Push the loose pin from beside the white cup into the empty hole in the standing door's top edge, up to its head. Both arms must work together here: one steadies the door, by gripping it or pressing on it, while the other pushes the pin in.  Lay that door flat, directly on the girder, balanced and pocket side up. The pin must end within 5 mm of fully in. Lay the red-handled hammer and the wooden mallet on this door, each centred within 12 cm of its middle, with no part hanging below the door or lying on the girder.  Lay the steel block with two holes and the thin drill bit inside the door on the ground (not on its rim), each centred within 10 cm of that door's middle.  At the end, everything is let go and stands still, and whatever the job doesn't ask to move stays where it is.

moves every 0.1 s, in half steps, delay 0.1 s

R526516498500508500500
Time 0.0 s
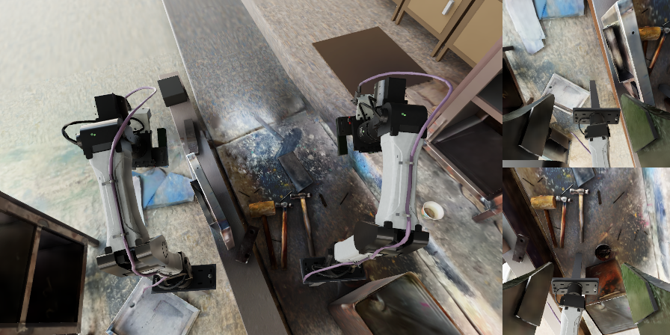C559 R575659359497589546600499507087 L427661347494589546600502509087

R551532493500516502500
R569542490500522502500
R571534490506522500500
R566526494510518501500
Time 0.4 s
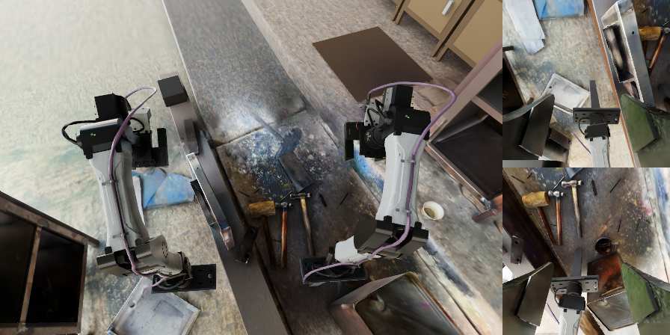C559 R586668357502592540600500494087 L427661347494589546600502509087

R564526494512516501500
R564528496510516501500
R564532496510516501500
R564530498510516501500
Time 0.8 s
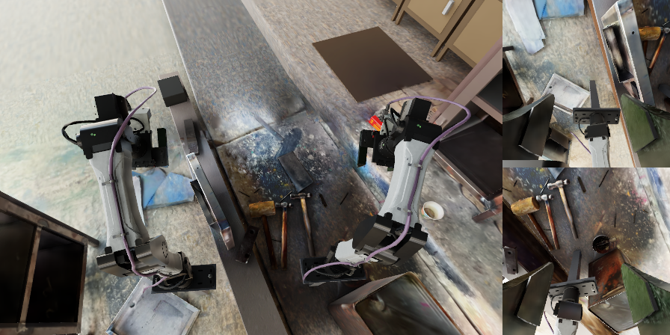C559 R598676354507592539598501480087 L427661347494589546600502509087

R566532496510518501500
R566532498510518501500
R566536498508518500500
R566540498506518500500
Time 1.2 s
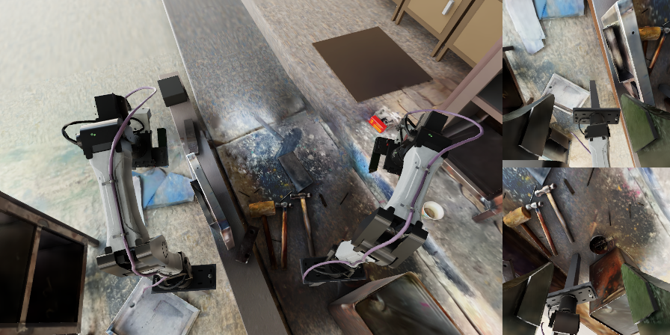C559 R610683351513591539594501467087 L427661347494589546600502509087

R568546500506518502500
R570550498504520502500
R570550498504520502488
R570550498504522502488
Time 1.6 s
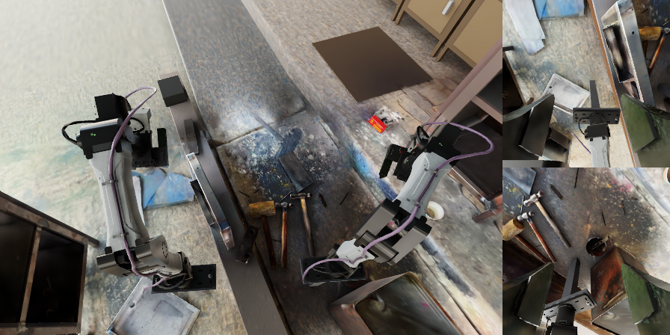C559 R621691349517592536589501454082 L427661347494589546600502509087

R570550496504522502493
R572552494504526502490
R573552492504528502490
R573552490502528502494
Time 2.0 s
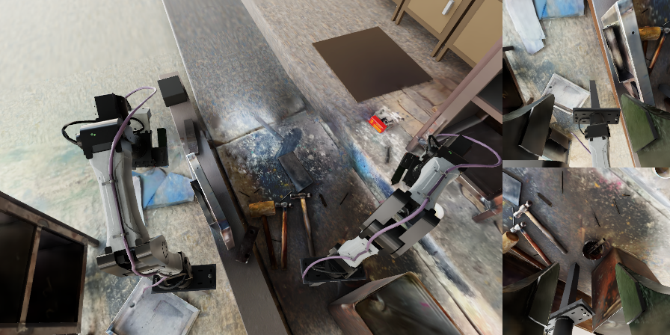C559 R633700347520592533582502443066 L427661347494589546600502509087

R573552488502530502490
R573554486502532502490
R573554484500532502494
R573554482500534500490
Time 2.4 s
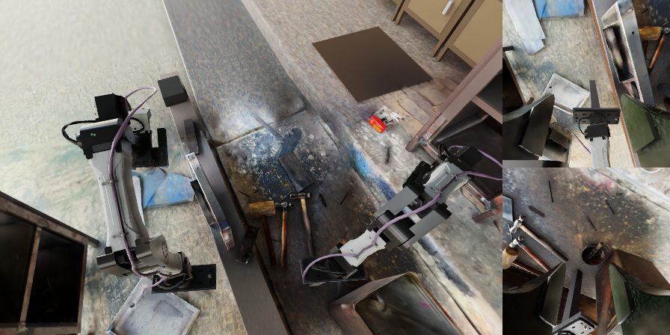C559 R644709344523592531573504432056 L427661347494589546600502509087

R575554481498534500490
R579550481498536498494
R581548479498536498490
R587542481500536496490
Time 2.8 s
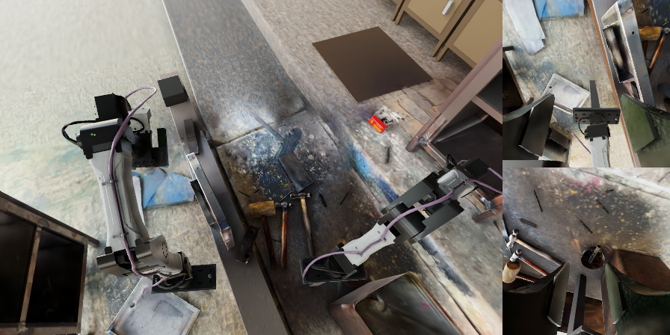C559 R653720340524594524561505421043 L427661347494589546600502509087

R591536484500536494494
R591536484500536494492
R589540481500538494492
R585542479500538496495
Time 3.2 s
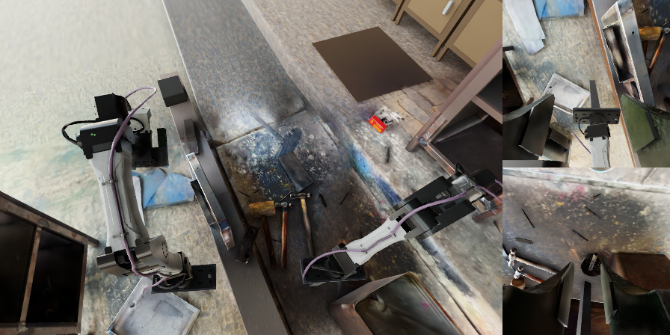C559 R665728337528594519547504412029 L427661347494589546600502509087

R586544477498538496500
R586544475498538496500
R584544475498538498500
R582546473498538498500
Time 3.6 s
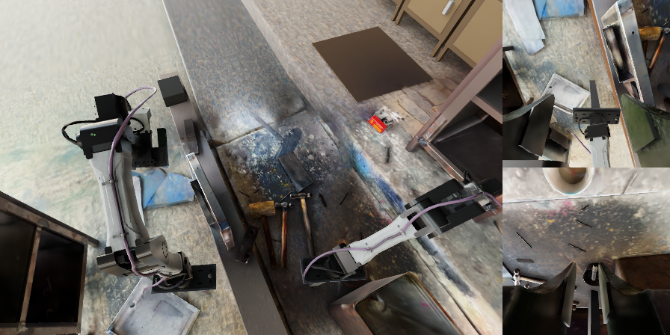C559 R675736333530594514533504406029 L427661347494589546600502509087

R582548471496538498500
R576550471496538500500
R574554468496538500500
R568556466496538502500
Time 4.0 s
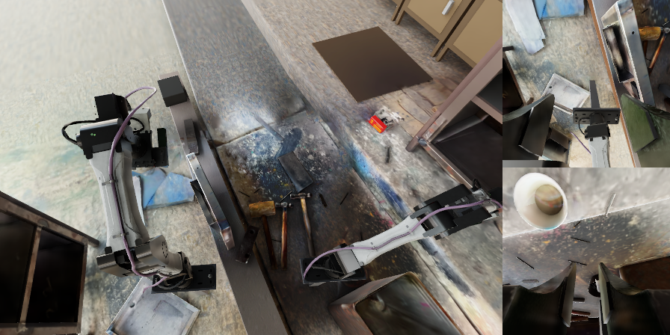C559 R689746330533594508514503401029 L427661347494589546600502509087

R558554465496536504500
R538540472496528506500
R524538473494524506500
R515534477494520506500
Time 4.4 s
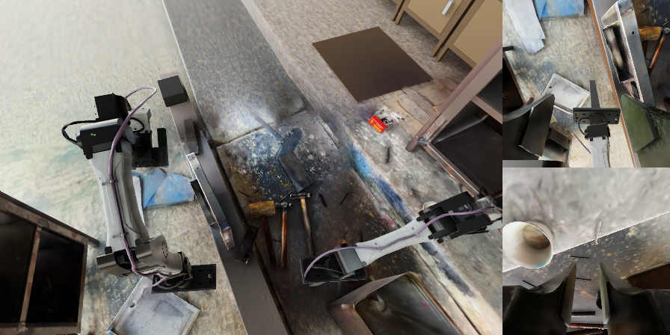C559 R697753326534594503501503400029 L427661347494589546600502509087

R515536479494518506500
R513536477494518508500
R509530477496516508500
R505526476496514508500
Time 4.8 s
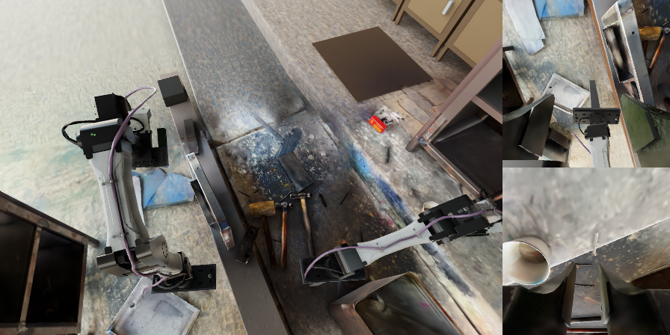C559 R701757326535594501494503400029 L427661347494589546600502509087

R501522478496512508500
R503522480494512508500
R499518482494510508500
R495520484494508508500
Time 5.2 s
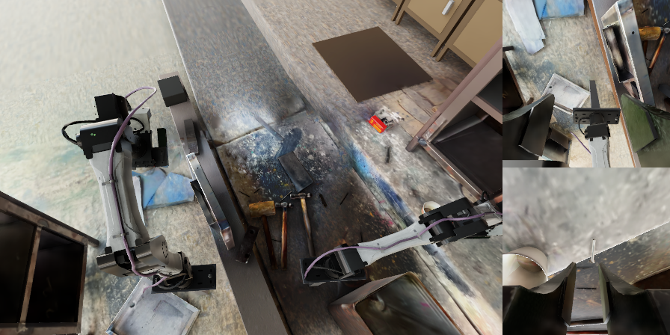C559 R703759325535594500491503400029 L427661347494589546600502509087

R493522482494508508500
R495520482494508506500
R495516484496508506500
R495512484496506506500
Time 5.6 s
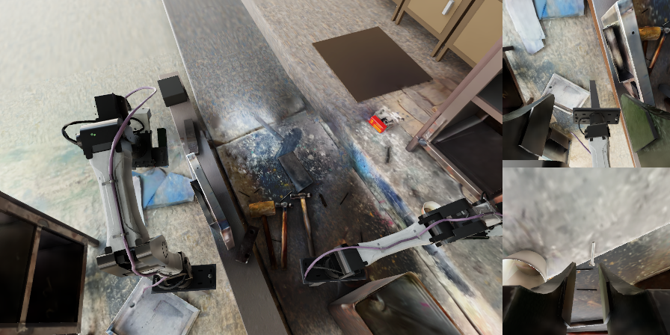C559 R703761324534594499490502401029 L427661347494589546600502509087

R495510484496506506500
R495510486496506506500
R493510486496506506500
R491510487496504506500
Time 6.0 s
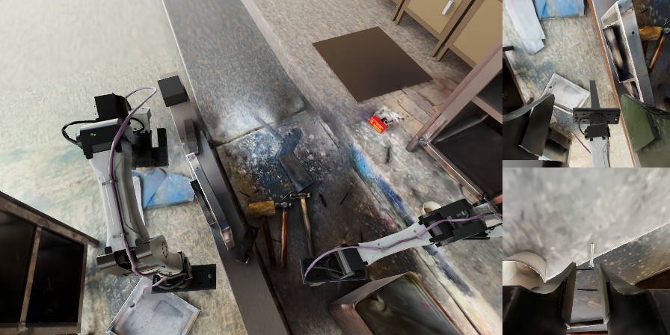C559 R704761324534594498489502401029 L427661347494589546600502509087

R493508490496502504500
R496504494
hold
hold
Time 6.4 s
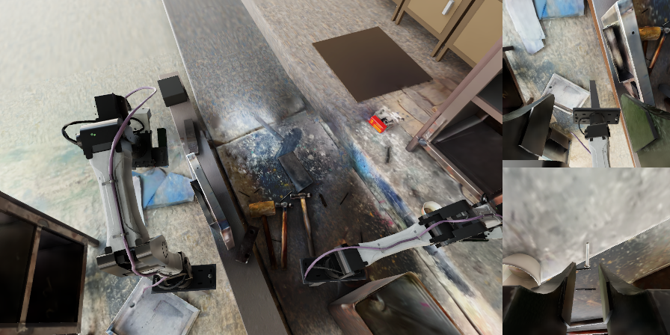C559 R703762322532595496487500401029 L427661347494589546600502509087

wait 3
R496518500500502500500
R494534500
R490540499
R490548499
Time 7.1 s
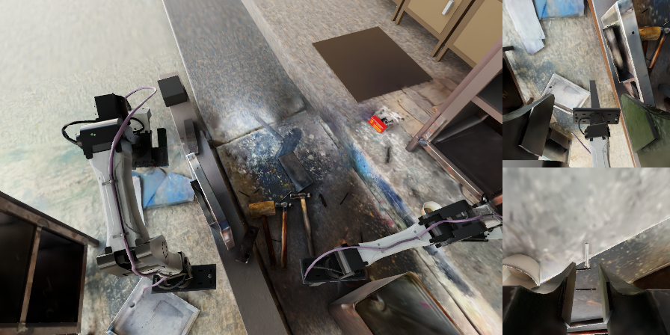C559 R703764322532595496487500401029 L427661347494589546600502509087

R490548499
R494536500
R496532500
R498530502
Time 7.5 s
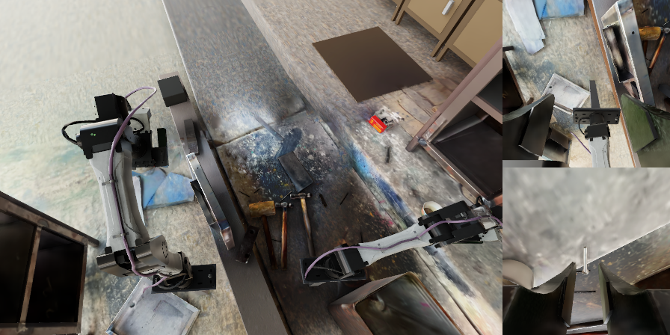C559 R702768322531595495486499401029 L427661347494589546600502509087

R498532502
R496536502
R496534502
R498532502
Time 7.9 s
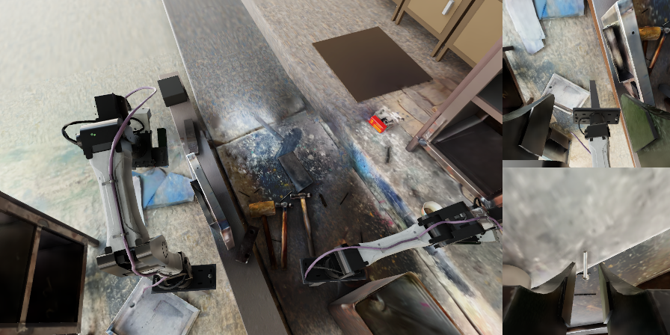C559 R701771322531595495486499401029 L427661347494589546600502509087

R498524502
R500518502
R500518502
R500518502
R500518502
R500518502
R500518502
R500518502
R500518502
R500518502502500498471
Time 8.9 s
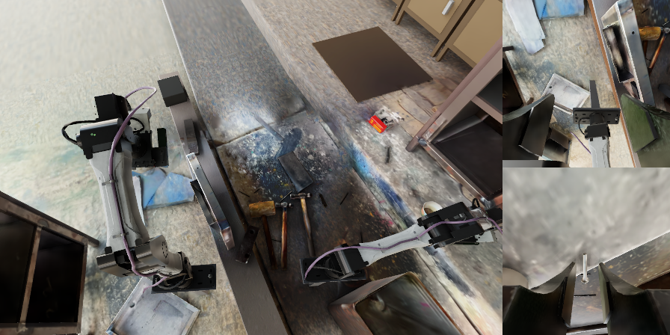C559 R701772322530595495486499401029 L427661347494589546600502509087

R500518502502500498471
R498518500500500498487
R496518500
R496518500
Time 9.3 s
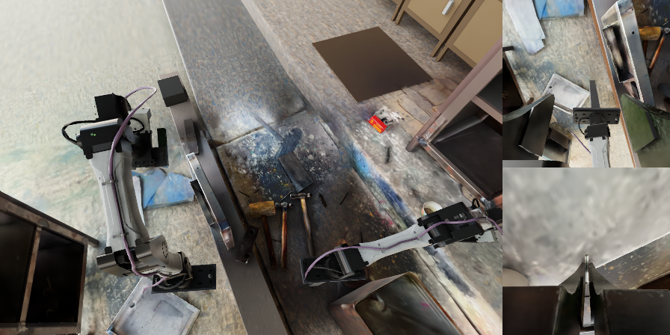C559 R702772322531595495486500401004 L427661347494589546600502509087

R496518500
R496518500
R496518500
R496518500
R496518500
R496518500
R496518500
R496518500
R496518500
R486506503500498500496 L530504500508504498500
R473492508500494500496 L560508500516506497500
R463480512500490500496 L584508499524508495500
R445466515500486502496 L588496503534506494500
R433452522500480504496 L582492509538502494500
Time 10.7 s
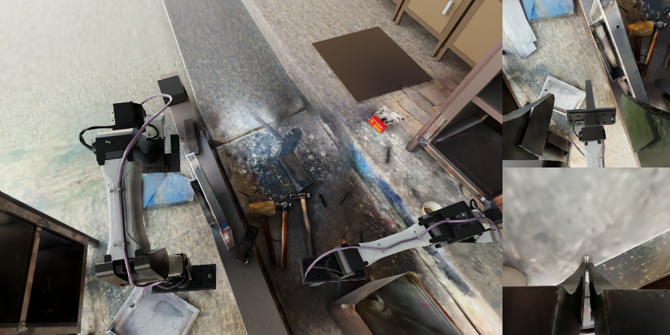C559 R698772321532595496486500401004 L439666345501587550600499501087

R426436534500474500496 L571494514536500494500
R435420546502470496496 L565496518534498494500
R445406553505468490496 L559496522533498492500
R457400553509468487496 L557496520533498492500
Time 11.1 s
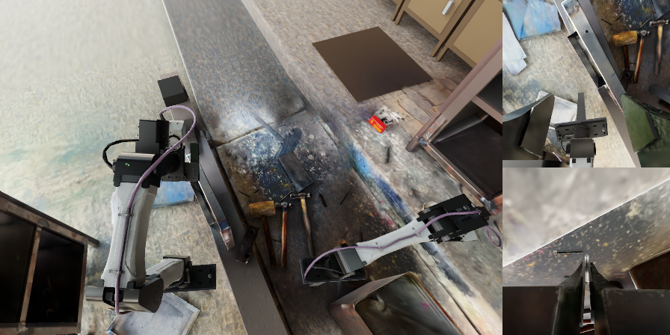C559 R682769323524597495496495400004 L451669344506580560600497494087

R455402551509468487496 L557494520535498492500
R449410551511468489496 L559494518537498492500
R443416551511466491496 L559492518537496490500
R437418550511466491496 L559490520537496490500
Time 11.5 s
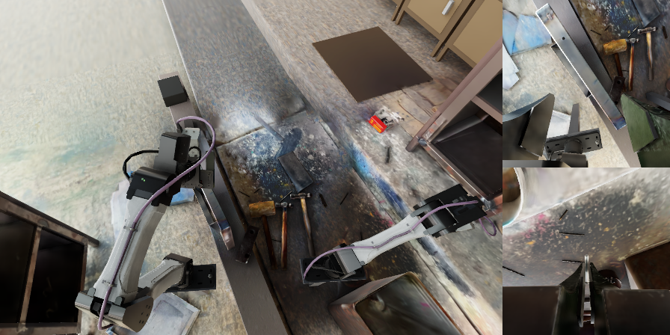C559 R672760327526596497508495400004 L462673343511573567599496488087

R437418550511466491496 L559488522537496488500
R435418550510468493496 L559488520537496488491
R433420548510468493496 L559486518537496486491
R429424546510468495496 L559482518539496486494
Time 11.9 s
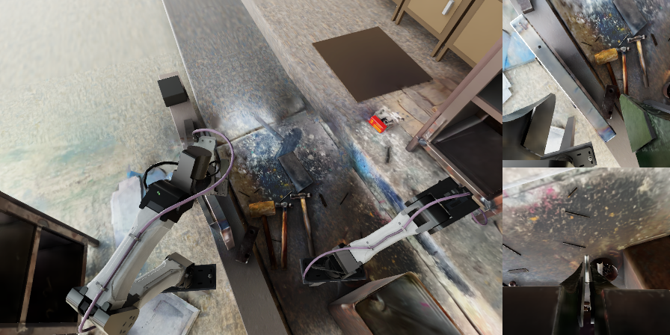C559 R661751331527596501521495402004 L473676343516565574598496482079

R423426541510468495496 L559480518539496484490
R421428539510468497496 L559480516539496484491
R418428537508468498496 L559478514537496482494
R414430535508468500496 L561476512537494482491
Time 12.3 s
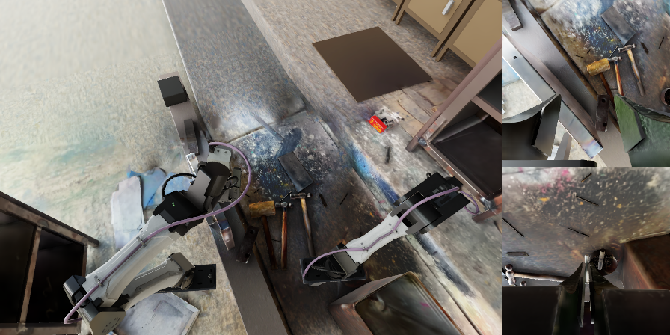C559 R651743336529595506533496406004 L483680342522556580597497476069

R408432530506468502496 L561472512535494480491
R402436524506470504496 L562472510535494480494
R400438522506470504496 L562474510533494480490
R399438520506472504496 L564480508531496482491
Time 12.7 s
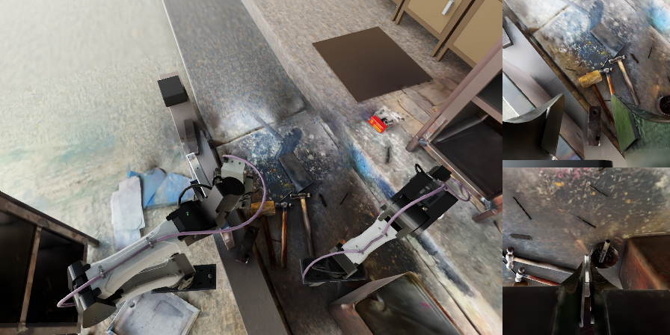C559 R641736340529595510543496410004 L492680340526545585596496472059

R399440518504472504496 L566484506531496482495
R399440516504472506496 L566484504529496482491
R397444512504474506496 L566480502529496484491
R397446508504476506496 L564478502529496484494
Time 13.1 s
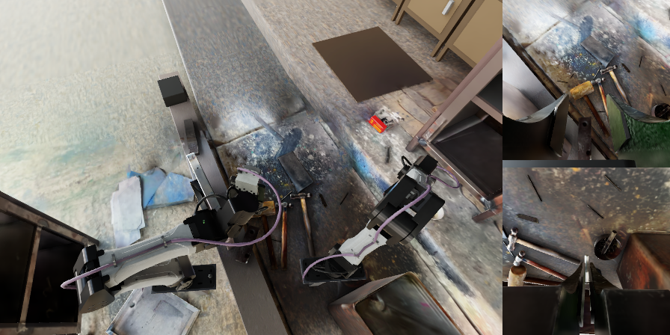C559 R627727345528595515556497417004 L504683339532534589595496468044

R394446503502478506496 L564478500529498484491
R396446504502480506496 L562482500529498484491
R396448500502482508496 L564480498527498484494
R398450496502482508496 L564480500527498484494
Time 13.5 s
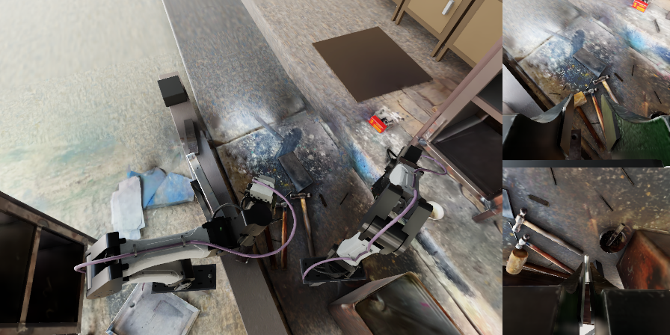C559 R614720348525595519566498425004 L515685337535523591593498464035

R400448492502484506496 L566480500525500484494
R402446494502484504496 L564482500525500484500
R404444494502484504496 L564482500525500484500
R408442494502486502496 L564484500523500483500
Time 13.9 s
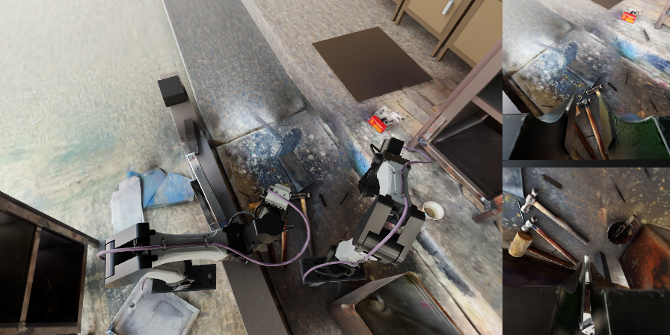C559 R599714349520596521573499432004 L526687336539514591592500461030

R414436497502488500496 L564484502523500483500
R416432499504488500496 L562482506523502483500
R416432497504488500496 L564478508521502483500
R416436493504490500496 L566470510521502481500
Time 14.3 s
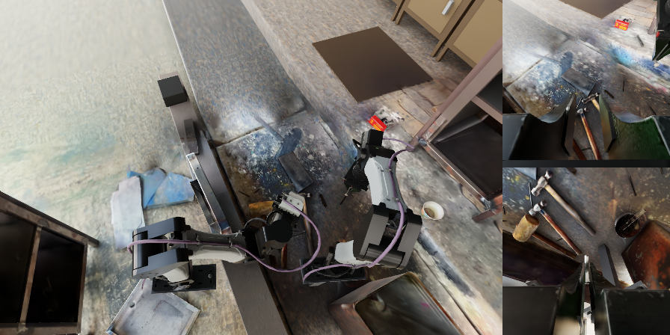C559 R585707352518596522580499439004 L535692337541506591591504459030

R419436489504490500496 L567464512521504479500
R423436487504490500496 L565464514519506479500
R431440488504492500496 L559468512517506479500
R447448487504494500496 L549466511515506481500
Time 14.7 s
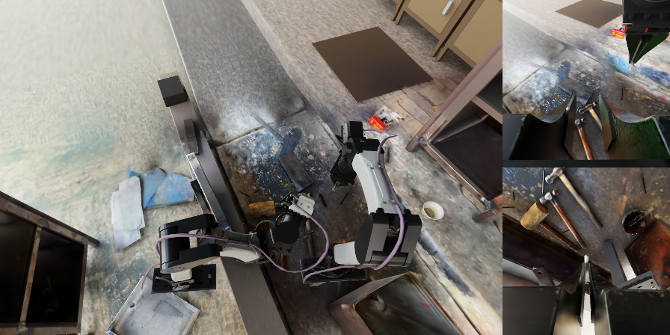C559 R572700354515596524584500446004 L543693339542498591591504458030

R457458485 L545468511513506483500
R465464484500496500496 L539470512511506485500
R467468486 L537474512511506487500
R473472488500496500496 L533478514509506489500
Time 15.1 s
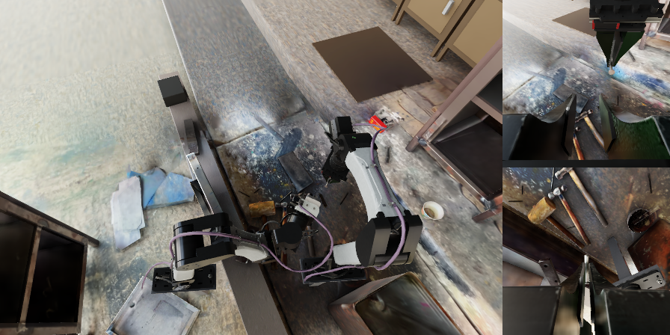C559 R566695354515595526586501449004 L548693340543493590590503457030

R477478487 L529480514509504491500
R481480487500496500496 L527480512507504490500
R481480489 L525480512507504490500
R481478491500496498496 L523482511507504490500
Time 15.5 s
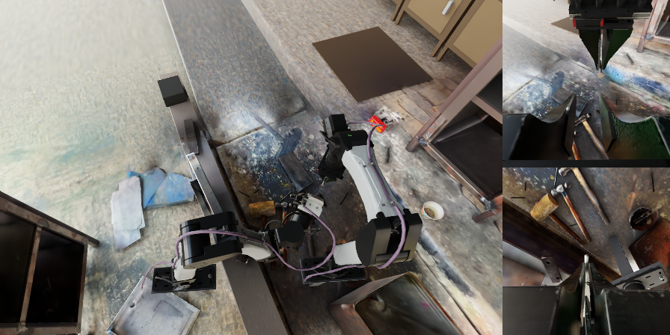C559 R563694354514596526586501449004 L550693341544492589590503456030

R481478491500496498496 L523484511507504490500
R487482489 L521484509507504490500
R493484488 L520482507506504492500
R497486488 L518478507504504492500
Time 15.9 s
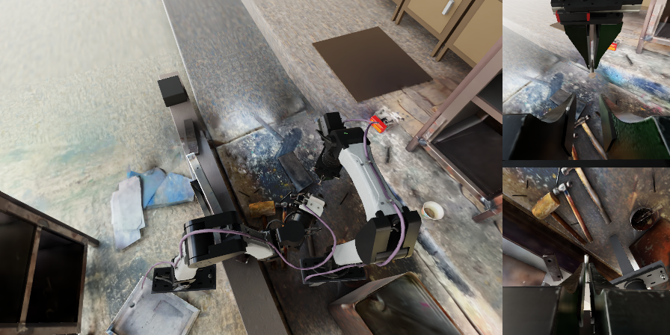C559 R561693354514596525587500450004 L551694342544491589590503456030

R497486488 L516478507505504490500
R495486490 L516480507505502490500
R495488490 L514480505504502492500
R496488492 L512484505502502494500
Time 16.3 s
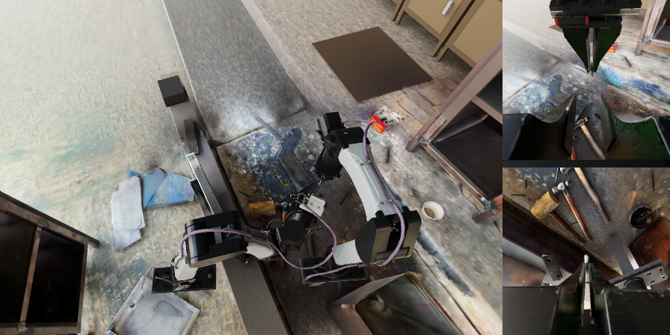C559 R560692354515596525587499451004 L552692342545489589589502455030

R498490492 L506490502
R500490494 L504496502
R500492496
R500492498
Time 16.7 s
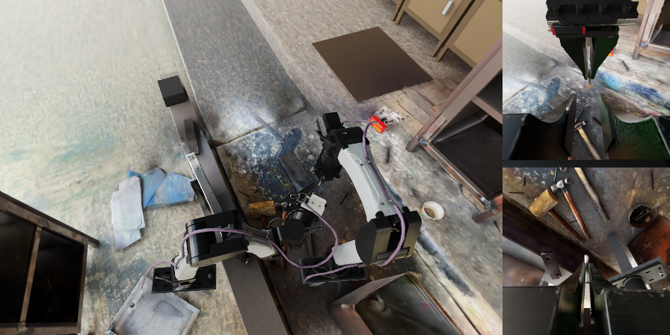C559 R560692353515596525587499451004 L553691343545487588589501455030

R500494500
hold
hold
hold
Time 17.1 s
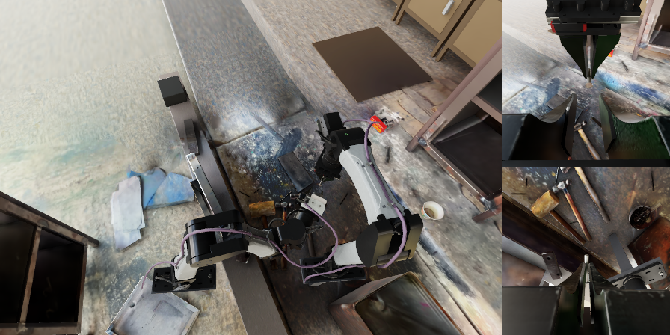C559 R560691353515596526587500451004 L553691343545487588589501454030

hold
L505500508
L509500515
L511502519
L507506512
L507510510
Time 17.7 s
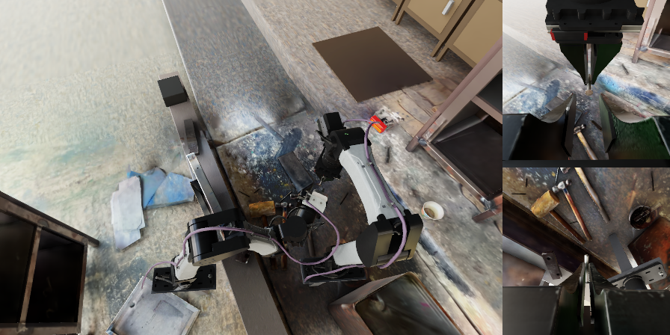C559 R560691353515596526587500451004 L555690345544486589589500455030

L509510509
L511510513
L511512515
L509514511498502506500
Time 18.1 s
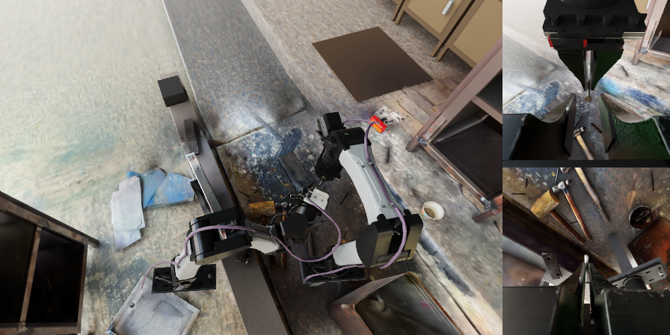C559 R560691353515596526587500451004 L556689347544485588589499455030

L506516504498502506500
L504514500498502506500
L502514500498502506500
L502512500
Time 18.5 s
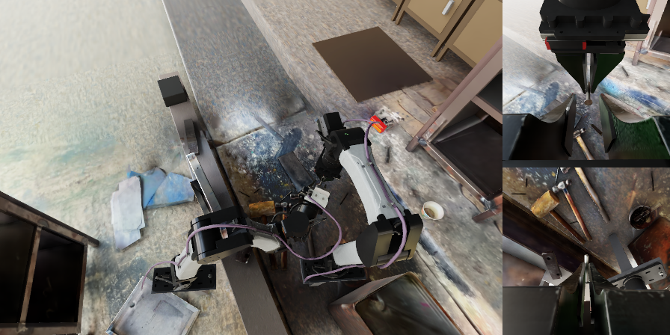C559 R560691353515596526587500451004 L557689348545485588589500455030

L502512500498500506471
L500512500498500504471
L500508500498500502487
L500508500498500502491
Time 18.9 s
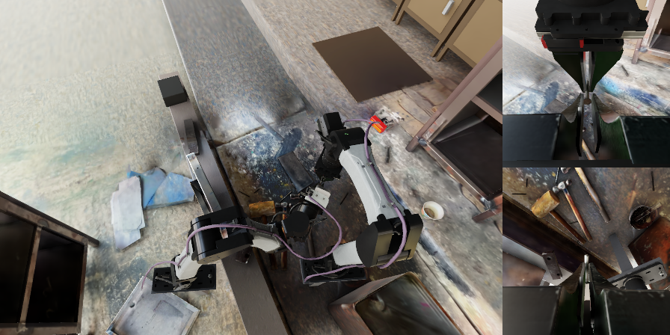C559 R560691353515596526587500451004 L557690348545486588589500454010

L500508500498500502491
L498508500498500502491
L498508500
L498508500
L498508500
L498508500
L498508500
L498506500
L498506500
L498506500
L498506500
L498506500
L498504500
L498504500
L498504500
hold
L498504500
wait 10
R500502500500498502521
R500500500500498502521
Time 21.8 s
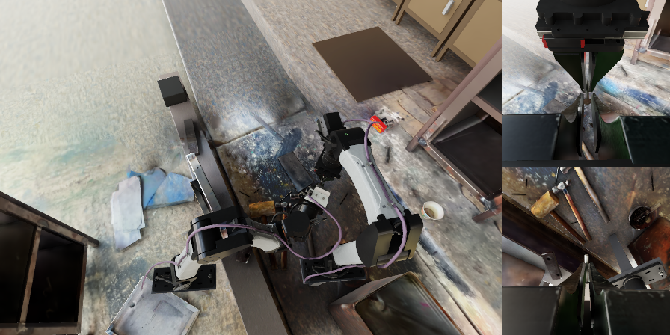C559 R560691353515595526587500451008 L557691348546487588589500454010

R500500500500500502516
L506472500505500488491
L508464500505500484491
L506464500505500484491
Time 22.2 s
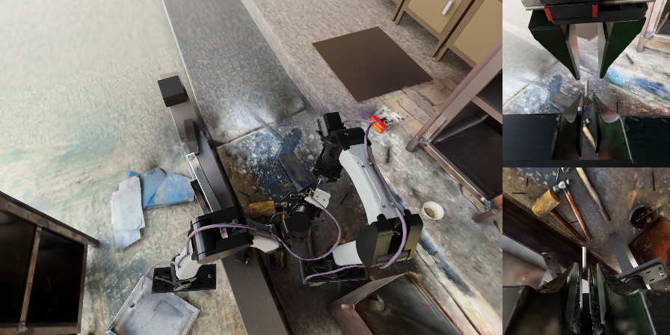C559 R560691353514596526587500451024 L556696348546492588589506454010

R494472506506492500500 L480464503495494486491
R487444511512484501500 L453464507485490489491
R483420517518478501500 L429466508475486490491
R478426503518472501500 L407468514466482494491
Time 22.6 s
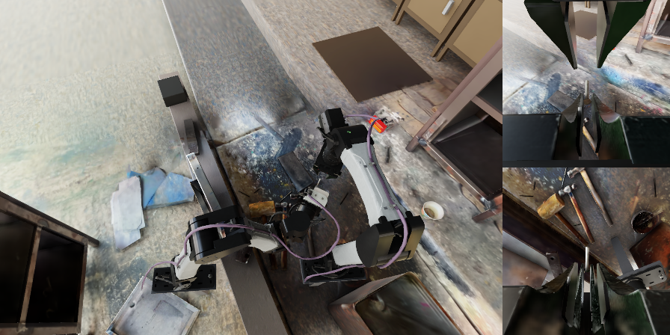C559 R559683356512593534589505456024 L552693348545495589589501455010

R477440489516466501500 L401482520462478498491
R476460474518464501500 L396506522458478503491
R474470472520462501500 L395524520453478509491
R466488470522462501500 L391532515451480511491
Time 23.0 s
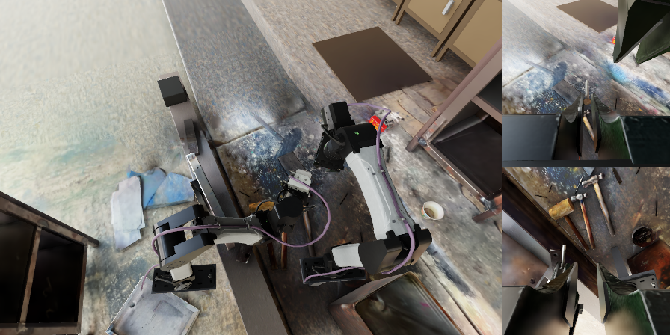C559 R556674353505589545595509472024 L539687353535509593593490466010

R460508473524460501500 L393530511451482509491
R445524481524462501505 L399522508451484507491
R435528486526462502505 L406512504452484505491
R424530493528466502508 L412500503454486501491
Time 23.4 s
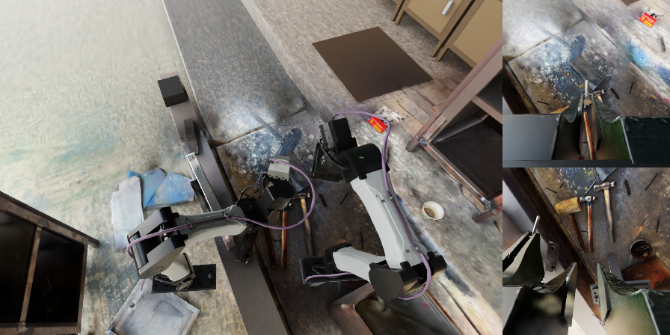C559 R548676346493585553599512494029 L522692357523532592597489479010

R422532497530470502506 L414496499458486499491
R422530505530478502511 L418496495460488500491
R419526511528484502507 L424496493462490500491
R419524517528490504500 L428492494464490500491
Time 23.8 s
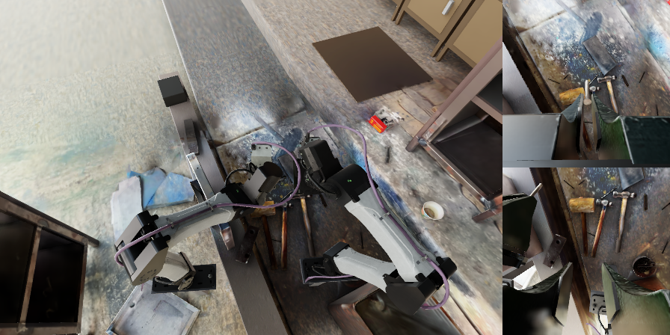C559 R535682341481580557598511517041 L509693360515549586599487490010

R417524519526494504507 L428488492466490500491
R415526519524496503507 L428484492466490498491
R413526521524498503505 L429482490468490498491
R410526523522500503508 L429482490468490498491
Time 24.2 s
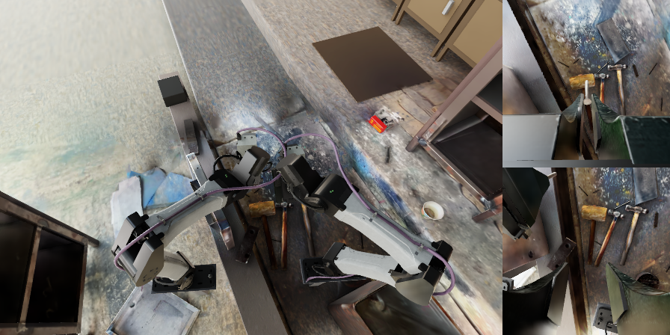C559 R521685339474575561595509529048 L497693363508563577599487500010

R410524525520500503507 L431484488468490500491
R408522524520502505500 L431486488466490500491
R406520522520502505506 L431490486466490502491
R404516522520502505506 L431500486462490504491
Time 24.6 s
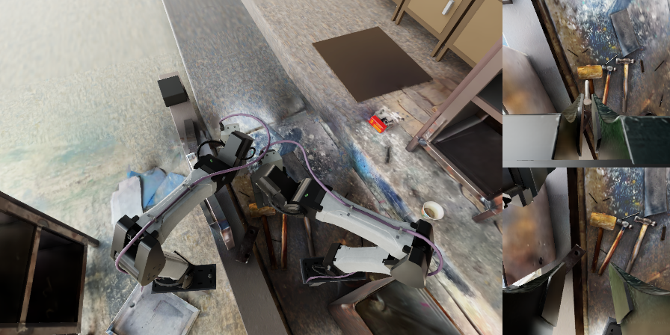C559 R508690339471572563593506536057 L486689365504573569598486510010

R404512524518502507500 L433508484460492504491
R400502528519502509500 L431510484460494504491
R396492528519502511500 L431506482460494506491
R392490525519500511500 L431502480460494506491
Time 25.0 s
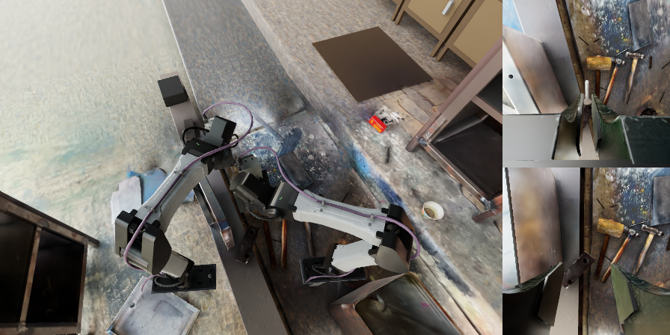C559 R494694340469570564591502541060 L474690367498583556597488521010

R394494526517500509500 L431500480460494506491
R398498526515502509500 L427502478458494503491
R406498524516502507500 L431502476458496503491
R427498522514502507500 L450504471464500504491
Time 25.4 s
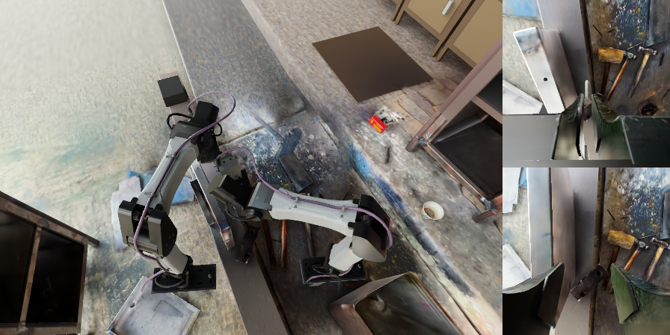C559 R479695341466567566590502545060 L463689370494590542595492530010

R439498518514502505500 L460506467468500504491
R447500519512504505500 L466506466470500502491
R449502517512504505500 L464502472472500502491
R455504515512504503500 L466502474474498502491
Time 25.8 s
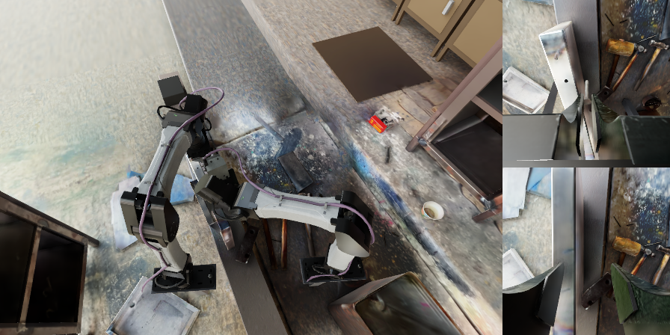C559 R472695342465566566589502546060 L457690369493594533595496532010

R461504516512504503500 L474502472476500503491
R463502516510504503500 L480502473478500501491
R467502516510502503500 L482502473480502501491
R469504514510502503500 L482500475480500501491
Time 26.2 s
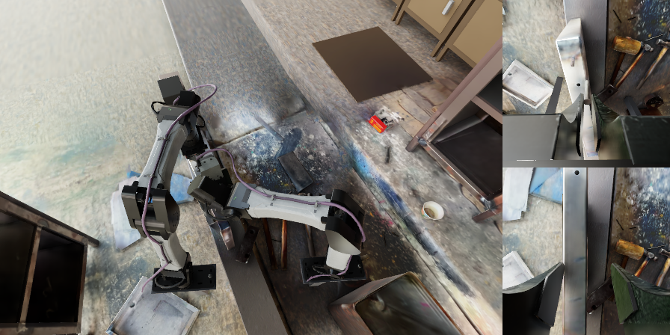C559 R468696343464565567589501546060 L452690370491596527594499535010

R475506513510504503500 L487500475484502501491
R473506510510504503500 L489500475484502501491
R473504510510504503500 L490502473484502501491
R475502513510504503500 L491500475484502501491
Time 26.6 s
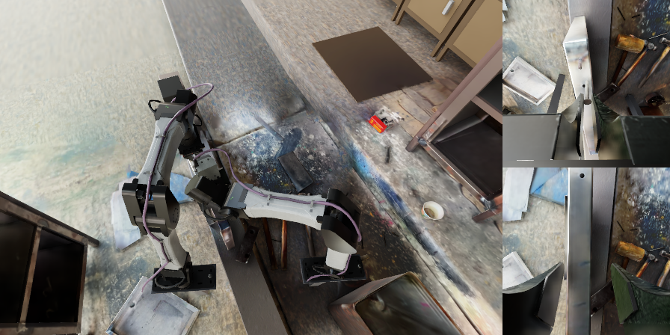C559 R466697343464565567588501547060 L450690370491597524594500535010

R479502513508504502500 L493500476486502501491
R483502511508504502500 L497498476488502501491
R485502511508504502500 L500498474488502499491
R487504511508504502500 L499498476490502499491
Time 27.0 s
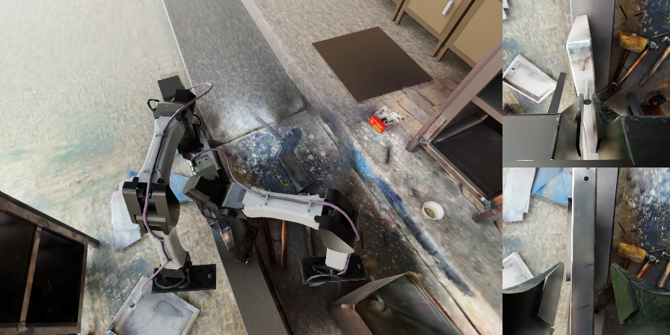C559 R465696343464565567588501547060 L450691370491597523593501535010

R487504511508504502500 L499498476490502499491
R487504509508504502500 L499498480490502501491
R492502505506504502500 L499498484494502502491
R496500504 L499498490
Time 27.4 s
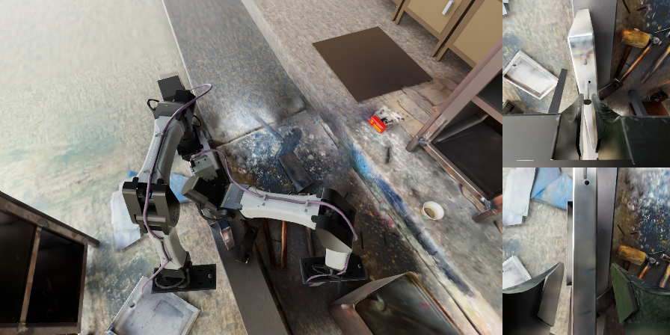C559 R463697344464562569589500546060 L450690368491598520594502535010

L500502494
hold
hold
R502504498
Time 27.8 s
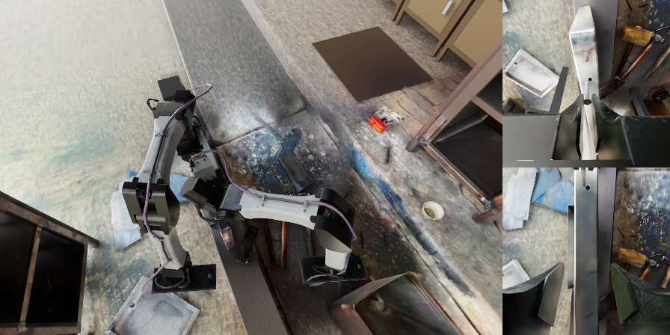C559 R463697345464561571589500545060 L450690367491598518594502534010

R502504498
R502504498
R502504498
R502504498
R502504498
R502504498
R502504498
R502504498
R502504498
R502504498
R502504498
R502504500
R496518504 L504498504
R491530509 L506500504
R487538511 L508500506
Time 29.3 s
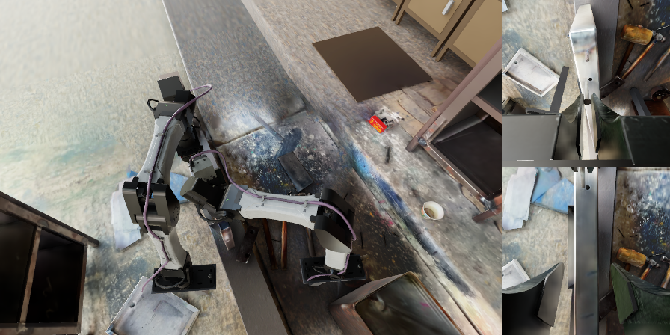C559 R463698345464561570589500545060 L450691367491598518594503534010

R489532511 L508500506
R493524510 L508500506
R493518510 L508500506
R496518508 L508500506
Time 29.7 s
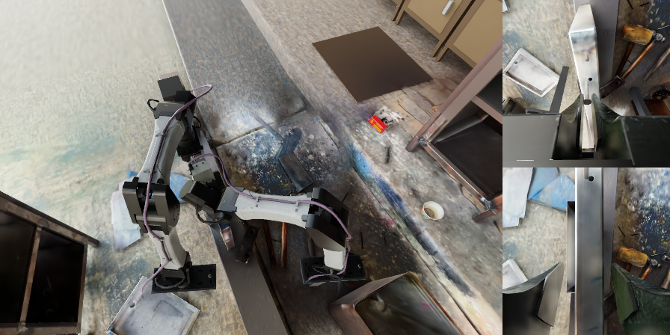C559 R462703345465562570589499545060 L450691367491598518594503534010

R496520508 L508500506
R496522506 L506500506
R496522506 L506500506
R496516506 L504500506
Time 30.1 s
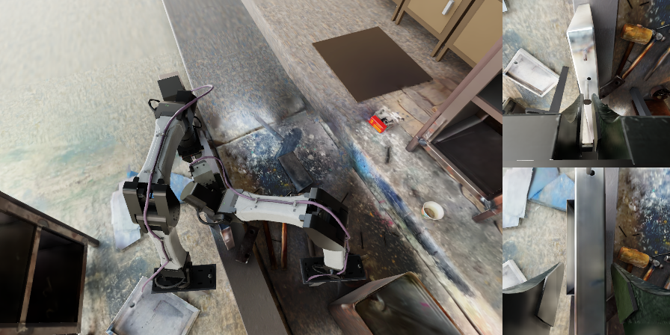C559 R462705345465562570589499545060 L450691367491598518594503534010

R498510506 L502500506
R498504506 L500500506
R498504506 L500498504
R498504506
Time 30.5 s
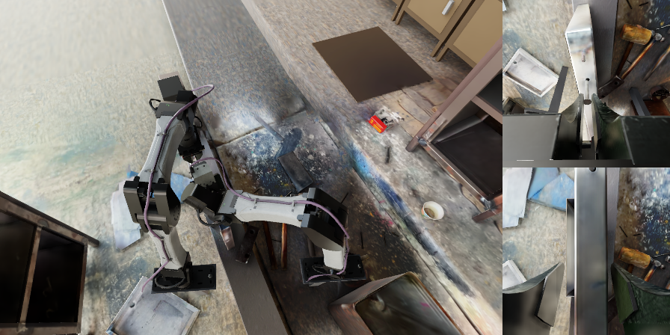C559 R461706345465562570589499545060 L451691367491598518594502534010

R500504506500498500460
R500504504500498500460
R500504502498498500460
R498504500498498500468
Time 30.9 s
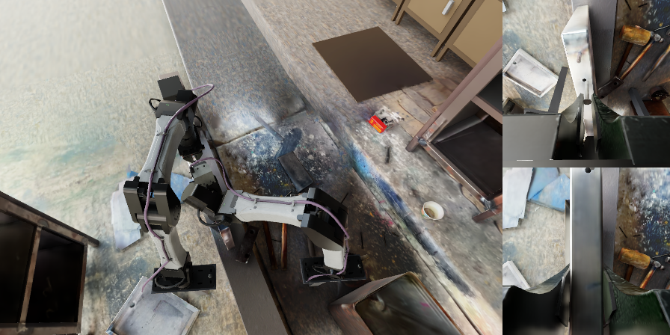C559 R461706345465561571589499545033 L451691367491598518594502534010

R498504500498498500468
R498504500498498500468
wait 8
L496500500
L492500498
L492500498
L492500498
L494500496
L494500496
L496500496
L496500496
L496500496
L496500496
L498500496
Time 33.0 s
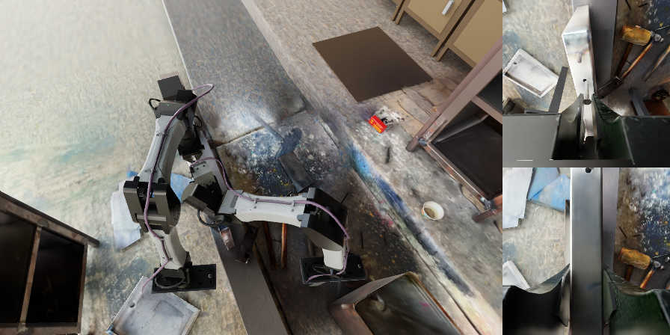C559 R461706345465561571589499545033 L450691367491598518594502534010

L498500496
hold
hold
hold
hold
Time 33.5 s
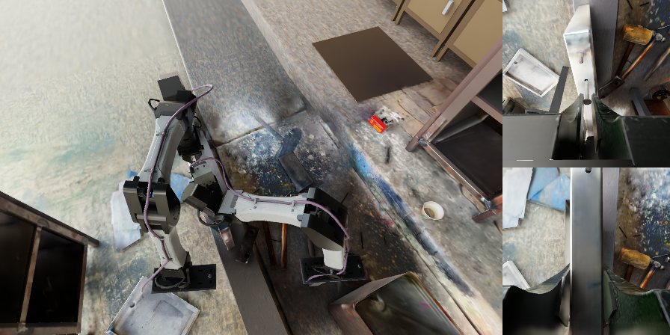C559 R461706345465561571589499545033 L450691367491598518594503534010

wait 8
L502500500500498500491
L502506502498498500491
L502510502
L502512502496500500491
L502516502494500500491
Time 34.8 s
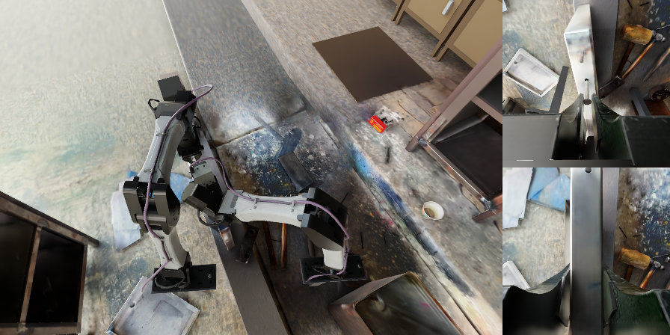C559 R461706345465561571589499545033 L450691367491598517594503534010

L502518504494500500491
L502520504492498500491
L502524506492498500491
L500530506494498500491
L500538506
L500542504496500500491
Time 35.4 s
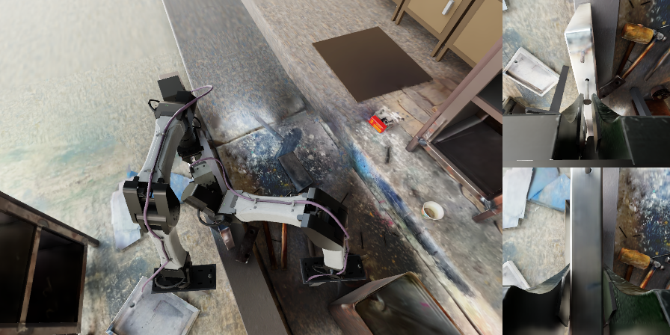C559 R461706345465561571589499545033 L450692367491598517594503534010

L500536506
L500526508502500500491
L500520506
L502518506506500500491
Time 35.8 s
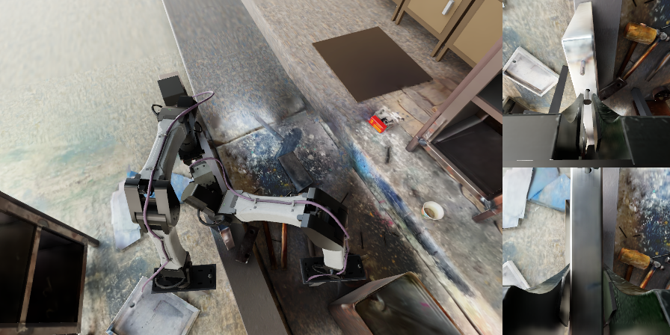C559 R461706345465561571589499545033 L450698367491598515594503534010

L502512506506500500491
L502506506
L502504506
L502504504
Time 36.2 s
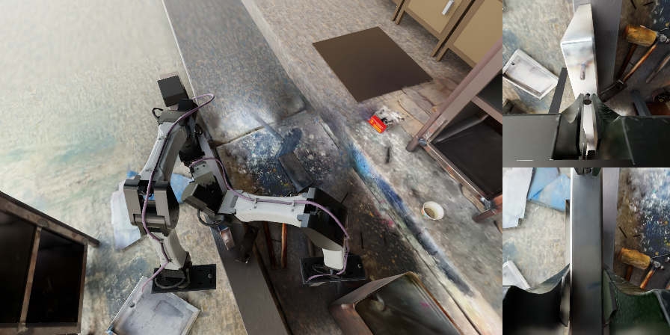C559 R461706345465561571589499545033 L450699367491598517594503534010

L502504502
L502504504
L502504502
L502504504
L502504502
L502504502
L502504502
L502504502
L502504502
L500502502
L500504502
L500502502
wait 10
L500502502500500500514
L500502502500500500509
L500502502500500500507
L504502504
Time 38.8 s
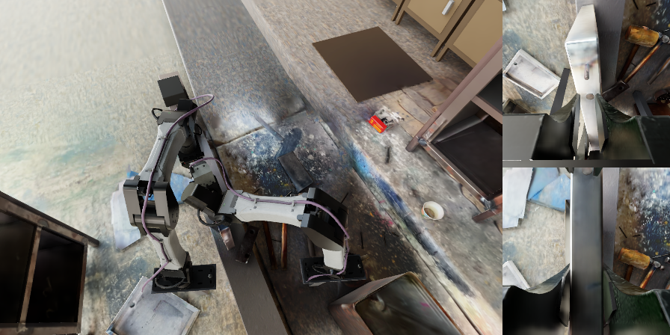C559 R461706345465561571589499545033 L449699366490598517594504534019

L504502504
L504502504
L502502504
L502502504
L502502504
L502502504
L502502504
L502502504
L502502504
L502502502
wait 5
L502492502
L502482502
L502478502
L500476498
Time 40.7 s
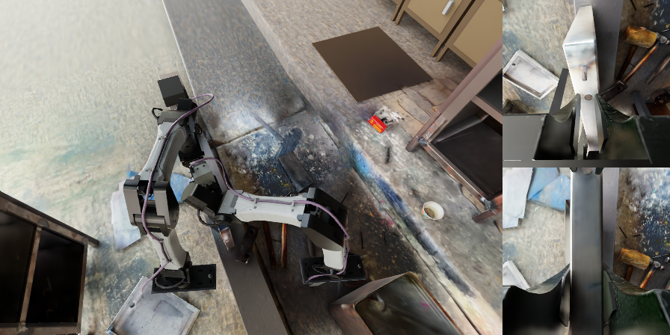C559 R461706345465561571589499546033 L450699368491598518594502535018

L496478492500500502482
L497478488498500502482
L495478486498502502491
L495478486498502502491
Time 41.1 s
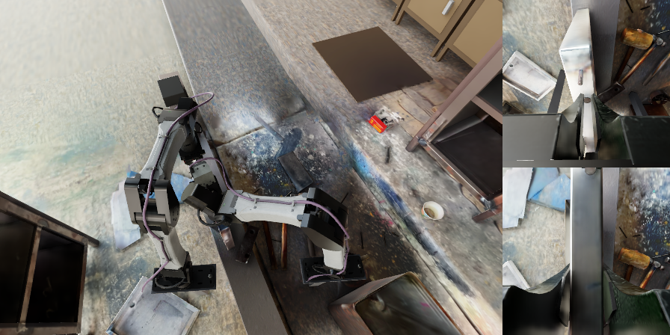C559 R461706345465561571589499546033 L450699369491598518593502535010

L495478486498502502491
L495490486
L497504488
L497518488
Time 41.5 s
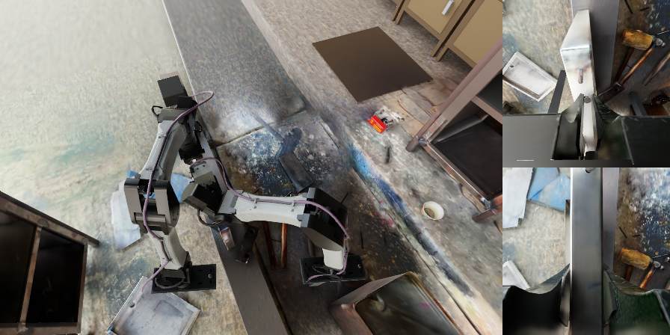C559 R461706345465561571589499546033 L450698369491598519594502535010

L497530486
L497526486
L497520486
L497520486
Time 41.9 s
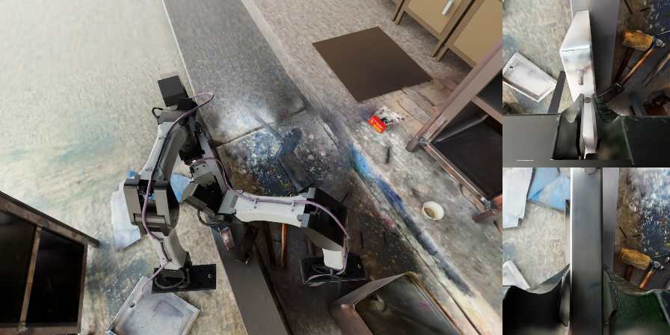C559 R461706345465561571589499546033 L450699369491598519594501535010

L497522486
L497522486
L497520486
L483494485496504502491
L469468482496506502491
L465450480496510502491
L443450474500522502491
L426464463502536506491
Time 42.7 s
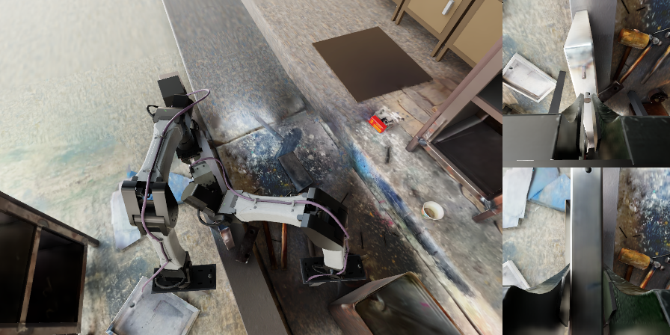C559 R461706345464561570589499546033 L448694369496598521595497532010

R494484506500500504490 L407474456503544510491
R489466509502502508490 L387470449507548516491
R495468512502506508490 L397472454507538522491
R499452518503512512490 L391472453506536528491
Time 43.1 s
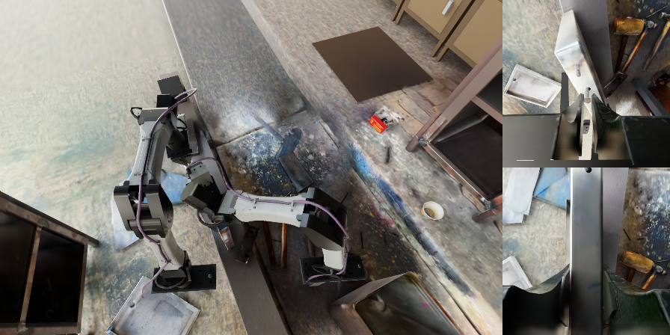C559 R458706344458562567585500553033 L443693367510597524598487514010

R502442526507516512490 L391474455508536533491
R498432528507516514490 L419478455505536522500
R498432526507516514490 L454488459501530514500
R498432526507516514490 L466490462499526510500
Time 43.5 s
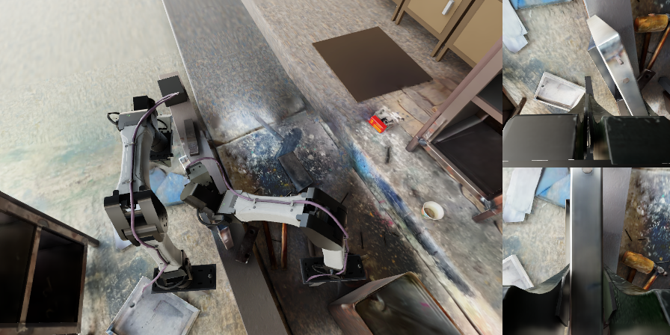C559 R459706344459562567586500552033 L428690364502596528600498501000

R500500500500500500490 L500500500500500500500
L500500500500500500500
hold
hold
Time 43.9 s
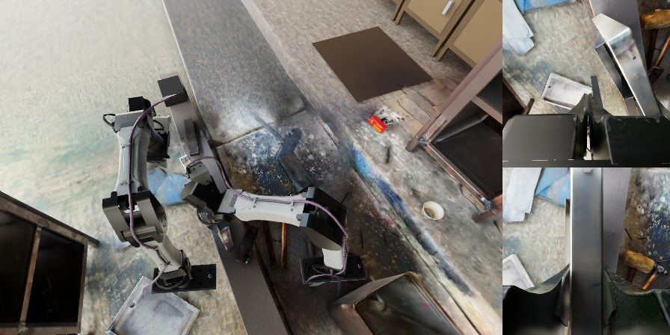C559 R459706344459562567586500552033 L426690364501596528600499500000

hold
R500484506502504504490 L491496487500508502500
R499472510504506506490 L481494479500514502500
R497464514505508508490 L478492475500518502500
R497464514505508508490 L482492475498516502500
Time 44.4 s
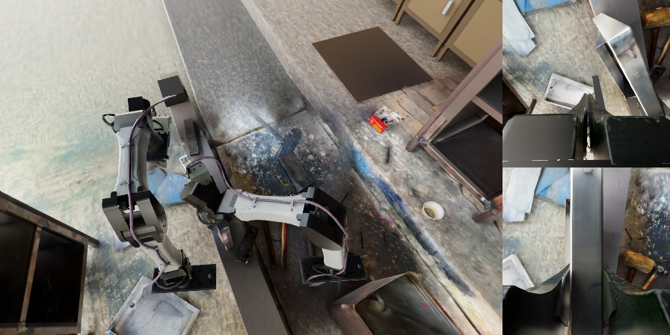C559 R459706344459562567586500552033 L425690364502596528600499496000

R497456516505510510490 L486492471498516502500
R497450520507510510490 L490490471500516502500
R497446522507512512490 L488488469500514502500
R497440524509514515490 L488488465500514502500
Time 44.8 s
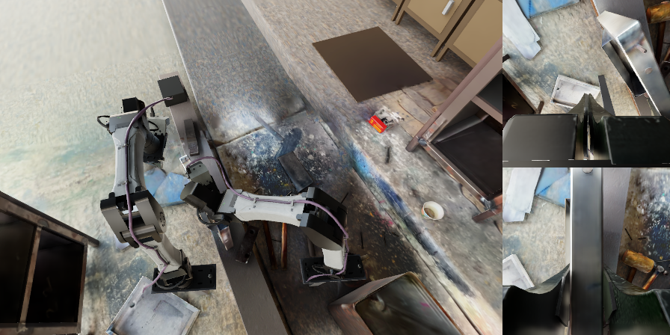C559 R459706344459562567586500552033 L422690363502596528600501490000

R496434526509514515490 L488486463498514502500
R496430528511516517490 L490486461498514502500
R496430528511516517490 L494488464498512500500
R496430528509516517490 L500488468500508500500
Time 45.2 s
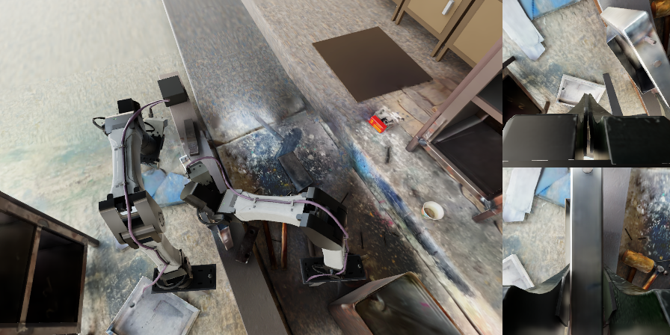C559 R459706344459562567586500552033 L420690362502596528599502486000

R496430528509516517490 L504488470500506500500
R496430528511516517490 L506488472
R496430526511516517490 L506492472
R496430526511516517490 L506494472
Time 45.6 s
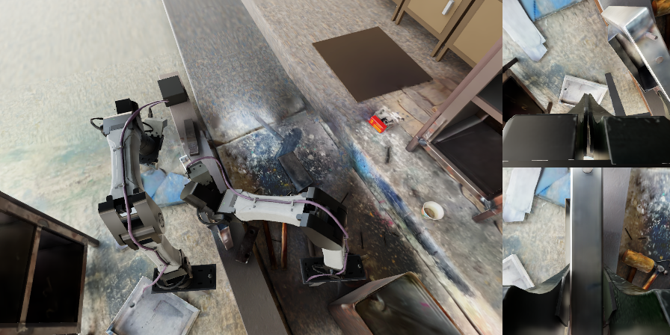C559 R459706344459563567586501551033 L420689361503596529599502484000

R494430526511514517490 L503494476
R492432526513512515490 L501494484
R489434523515508515490 L500500492
R485436521515506515490 L500504498
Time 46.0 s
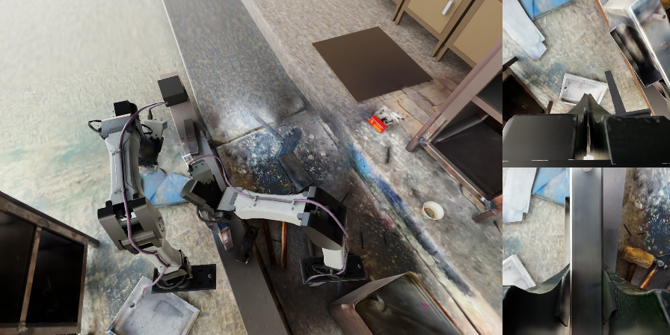C559 R461706345464565567588500547033 L420688358503596529598502483000

R477438517515504519490
R471440512513500521490
R472448506511498521490
R474456504507498518490
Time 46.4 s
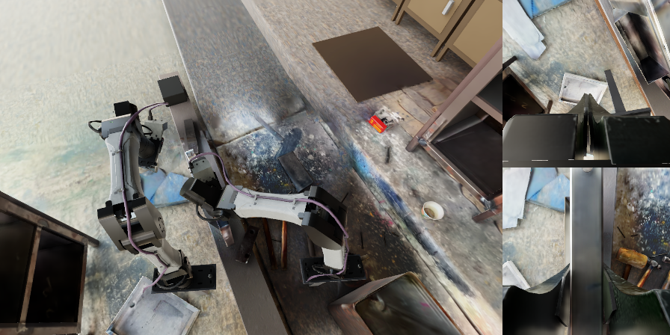C559 R461703348465562571589499545033 L420688358503596528598502483000

R480462503507498514490
R484466503505498512490
R490472501503498510490
R494476502504498508490
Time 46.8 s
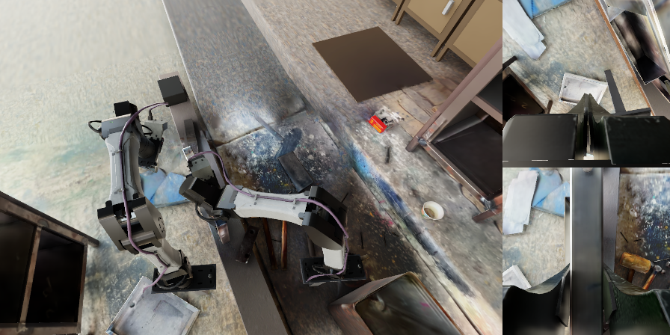C559 R459701348463559572589502545033 L420688358503596528598502483000

R496482500502500506490
R496492500
hold
R498506500
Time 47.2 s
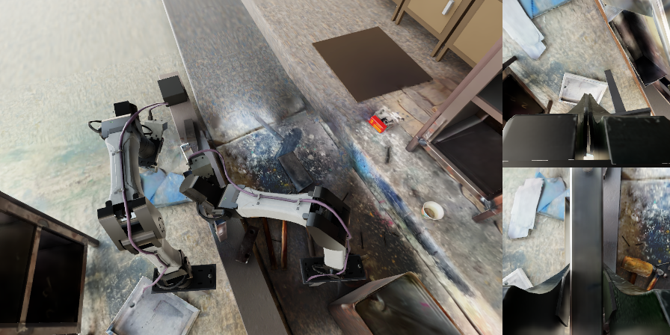C559 R459698349461557572589504545033 L420688358503596528598502483000

R498506498
R506508502490494503490 L509518479498500500500
R516510507482488505490 L519534455496500500500
R516512503477484509490 L523536445
R513512509475482515490 L521524449504502504500
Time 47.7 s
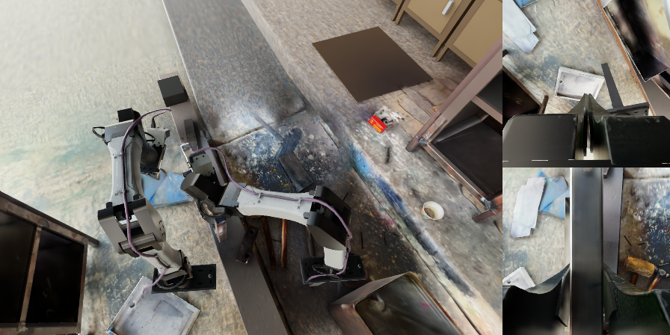C559 R459697351458558570588508546033 L423694349506598520598498483000

R507520510475478518490 L519520453508504506500
R498528508475476518490 L519522455506504506500
R488536507475472522490 L523526451504504506500
R480534505472468528490 L525528451502504506500
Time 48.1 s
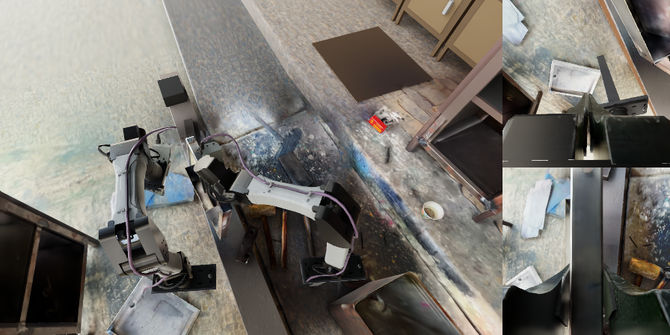C559 R463696358453560565587517547033 L427699339506598519598497482000

R472530500472468530490 L525528453502504506500
R468528502472466534490 L531528456502504508514
R462526504470464538490 L535532456502502508506
R458532501470464538490 L535530460500502508500
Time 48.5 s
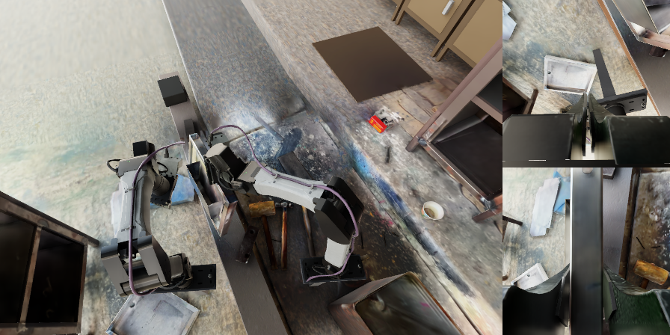C559 R465698365444559558582528549033 L434705329508598516597496477009

R456544501467462540490 L538532462500500508509
R454560499463460540490 L544534469499498510514
R452574493462458536490 L546534471499498510509
R456586491458458535490 L550534477499496510516
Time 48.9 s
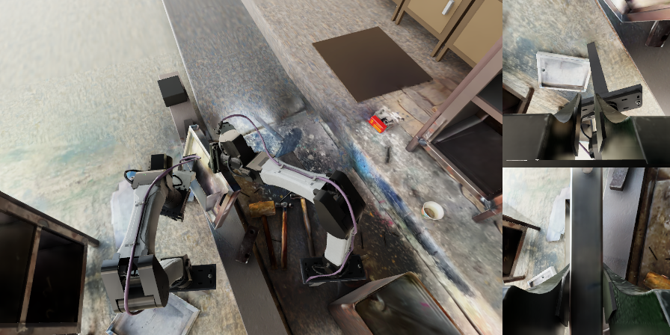C559 R466698374434554553575541551033 L442710321508599512596496473016

R461590490456456537490 L553536481502494508516
R459578483456456539490 L551534485502492508509
R461574484455456545490 L555536489502492508516
R461566484453456549490 L558538496504490508515
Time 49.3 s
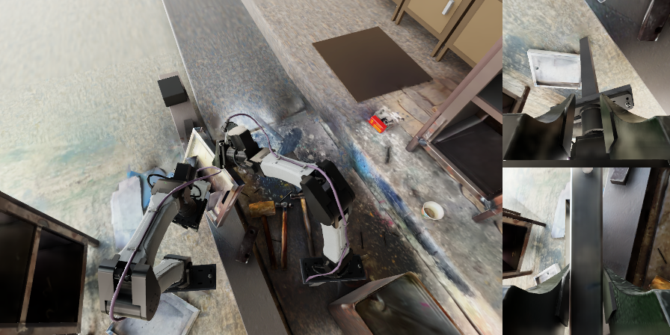C559 R468710381429555544571550550033 L452716316506600507595496470038

R459554479453454551490 L556538497504490508510
R464554474451456553490 L560542502502490508516
R472570466449458551490 L564546506502490508516
R477576456447458547490 L560546506502492508509
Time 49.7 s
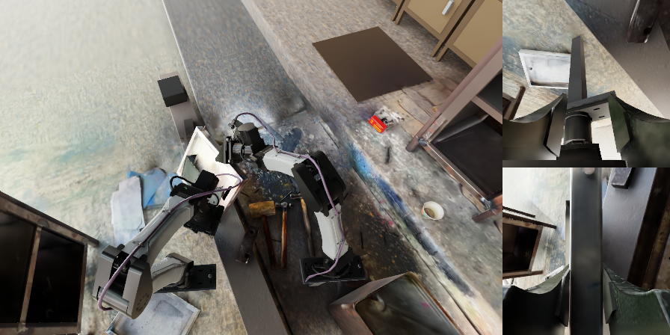C559 R468717391420546539560563549033 L463722313504600505595498468062

R483588447443458545490 L562550510504490508516
R491602443441460542490 L565552512504492506516
R494606436441460540490 L563552514504492506510
R496618428436460538490 L565554516504494504500
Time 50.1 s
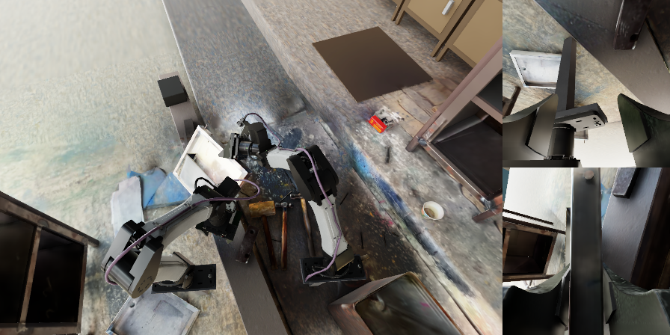C559 R470723399413534536548575545032 L473730312502600501594499467078

R501628420434458536490 L567556518506494504500
R495612412440458528490 L551540521508494502500
R498606406444458525490 L549532525510494501500
R500616408444458527490 L558536530510496499500
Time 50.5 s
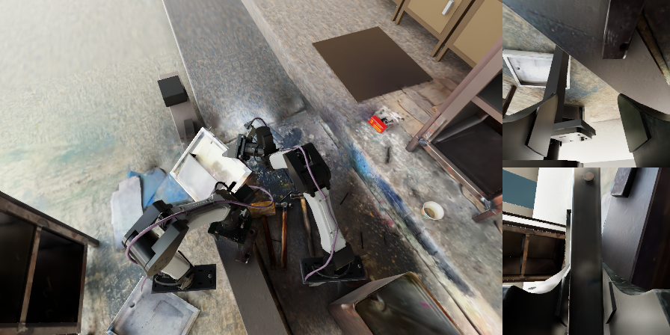C559 R472732403409526532537586536033 L479737311499600499595500468078

R496606404449456523490 L548528527510498501500
R506624408444458527490 L557540526508500500500
R510608404451460517490 L542524527510498499500
R508600402453460515490 L539522524508498500500
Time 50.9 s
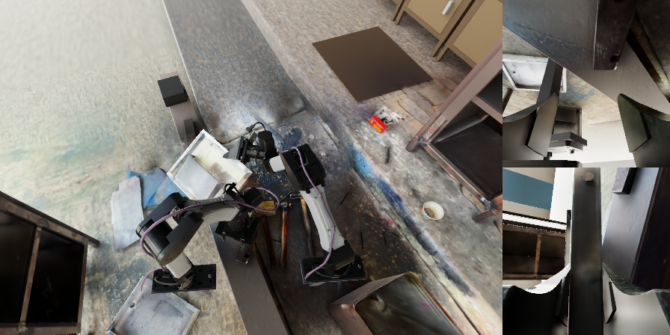C559 R472738404405517528525592529033 L486743312499600498594501467078

R510610404451460517490 L539524522508498500500
R508622404449458521490 L543530523506498500500
R510618404449460517490 L535526520506500500500
R516606401453464507490 L525514518508498500500
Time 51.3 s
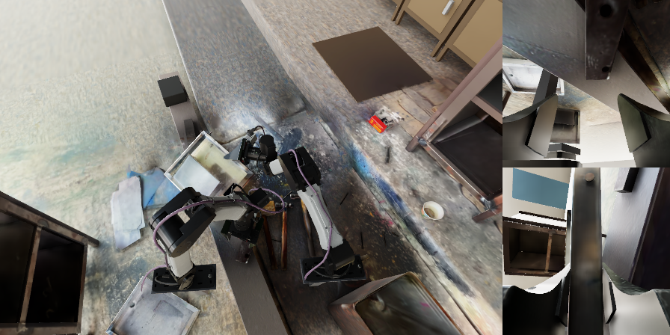C559 R472744406403509524515596524033 L489747313498600497594501467078

R516604401456464505490 L527514516508498498500
R512598401458462503490 L525512516506500500500
R514610403454462505490 L525518516
R516612403452464501490 L521512515
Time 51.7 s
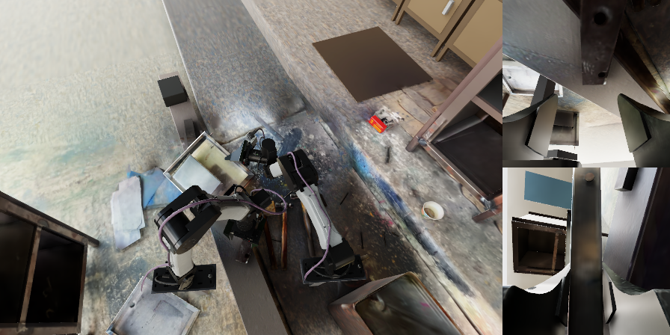C559 R472745406403504523509597523033 L491748314498600498594501467078

R516608401452466499490 L517508513506500500500
R516604401454466495490 L515504511506500500500
R514610401452466497490 L517508511
R514612403452466495490 L517508511
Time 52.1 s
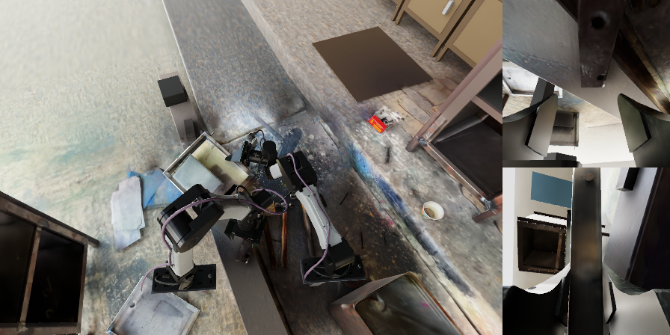C559 R472745406403500522506597523033 L491749314499600498594501467078

R514612403452466493490 L517508511
R516610403452468491490 L515506513
R516606403454468491490 L515506513
R516606403454468491490 L513506511
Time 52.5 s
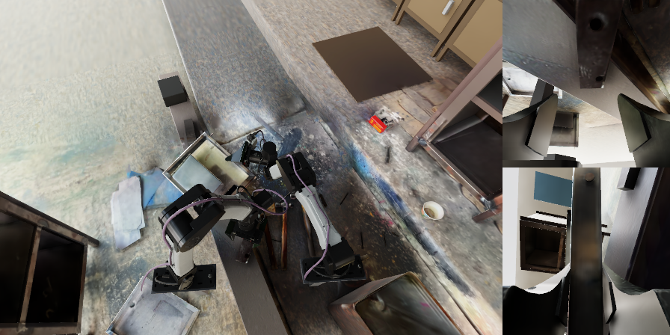C559 R472746406402499522504597522033 L492749314499600498594501467078

R516608403454468491490 L511506511
R516612407452468493490 L511508511
R513602413456468495490 L509508509
R511580423466468498490 L508510506
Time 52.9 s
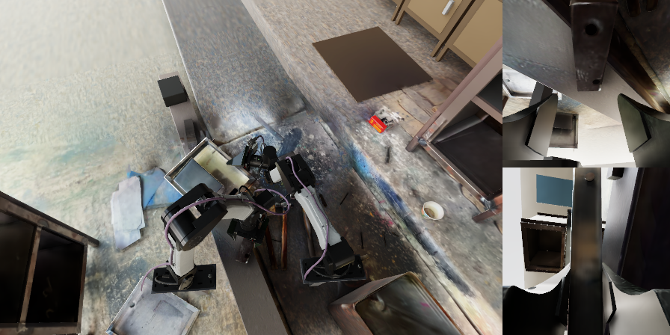C559 R474757402402503521505600508033 L494750315499600499594501467078

R506548438478470503490 L506510504
R503528448486470505490 L506508504
R505532450486472507490 L506508504
R505530448486472505490 L504506506
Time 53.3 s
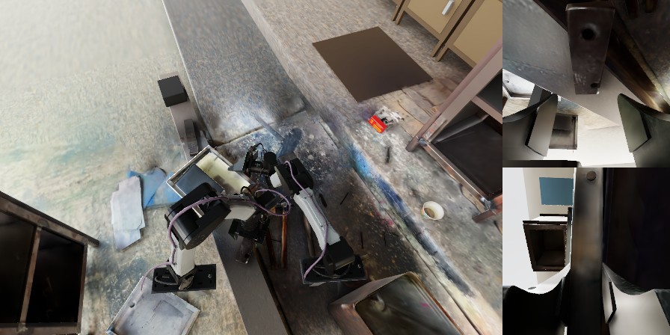C559 R474761400402501519502600502033 L495752315499600499594501467078

R505526448486472503490 L502506506
R505522448488472499490 L500504504
R505520450488474499490 L500502504
R505520452488474497490 L500502504
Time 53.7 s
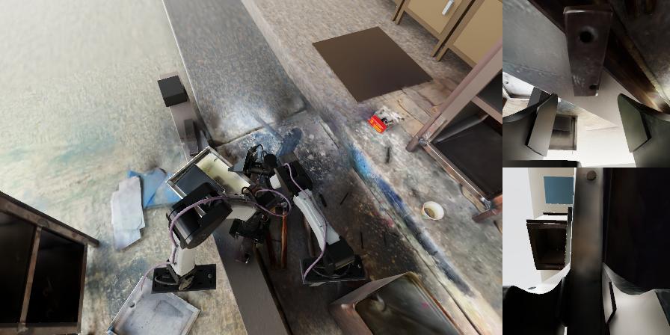C559 R474762400402499518500600502033 L495752315499600499594501467078

R505520452488474497490
R505520456488476497490
R504520460490478497490
R504518464490482497490
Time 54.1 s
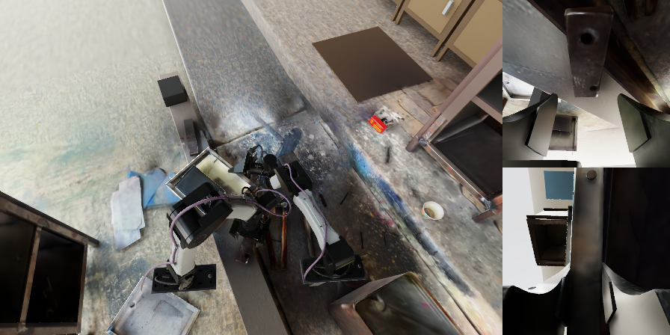C559 R474762398401499514499600501033 L495752315498600500594502467078

R504516470490486495490
R503516478492488496490
R503516484492494496490
R503516490492496496490
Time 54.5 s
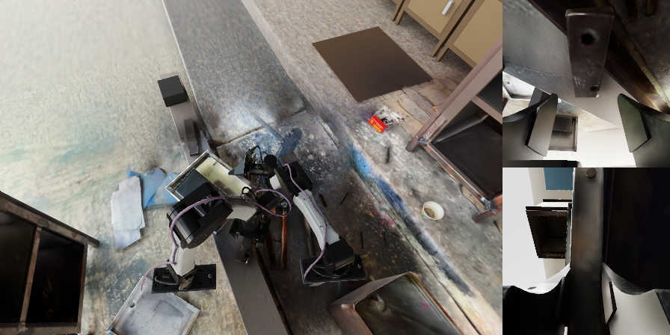C559 R474762395400499508499600500033 L495752315498600500594502467078

R502514494492500496490
R502514496492500496490
R502514496492500496490
R502514496492500496540
R502514496492500496540
R502514498494502496537
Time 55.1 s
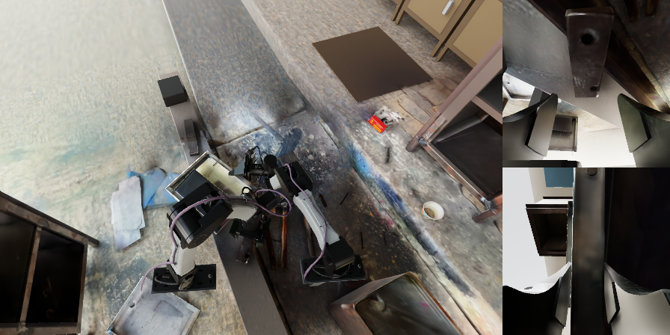C559 R474762393400499503499600497071 L495752315498600500594502467078

R499514512500510496500
R497510516504512498500
R497506518506512498500
R497504518506510498500
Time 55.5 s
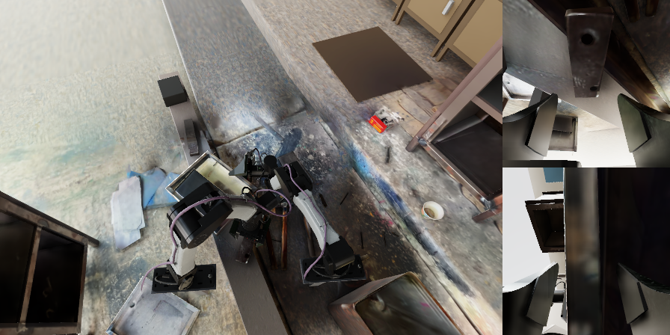C559 R475763392400500503500600494074 L495752315498600500594502467078

R497504516506510500500
R497500512504506500500
R500500508
R518498525
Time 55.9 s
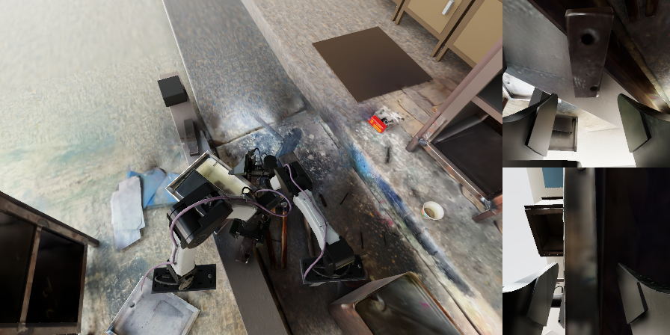C559 R474764394400501507500600496074 L495752315498600500594502467078

R537498546
R545498555
R572518538501502488500
R594548508498504472500
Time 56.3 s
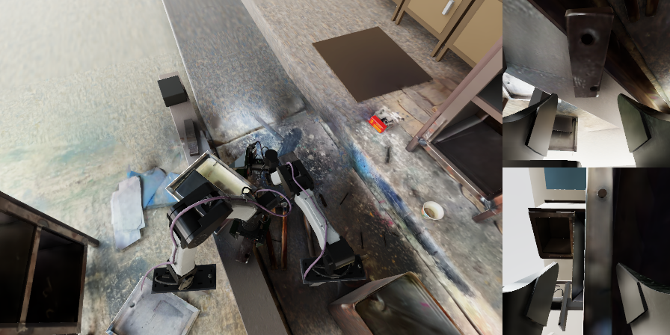C559 R478759403401499510499600502074 L495752315498600500594502467078

R587554487494502468500
R575524483506502464500
R569504484518502463500
R573508478519506455500
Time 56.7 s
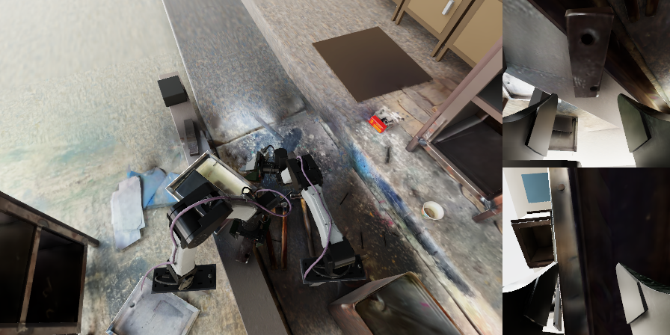C559 R491768399403520515520598497074 L495752315498600500594502467078

R579522479519508451500
R586536477515512449500
R590544475513514447500
R588544475513514447494
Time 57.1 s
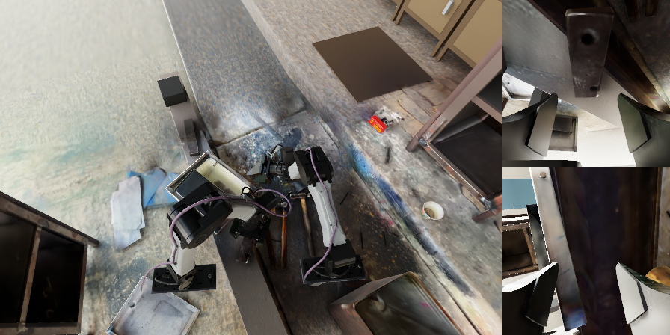C559 R501770396411539522541591503074 L495752315498600500594502467078

R586538477513514447494
R586532477515514449492
R586530477515514449500
R586530473515514449493
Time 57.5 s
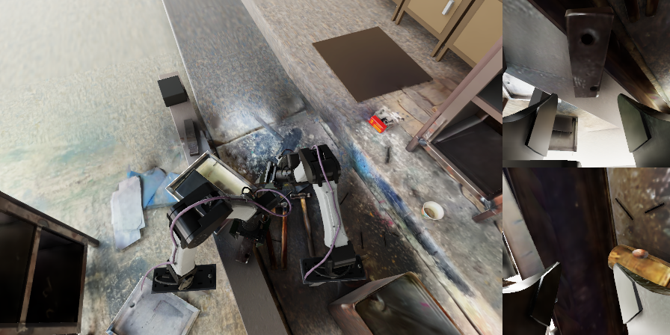C559 R513776389426561530564576504066 L495752315498600500594502467078

R584532471517516449495
R580530465517516449493
R574528464521516451500
R566522468523516455500
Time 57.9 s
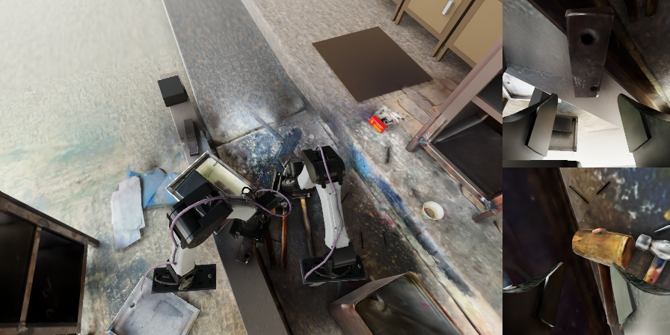C559 R527783378451579537585552500057 L495752315498600500594502467078

R554518467525514457500
R542518467527512460500
R538518468526512462500
R534522468526514464500
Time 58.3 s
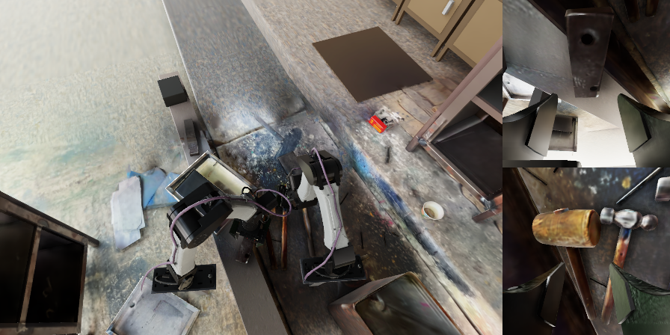C559 R535788366472586543595531500057 L495752315498600500594502467078

R532528468524514467500
R528530476517514477500
R528534474513516481500
R523530479511516483500
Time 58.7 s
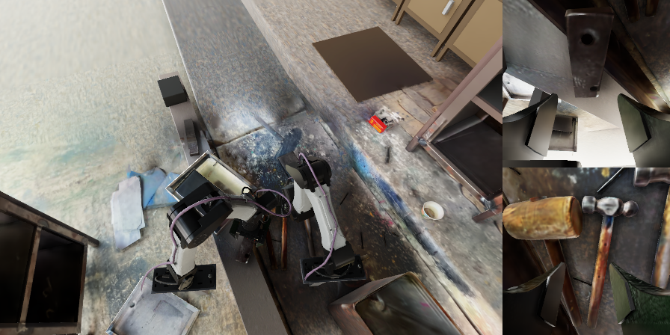C559 R538791361487585551599515501057 L495752315498600500594502467078

R518530475511514485500
R516530473507514486500
R517526477507514490500
R517522483504514492500
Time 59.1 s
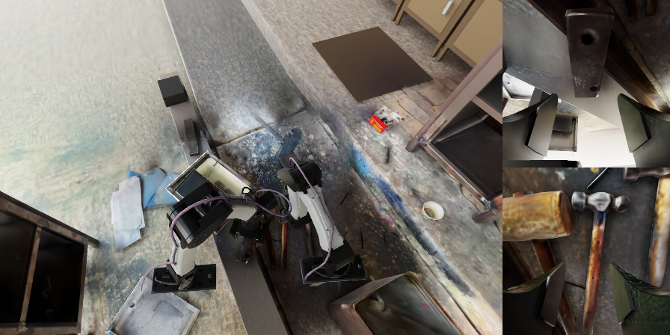C559 R539794358495583555600506499057 L495752315498600500594502467078

R517522483504514494500
R515524481502512494500
R513526479502510494500
R513526479502510494500
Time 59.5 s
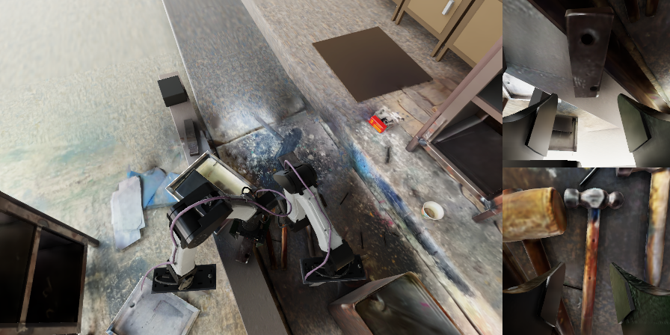C559 R540796357500582557600503497057 L495752315498600500594502467078

R511520483502510496500
R511516489502510500500
R508512495502510502500
R508512493500508502500
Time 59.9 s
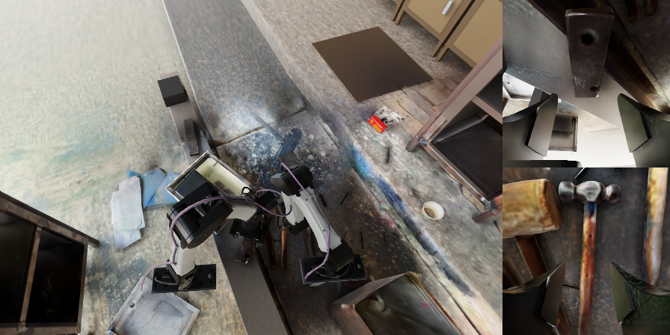C559 R540797355503582557600500496057 L495752315498600500594502467078

R509514491500508502500
R509514491498508502500
R508512493498506502500
R502506498
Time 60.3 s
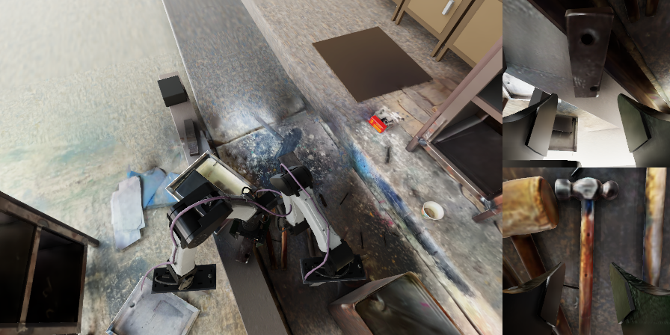C559 R541799354504582557600500494057 L495752315498600500594502467078

hold
hold
hold
hold
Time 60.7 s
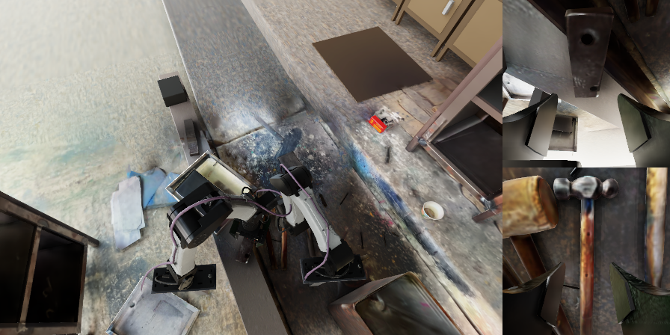C559 R541799354504582557600501493057 L495752315498600500594502467078

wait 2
R498526494 L500522502
R498526494 L500522502
R500520494 L500518500
L500506502
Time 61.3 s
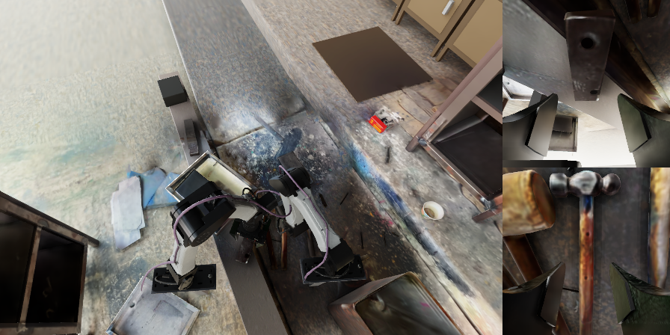C559 R542803353504583556600500492057 L495755315497600500594502467078

R496496504
R498496502
hold
L496502498
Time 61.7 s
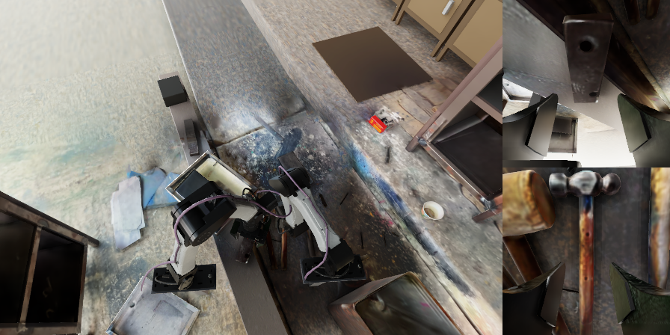C559 R541802354504582557600501492057 L496755316498600501594502467078

L496502498
L496502498
L494502496
L494500496
L494500496
L496500498
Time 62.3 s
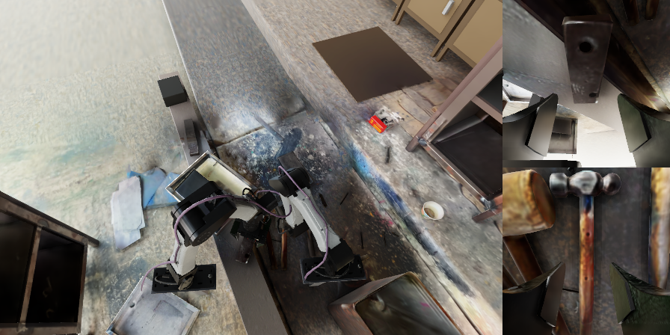C559 R541802354504582557600501492057 L496755316498600501594502467078

hold
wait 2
R494520496502502498500 L498502500512502497500
R493542490 L500504502525504491500
R495554486 L502508508535504486500
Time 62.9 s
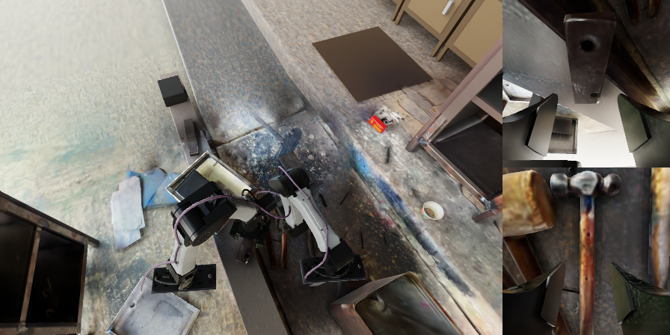C559 R540803354503581558600501493057 L493757313497600501594503466078

R507556478 L521502523545504479500
R513544483 L532508536541500480500
R511534489 L536514538531498484500
R508528493 L534516538523496485500
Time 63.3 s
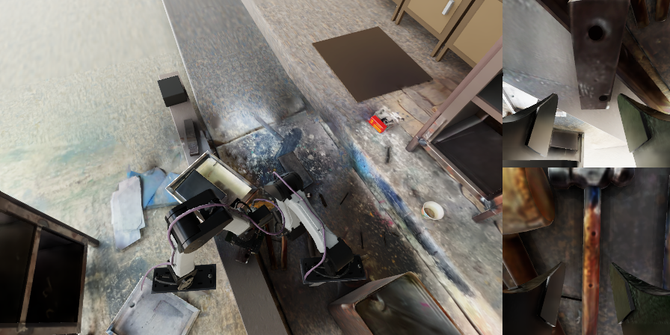C559 R539810353504581558600500492057 L492760313502599515593504463078

R509522491 L524512530517496491500
R511522487 L511518517510496497500
R511522487 L509518513508498498500
R511524487 L507520510506498498500
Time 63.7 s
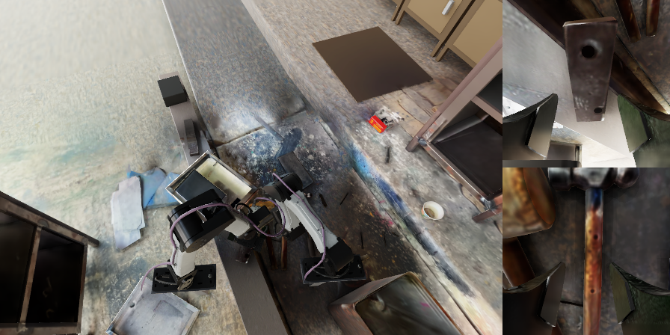C559 R539812353504581558600500492057 L494762315505598519593502464078

R511524485 L505520508506498498500
R511524485 L505520508506498498500
R513520485 L507516508506498498500
R511518485 L507512510506498498500
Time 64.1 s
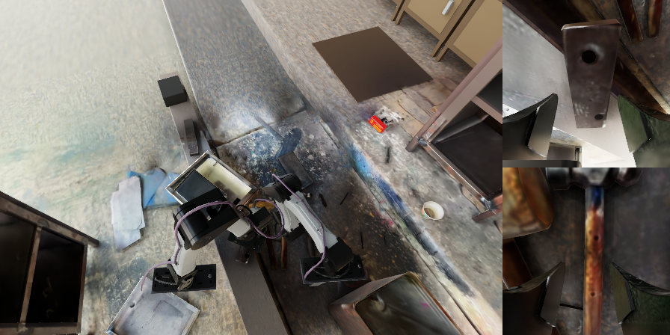C559 R539813353504581558600500492057 L494765315505598519593502464078

R511514487 L507506510506498498500
R511514485498502498460 L505504508506498498460
R511514485498502498460 L504504508506498500460
R511514485498502498460 L504504508506498500460
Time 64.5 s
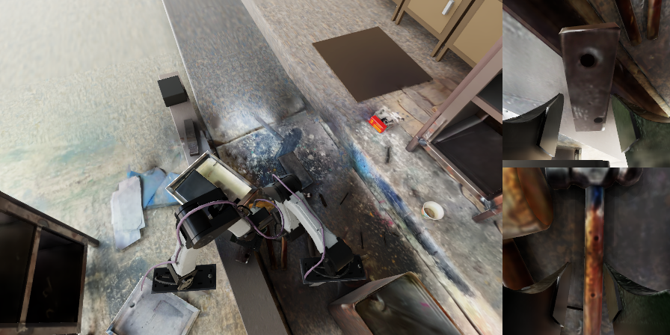C559 R540814353506581559600499491024 L495765315507598520593501464047

R505512486496500502477 L500504508506498502460
R505512486496500502477 L500504508506498502460
R505512486496500502477 L500504508506498502460
R505512486 L500504508
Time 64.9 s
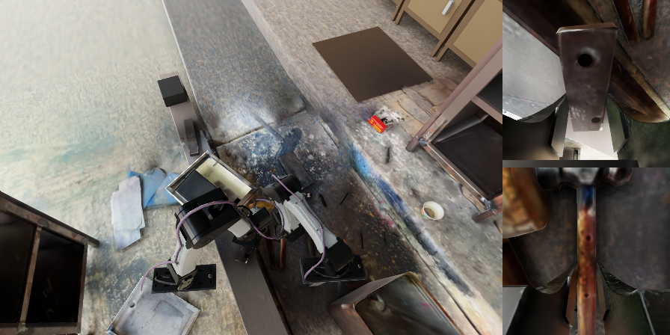C559 R540814353506580559600499491024 L495765315507598520593501464047

R505512486 L500504508
R505512486 L500504508
R505512486 L500504508
R505512486 L500504508
R505512486 L500504508
R505512486 L500504508
R505512488 L500504508
R505504486 L499490510
R507496486 L497478510
R507482486 L485450515504494502490
R507466490 L477424523506490500490
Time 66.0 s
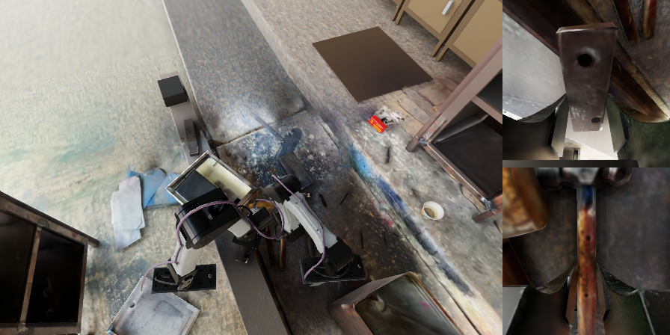C559 R540814353506580559600499491024 L495765315506598520593501464047

R507454490 L468402526506488500490
R500442504 L466392534506484496490
R487434521504498506490 L464396538506484494490
R480418535507498508490 L440398538502478496490
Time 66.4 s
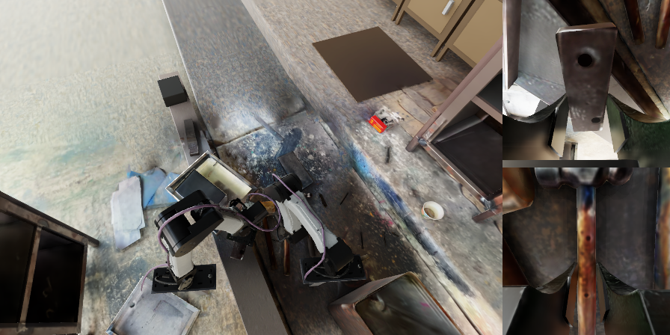C559 R543810348508583555600496492024 L489755318503598521596503472047

R482406535508496506490 L415398539500474498490
R486406531506496506490 L408410532500476498490
R492412528504496504490 L414424525500480496490
R495420524502494502490 L423438515500484496490
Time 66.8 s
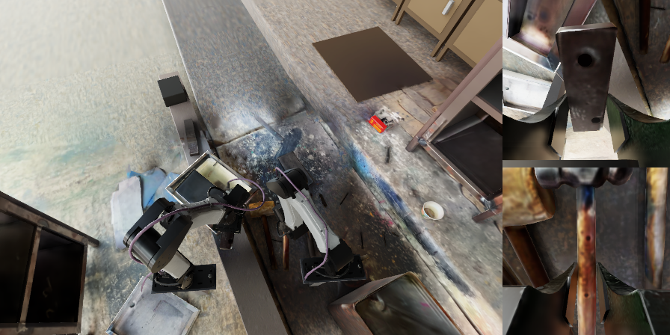C559 R541797351505582557600499492024 L474743325498597522600504491047

R493424522500492500490 L423452509500486496490
R491424521500492500490 L423458509500486492490
R489424523500492502490 L425460511503486490490
R488424527500490502490 L425466511505486490490
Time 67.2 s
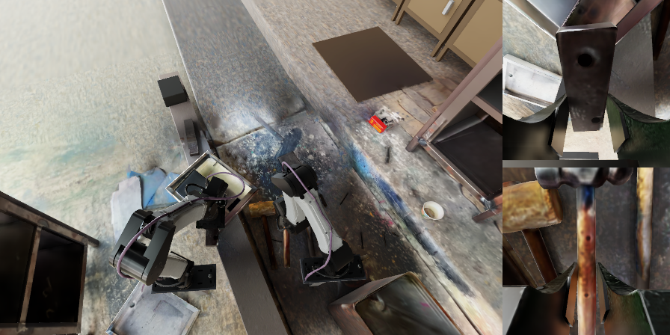C559 R540787353504582557600499495024 L458740325494598519600505506047

R488424527500490502490 L429472512507488490490
R488426527500490500490 L429478510509488491490
R486428527500488500490 L430484506509490491490
R484430529500486502490 L430488506510490493490
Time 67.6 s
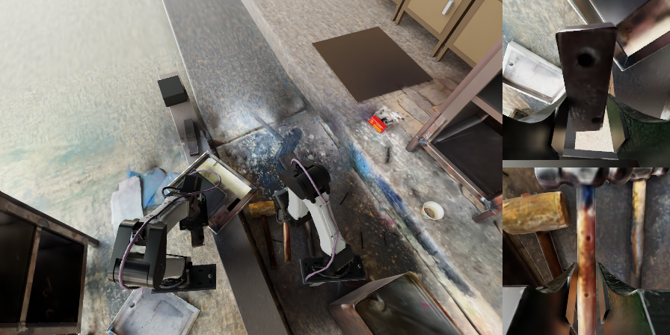C559 R538778356502583556600499498024 L444741324492598515598505520047

R482430531498486502490 L429490510514490493490
R478430537500486502490 L431496512516492493490
R471426546500484502490 L429500514518492493490
R467424552504484504490 L429506516520492495490
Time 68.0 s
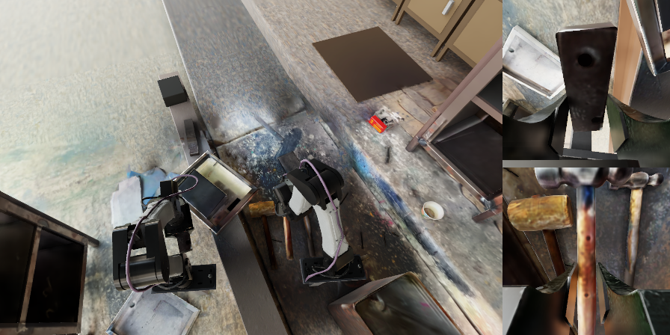C559 R537770358501584554600497503024 L431744319491599512594505533047

R465424554504484504490 L427514510518494497490
R465424552504482504490 L430520506516494499490
R463424552502482504490 L430522502516496499490
R461422554502480506490 L428524502518494499490
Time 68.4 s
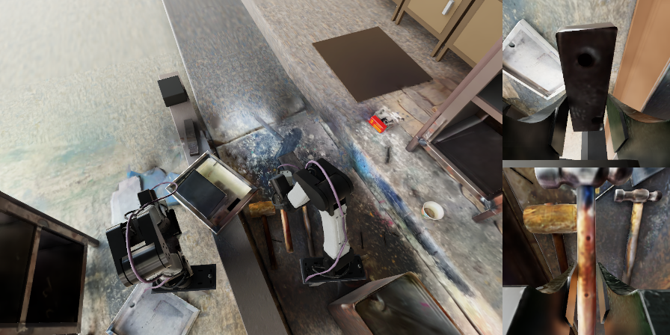C559 R533763363498585552599497510024 L421749314491599511590504543047

R456420557504480506490 L426526499518494501490
R454420557506480506490 L424528499518496503490
R452418557506478506490 L426530495520496505490
R448418557506476506490 L426532491520496505490
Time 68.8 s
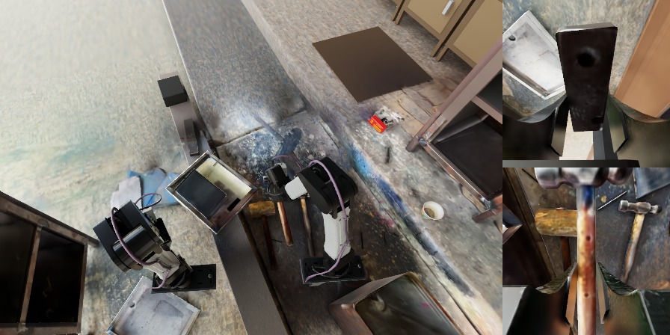C559 R528758369495587550598496517024 L411757307491599510585502552047

R446414557505476508490 L429534488518496507490
R440414556505474508490 L429536486518496507490
R439414554505474508490 L429536484517498509490
R437416550505472508490 L427536482517496511490
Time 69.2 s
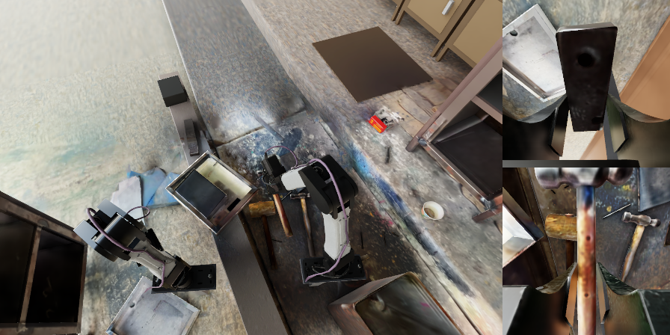C559 R522752375490587548597497526024 L404765299492599510580500560047

R431424544505470508490 L425538479517496513490
R428432536504468508490 L423538477515496513490
R426440532502468506490 L419538475515496513490
R424450527500468506490 L418540473515496517490
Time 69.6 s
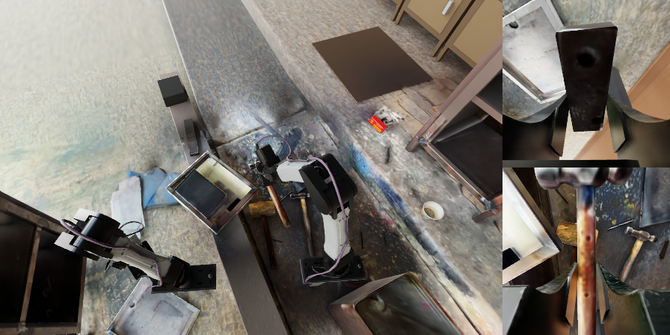C559 R514744380484587547593498536023 L400774290493599510575499566047

R422456523500470504490 L420542469515496517490
R425460519500470504490 L424542463513496517490
R421460517500470506490 L434544460513496515490
R419462515502470506490 L441544456511496515490
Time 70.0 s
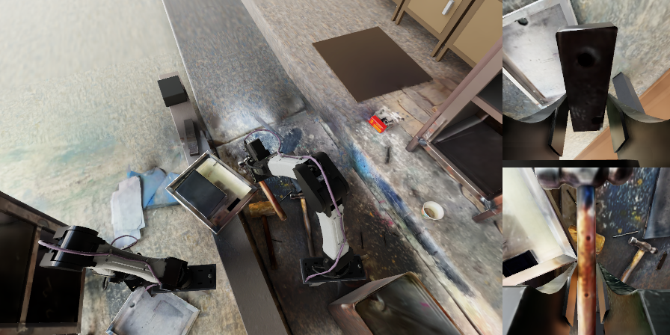C559 R505743382480588543588497547023 L394783281489599510569500572047

R417462515502472506490 L447546455511496515490
R417464513502472508490 L453546451511496515490
R417466513502472508490 L457546449511496515490
R419468513502474508490 L461546448509496515490
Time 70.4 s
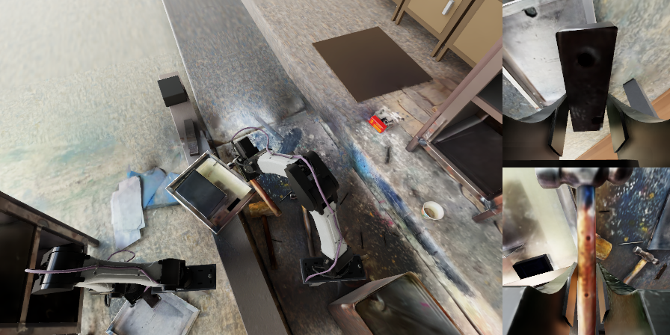C559 R495742383476589539583497556023 L392793272488599510563500577047

R421470513502476508490 L469548448507496514490
R421470511502476508490 L477548449507494514490
R421470509502476508490 L483550447507494514490
R423470511502476508490 L495548450507494514490
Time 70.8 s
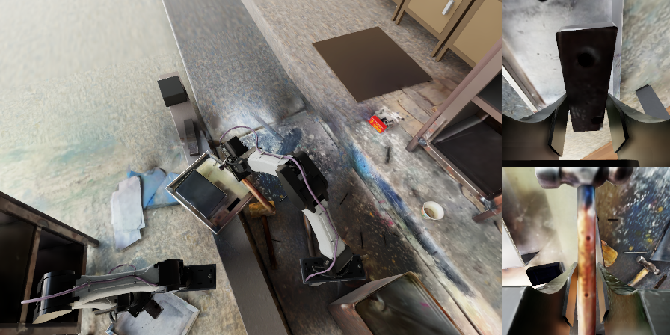C559 R485744383474590536577497563023 L394802262486599509557501582047

R427470512502478508490 L501546452507494514490
R435470512502480508490 L499540458507494514490
R447468511502484508490 L492528469507498514490
R453466511501484510490 L493520480505500514490
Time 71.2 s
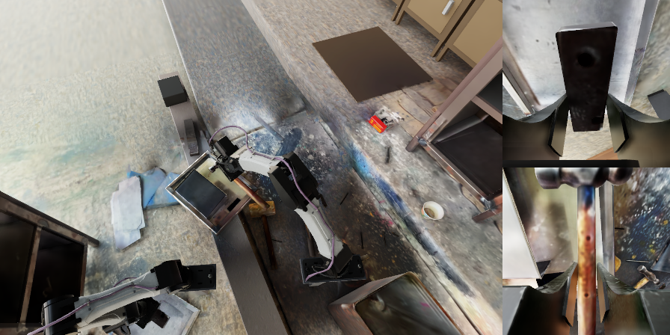C559 R477745384472590533573497568023 L399811254484598508550501586047

R455466513501484510490 L493514488505502514490
R455464515503484510490 L495514492507500514490
R455464513503486510490 L493510492507500512490
R457462509503486510490 L489508491505500512490
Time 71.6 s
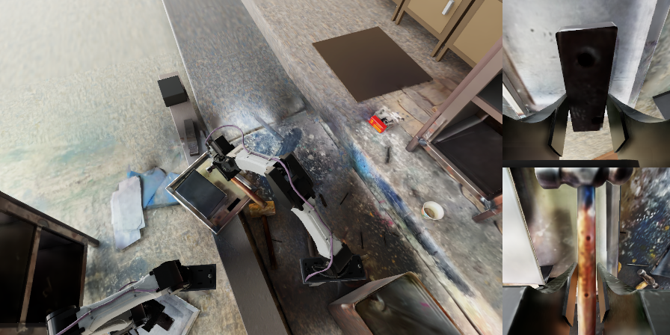C559 R475746385472590532571497571023 L402814252483598508548501588047

R459462510501486510490 L484506493505500512490
R461462510501488510490 L484506493505500512490
R463462512503488512490 L486504493505500512490
R465462510503488512490 L486504493505500512490
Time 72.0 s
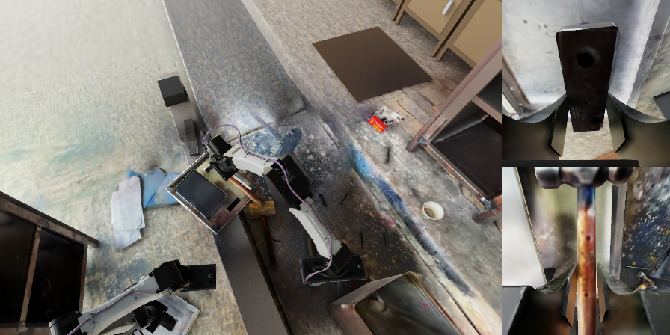C559 R472747385471591531569497572023 L404816251483598507547502588047

R465462508503488510490 L484500495505502512490
R465460510503490510490 L482500497505502510490
R467460510503490512490 L478496499507504510490
R469458510503492512490 L478496501507504510490
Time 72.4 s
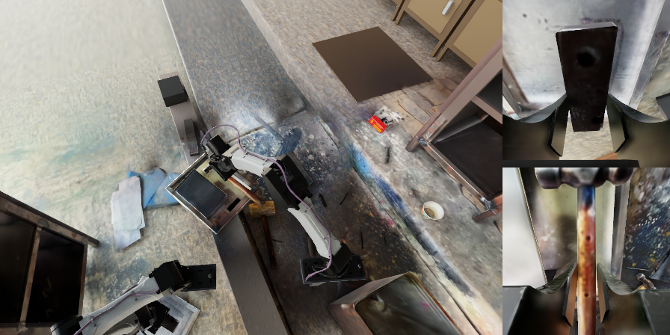C559 R471747385471591530568498573023 L405817250482598507546502589047

R473458510503492512490 L478496501507502510490
R473458510503492512490 L478496501507502510490
R475462511503492510490 L480496501505502510490
R482470507504494508490 L482494499504502508490
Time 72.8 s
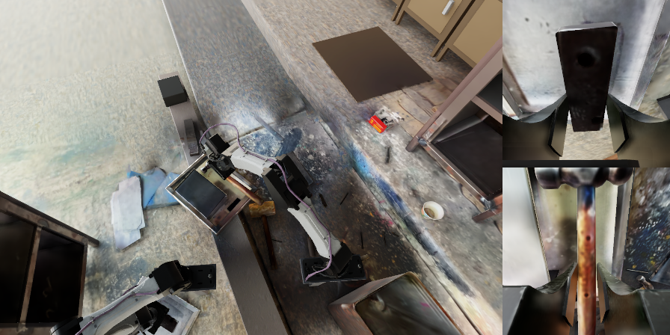C559 R469744386468590530567499575023 L404817250480598509547502588047

R490480503502496504490 L488494499
R498490500 L490496497
R498490502 L492496496
R498490504 L492496496
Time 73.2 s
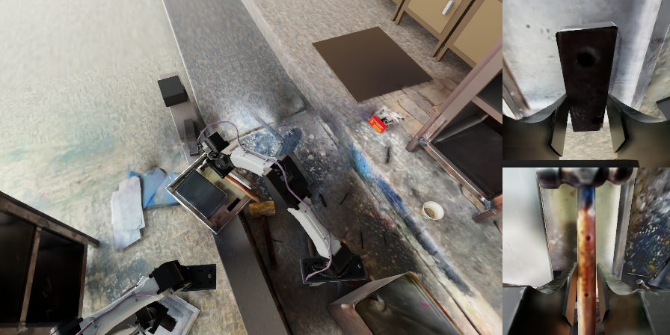C559 R468743386466590529565500576023 L403817251478597510547501588047

R498490504 L494496496
R498490504 L494496496
R498492504 L494496496
R498492504 L496496496
R489518511498502498490 L496518494
R481540517494500494490 L496536494
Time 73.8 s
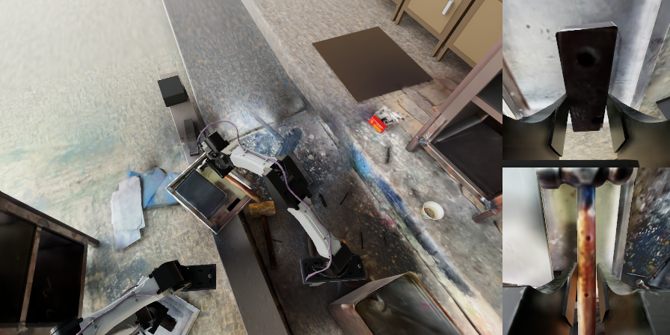C559 R468742387466589529565500576023 L403817251478597510547501588047

R481552515494500494490 L498540494
R498578498491500489490 L514548505
R517594479487500487490 L529552518504500492490
R517592479489500487490 L535552524507500490490
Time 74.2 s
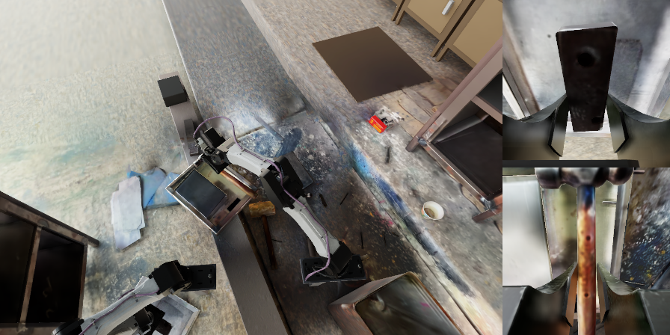C559 R463743391465588531565500576023 L398821247474596507547506588047

R513580485493500492490 L533544524505500490490
R509572489494500494490 L527534520504500492490
R507564490496500496490 L523526515502500494490
R507566490496500496490 L523526515502500494490
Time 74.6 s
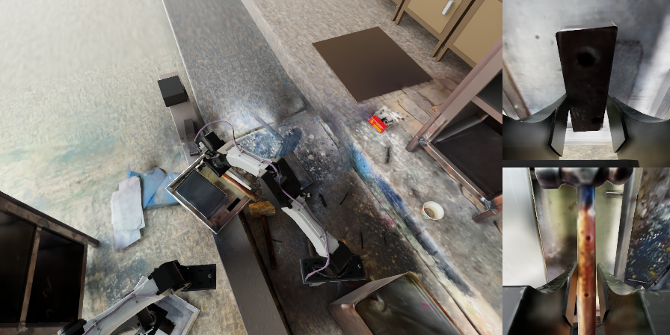C559 R464748390467590529565500576023 L399825247475596508547505588047

R509570489496500496490 L527528520504500492490
R511576487494500494490 L529530522504500492490
R513580485494500494490 L529530520504500492490
R513580485494500494490 L529528520504500492490
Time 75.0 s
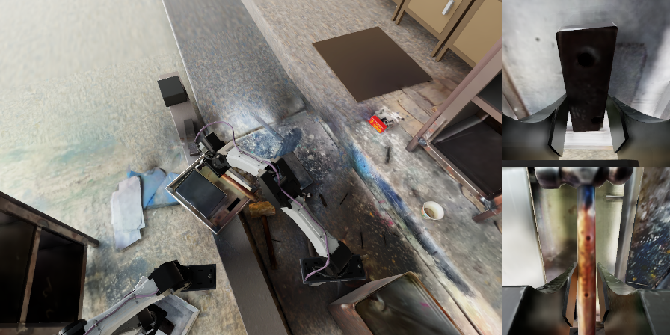C559 R464750390466589529565500576023 L399827247475596508547505588047

R513570485494500494490 L529526520504500492490
R511562487494500494490 L529522520504500492490
R511558487494500494490 L529520520504500492490
R511556487494500494490 L529518520504500492490
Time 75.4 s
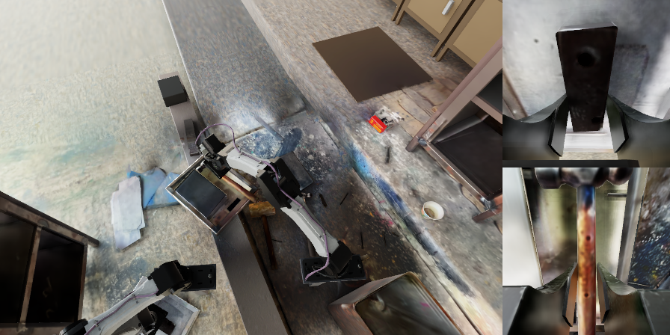C559 R464752390466590529565500576023 L399828247475596508547505588047

R511554489496500494490 L529518520504500492490
R509552489496500496490 L529518520504500492490
R509548489496500496490 L527516520504500492490
R509536489496500496490 L517510513
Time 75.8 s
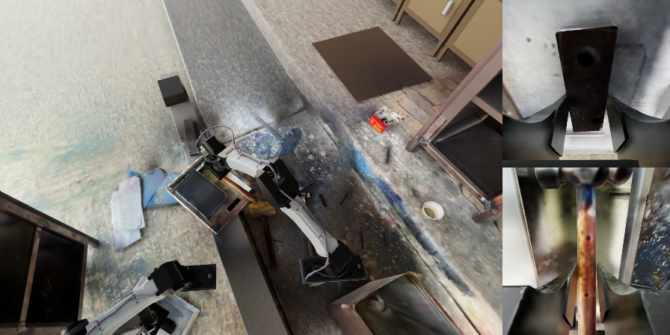C559 R465757390467590528565500576024 L402830249477597509547503588047

R506518492 L506504504
R504510494
R504510494
R504510494
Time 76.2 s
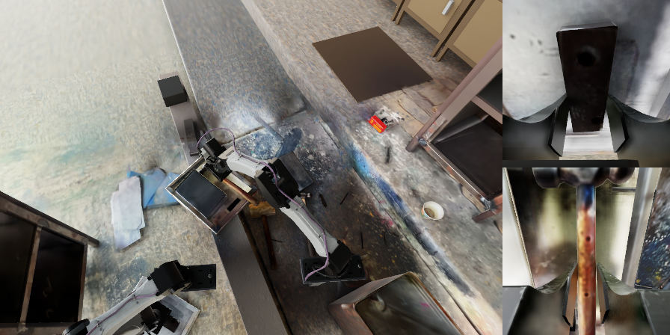C559 R465758389467590528565500576024 L403830250478597510547502588047

R504510494498500498523 L498500498498500500526
R504510494498500498523 L498498498498500500526
R504510494498500498520 L500498496498500500523
R511514489496502496500
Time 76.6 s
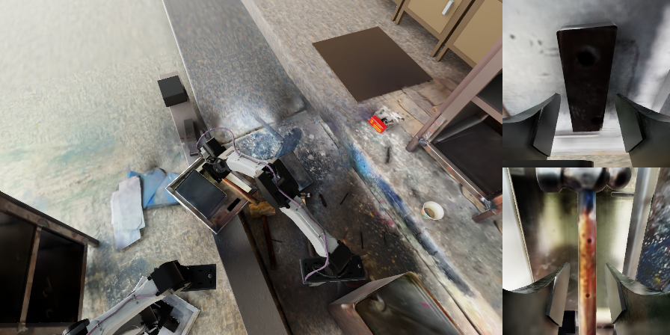C559 R464757390466589529565500576046 L403830250478597510547502588072

R513514489494502494500
R515514489494502494500
R513510491494502494500
R521466489494512496500 L486462507498506500500
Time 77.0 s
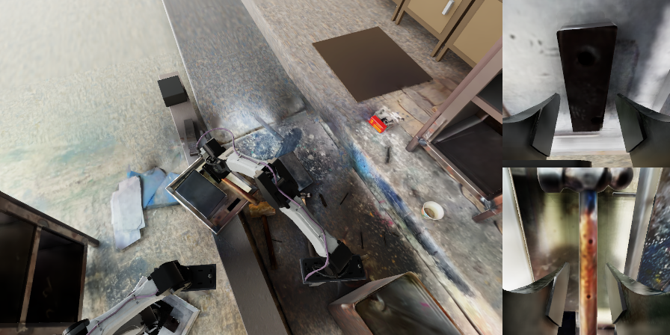C559 R464758390466590529565500576046 L403830250478597510547502588072

R527422490494524496500 L469424518498512498500
R534410494494534498500 L456408531498518498500
R536396506500542500500 L446416537498520498500
R541408517504546502500 L463434546500520494500
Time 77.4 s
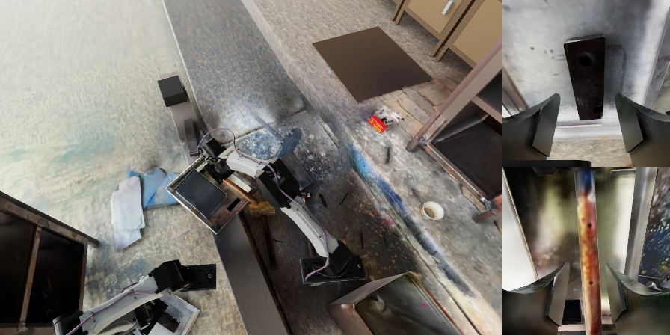C559 R467753387472592527572502569046 L394818253475596509556506582072

R551432519504548500500 L488440559503520486500
R561458518500548500500 L504440564503520484500
R567468522500550498500 L506436564503522484500
R572470532502552500500 L506434562501522486500
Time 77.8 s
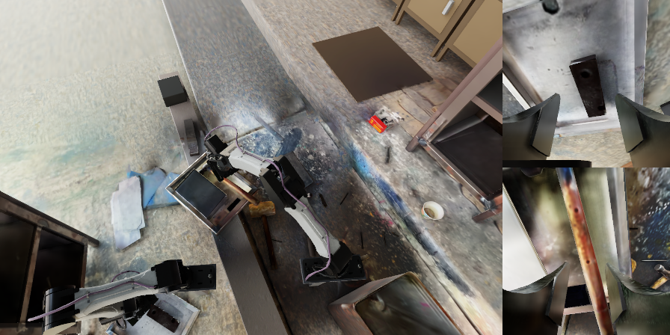C559 R473750386478593530584502554046 L388808262479597513568505573072

R570466538506552502500 L510434563501522486500
R568468538508550502500 L516434561501522486500
R564470542510550505500 L522434561499520486500
R561478544512550505495 L528434560499520486500
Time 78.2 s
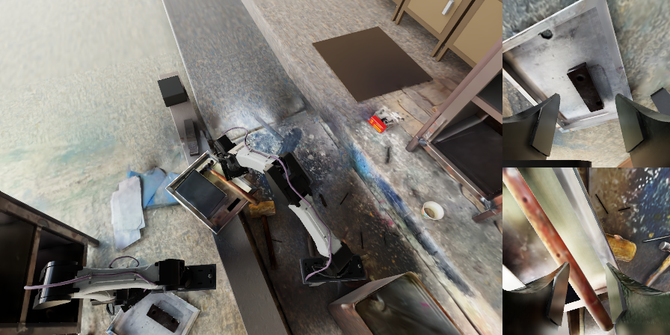C559 R484753387488595530594501535046 L385797272482597515579505562072

R565482546512550505495 L532434560499518488500
R567488546512550505494 L535434556497518488500
R569490548514548505500 L535434554497516488500
R569494546514548503500 L535436554497516488500
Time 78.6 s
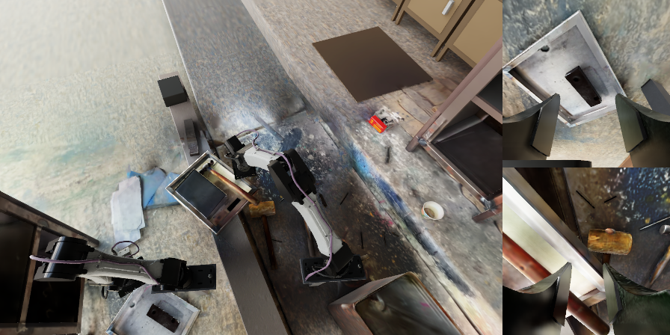C559 R493757388494595531599502515039 L386785283484597517587505550072

R585508549512550499500 L537436554497514488500
R605524553510554495494 L541438553495514486500
R625542554511558489494 L541438551495514486500
R647558555511560481493 L541438549495512486500
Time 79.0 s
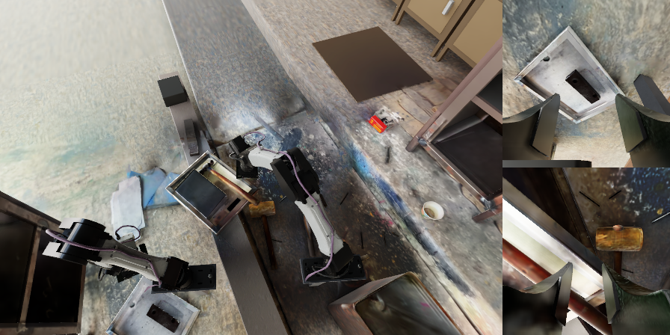C559 R494758388489595530599512500035 L388775294486597519592506539072

R645556557512552475500 L540460527493506486500
R639548555512546469500 L536480506493500488500
R651560549508548464500 L533476510493502488500
R629576520502544472500 L528458530495506490500
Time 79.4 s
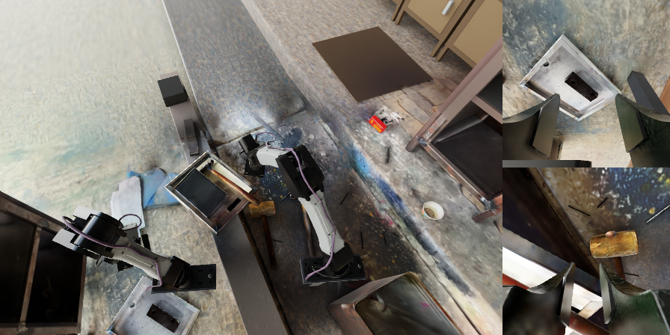C559 R509763395501594534598507480031 L391769298490598518594503534072

R600580502499542484500 L523440550494512494500
R580576497501542490500 L517434557496512496500
R576574501502544492500 L515436553494510494500
R578574503502546494500 L517438549493510492500
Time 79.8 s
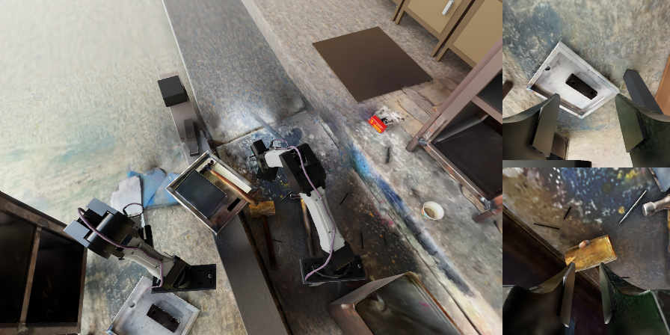C559 R520774392512595530593500464031 L393760309491598520597504524072

R578576499502546494500 L517440545493508492500
R577580493502546492500 L517440543492508494500
R571580488502546492500 L516442539492508494500
R553556493502534494500 L513458523492504494500
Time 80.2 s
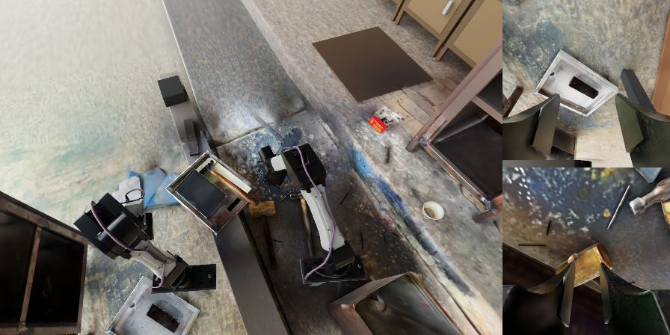C559 R528784391517595526585499448031 L394753317493598520598503517072

R551550493502532494500 L511462521492504494500
R548544495504530494500 L511464517494502496500
R551548493502530492500 L509460525494504498500
R551550487500526492500 L505460524496504498500
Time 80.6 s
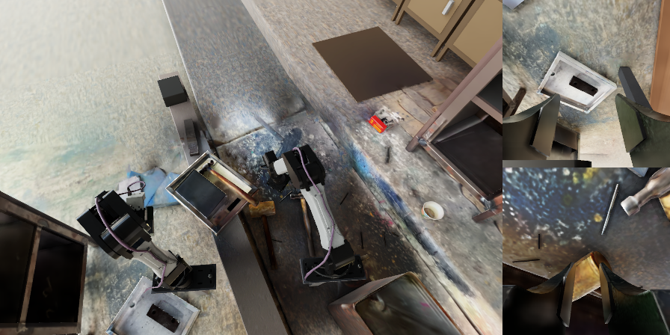C559 R533792390521595524577500436031 L395748322496598518599501513072

R547542489498524492500 L503464520
R543532493500520492500 L503470514496502498500
R536522496500516492500 L504476508
R534520498502516492500 L504476508
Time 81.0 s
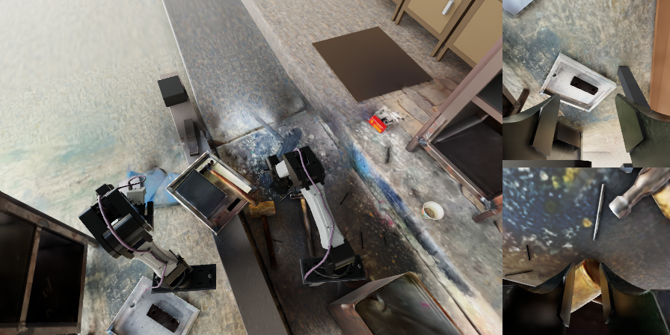C559 R536797388523595521572498430031 L396745324498598517599501510072

R534522498500514492500 L501474510
R536524496500516492500 L499472514500500502500
R538524494498516492500 L497472516500502502500
R536522498500514492500 L497472514
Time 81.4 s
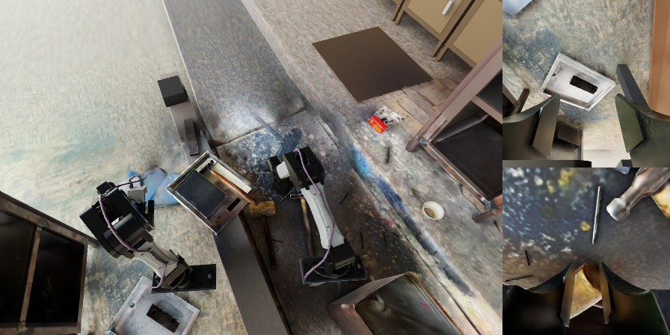C559 R538800387524595521569498428031 L396744325498599517600500509072

R530514502500512492500 L499476512
R526510504502510492500 L500480508
R524506505502508492500 L498482504
R524506505502508492500 L496482504
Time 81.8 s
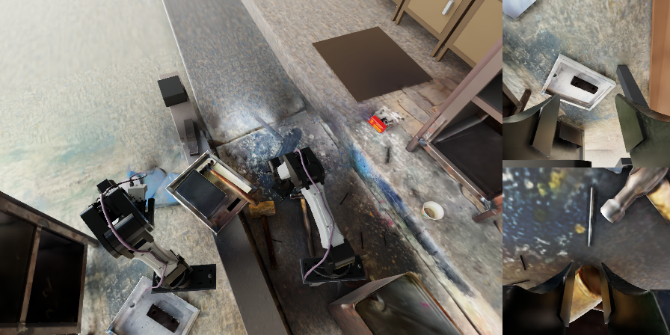C559 R539801387525595520567498426031 L396743326498599517600500508072

R524506503500506492500 L496482506
R524506503500506494500 L496486506
R520504503500506494500 L500492502
R514502505500504496500
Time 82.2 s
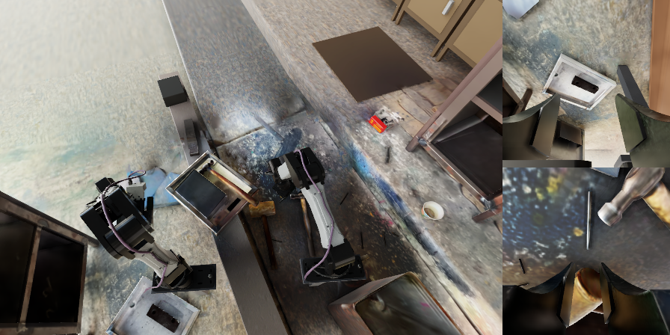C559 R541801387527594520566497425031 L396741327497599517600501509072

R506500504
hold
R500500496
R500500494
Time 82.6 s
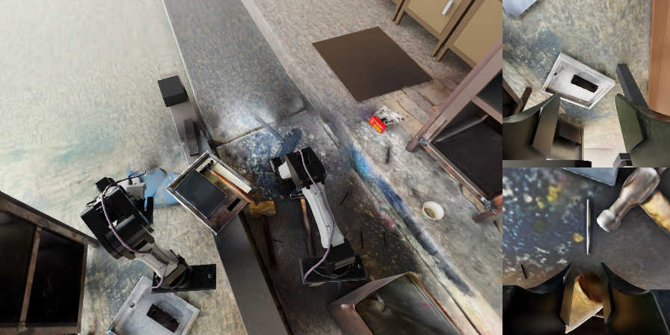C559 R541801388528594521565497424031 L396741327498599516600501509072

R500500494
R500500494
R500500494
R500500496
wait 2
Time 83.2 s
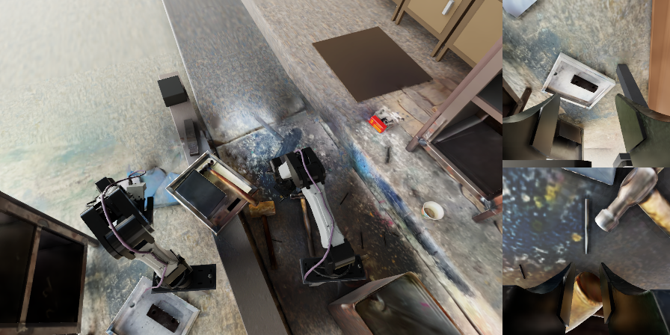C559 R542801387528594520565497424031 L396741327498599516600501509072

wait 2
R502524504
R502542506
R504546506
R504540502
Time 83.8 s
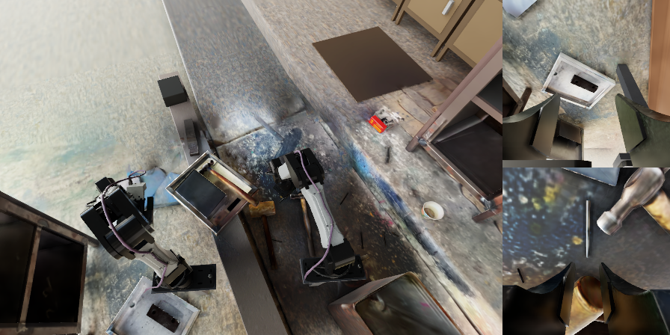C559 R542807387529594518565495424031 L396741327498599516600501509072

R501530510
R497524516506500502500
R495522518506500502500
R495520514506500502500
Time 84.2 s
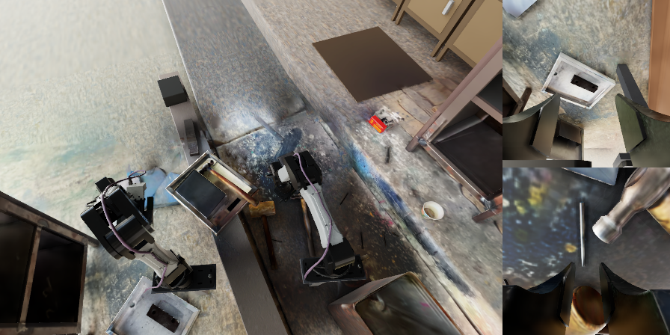C559 R543811386529594517565494424031 L396741327498599516600501509072

R495514516506500502500
R495512514506500502500
R495514516508500502500
R495516516508500502500
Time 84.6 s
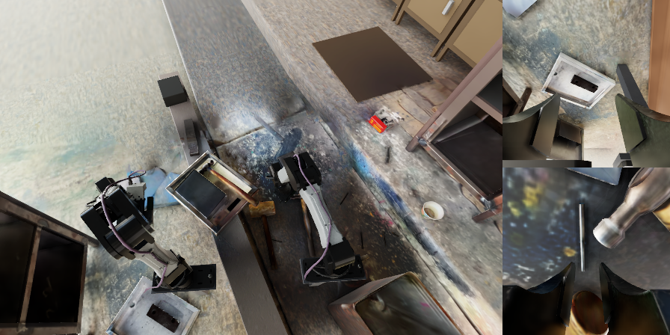C559 R542814387529594517565494424031 L396741327498599516600501509072

R495516514506500502500
R495510516506500502500
R495504518508500502500
R495500516506500502500
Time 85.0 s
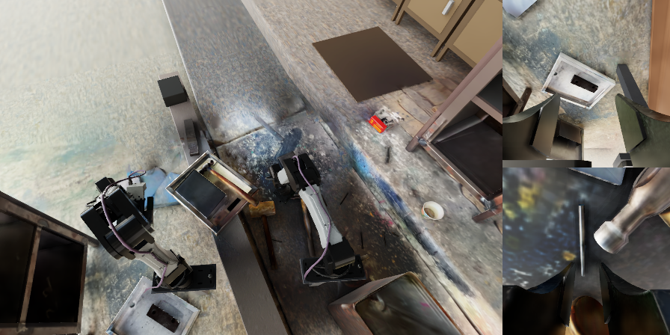C559 R542816387529594517565494424031 L396741327498599516600501509072

R497500514506500502500
R497500514506500502500
R497502512506500502500
R497502512
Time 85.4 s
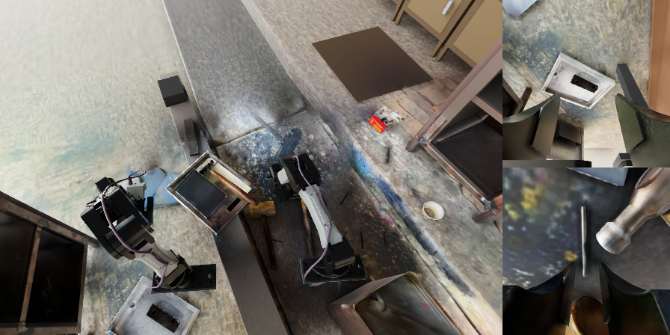C559 R542816387529594518565495424031 L396741327498599516600501509072

R498502508
R500500504
hold
hold
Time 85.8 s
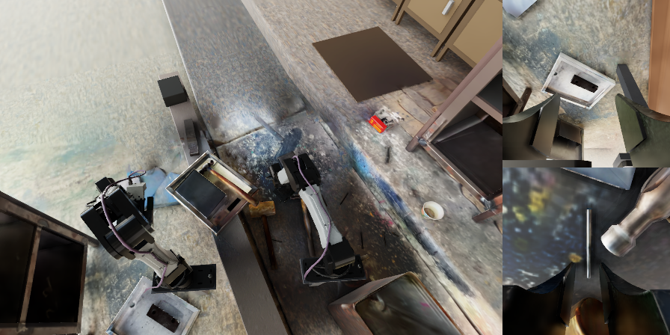C559 R542816388528594520564497424031 L396741327498599516600501509072

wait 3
R500506496
R500512498
R500512496
R500512498
R500512496500500500469
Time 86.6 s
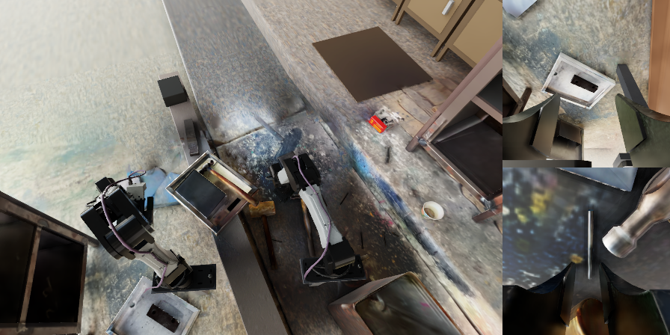C559 R542816389528594520564497424030 L396741327498599516600501509072

R500512496500500500469
R500512494498500500486
R500512494498500500495
R500512494498500500495
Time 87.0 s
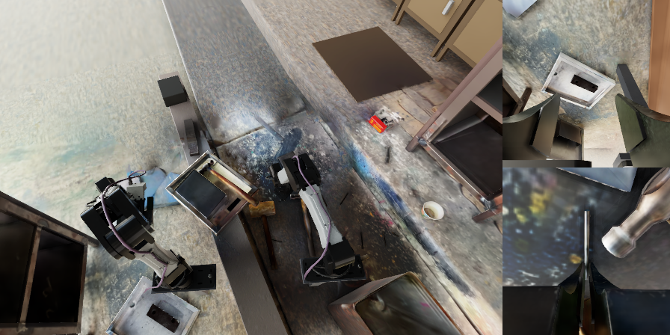C559 R542816389529594520565496424005 L396741327498599516600501509072

R500512494500500500495
R500512494
R500512494
R500512494
R500512494
R500512494
R500512494
R500512494
R500512494
R500500494500498502495 L527494514500500492500
R498486496 L555488525501502486500
R498476496500496506495 L574484535501500480500
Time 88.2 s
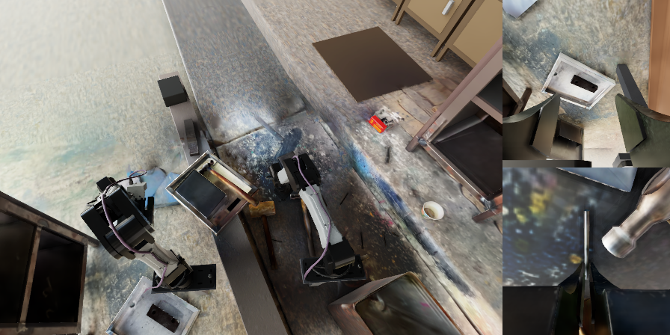C559 R542816389528594520565496424005 L397741328498599516600501508072

R496454496501492510495 L588478535500498474500
R492432500503488514495 L592476536500494468500
R485412509505486518495 L592472540500494466500
R472386528513482525495 L588470541502492468500
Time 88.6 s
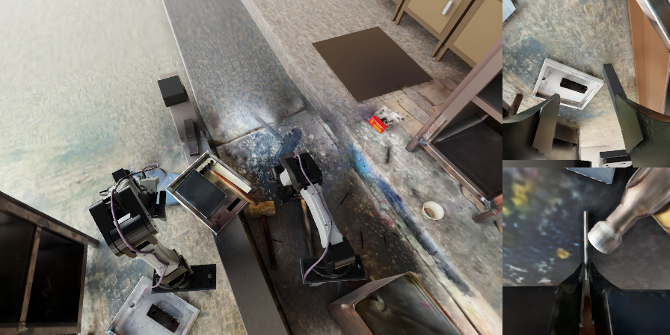C559 R544814385526595519566497425005 L409739333507598516600492504072

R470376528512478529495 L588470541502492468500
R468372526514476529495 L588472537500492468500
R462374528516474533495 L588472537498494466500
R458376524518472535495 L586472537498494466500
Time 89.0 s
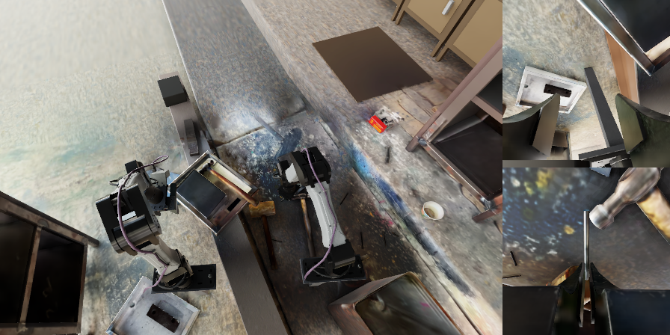C559 R543798384513597523572507431000 L423736340519597518598480503072

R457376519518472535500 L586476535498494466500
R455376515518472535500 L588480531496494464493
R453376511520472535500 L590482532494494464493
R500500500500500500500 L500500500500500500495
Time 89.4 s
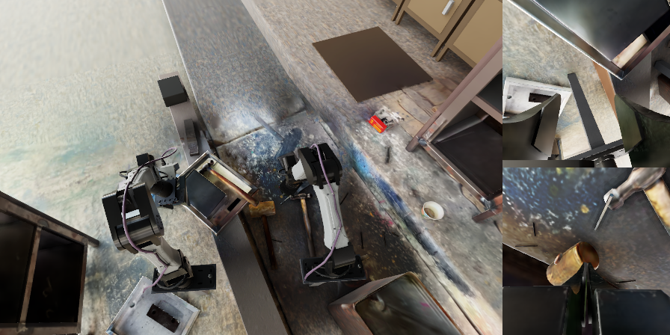C559 R540784382497596527577519439000 L435733346530593520595469502066

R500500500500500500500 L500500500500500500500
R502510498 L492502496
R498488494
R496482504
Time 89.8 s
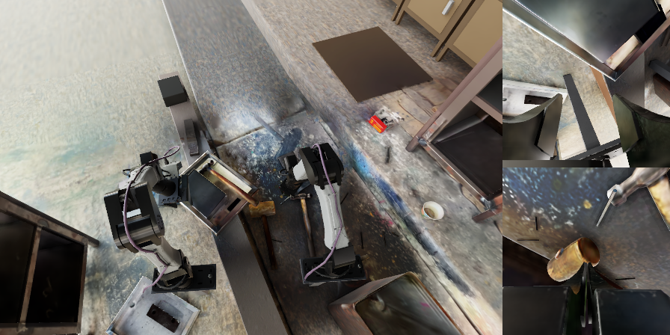C559 R540786382498596526577519439000 L435733345530594519595469502065

R496482504
R500500508504510492514
R505516510505520482509
R511534515508530474512
R509548517508534468500
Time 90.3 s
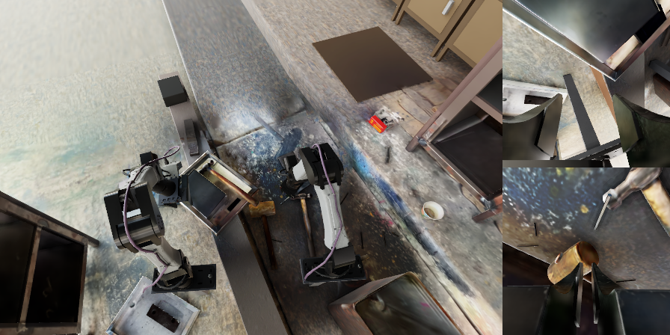C559 R542788383506596528573515434010 L435733345530594519595469502065

R509548515508534468512
R511538517508532470509
R513528515506530474505
R514516507503522480500
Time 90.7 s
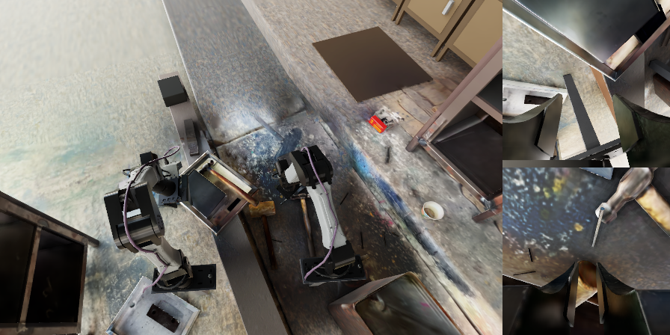C559 R542796386522593530565509424022 L435733345530594519595469502065

R512514499501518482507
R510514495499514482508
R506518496499514482505
R506518494499512484500
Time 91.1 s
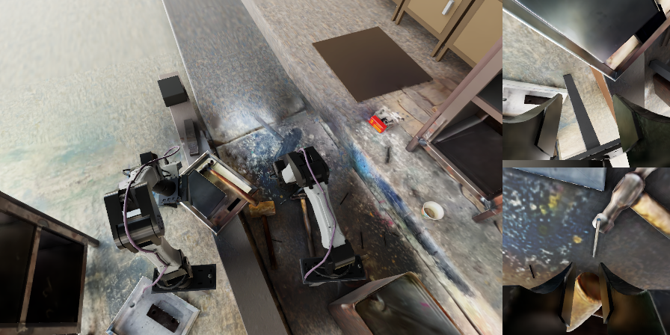C559 R544798387529591529559507420029 L435733345530594519595469502065

R506516492499512484500
R508516493499512484500
R504510492499510486500
R502504492499506490500
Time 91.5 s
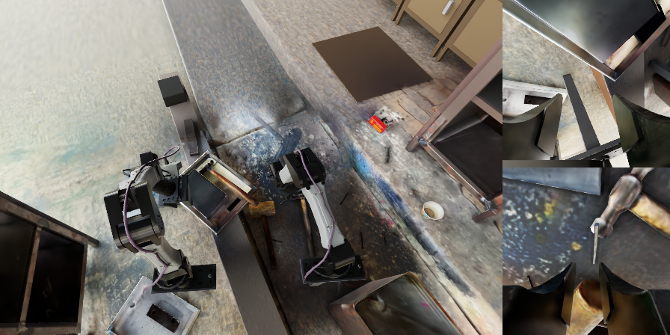C559 R544801388536589528555504416029 L435733345530593519595469502065

R503500490496502492500
R502500492496502492500
R500500492496500494500
R500500492498500494500
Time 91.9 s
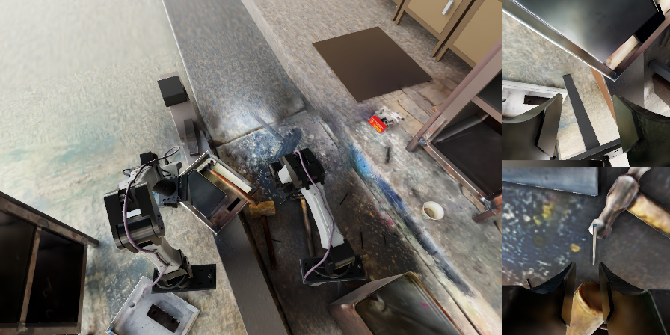C559 R545801388537589528553504416029 L435733346530593520595469502065

R501502490
R500502492
R502502494
R502502496
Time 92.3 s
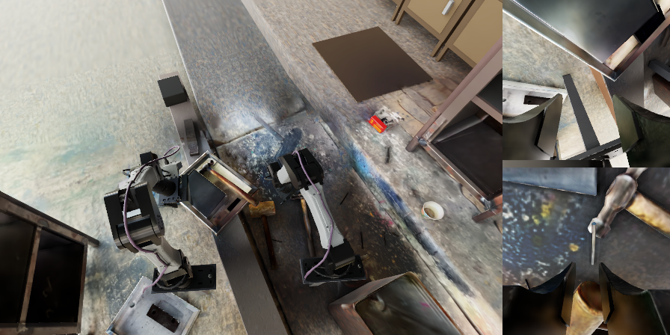C559 R544801386539588527554502416029 L435733346530593520595469502065

hold
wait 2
R500522496498500500500
R500540494
R500550492
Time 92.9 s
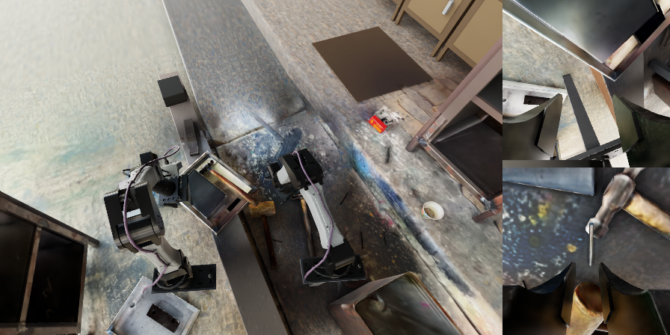C559 R545804386540588526554500416029 L435733346530593520595469502065

R498538496
R494526508
R489518521508498502500
R486512525508498502500
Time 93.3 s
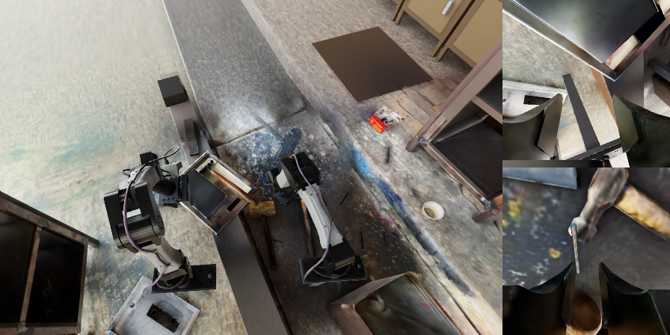C559 R546810382541588523554497416029 L435733346530593520595469502065

R489514521508498502500
R493514518506500502500
R493516514506500502500
R493514514506500502500
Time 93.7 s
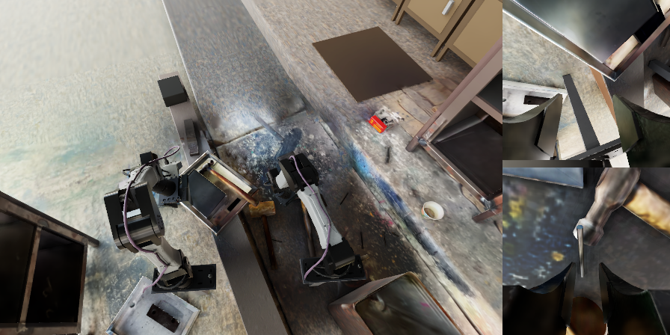C559 R546813383541588523554497416029 L435733346530593520595469502065

R493512514506500502500
R493512518508500502500
R493508518508500504500
R493504518508500504500
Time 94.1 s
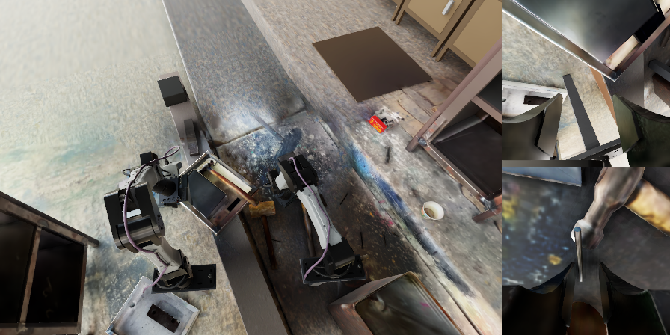C559 R546815383541588523554497416029 L435733346530593520595469502065

R493502516506500504500
R493502518506500504500
R493502518506500504500
R493502516506500504500
R493502512506500502500
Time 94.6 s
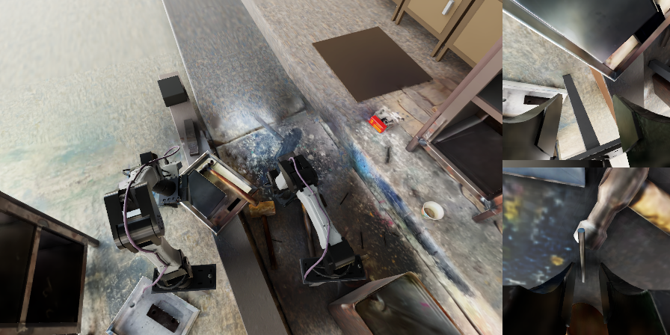C559 R545815384541588524554498416029 L435733346530593520595469502065

R496502508
R498502506
R498502506
R498502504502500502470
R498502504502500502470
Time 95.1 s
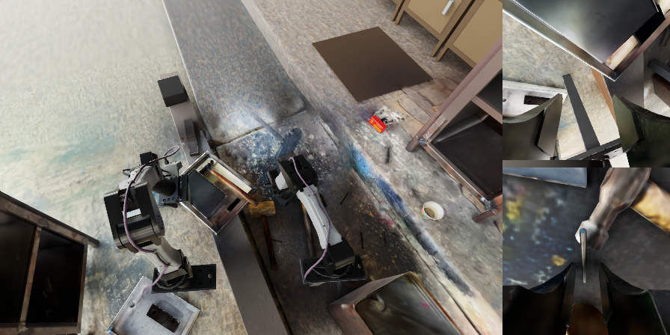C559 R545815384541588524554498416014 L435733346530593520595469502065

R498502502502500502486
R498502502502500502495
R498502502502500502495
R498502502502500502495
R498502502
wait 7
R496478504502494508495 L527494514500500492500
R494456504501486516495 L553488525499500484500
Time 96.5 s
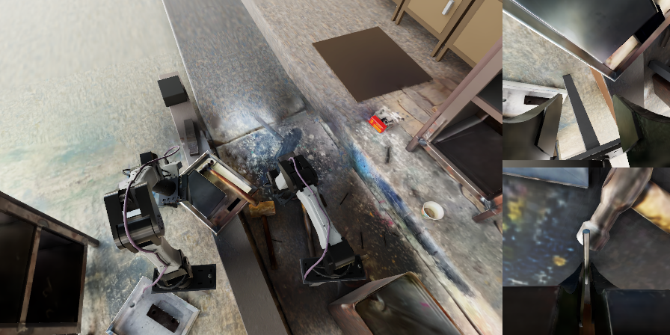C559 R545815384541588525554498416005 L435733346530593520595469502065

R492446505501484520495 L564486530499500480500
R479420513500474528495 L572488530495500476500
R472394532506468536495 L573492524492498473500
R462376538509462543495 L577496525490496471500
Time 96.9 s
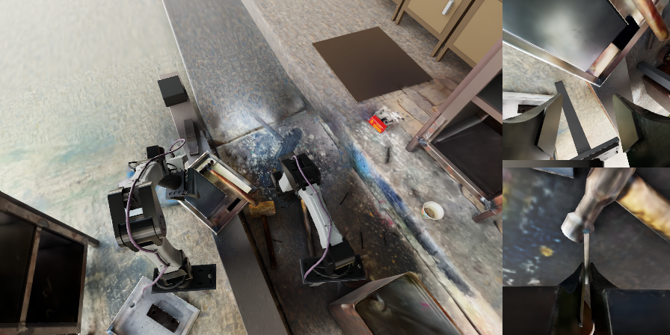C559 R546811379531592525561501421005 L445728353538589523592461498065

R458372537509458547495 L579500523488496471500
R452376527509456547495 L579504521488496471500
R453380513507456545495 L577504525490498471500
R452382505505456542495 L573504526492498471500
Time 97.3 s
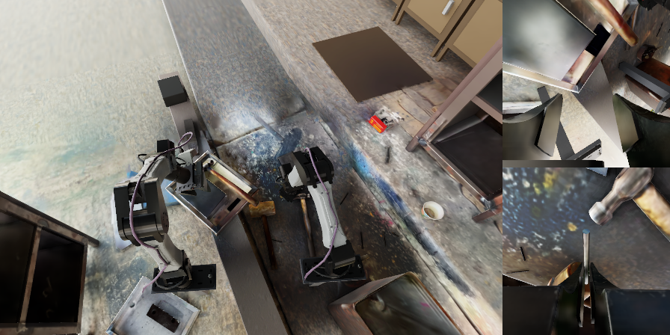C559 R542795382508595531571516431005 L456726356549585520587450499065

R450380501505456542495 L570504530494498472500
R450378499506458540495 L566504532494498472494
R450378491506460540495 L566506534496498474494
R451380483504460538495 L564504536496498474494
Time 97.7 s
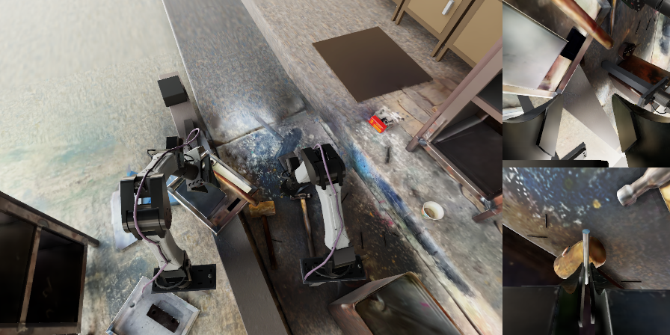C559 R537781383487593533577531444005 L465724359559579518580440500060

R454384471500462538495 L562504536498498474500
R452384465500462536495 L560504536498498474495
R452384461500464536495 L558504536497498476500
R450384459498464536495 L558504536497498476500
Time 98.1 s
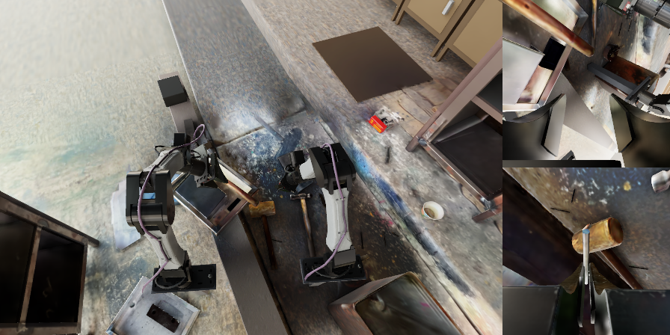C559 R531768382468589532579543457005 L474722363567572518574432501055

R448386459498464536495 L556502535497498478500
R449386455498464536495 L556502535497500478500
R447386453500466536495 L554502535497500478500
R443384452500466536495 L550504533497500480495
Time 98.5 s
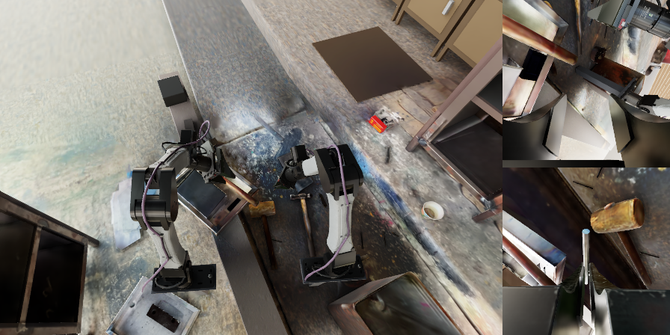C559 R525756379453584527578554467005 L481719367573566518567426501055

R439384450500466536495 L548506531497500482495
R437388446500466536495 L546508531499500482500
R429388446500464538495 L546510529499500484500
R425386445502464538495 L544512527499500486500
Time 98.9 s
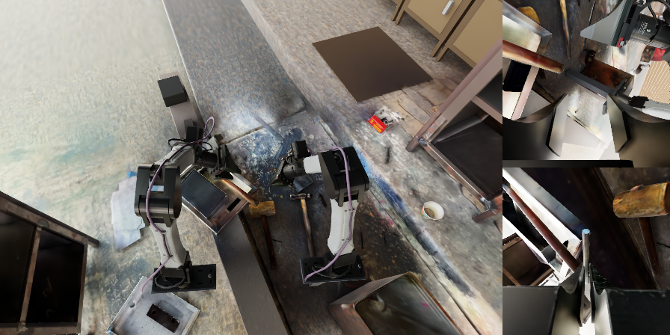C559 R518745375440577521573563476005 L487718370577561517562422502050

R425384447502464538495 L542512527499500486500
R423382453504466538495 L541516525499500488500
R426386459506468536495 L539520522499500488500
R434392462506472534495 L535522520499500490500
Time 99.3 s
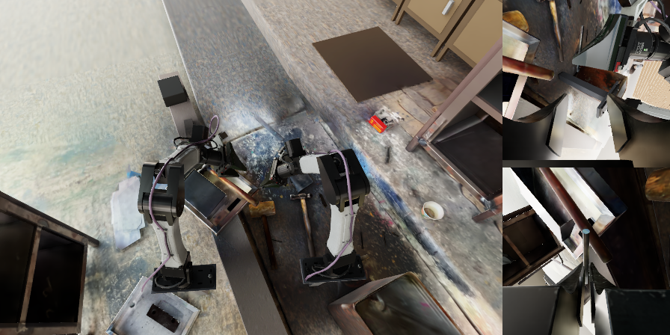C559 R510737370430570513569571483005 L492717372579559517559419503050

R446402465504476532495 L531520520500500492500
R458410471504480528495 L527520518500500492500
R461416476505482524495 L525520518502502494500
R463418480505484524495 L523524515
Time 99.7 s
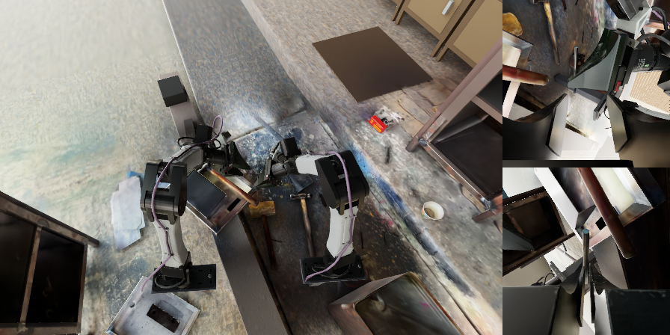C559 R503731366423564507563577489005 L495717374580557518557418503050

R465420480505484522495 L521526513
R469422480505486522495 L519528511
R471424482505486522495 L517528511
R471424480505486520495 L517528511
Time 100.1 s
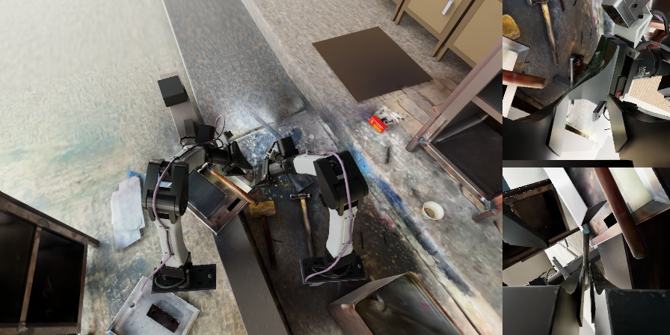C559 R500729365421561504561579492005 L497717374581556517557418502050

R473424484505488520495 L517528509
R477426485505488520495 L515528509
R479428487505490518495 L513528509
R483430489505490518495 L509530509
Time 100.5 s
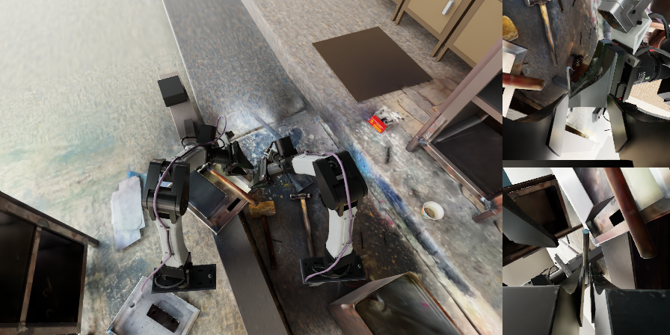C559 R498728364420560502560580492005 L498717374581556517556417502050

R483432489505490518495 L509530509
R485432489505492516495 L508524506
R485434489505492516495 L506512504
R487434489505492516495 L502502502
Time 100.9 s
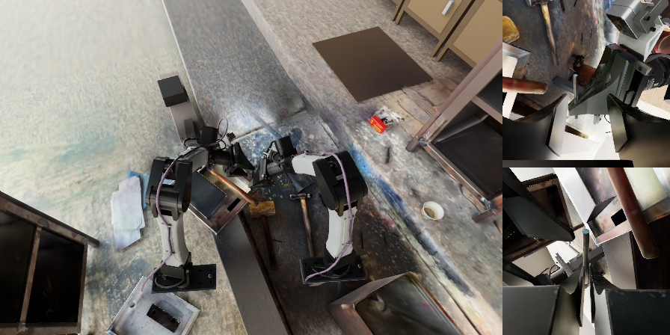C559 R498727364419559502559581493005 L499721375581556517556417503050

R489442489505492514495
R491462491501494510495
R496484492500496506495 L500502496
R500500492 L500502496
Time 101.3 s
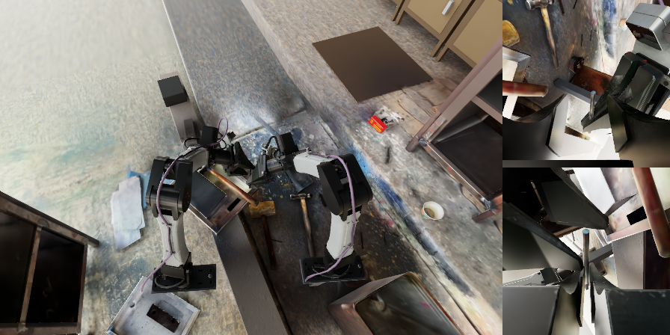C559 R496719363415553501553585497005 L499721376582555518556417501050

R502504496 L500502496
R502506498 L500502496
R502506498 L500502496
R502506498 L500502496
R502506498 L500502496
R502506498 L500502496
R502506498 L498502496
R502506498 L498502498
R502506498 L498502496
R502504498 L498502498
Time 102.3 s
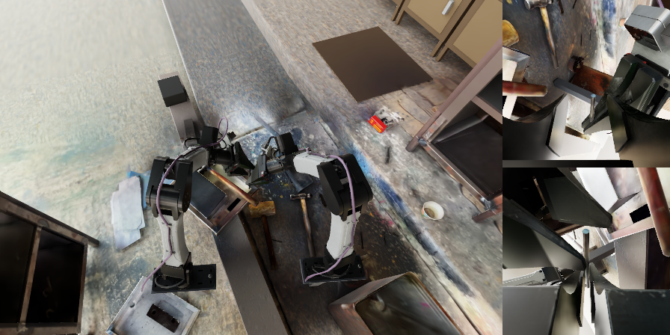C559 R496719363415553500553585497005 L499721376582555518556417501050

L498502498
L498502498
L498502498
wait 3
L500502498498500500460
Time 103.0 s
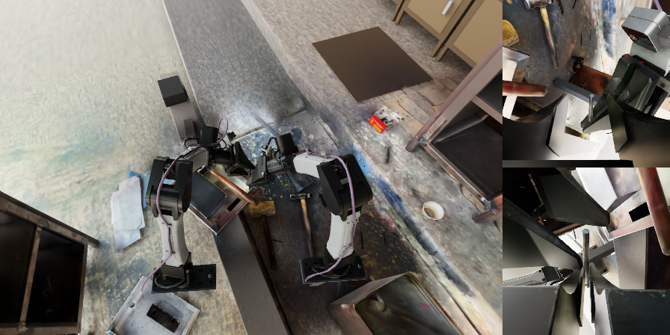C559 R496720362415553500553585496005 L499721376582555517556417501050

L500502498498498500460
L500502498498498500466
R500500504 L498504500500498500489
R500498508 L496506504
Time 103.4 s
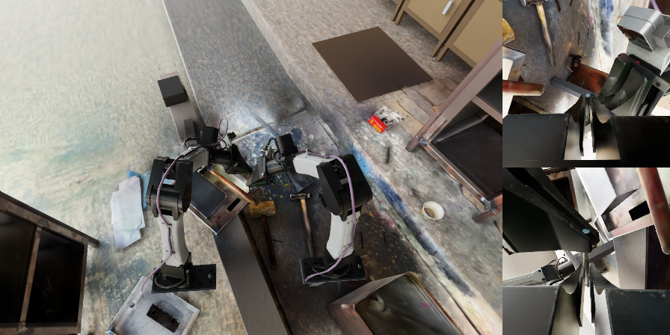C559 R496720362415553499553584496005 L500720375583554516554416502005

R500496508 L496506504
R500496508 L496506504
R500496508 L496506502
R500496506 L496504502
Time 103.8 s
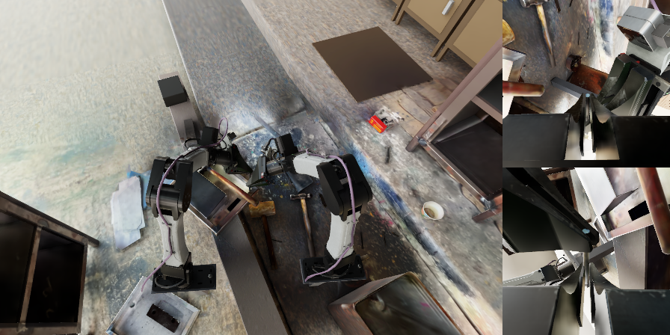C559 R496720362416554500554584496005 L500720375583553517554416501005

R498496506 L498504502
R498496504 L498504502
R498496506 L498504502
R498496506 L496504502
R498496506 L498502500
R498496504
R498496504
R498496504
R498496504
R498496504
R498496504
R498494504502500500540
R498496504502500500540
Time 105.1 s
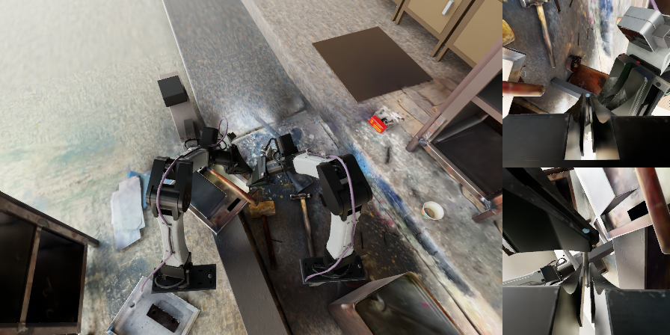C559 R496720362416554500554584496015 L499721375582555518555417503005

R498496502500500500532 L500496500
R505508488494500498505 L506482504502504494496
R507512484490500497500 L508478504504506492496
R507512484490500497500 L510478505504506492496
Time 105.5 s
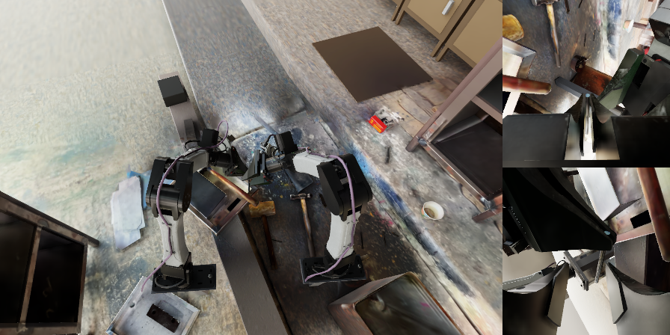C559 R495718364415552502552585500047 L498724374580558518558419506005

R507512484490500497500 L510478507504506492496
R505512482492498498500 L508480506504504492496
R517516479492500496500 L479488491502500496496
R529522478494500494500 L452498471498496502496
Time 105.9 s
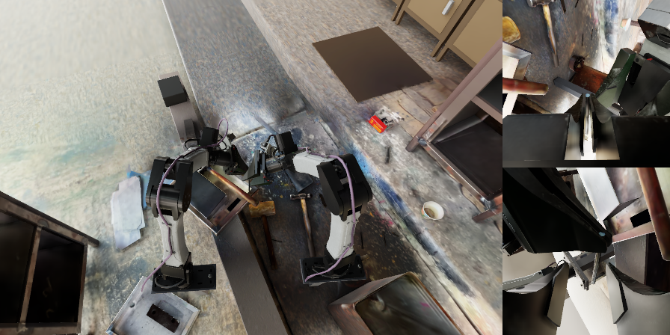C559 R495719363415553501553585498047 L499722375581556517556417503005

R537520478498500494500 L429502456496492506496
R539520484506500492500 L417506443493490510496
R537524486510500493500 L422504439495490510496
R535530486511500491500 L426510439497492512496
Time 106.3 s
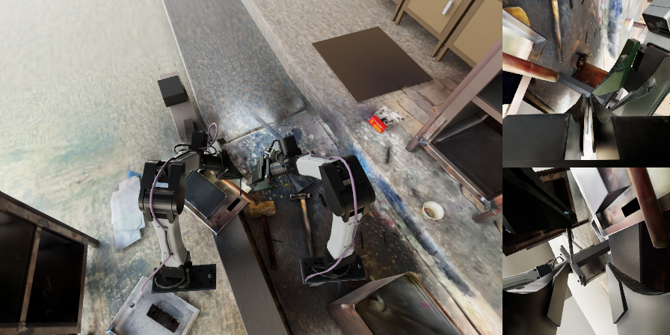C559 R501722359417555501555583496047 L488723369579558520558419509005

R535536490511502489500 L426520437495490514496
R534540496515502489500 L424526437493488516496
R532540502517504487500 L424530435493488518496
R532540506519504487500 L424532435493488520496
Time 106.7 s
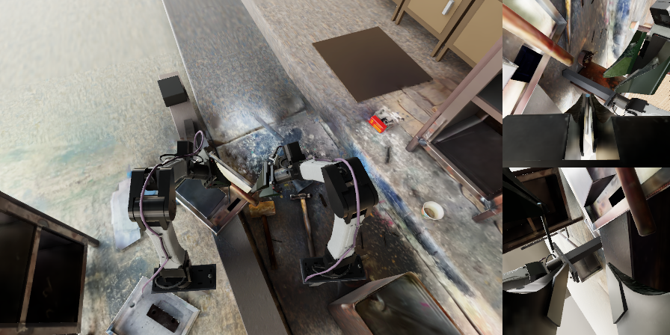C559 R505728355419559500558581496047 L476726361576561523560421514005

R532538508521504487500 L424534435491488521496
R531538510523504487500 L424536433491488521496
R531540510523504487500 L424538431489488521496
R531540512523502487500 L426540429489488521496
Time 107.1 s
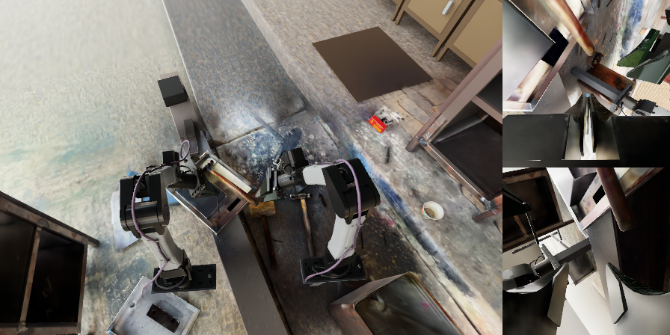C559 R509733353422562503562578498047 L464730354569567526564426521005

R531540512521504485500 L428540427489488521496
R531542514521504485500 L428542427489488521496
R531546512521504485500 L430542426487488521496
R533546512521504485500 L430544426487488521496
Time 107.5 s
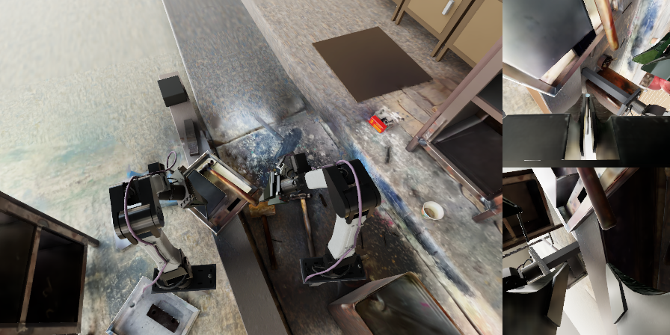C559 R513738352425565507566575501047 L453736347562573530567431529005

R533548514521504483500 L433544424485488521496
R533550514519504483500 L435546422485490521496
R531554514519504483500 L437546420485490519496
R533558512517504483500 L441548418483490519496
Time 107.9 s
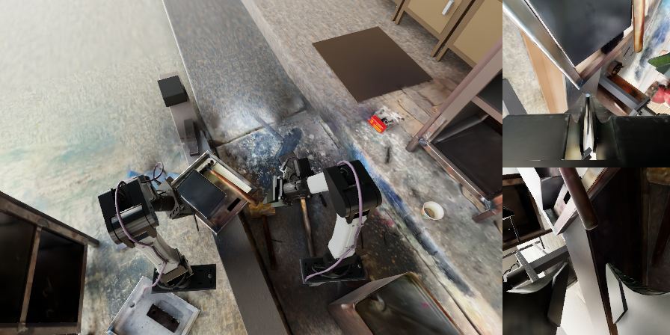C559 R517742351428568513569572505047 L441742339553578533569438537005

R533564510515504481500 L443552416481490519496
R533566510515504481500 L445554416481490519496
R531566512515504481500 L447560415479490517496
R531566512515504481500 L447564415479490517496
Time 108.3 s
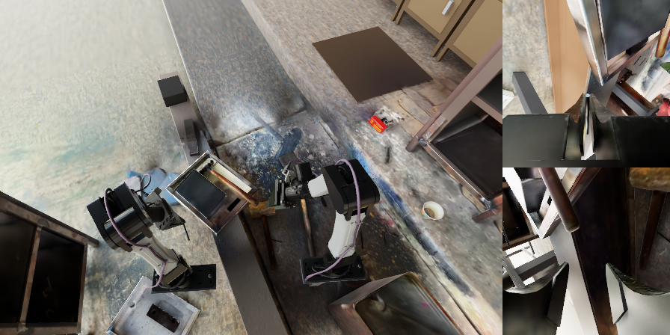C559 R520749351432571516573568508047 L431747330544583534570445546005

R531564514515506481500 L449566417479490517496
R531564514517506481500 L451564417481490519496
R529564516517506481500 L453564417481492519496
R527564518517506481500 L455564417481492517496
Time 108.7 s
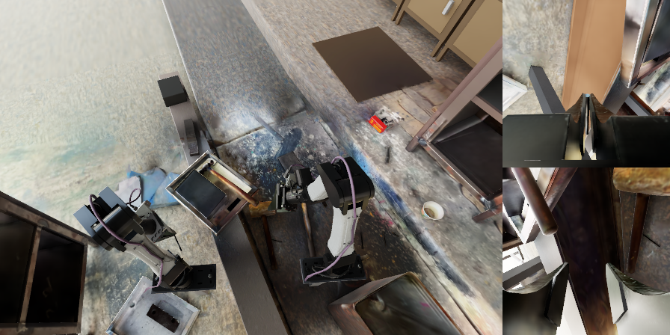C559 R523756350436574520577563510047 L421755321535588533569452555005

R525564520517506481500 L455566417481492517496
R523562519517504481500 L459566415481492517496
R521562517517504481500 L463564414481492517496
R519562517517504481505 L465564414479492515496
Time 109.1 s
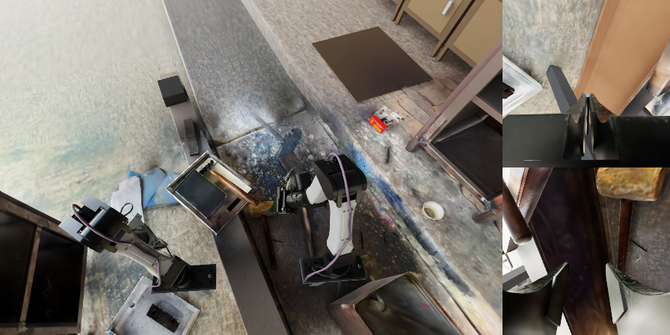C559 R525764352441577525581558510047 L412764312526591531567460562005

R517564515515504481505 L467564414479492515496
R513562515515504481500 L467564414479492513496
R509560515517504483500 L467562414481492515496
R507558518517504483500 L465562416481492515496
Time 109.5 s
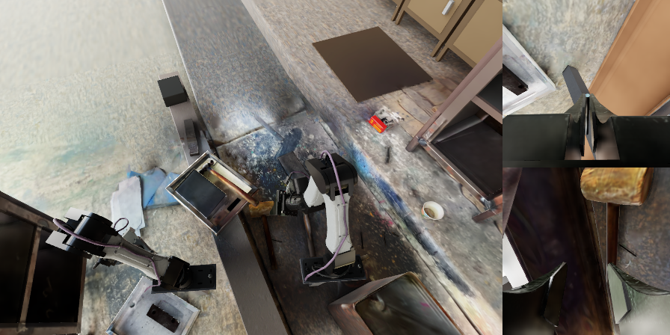C559 R526771352446579529584553511052 L406773301518594528564467569005

R505558520517504483500 L463560418481492515496
R503556524517504485500 L461560419481494515496
R500556528517506485500 L463560418481494515496
R498554532519506485500 L467560416481494515496
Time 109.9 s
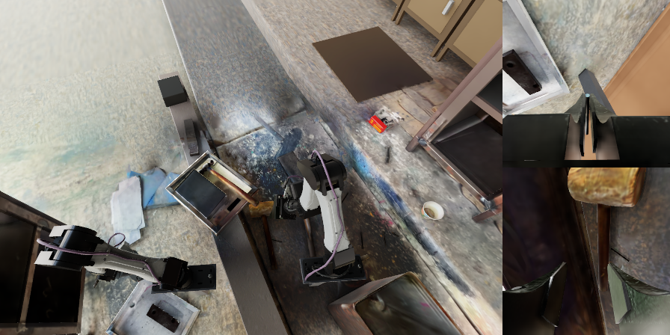C559 R526779351450581531587548514052 L399781291510596526561474575005

R496552528517506487500 L471560414481492513496
R496552528517508487500 L475560414481494511496
R496552526515508487500 L475560414481494511496
R497550524515508487500 L479558415481494509496
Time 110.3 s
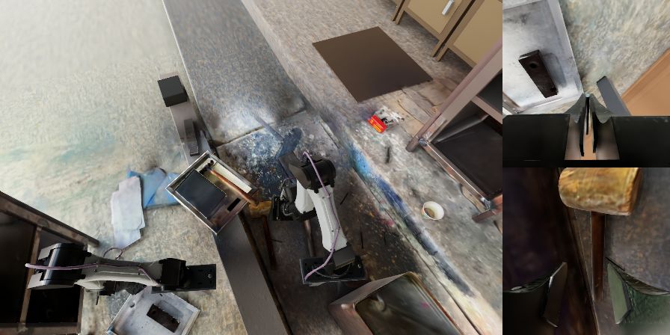C559 R524786353453582534588544516052 L393791280501597523557481580005

R497548522515508489500 L483558415482494507496
R499546520513510489500 L487558417482494507496
R499544518513510489500 L489558417482494505496
R499542516513508489500 L493558417482494505496
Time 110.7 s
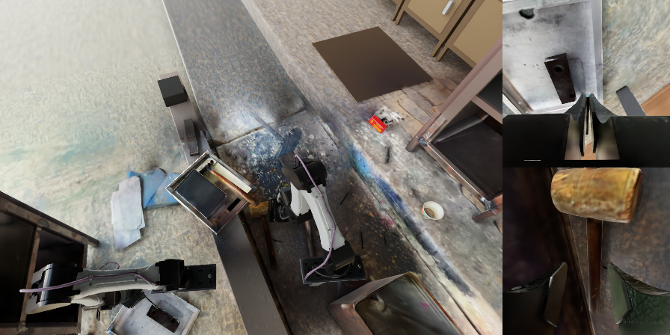C559 R522792354456582537590540517052 L387799269494598519553487584005

R499542516513508489500 L493556417484492505496
R501542514511508489500 L495556418484492503496
R501542514511510491500 L497556420484492503496
R501538512511508491500 L500552428484494501496
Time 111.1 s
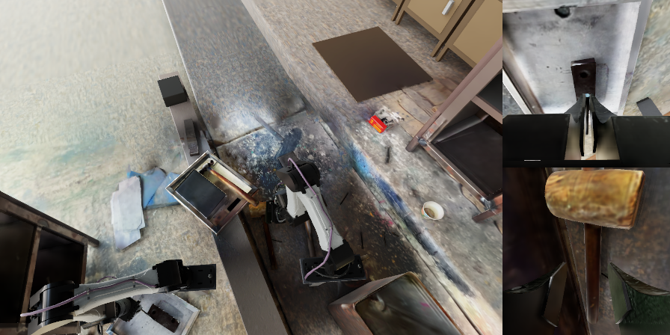C559 R521796355458582539591538518052 L381808257487598515549493587005

R503534510511508491500 L509540444486496497496
R505530508509508491500 L515534455488496495496
R505530510509508491500 L518530461488496495496
R505530508508508493500 L520530463490496495496
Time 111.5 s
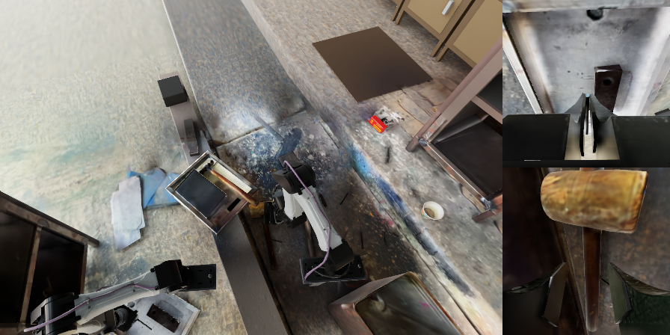C559 R519799355460582541592536518052 L378813249483598512547498588005

R508528506508508493500 L524528469490496493496
R508526504508508493500 L524524473490496493496
R508524506508508493500 L523522477490496493496
R507522508508508493500 L525520478490496493496
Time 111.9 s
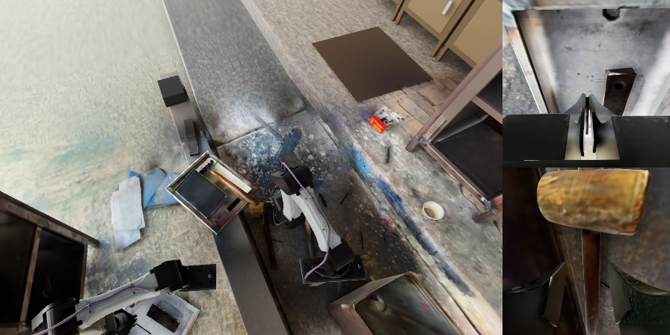C559 R519801355461582542592535517052 L377816246481598511546499589005

R507522508506506492500 L525522478491496491496
R510522507506506492500 L525520478491496491496
R510522505506506492500 L527518482493496492496
R512524499504506492500 L533516488493496490496
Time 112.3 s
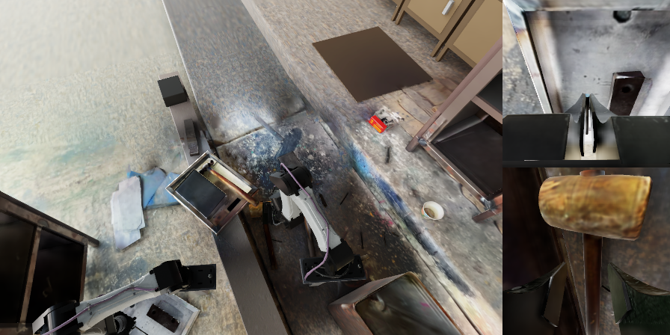C559 R518801356461582543592535518052 L375817243480598509545501589005

R514522499504506492500 L535514492493498490496
R512520503506506492500 L534512494493498490496
R512518503506506492500 L534512494493498490496
R512518503506506494500 L534512494493498490496
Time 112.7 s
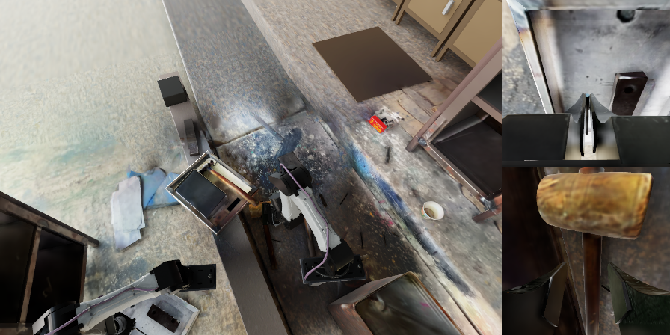C559 R518802356462582543593534517052 L376817243480598509545501589005

R512514503504506494500 L532510496495498492496
R508506506504504496500 L524506497496498494496
R502500508 L514502499
R498498506 L508500500
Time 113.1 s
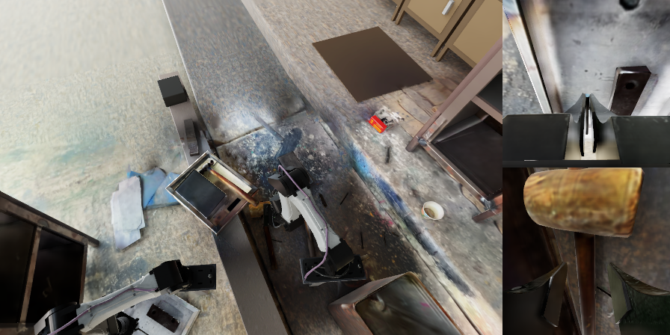C559 R520804356465582545594531516052 L379819242484598506544502590005

L504500502
L504500504
L502500504
R500502496
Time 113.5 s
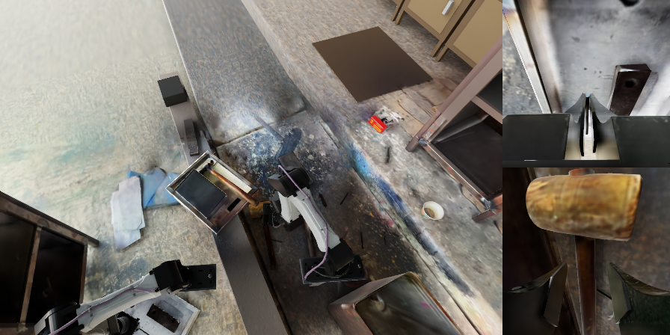C559 R520804356465582546594531516052 L380819242484599506544502590005

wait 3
R488522503 L500530500
R475544511498496500500 L500560502
R473548512 L498566500
R484546507 L492558498
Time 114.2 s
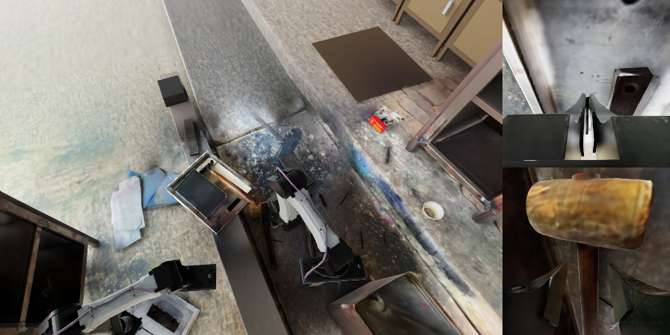C559 R515808359463580547593532518052 L382826244486599507544500590005

R492546500494500498500 L481546491
R500536494494500496500 L473528486498500506496
R505524488492500496500 L477514489
R506510492494500496500 L482502493
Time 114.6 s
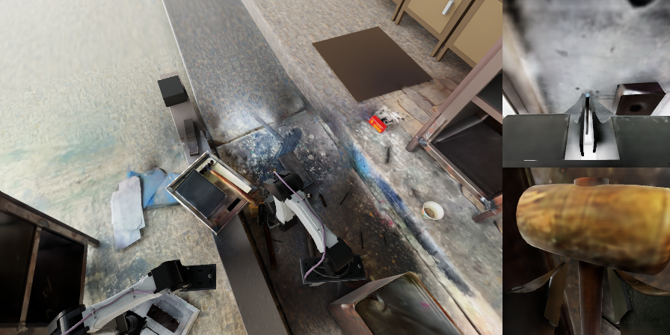C559 R514814359463581546593532519052 L382832244486599507544500590005

R504504496 L482502493
R506504494496500498460 L482502493498500504516
R506504494496500498460 L482502493498500504516
R506504494496500498464 L484502493500500504513
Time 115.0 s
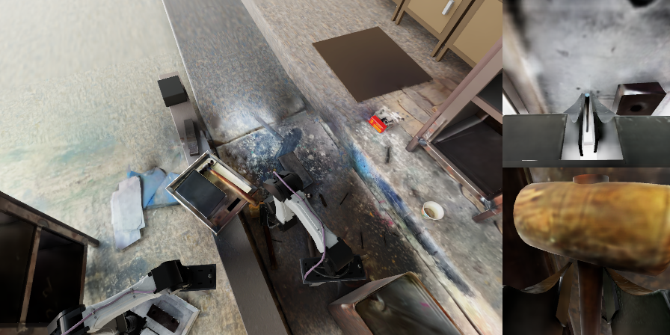C559 R514814360464581546593532518029 L382832244486599507544499590012

R502502494496500500478 L485502491
R502502494496500500478 L485502491
R502502496496500500477 L483502489
R502502496 L483474489
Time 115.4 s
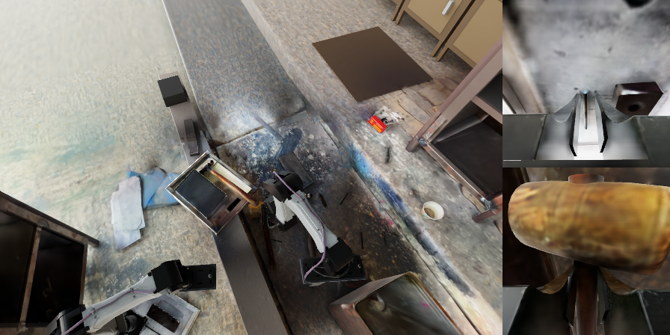C559 R514814360464581546593531518023 L382832244487599508544499590019

R502502496 L483446489
R500502494 L481424487496500506500
R500500496 L469412482496500508500
L452418473493500512500
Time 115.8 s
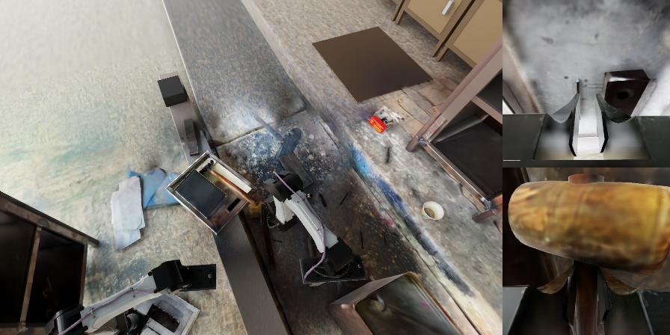C559 R514814360464581546593531518023 L386826246489599509544497590019

L454440473493500510500
L463448478496500508500
L473452484
L479452489
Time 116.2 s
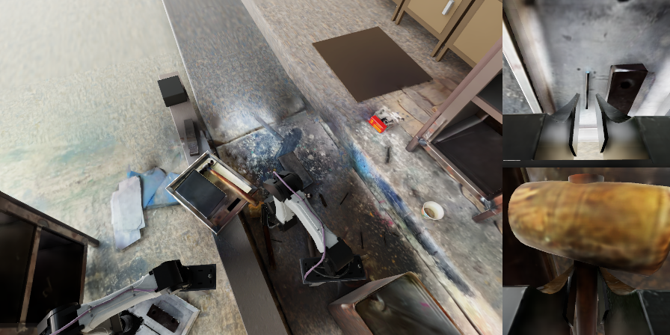C559 R514814360464581546593531518023 L382820244485599507544500590019

L475452486
L473454484
L475454484
L479456487
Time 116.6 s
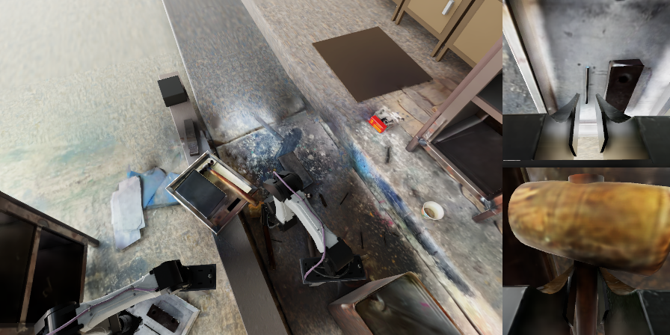C559 R514814360464581546593531518023 L382817244484599507544501590019

L481456489
L483462489
L481468489
L481472489
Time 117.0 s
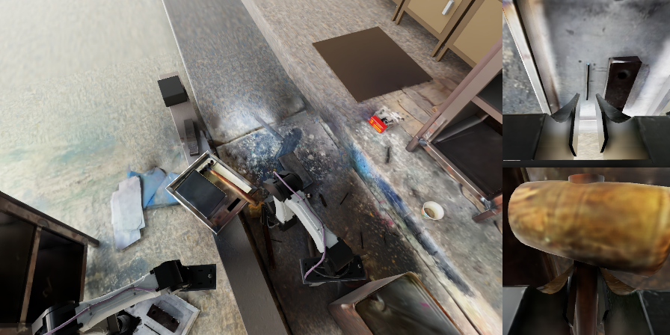C559 R514814360464582546593531518023 L382814244485599507544501590019

L483474489
L483474489
L483474489
L483478489
L490486493
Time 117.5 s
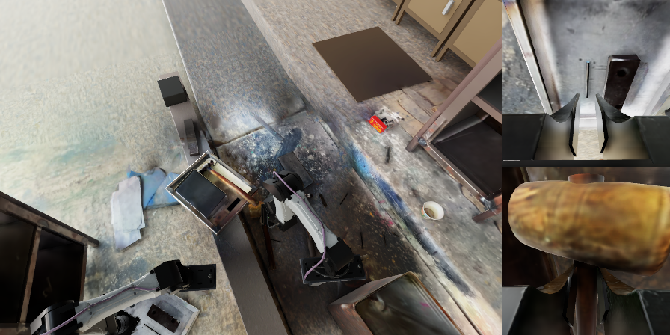C559 R514814360464582546593531518023 L380812243484599507544501590019

L498496498
hold
hold
hold
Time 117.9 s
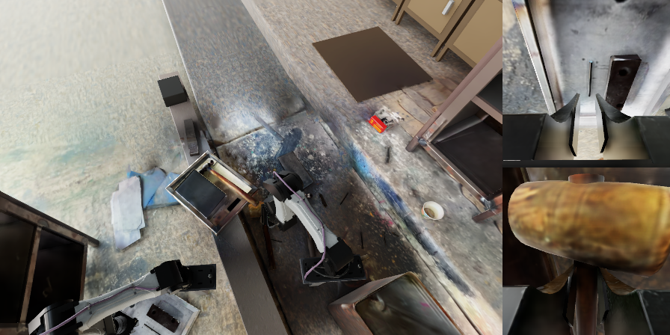C559 R514814360464582545593531518023 L380811243485599507544501590019

hold
R506490504
R514478507
R523462519502496502490
R536450530506496500490
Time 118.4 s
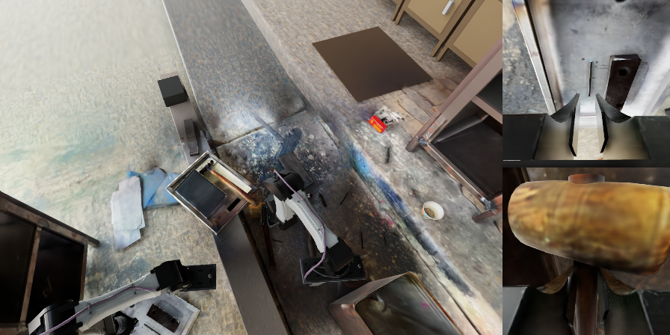C559 R516813357464584540593532517023 L380811243485599507544501590019

R546424565514492501490
R548400599524488503490
R540374631532482508490
R510392629540480508490
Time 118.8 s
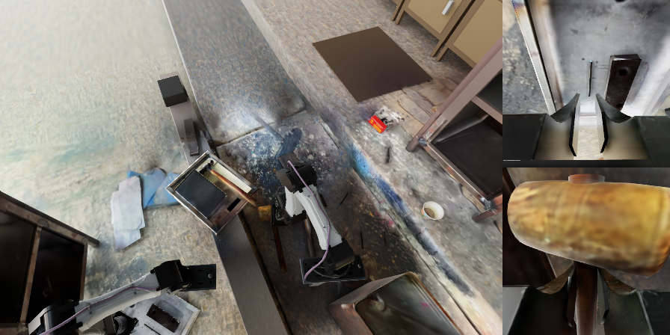C559 R529806357466589531594532511023 L380811243485599507544501590019

R510388631540476508490
R517384619536472504490
R527370618530468504490
R519392613532476502490
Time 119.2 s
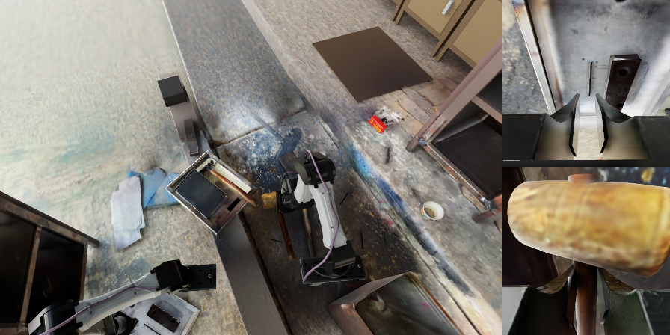C559 R533792367461586531592535519023 L380811243485599507544501590019

R508382625536474502490
R500372626534470500490
R492392604532472502490
R481372613534470502490
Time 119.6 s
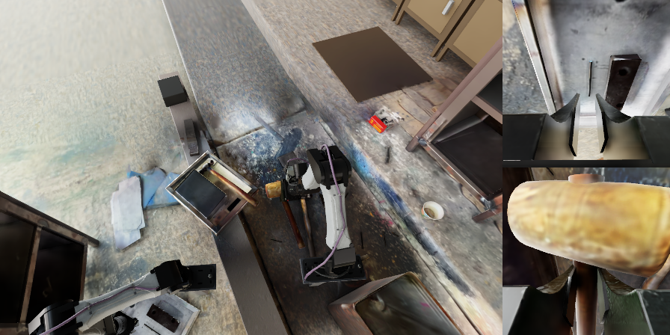C559 R536780376458586529590535528023 L380811243485599507544501590019

R477360617536470500490
R480382603534476500490
R458366604538474500490
R438356598536472498490
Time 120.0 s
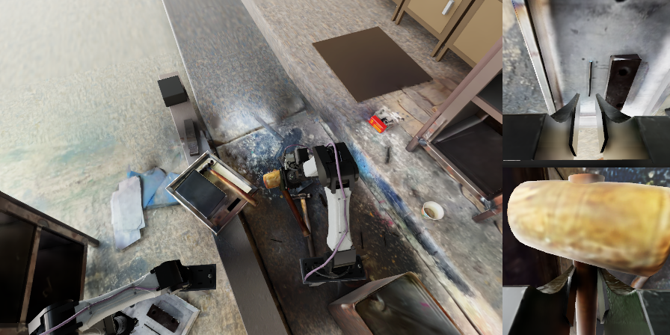C559 R535769383456585527587534535023 L380811243485599507544501590019

R447378587534476498490
R421366583538472498490
R441394575538480500490
R423382571536478498490
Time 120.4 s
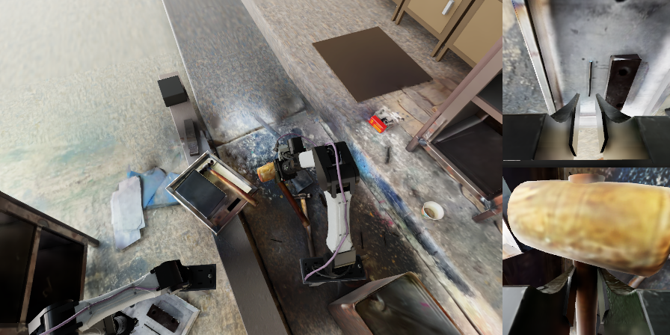C559 R526757386454586523583533545023 L380811243485599507544501590019

R402372568540478498490
R415382575542482501490
R437396578544488503490
R429390576542490503490
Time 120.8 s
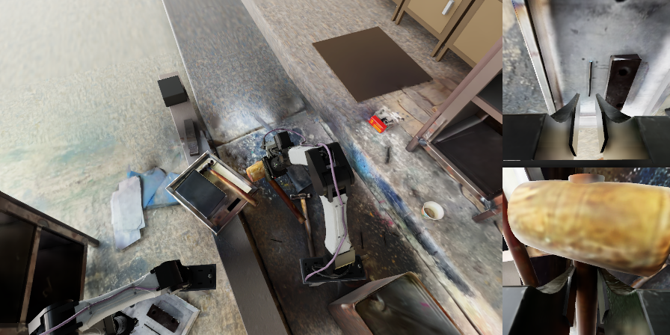C559 R515750384453586519578531554023 L380811243485599507544501590019

R420392569540490500490
R429396576542492503490
R412396567542490507490
R412396561540492506490
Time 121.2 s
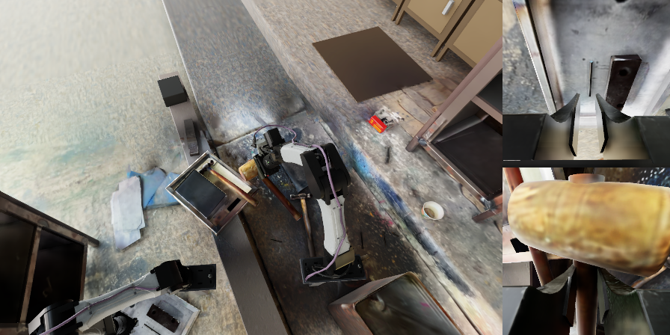C559 R508746383455588517577529558023 L380811243484599507544501590019

R402392558542492507490
R418398565542494509490
R412400561541494511490
R410402559539496510490
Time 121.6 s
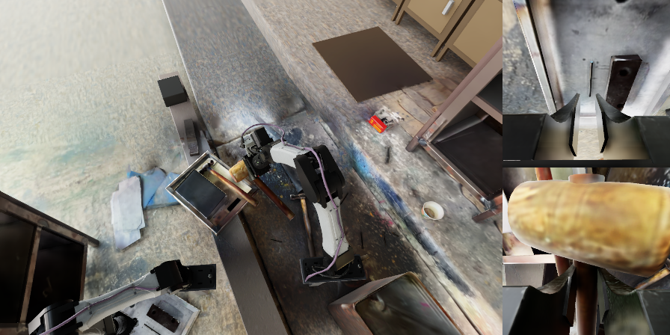C559 R498742380455588515574527562023 L380811243484599506544501590019

R398402556542496509490
R381402549541492511490
R377410543541492513490
R382424537537494512490
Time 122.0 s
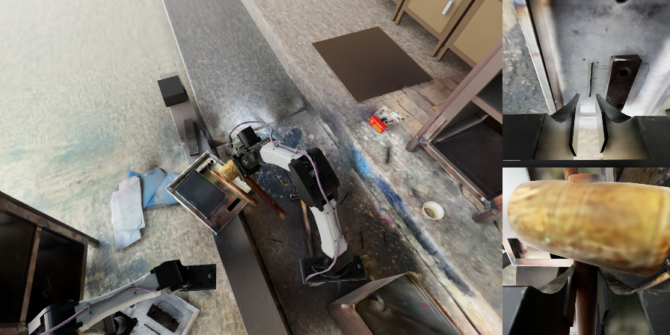C559 R486735378455588516571524567023 L380811243484599506544501590019

R386438535533496510490
R388448535534496508490
R386456533533496510490
R384460529531496510490
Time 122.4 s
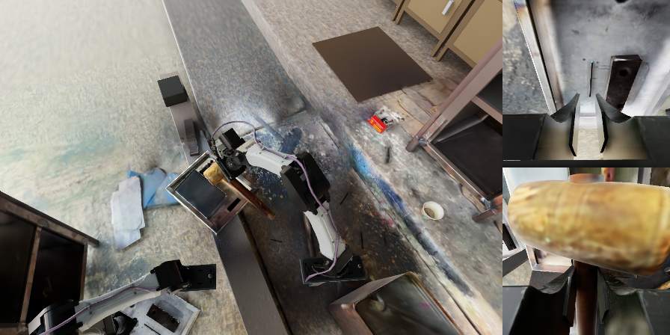C559 R473732373455588516567522571023 L380811243484599506544501590019

R380460527531496512490
R380462531533496514490
R388464531533496514490
R398466536533496516490
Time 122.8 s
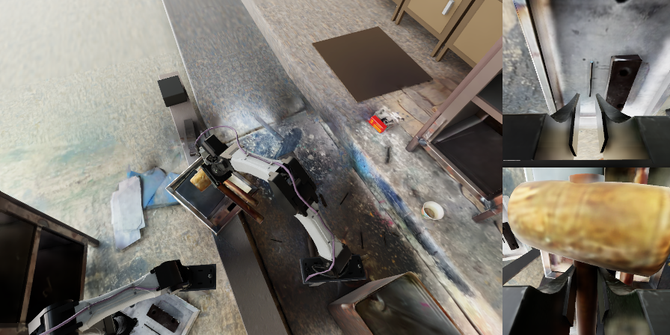C559 R461734367456589514564520574023 L380811243484599506544501590019

R407466540531498516490
R417462545531500516490
R423460549533500518490
R429460550533500518490
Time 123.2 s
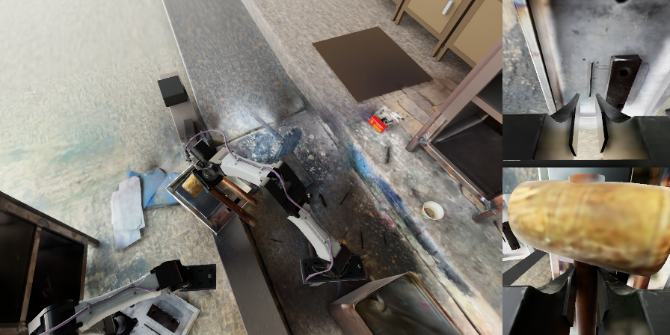C559 R455736365457589513562519576023 L380811243484599506544501590019

R431460550533500518490
R429460552533500520490
R429460552531500520490
R429460550531498520490
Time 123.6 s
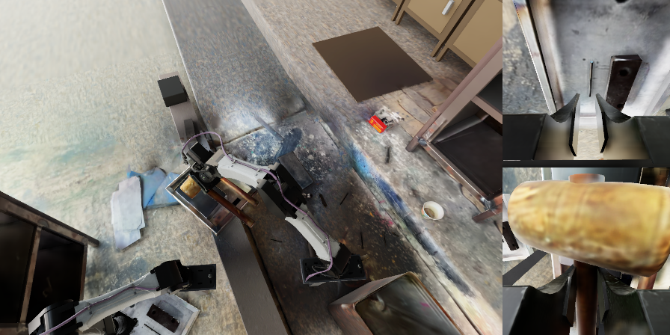C559 R453738364458590512561518577023 L380811243484599506544501590019

R429458552533498522490
R435456552533500522490
R437454552533500522490
R439454554533500522490
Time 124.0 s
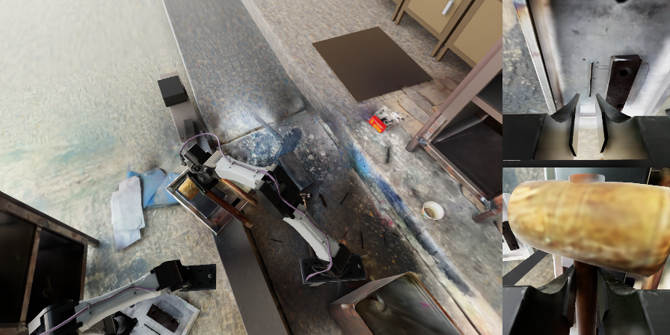C559 R451738363458590512561518577023 L380811243484599506544501590019

R440454556531502522490
R440454556531502522490
R440454556531502522490
R443454553531500522490
R449458545527500520490
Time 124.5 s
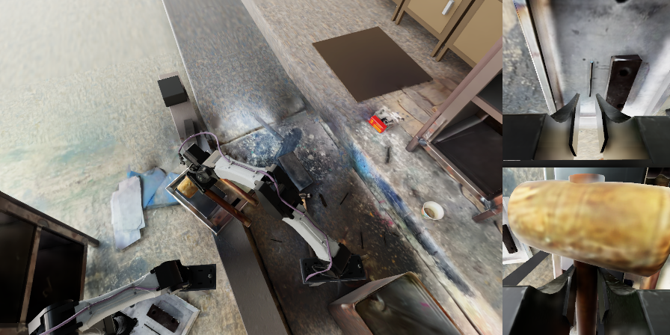C559 R449737365457589516561516578023 L380811243484599506544501590019

R456468537521498519490
R466476530515498515490
R475484522511498513490
R481490517507500508490
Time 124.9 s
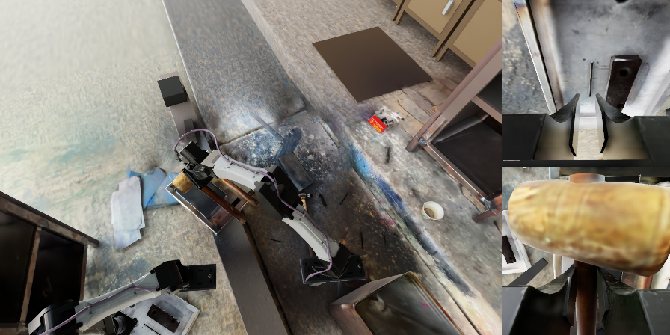C559 R446734368453585521560513579023 L380811243484599506544501590019

R487494511506500506490
R494496508
R496498502
hold
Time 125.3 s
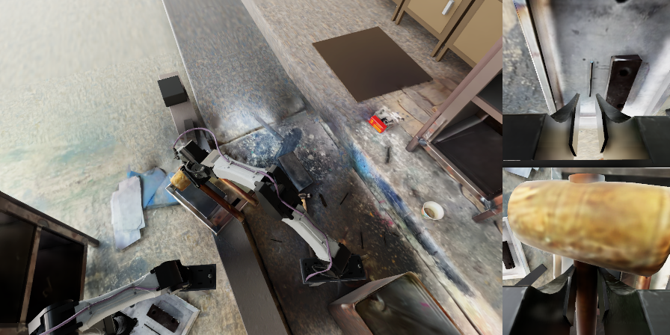C559 R443733370450583524559513579023 L380811243484599506544501590019

hold
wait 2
R502528498
R502548498
R504564496
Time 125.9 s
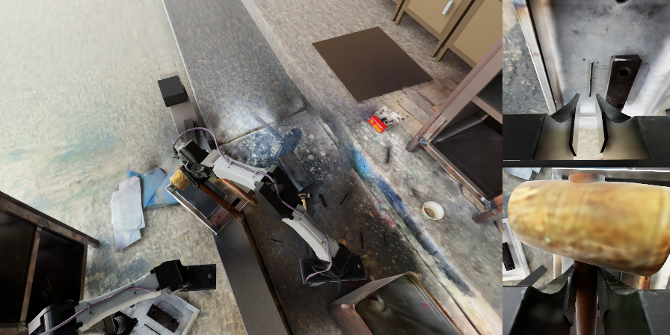C559 R443733371448582525559513580023 L380811243484599506544501590019

R508566493
R510562493496500496490
R506550494
R504540496
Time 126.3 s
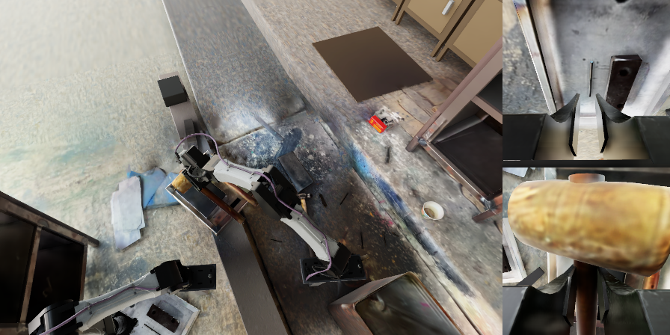C559 R443741370450583524559513579023 L380811243484599506544501590019

R502534496
R504534496
R506536494
R510540493
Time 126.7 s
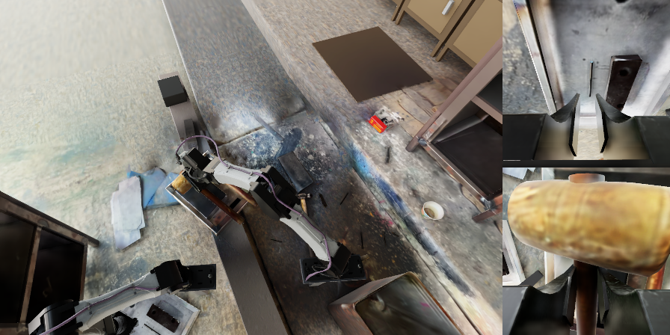C559 R442743371448582525559513580023 L380811243484599506544501590019

R513542491
R513540491496500496490
R510532493
R508524493
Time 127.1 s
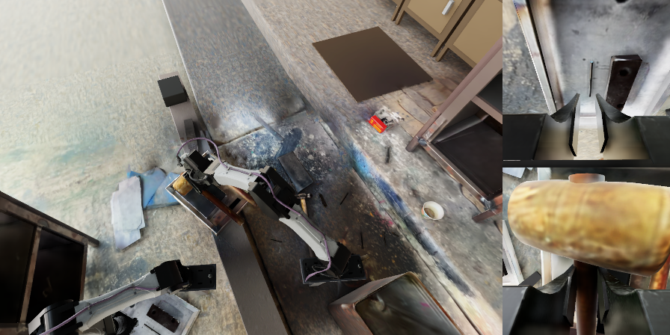C559 R443747370449582525559513580023 L380811243484599506544501590019

R508520493
R508518493
R508518493
R510516493
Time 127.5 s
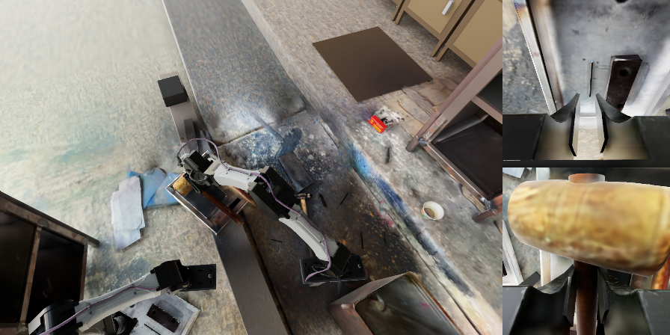C559 R443747370449582525559513580023 L380811243484599506544501590019

R508514495
R506508496
R504508496
R504508496
R506508496
R506508496
R506508496
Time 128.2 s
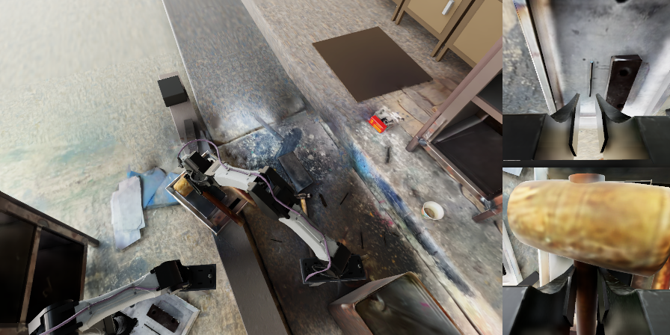C559 R443748370449582525559513580023 L380811243484599506544501590019

R504506496
R504506496
R504506496
R504506496
R504506496
R504504496
R504504496
R504504496
R504504496
R504504496
R504504496
R504504498
R504504496498500498538
R504504498498500498538
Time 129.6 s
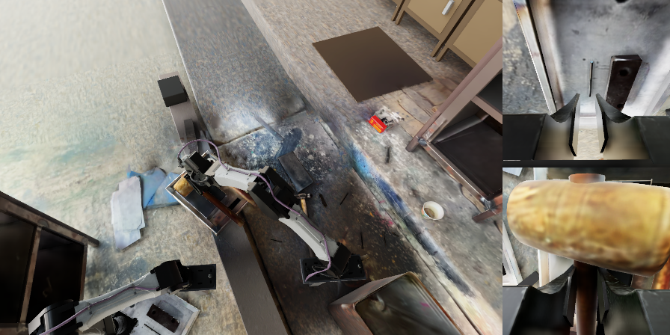C559 R443748370449582525559513580028 L380811243484599506544501590019

R504504498498500498531
R504504498
R504504498
R504504498
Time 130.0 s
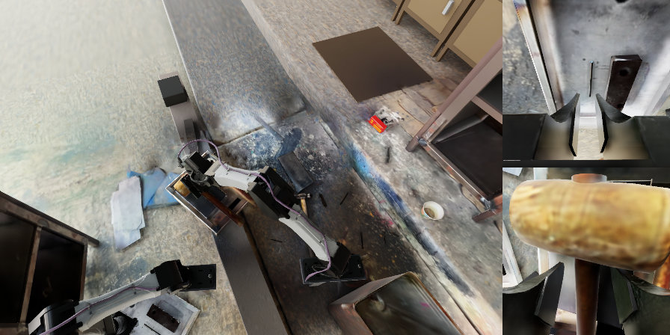C559 R443748370449582525559513580060 L380811243484599506544501590019

R504504498
R513464491
R521424483
R529384478
R530344476
R515360487504500506500
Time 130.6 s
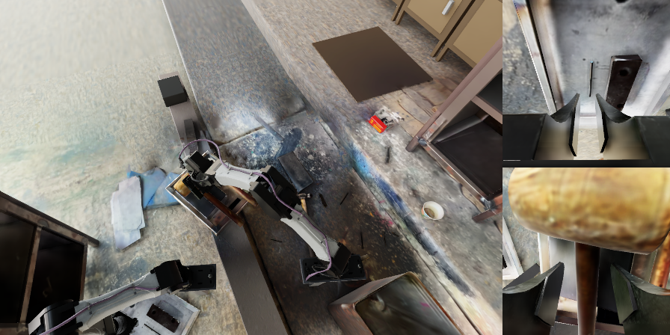C559 R447741367452585523560513579060 L380811243484599506544501590019

R517364483504500506500
R526376476
R523406477
R513422485
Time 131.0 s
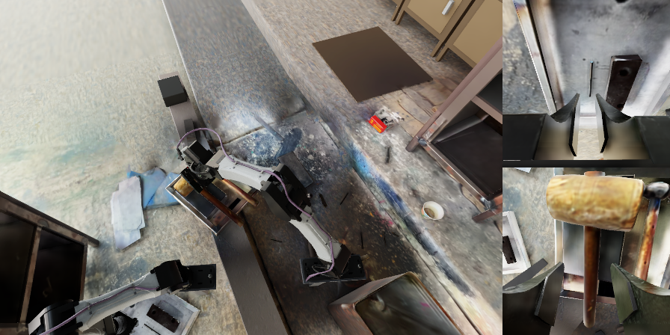C559 R449728366451584523560513579060 L380811243484599506544501590019

R502438492
R498448496
R494446498504500506500
R492446500505500508500
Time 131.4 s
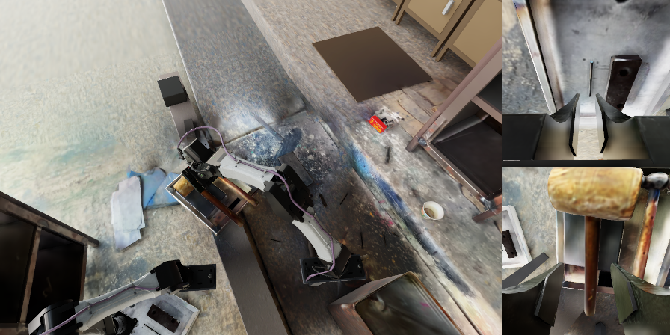C559 R451726364453585522560513579060 L380811243484599506544501590019

R490446501505500508500
R492456502505500508500
R494476502504500504500
hold
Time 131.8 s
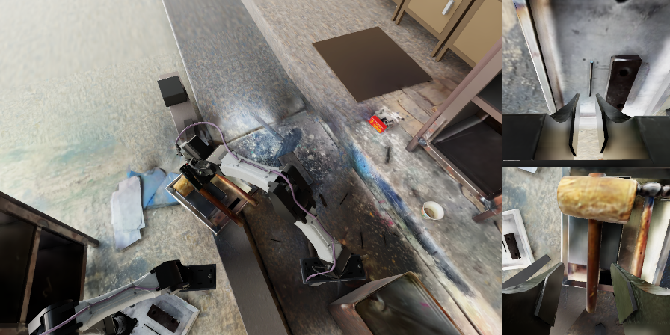C559 R450718364449583524559513580060 L380811243484599506544501590019

R500510500
R500512500
R500512500
R500512500
R500512500
R500512500
R500512500
R502512502
R502512502
R502512502
R502512500
R502512500
R502512500
R502510500
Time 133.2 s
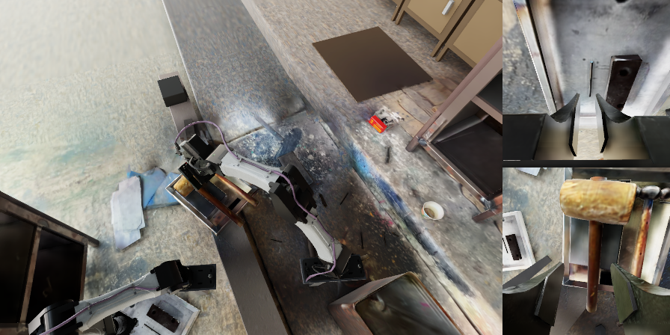C559 R450718364449583524559513580060 L380811243484599506544501590019

R502504500
hold
hold
hold
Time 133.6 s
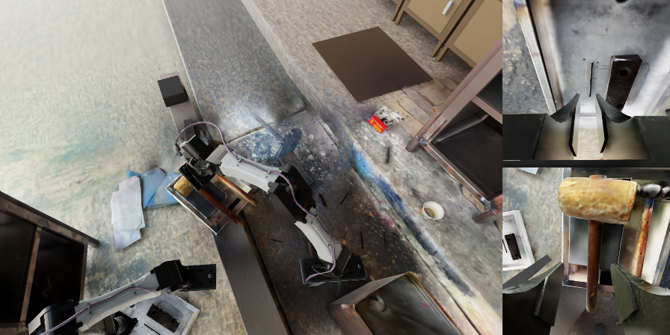C559 R450719364450583524559513580060 L380811243484599506544501590019

hold
hold
hold
hold
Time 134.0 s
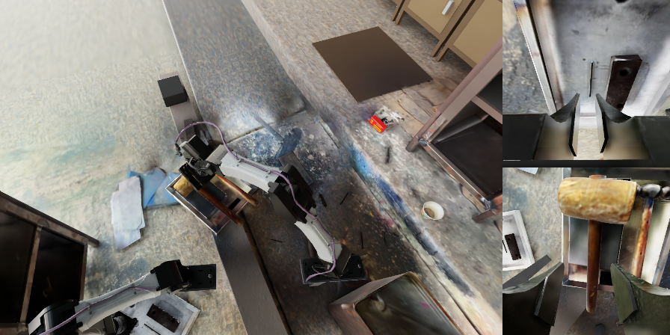C559 R450719364450583524559513580060 L380811243484599506544501590019

hold
hold
hold
hold
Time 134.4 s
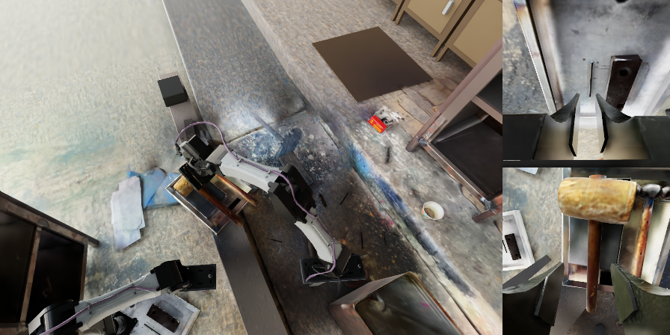C559 R450719364450583524559513580060 L380811243484599506544501590019

hold
hold
hold
hold
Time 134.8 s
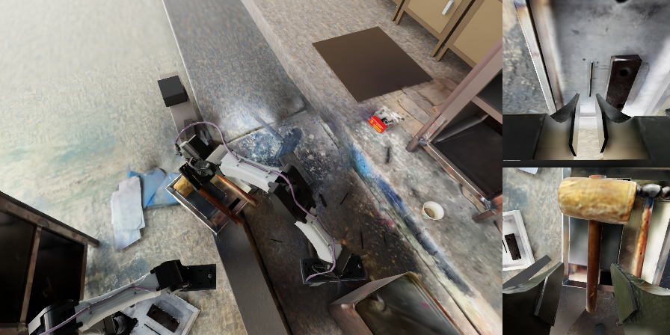C559 R450719364450583524559513580060 L380811243484599506544501590019

done
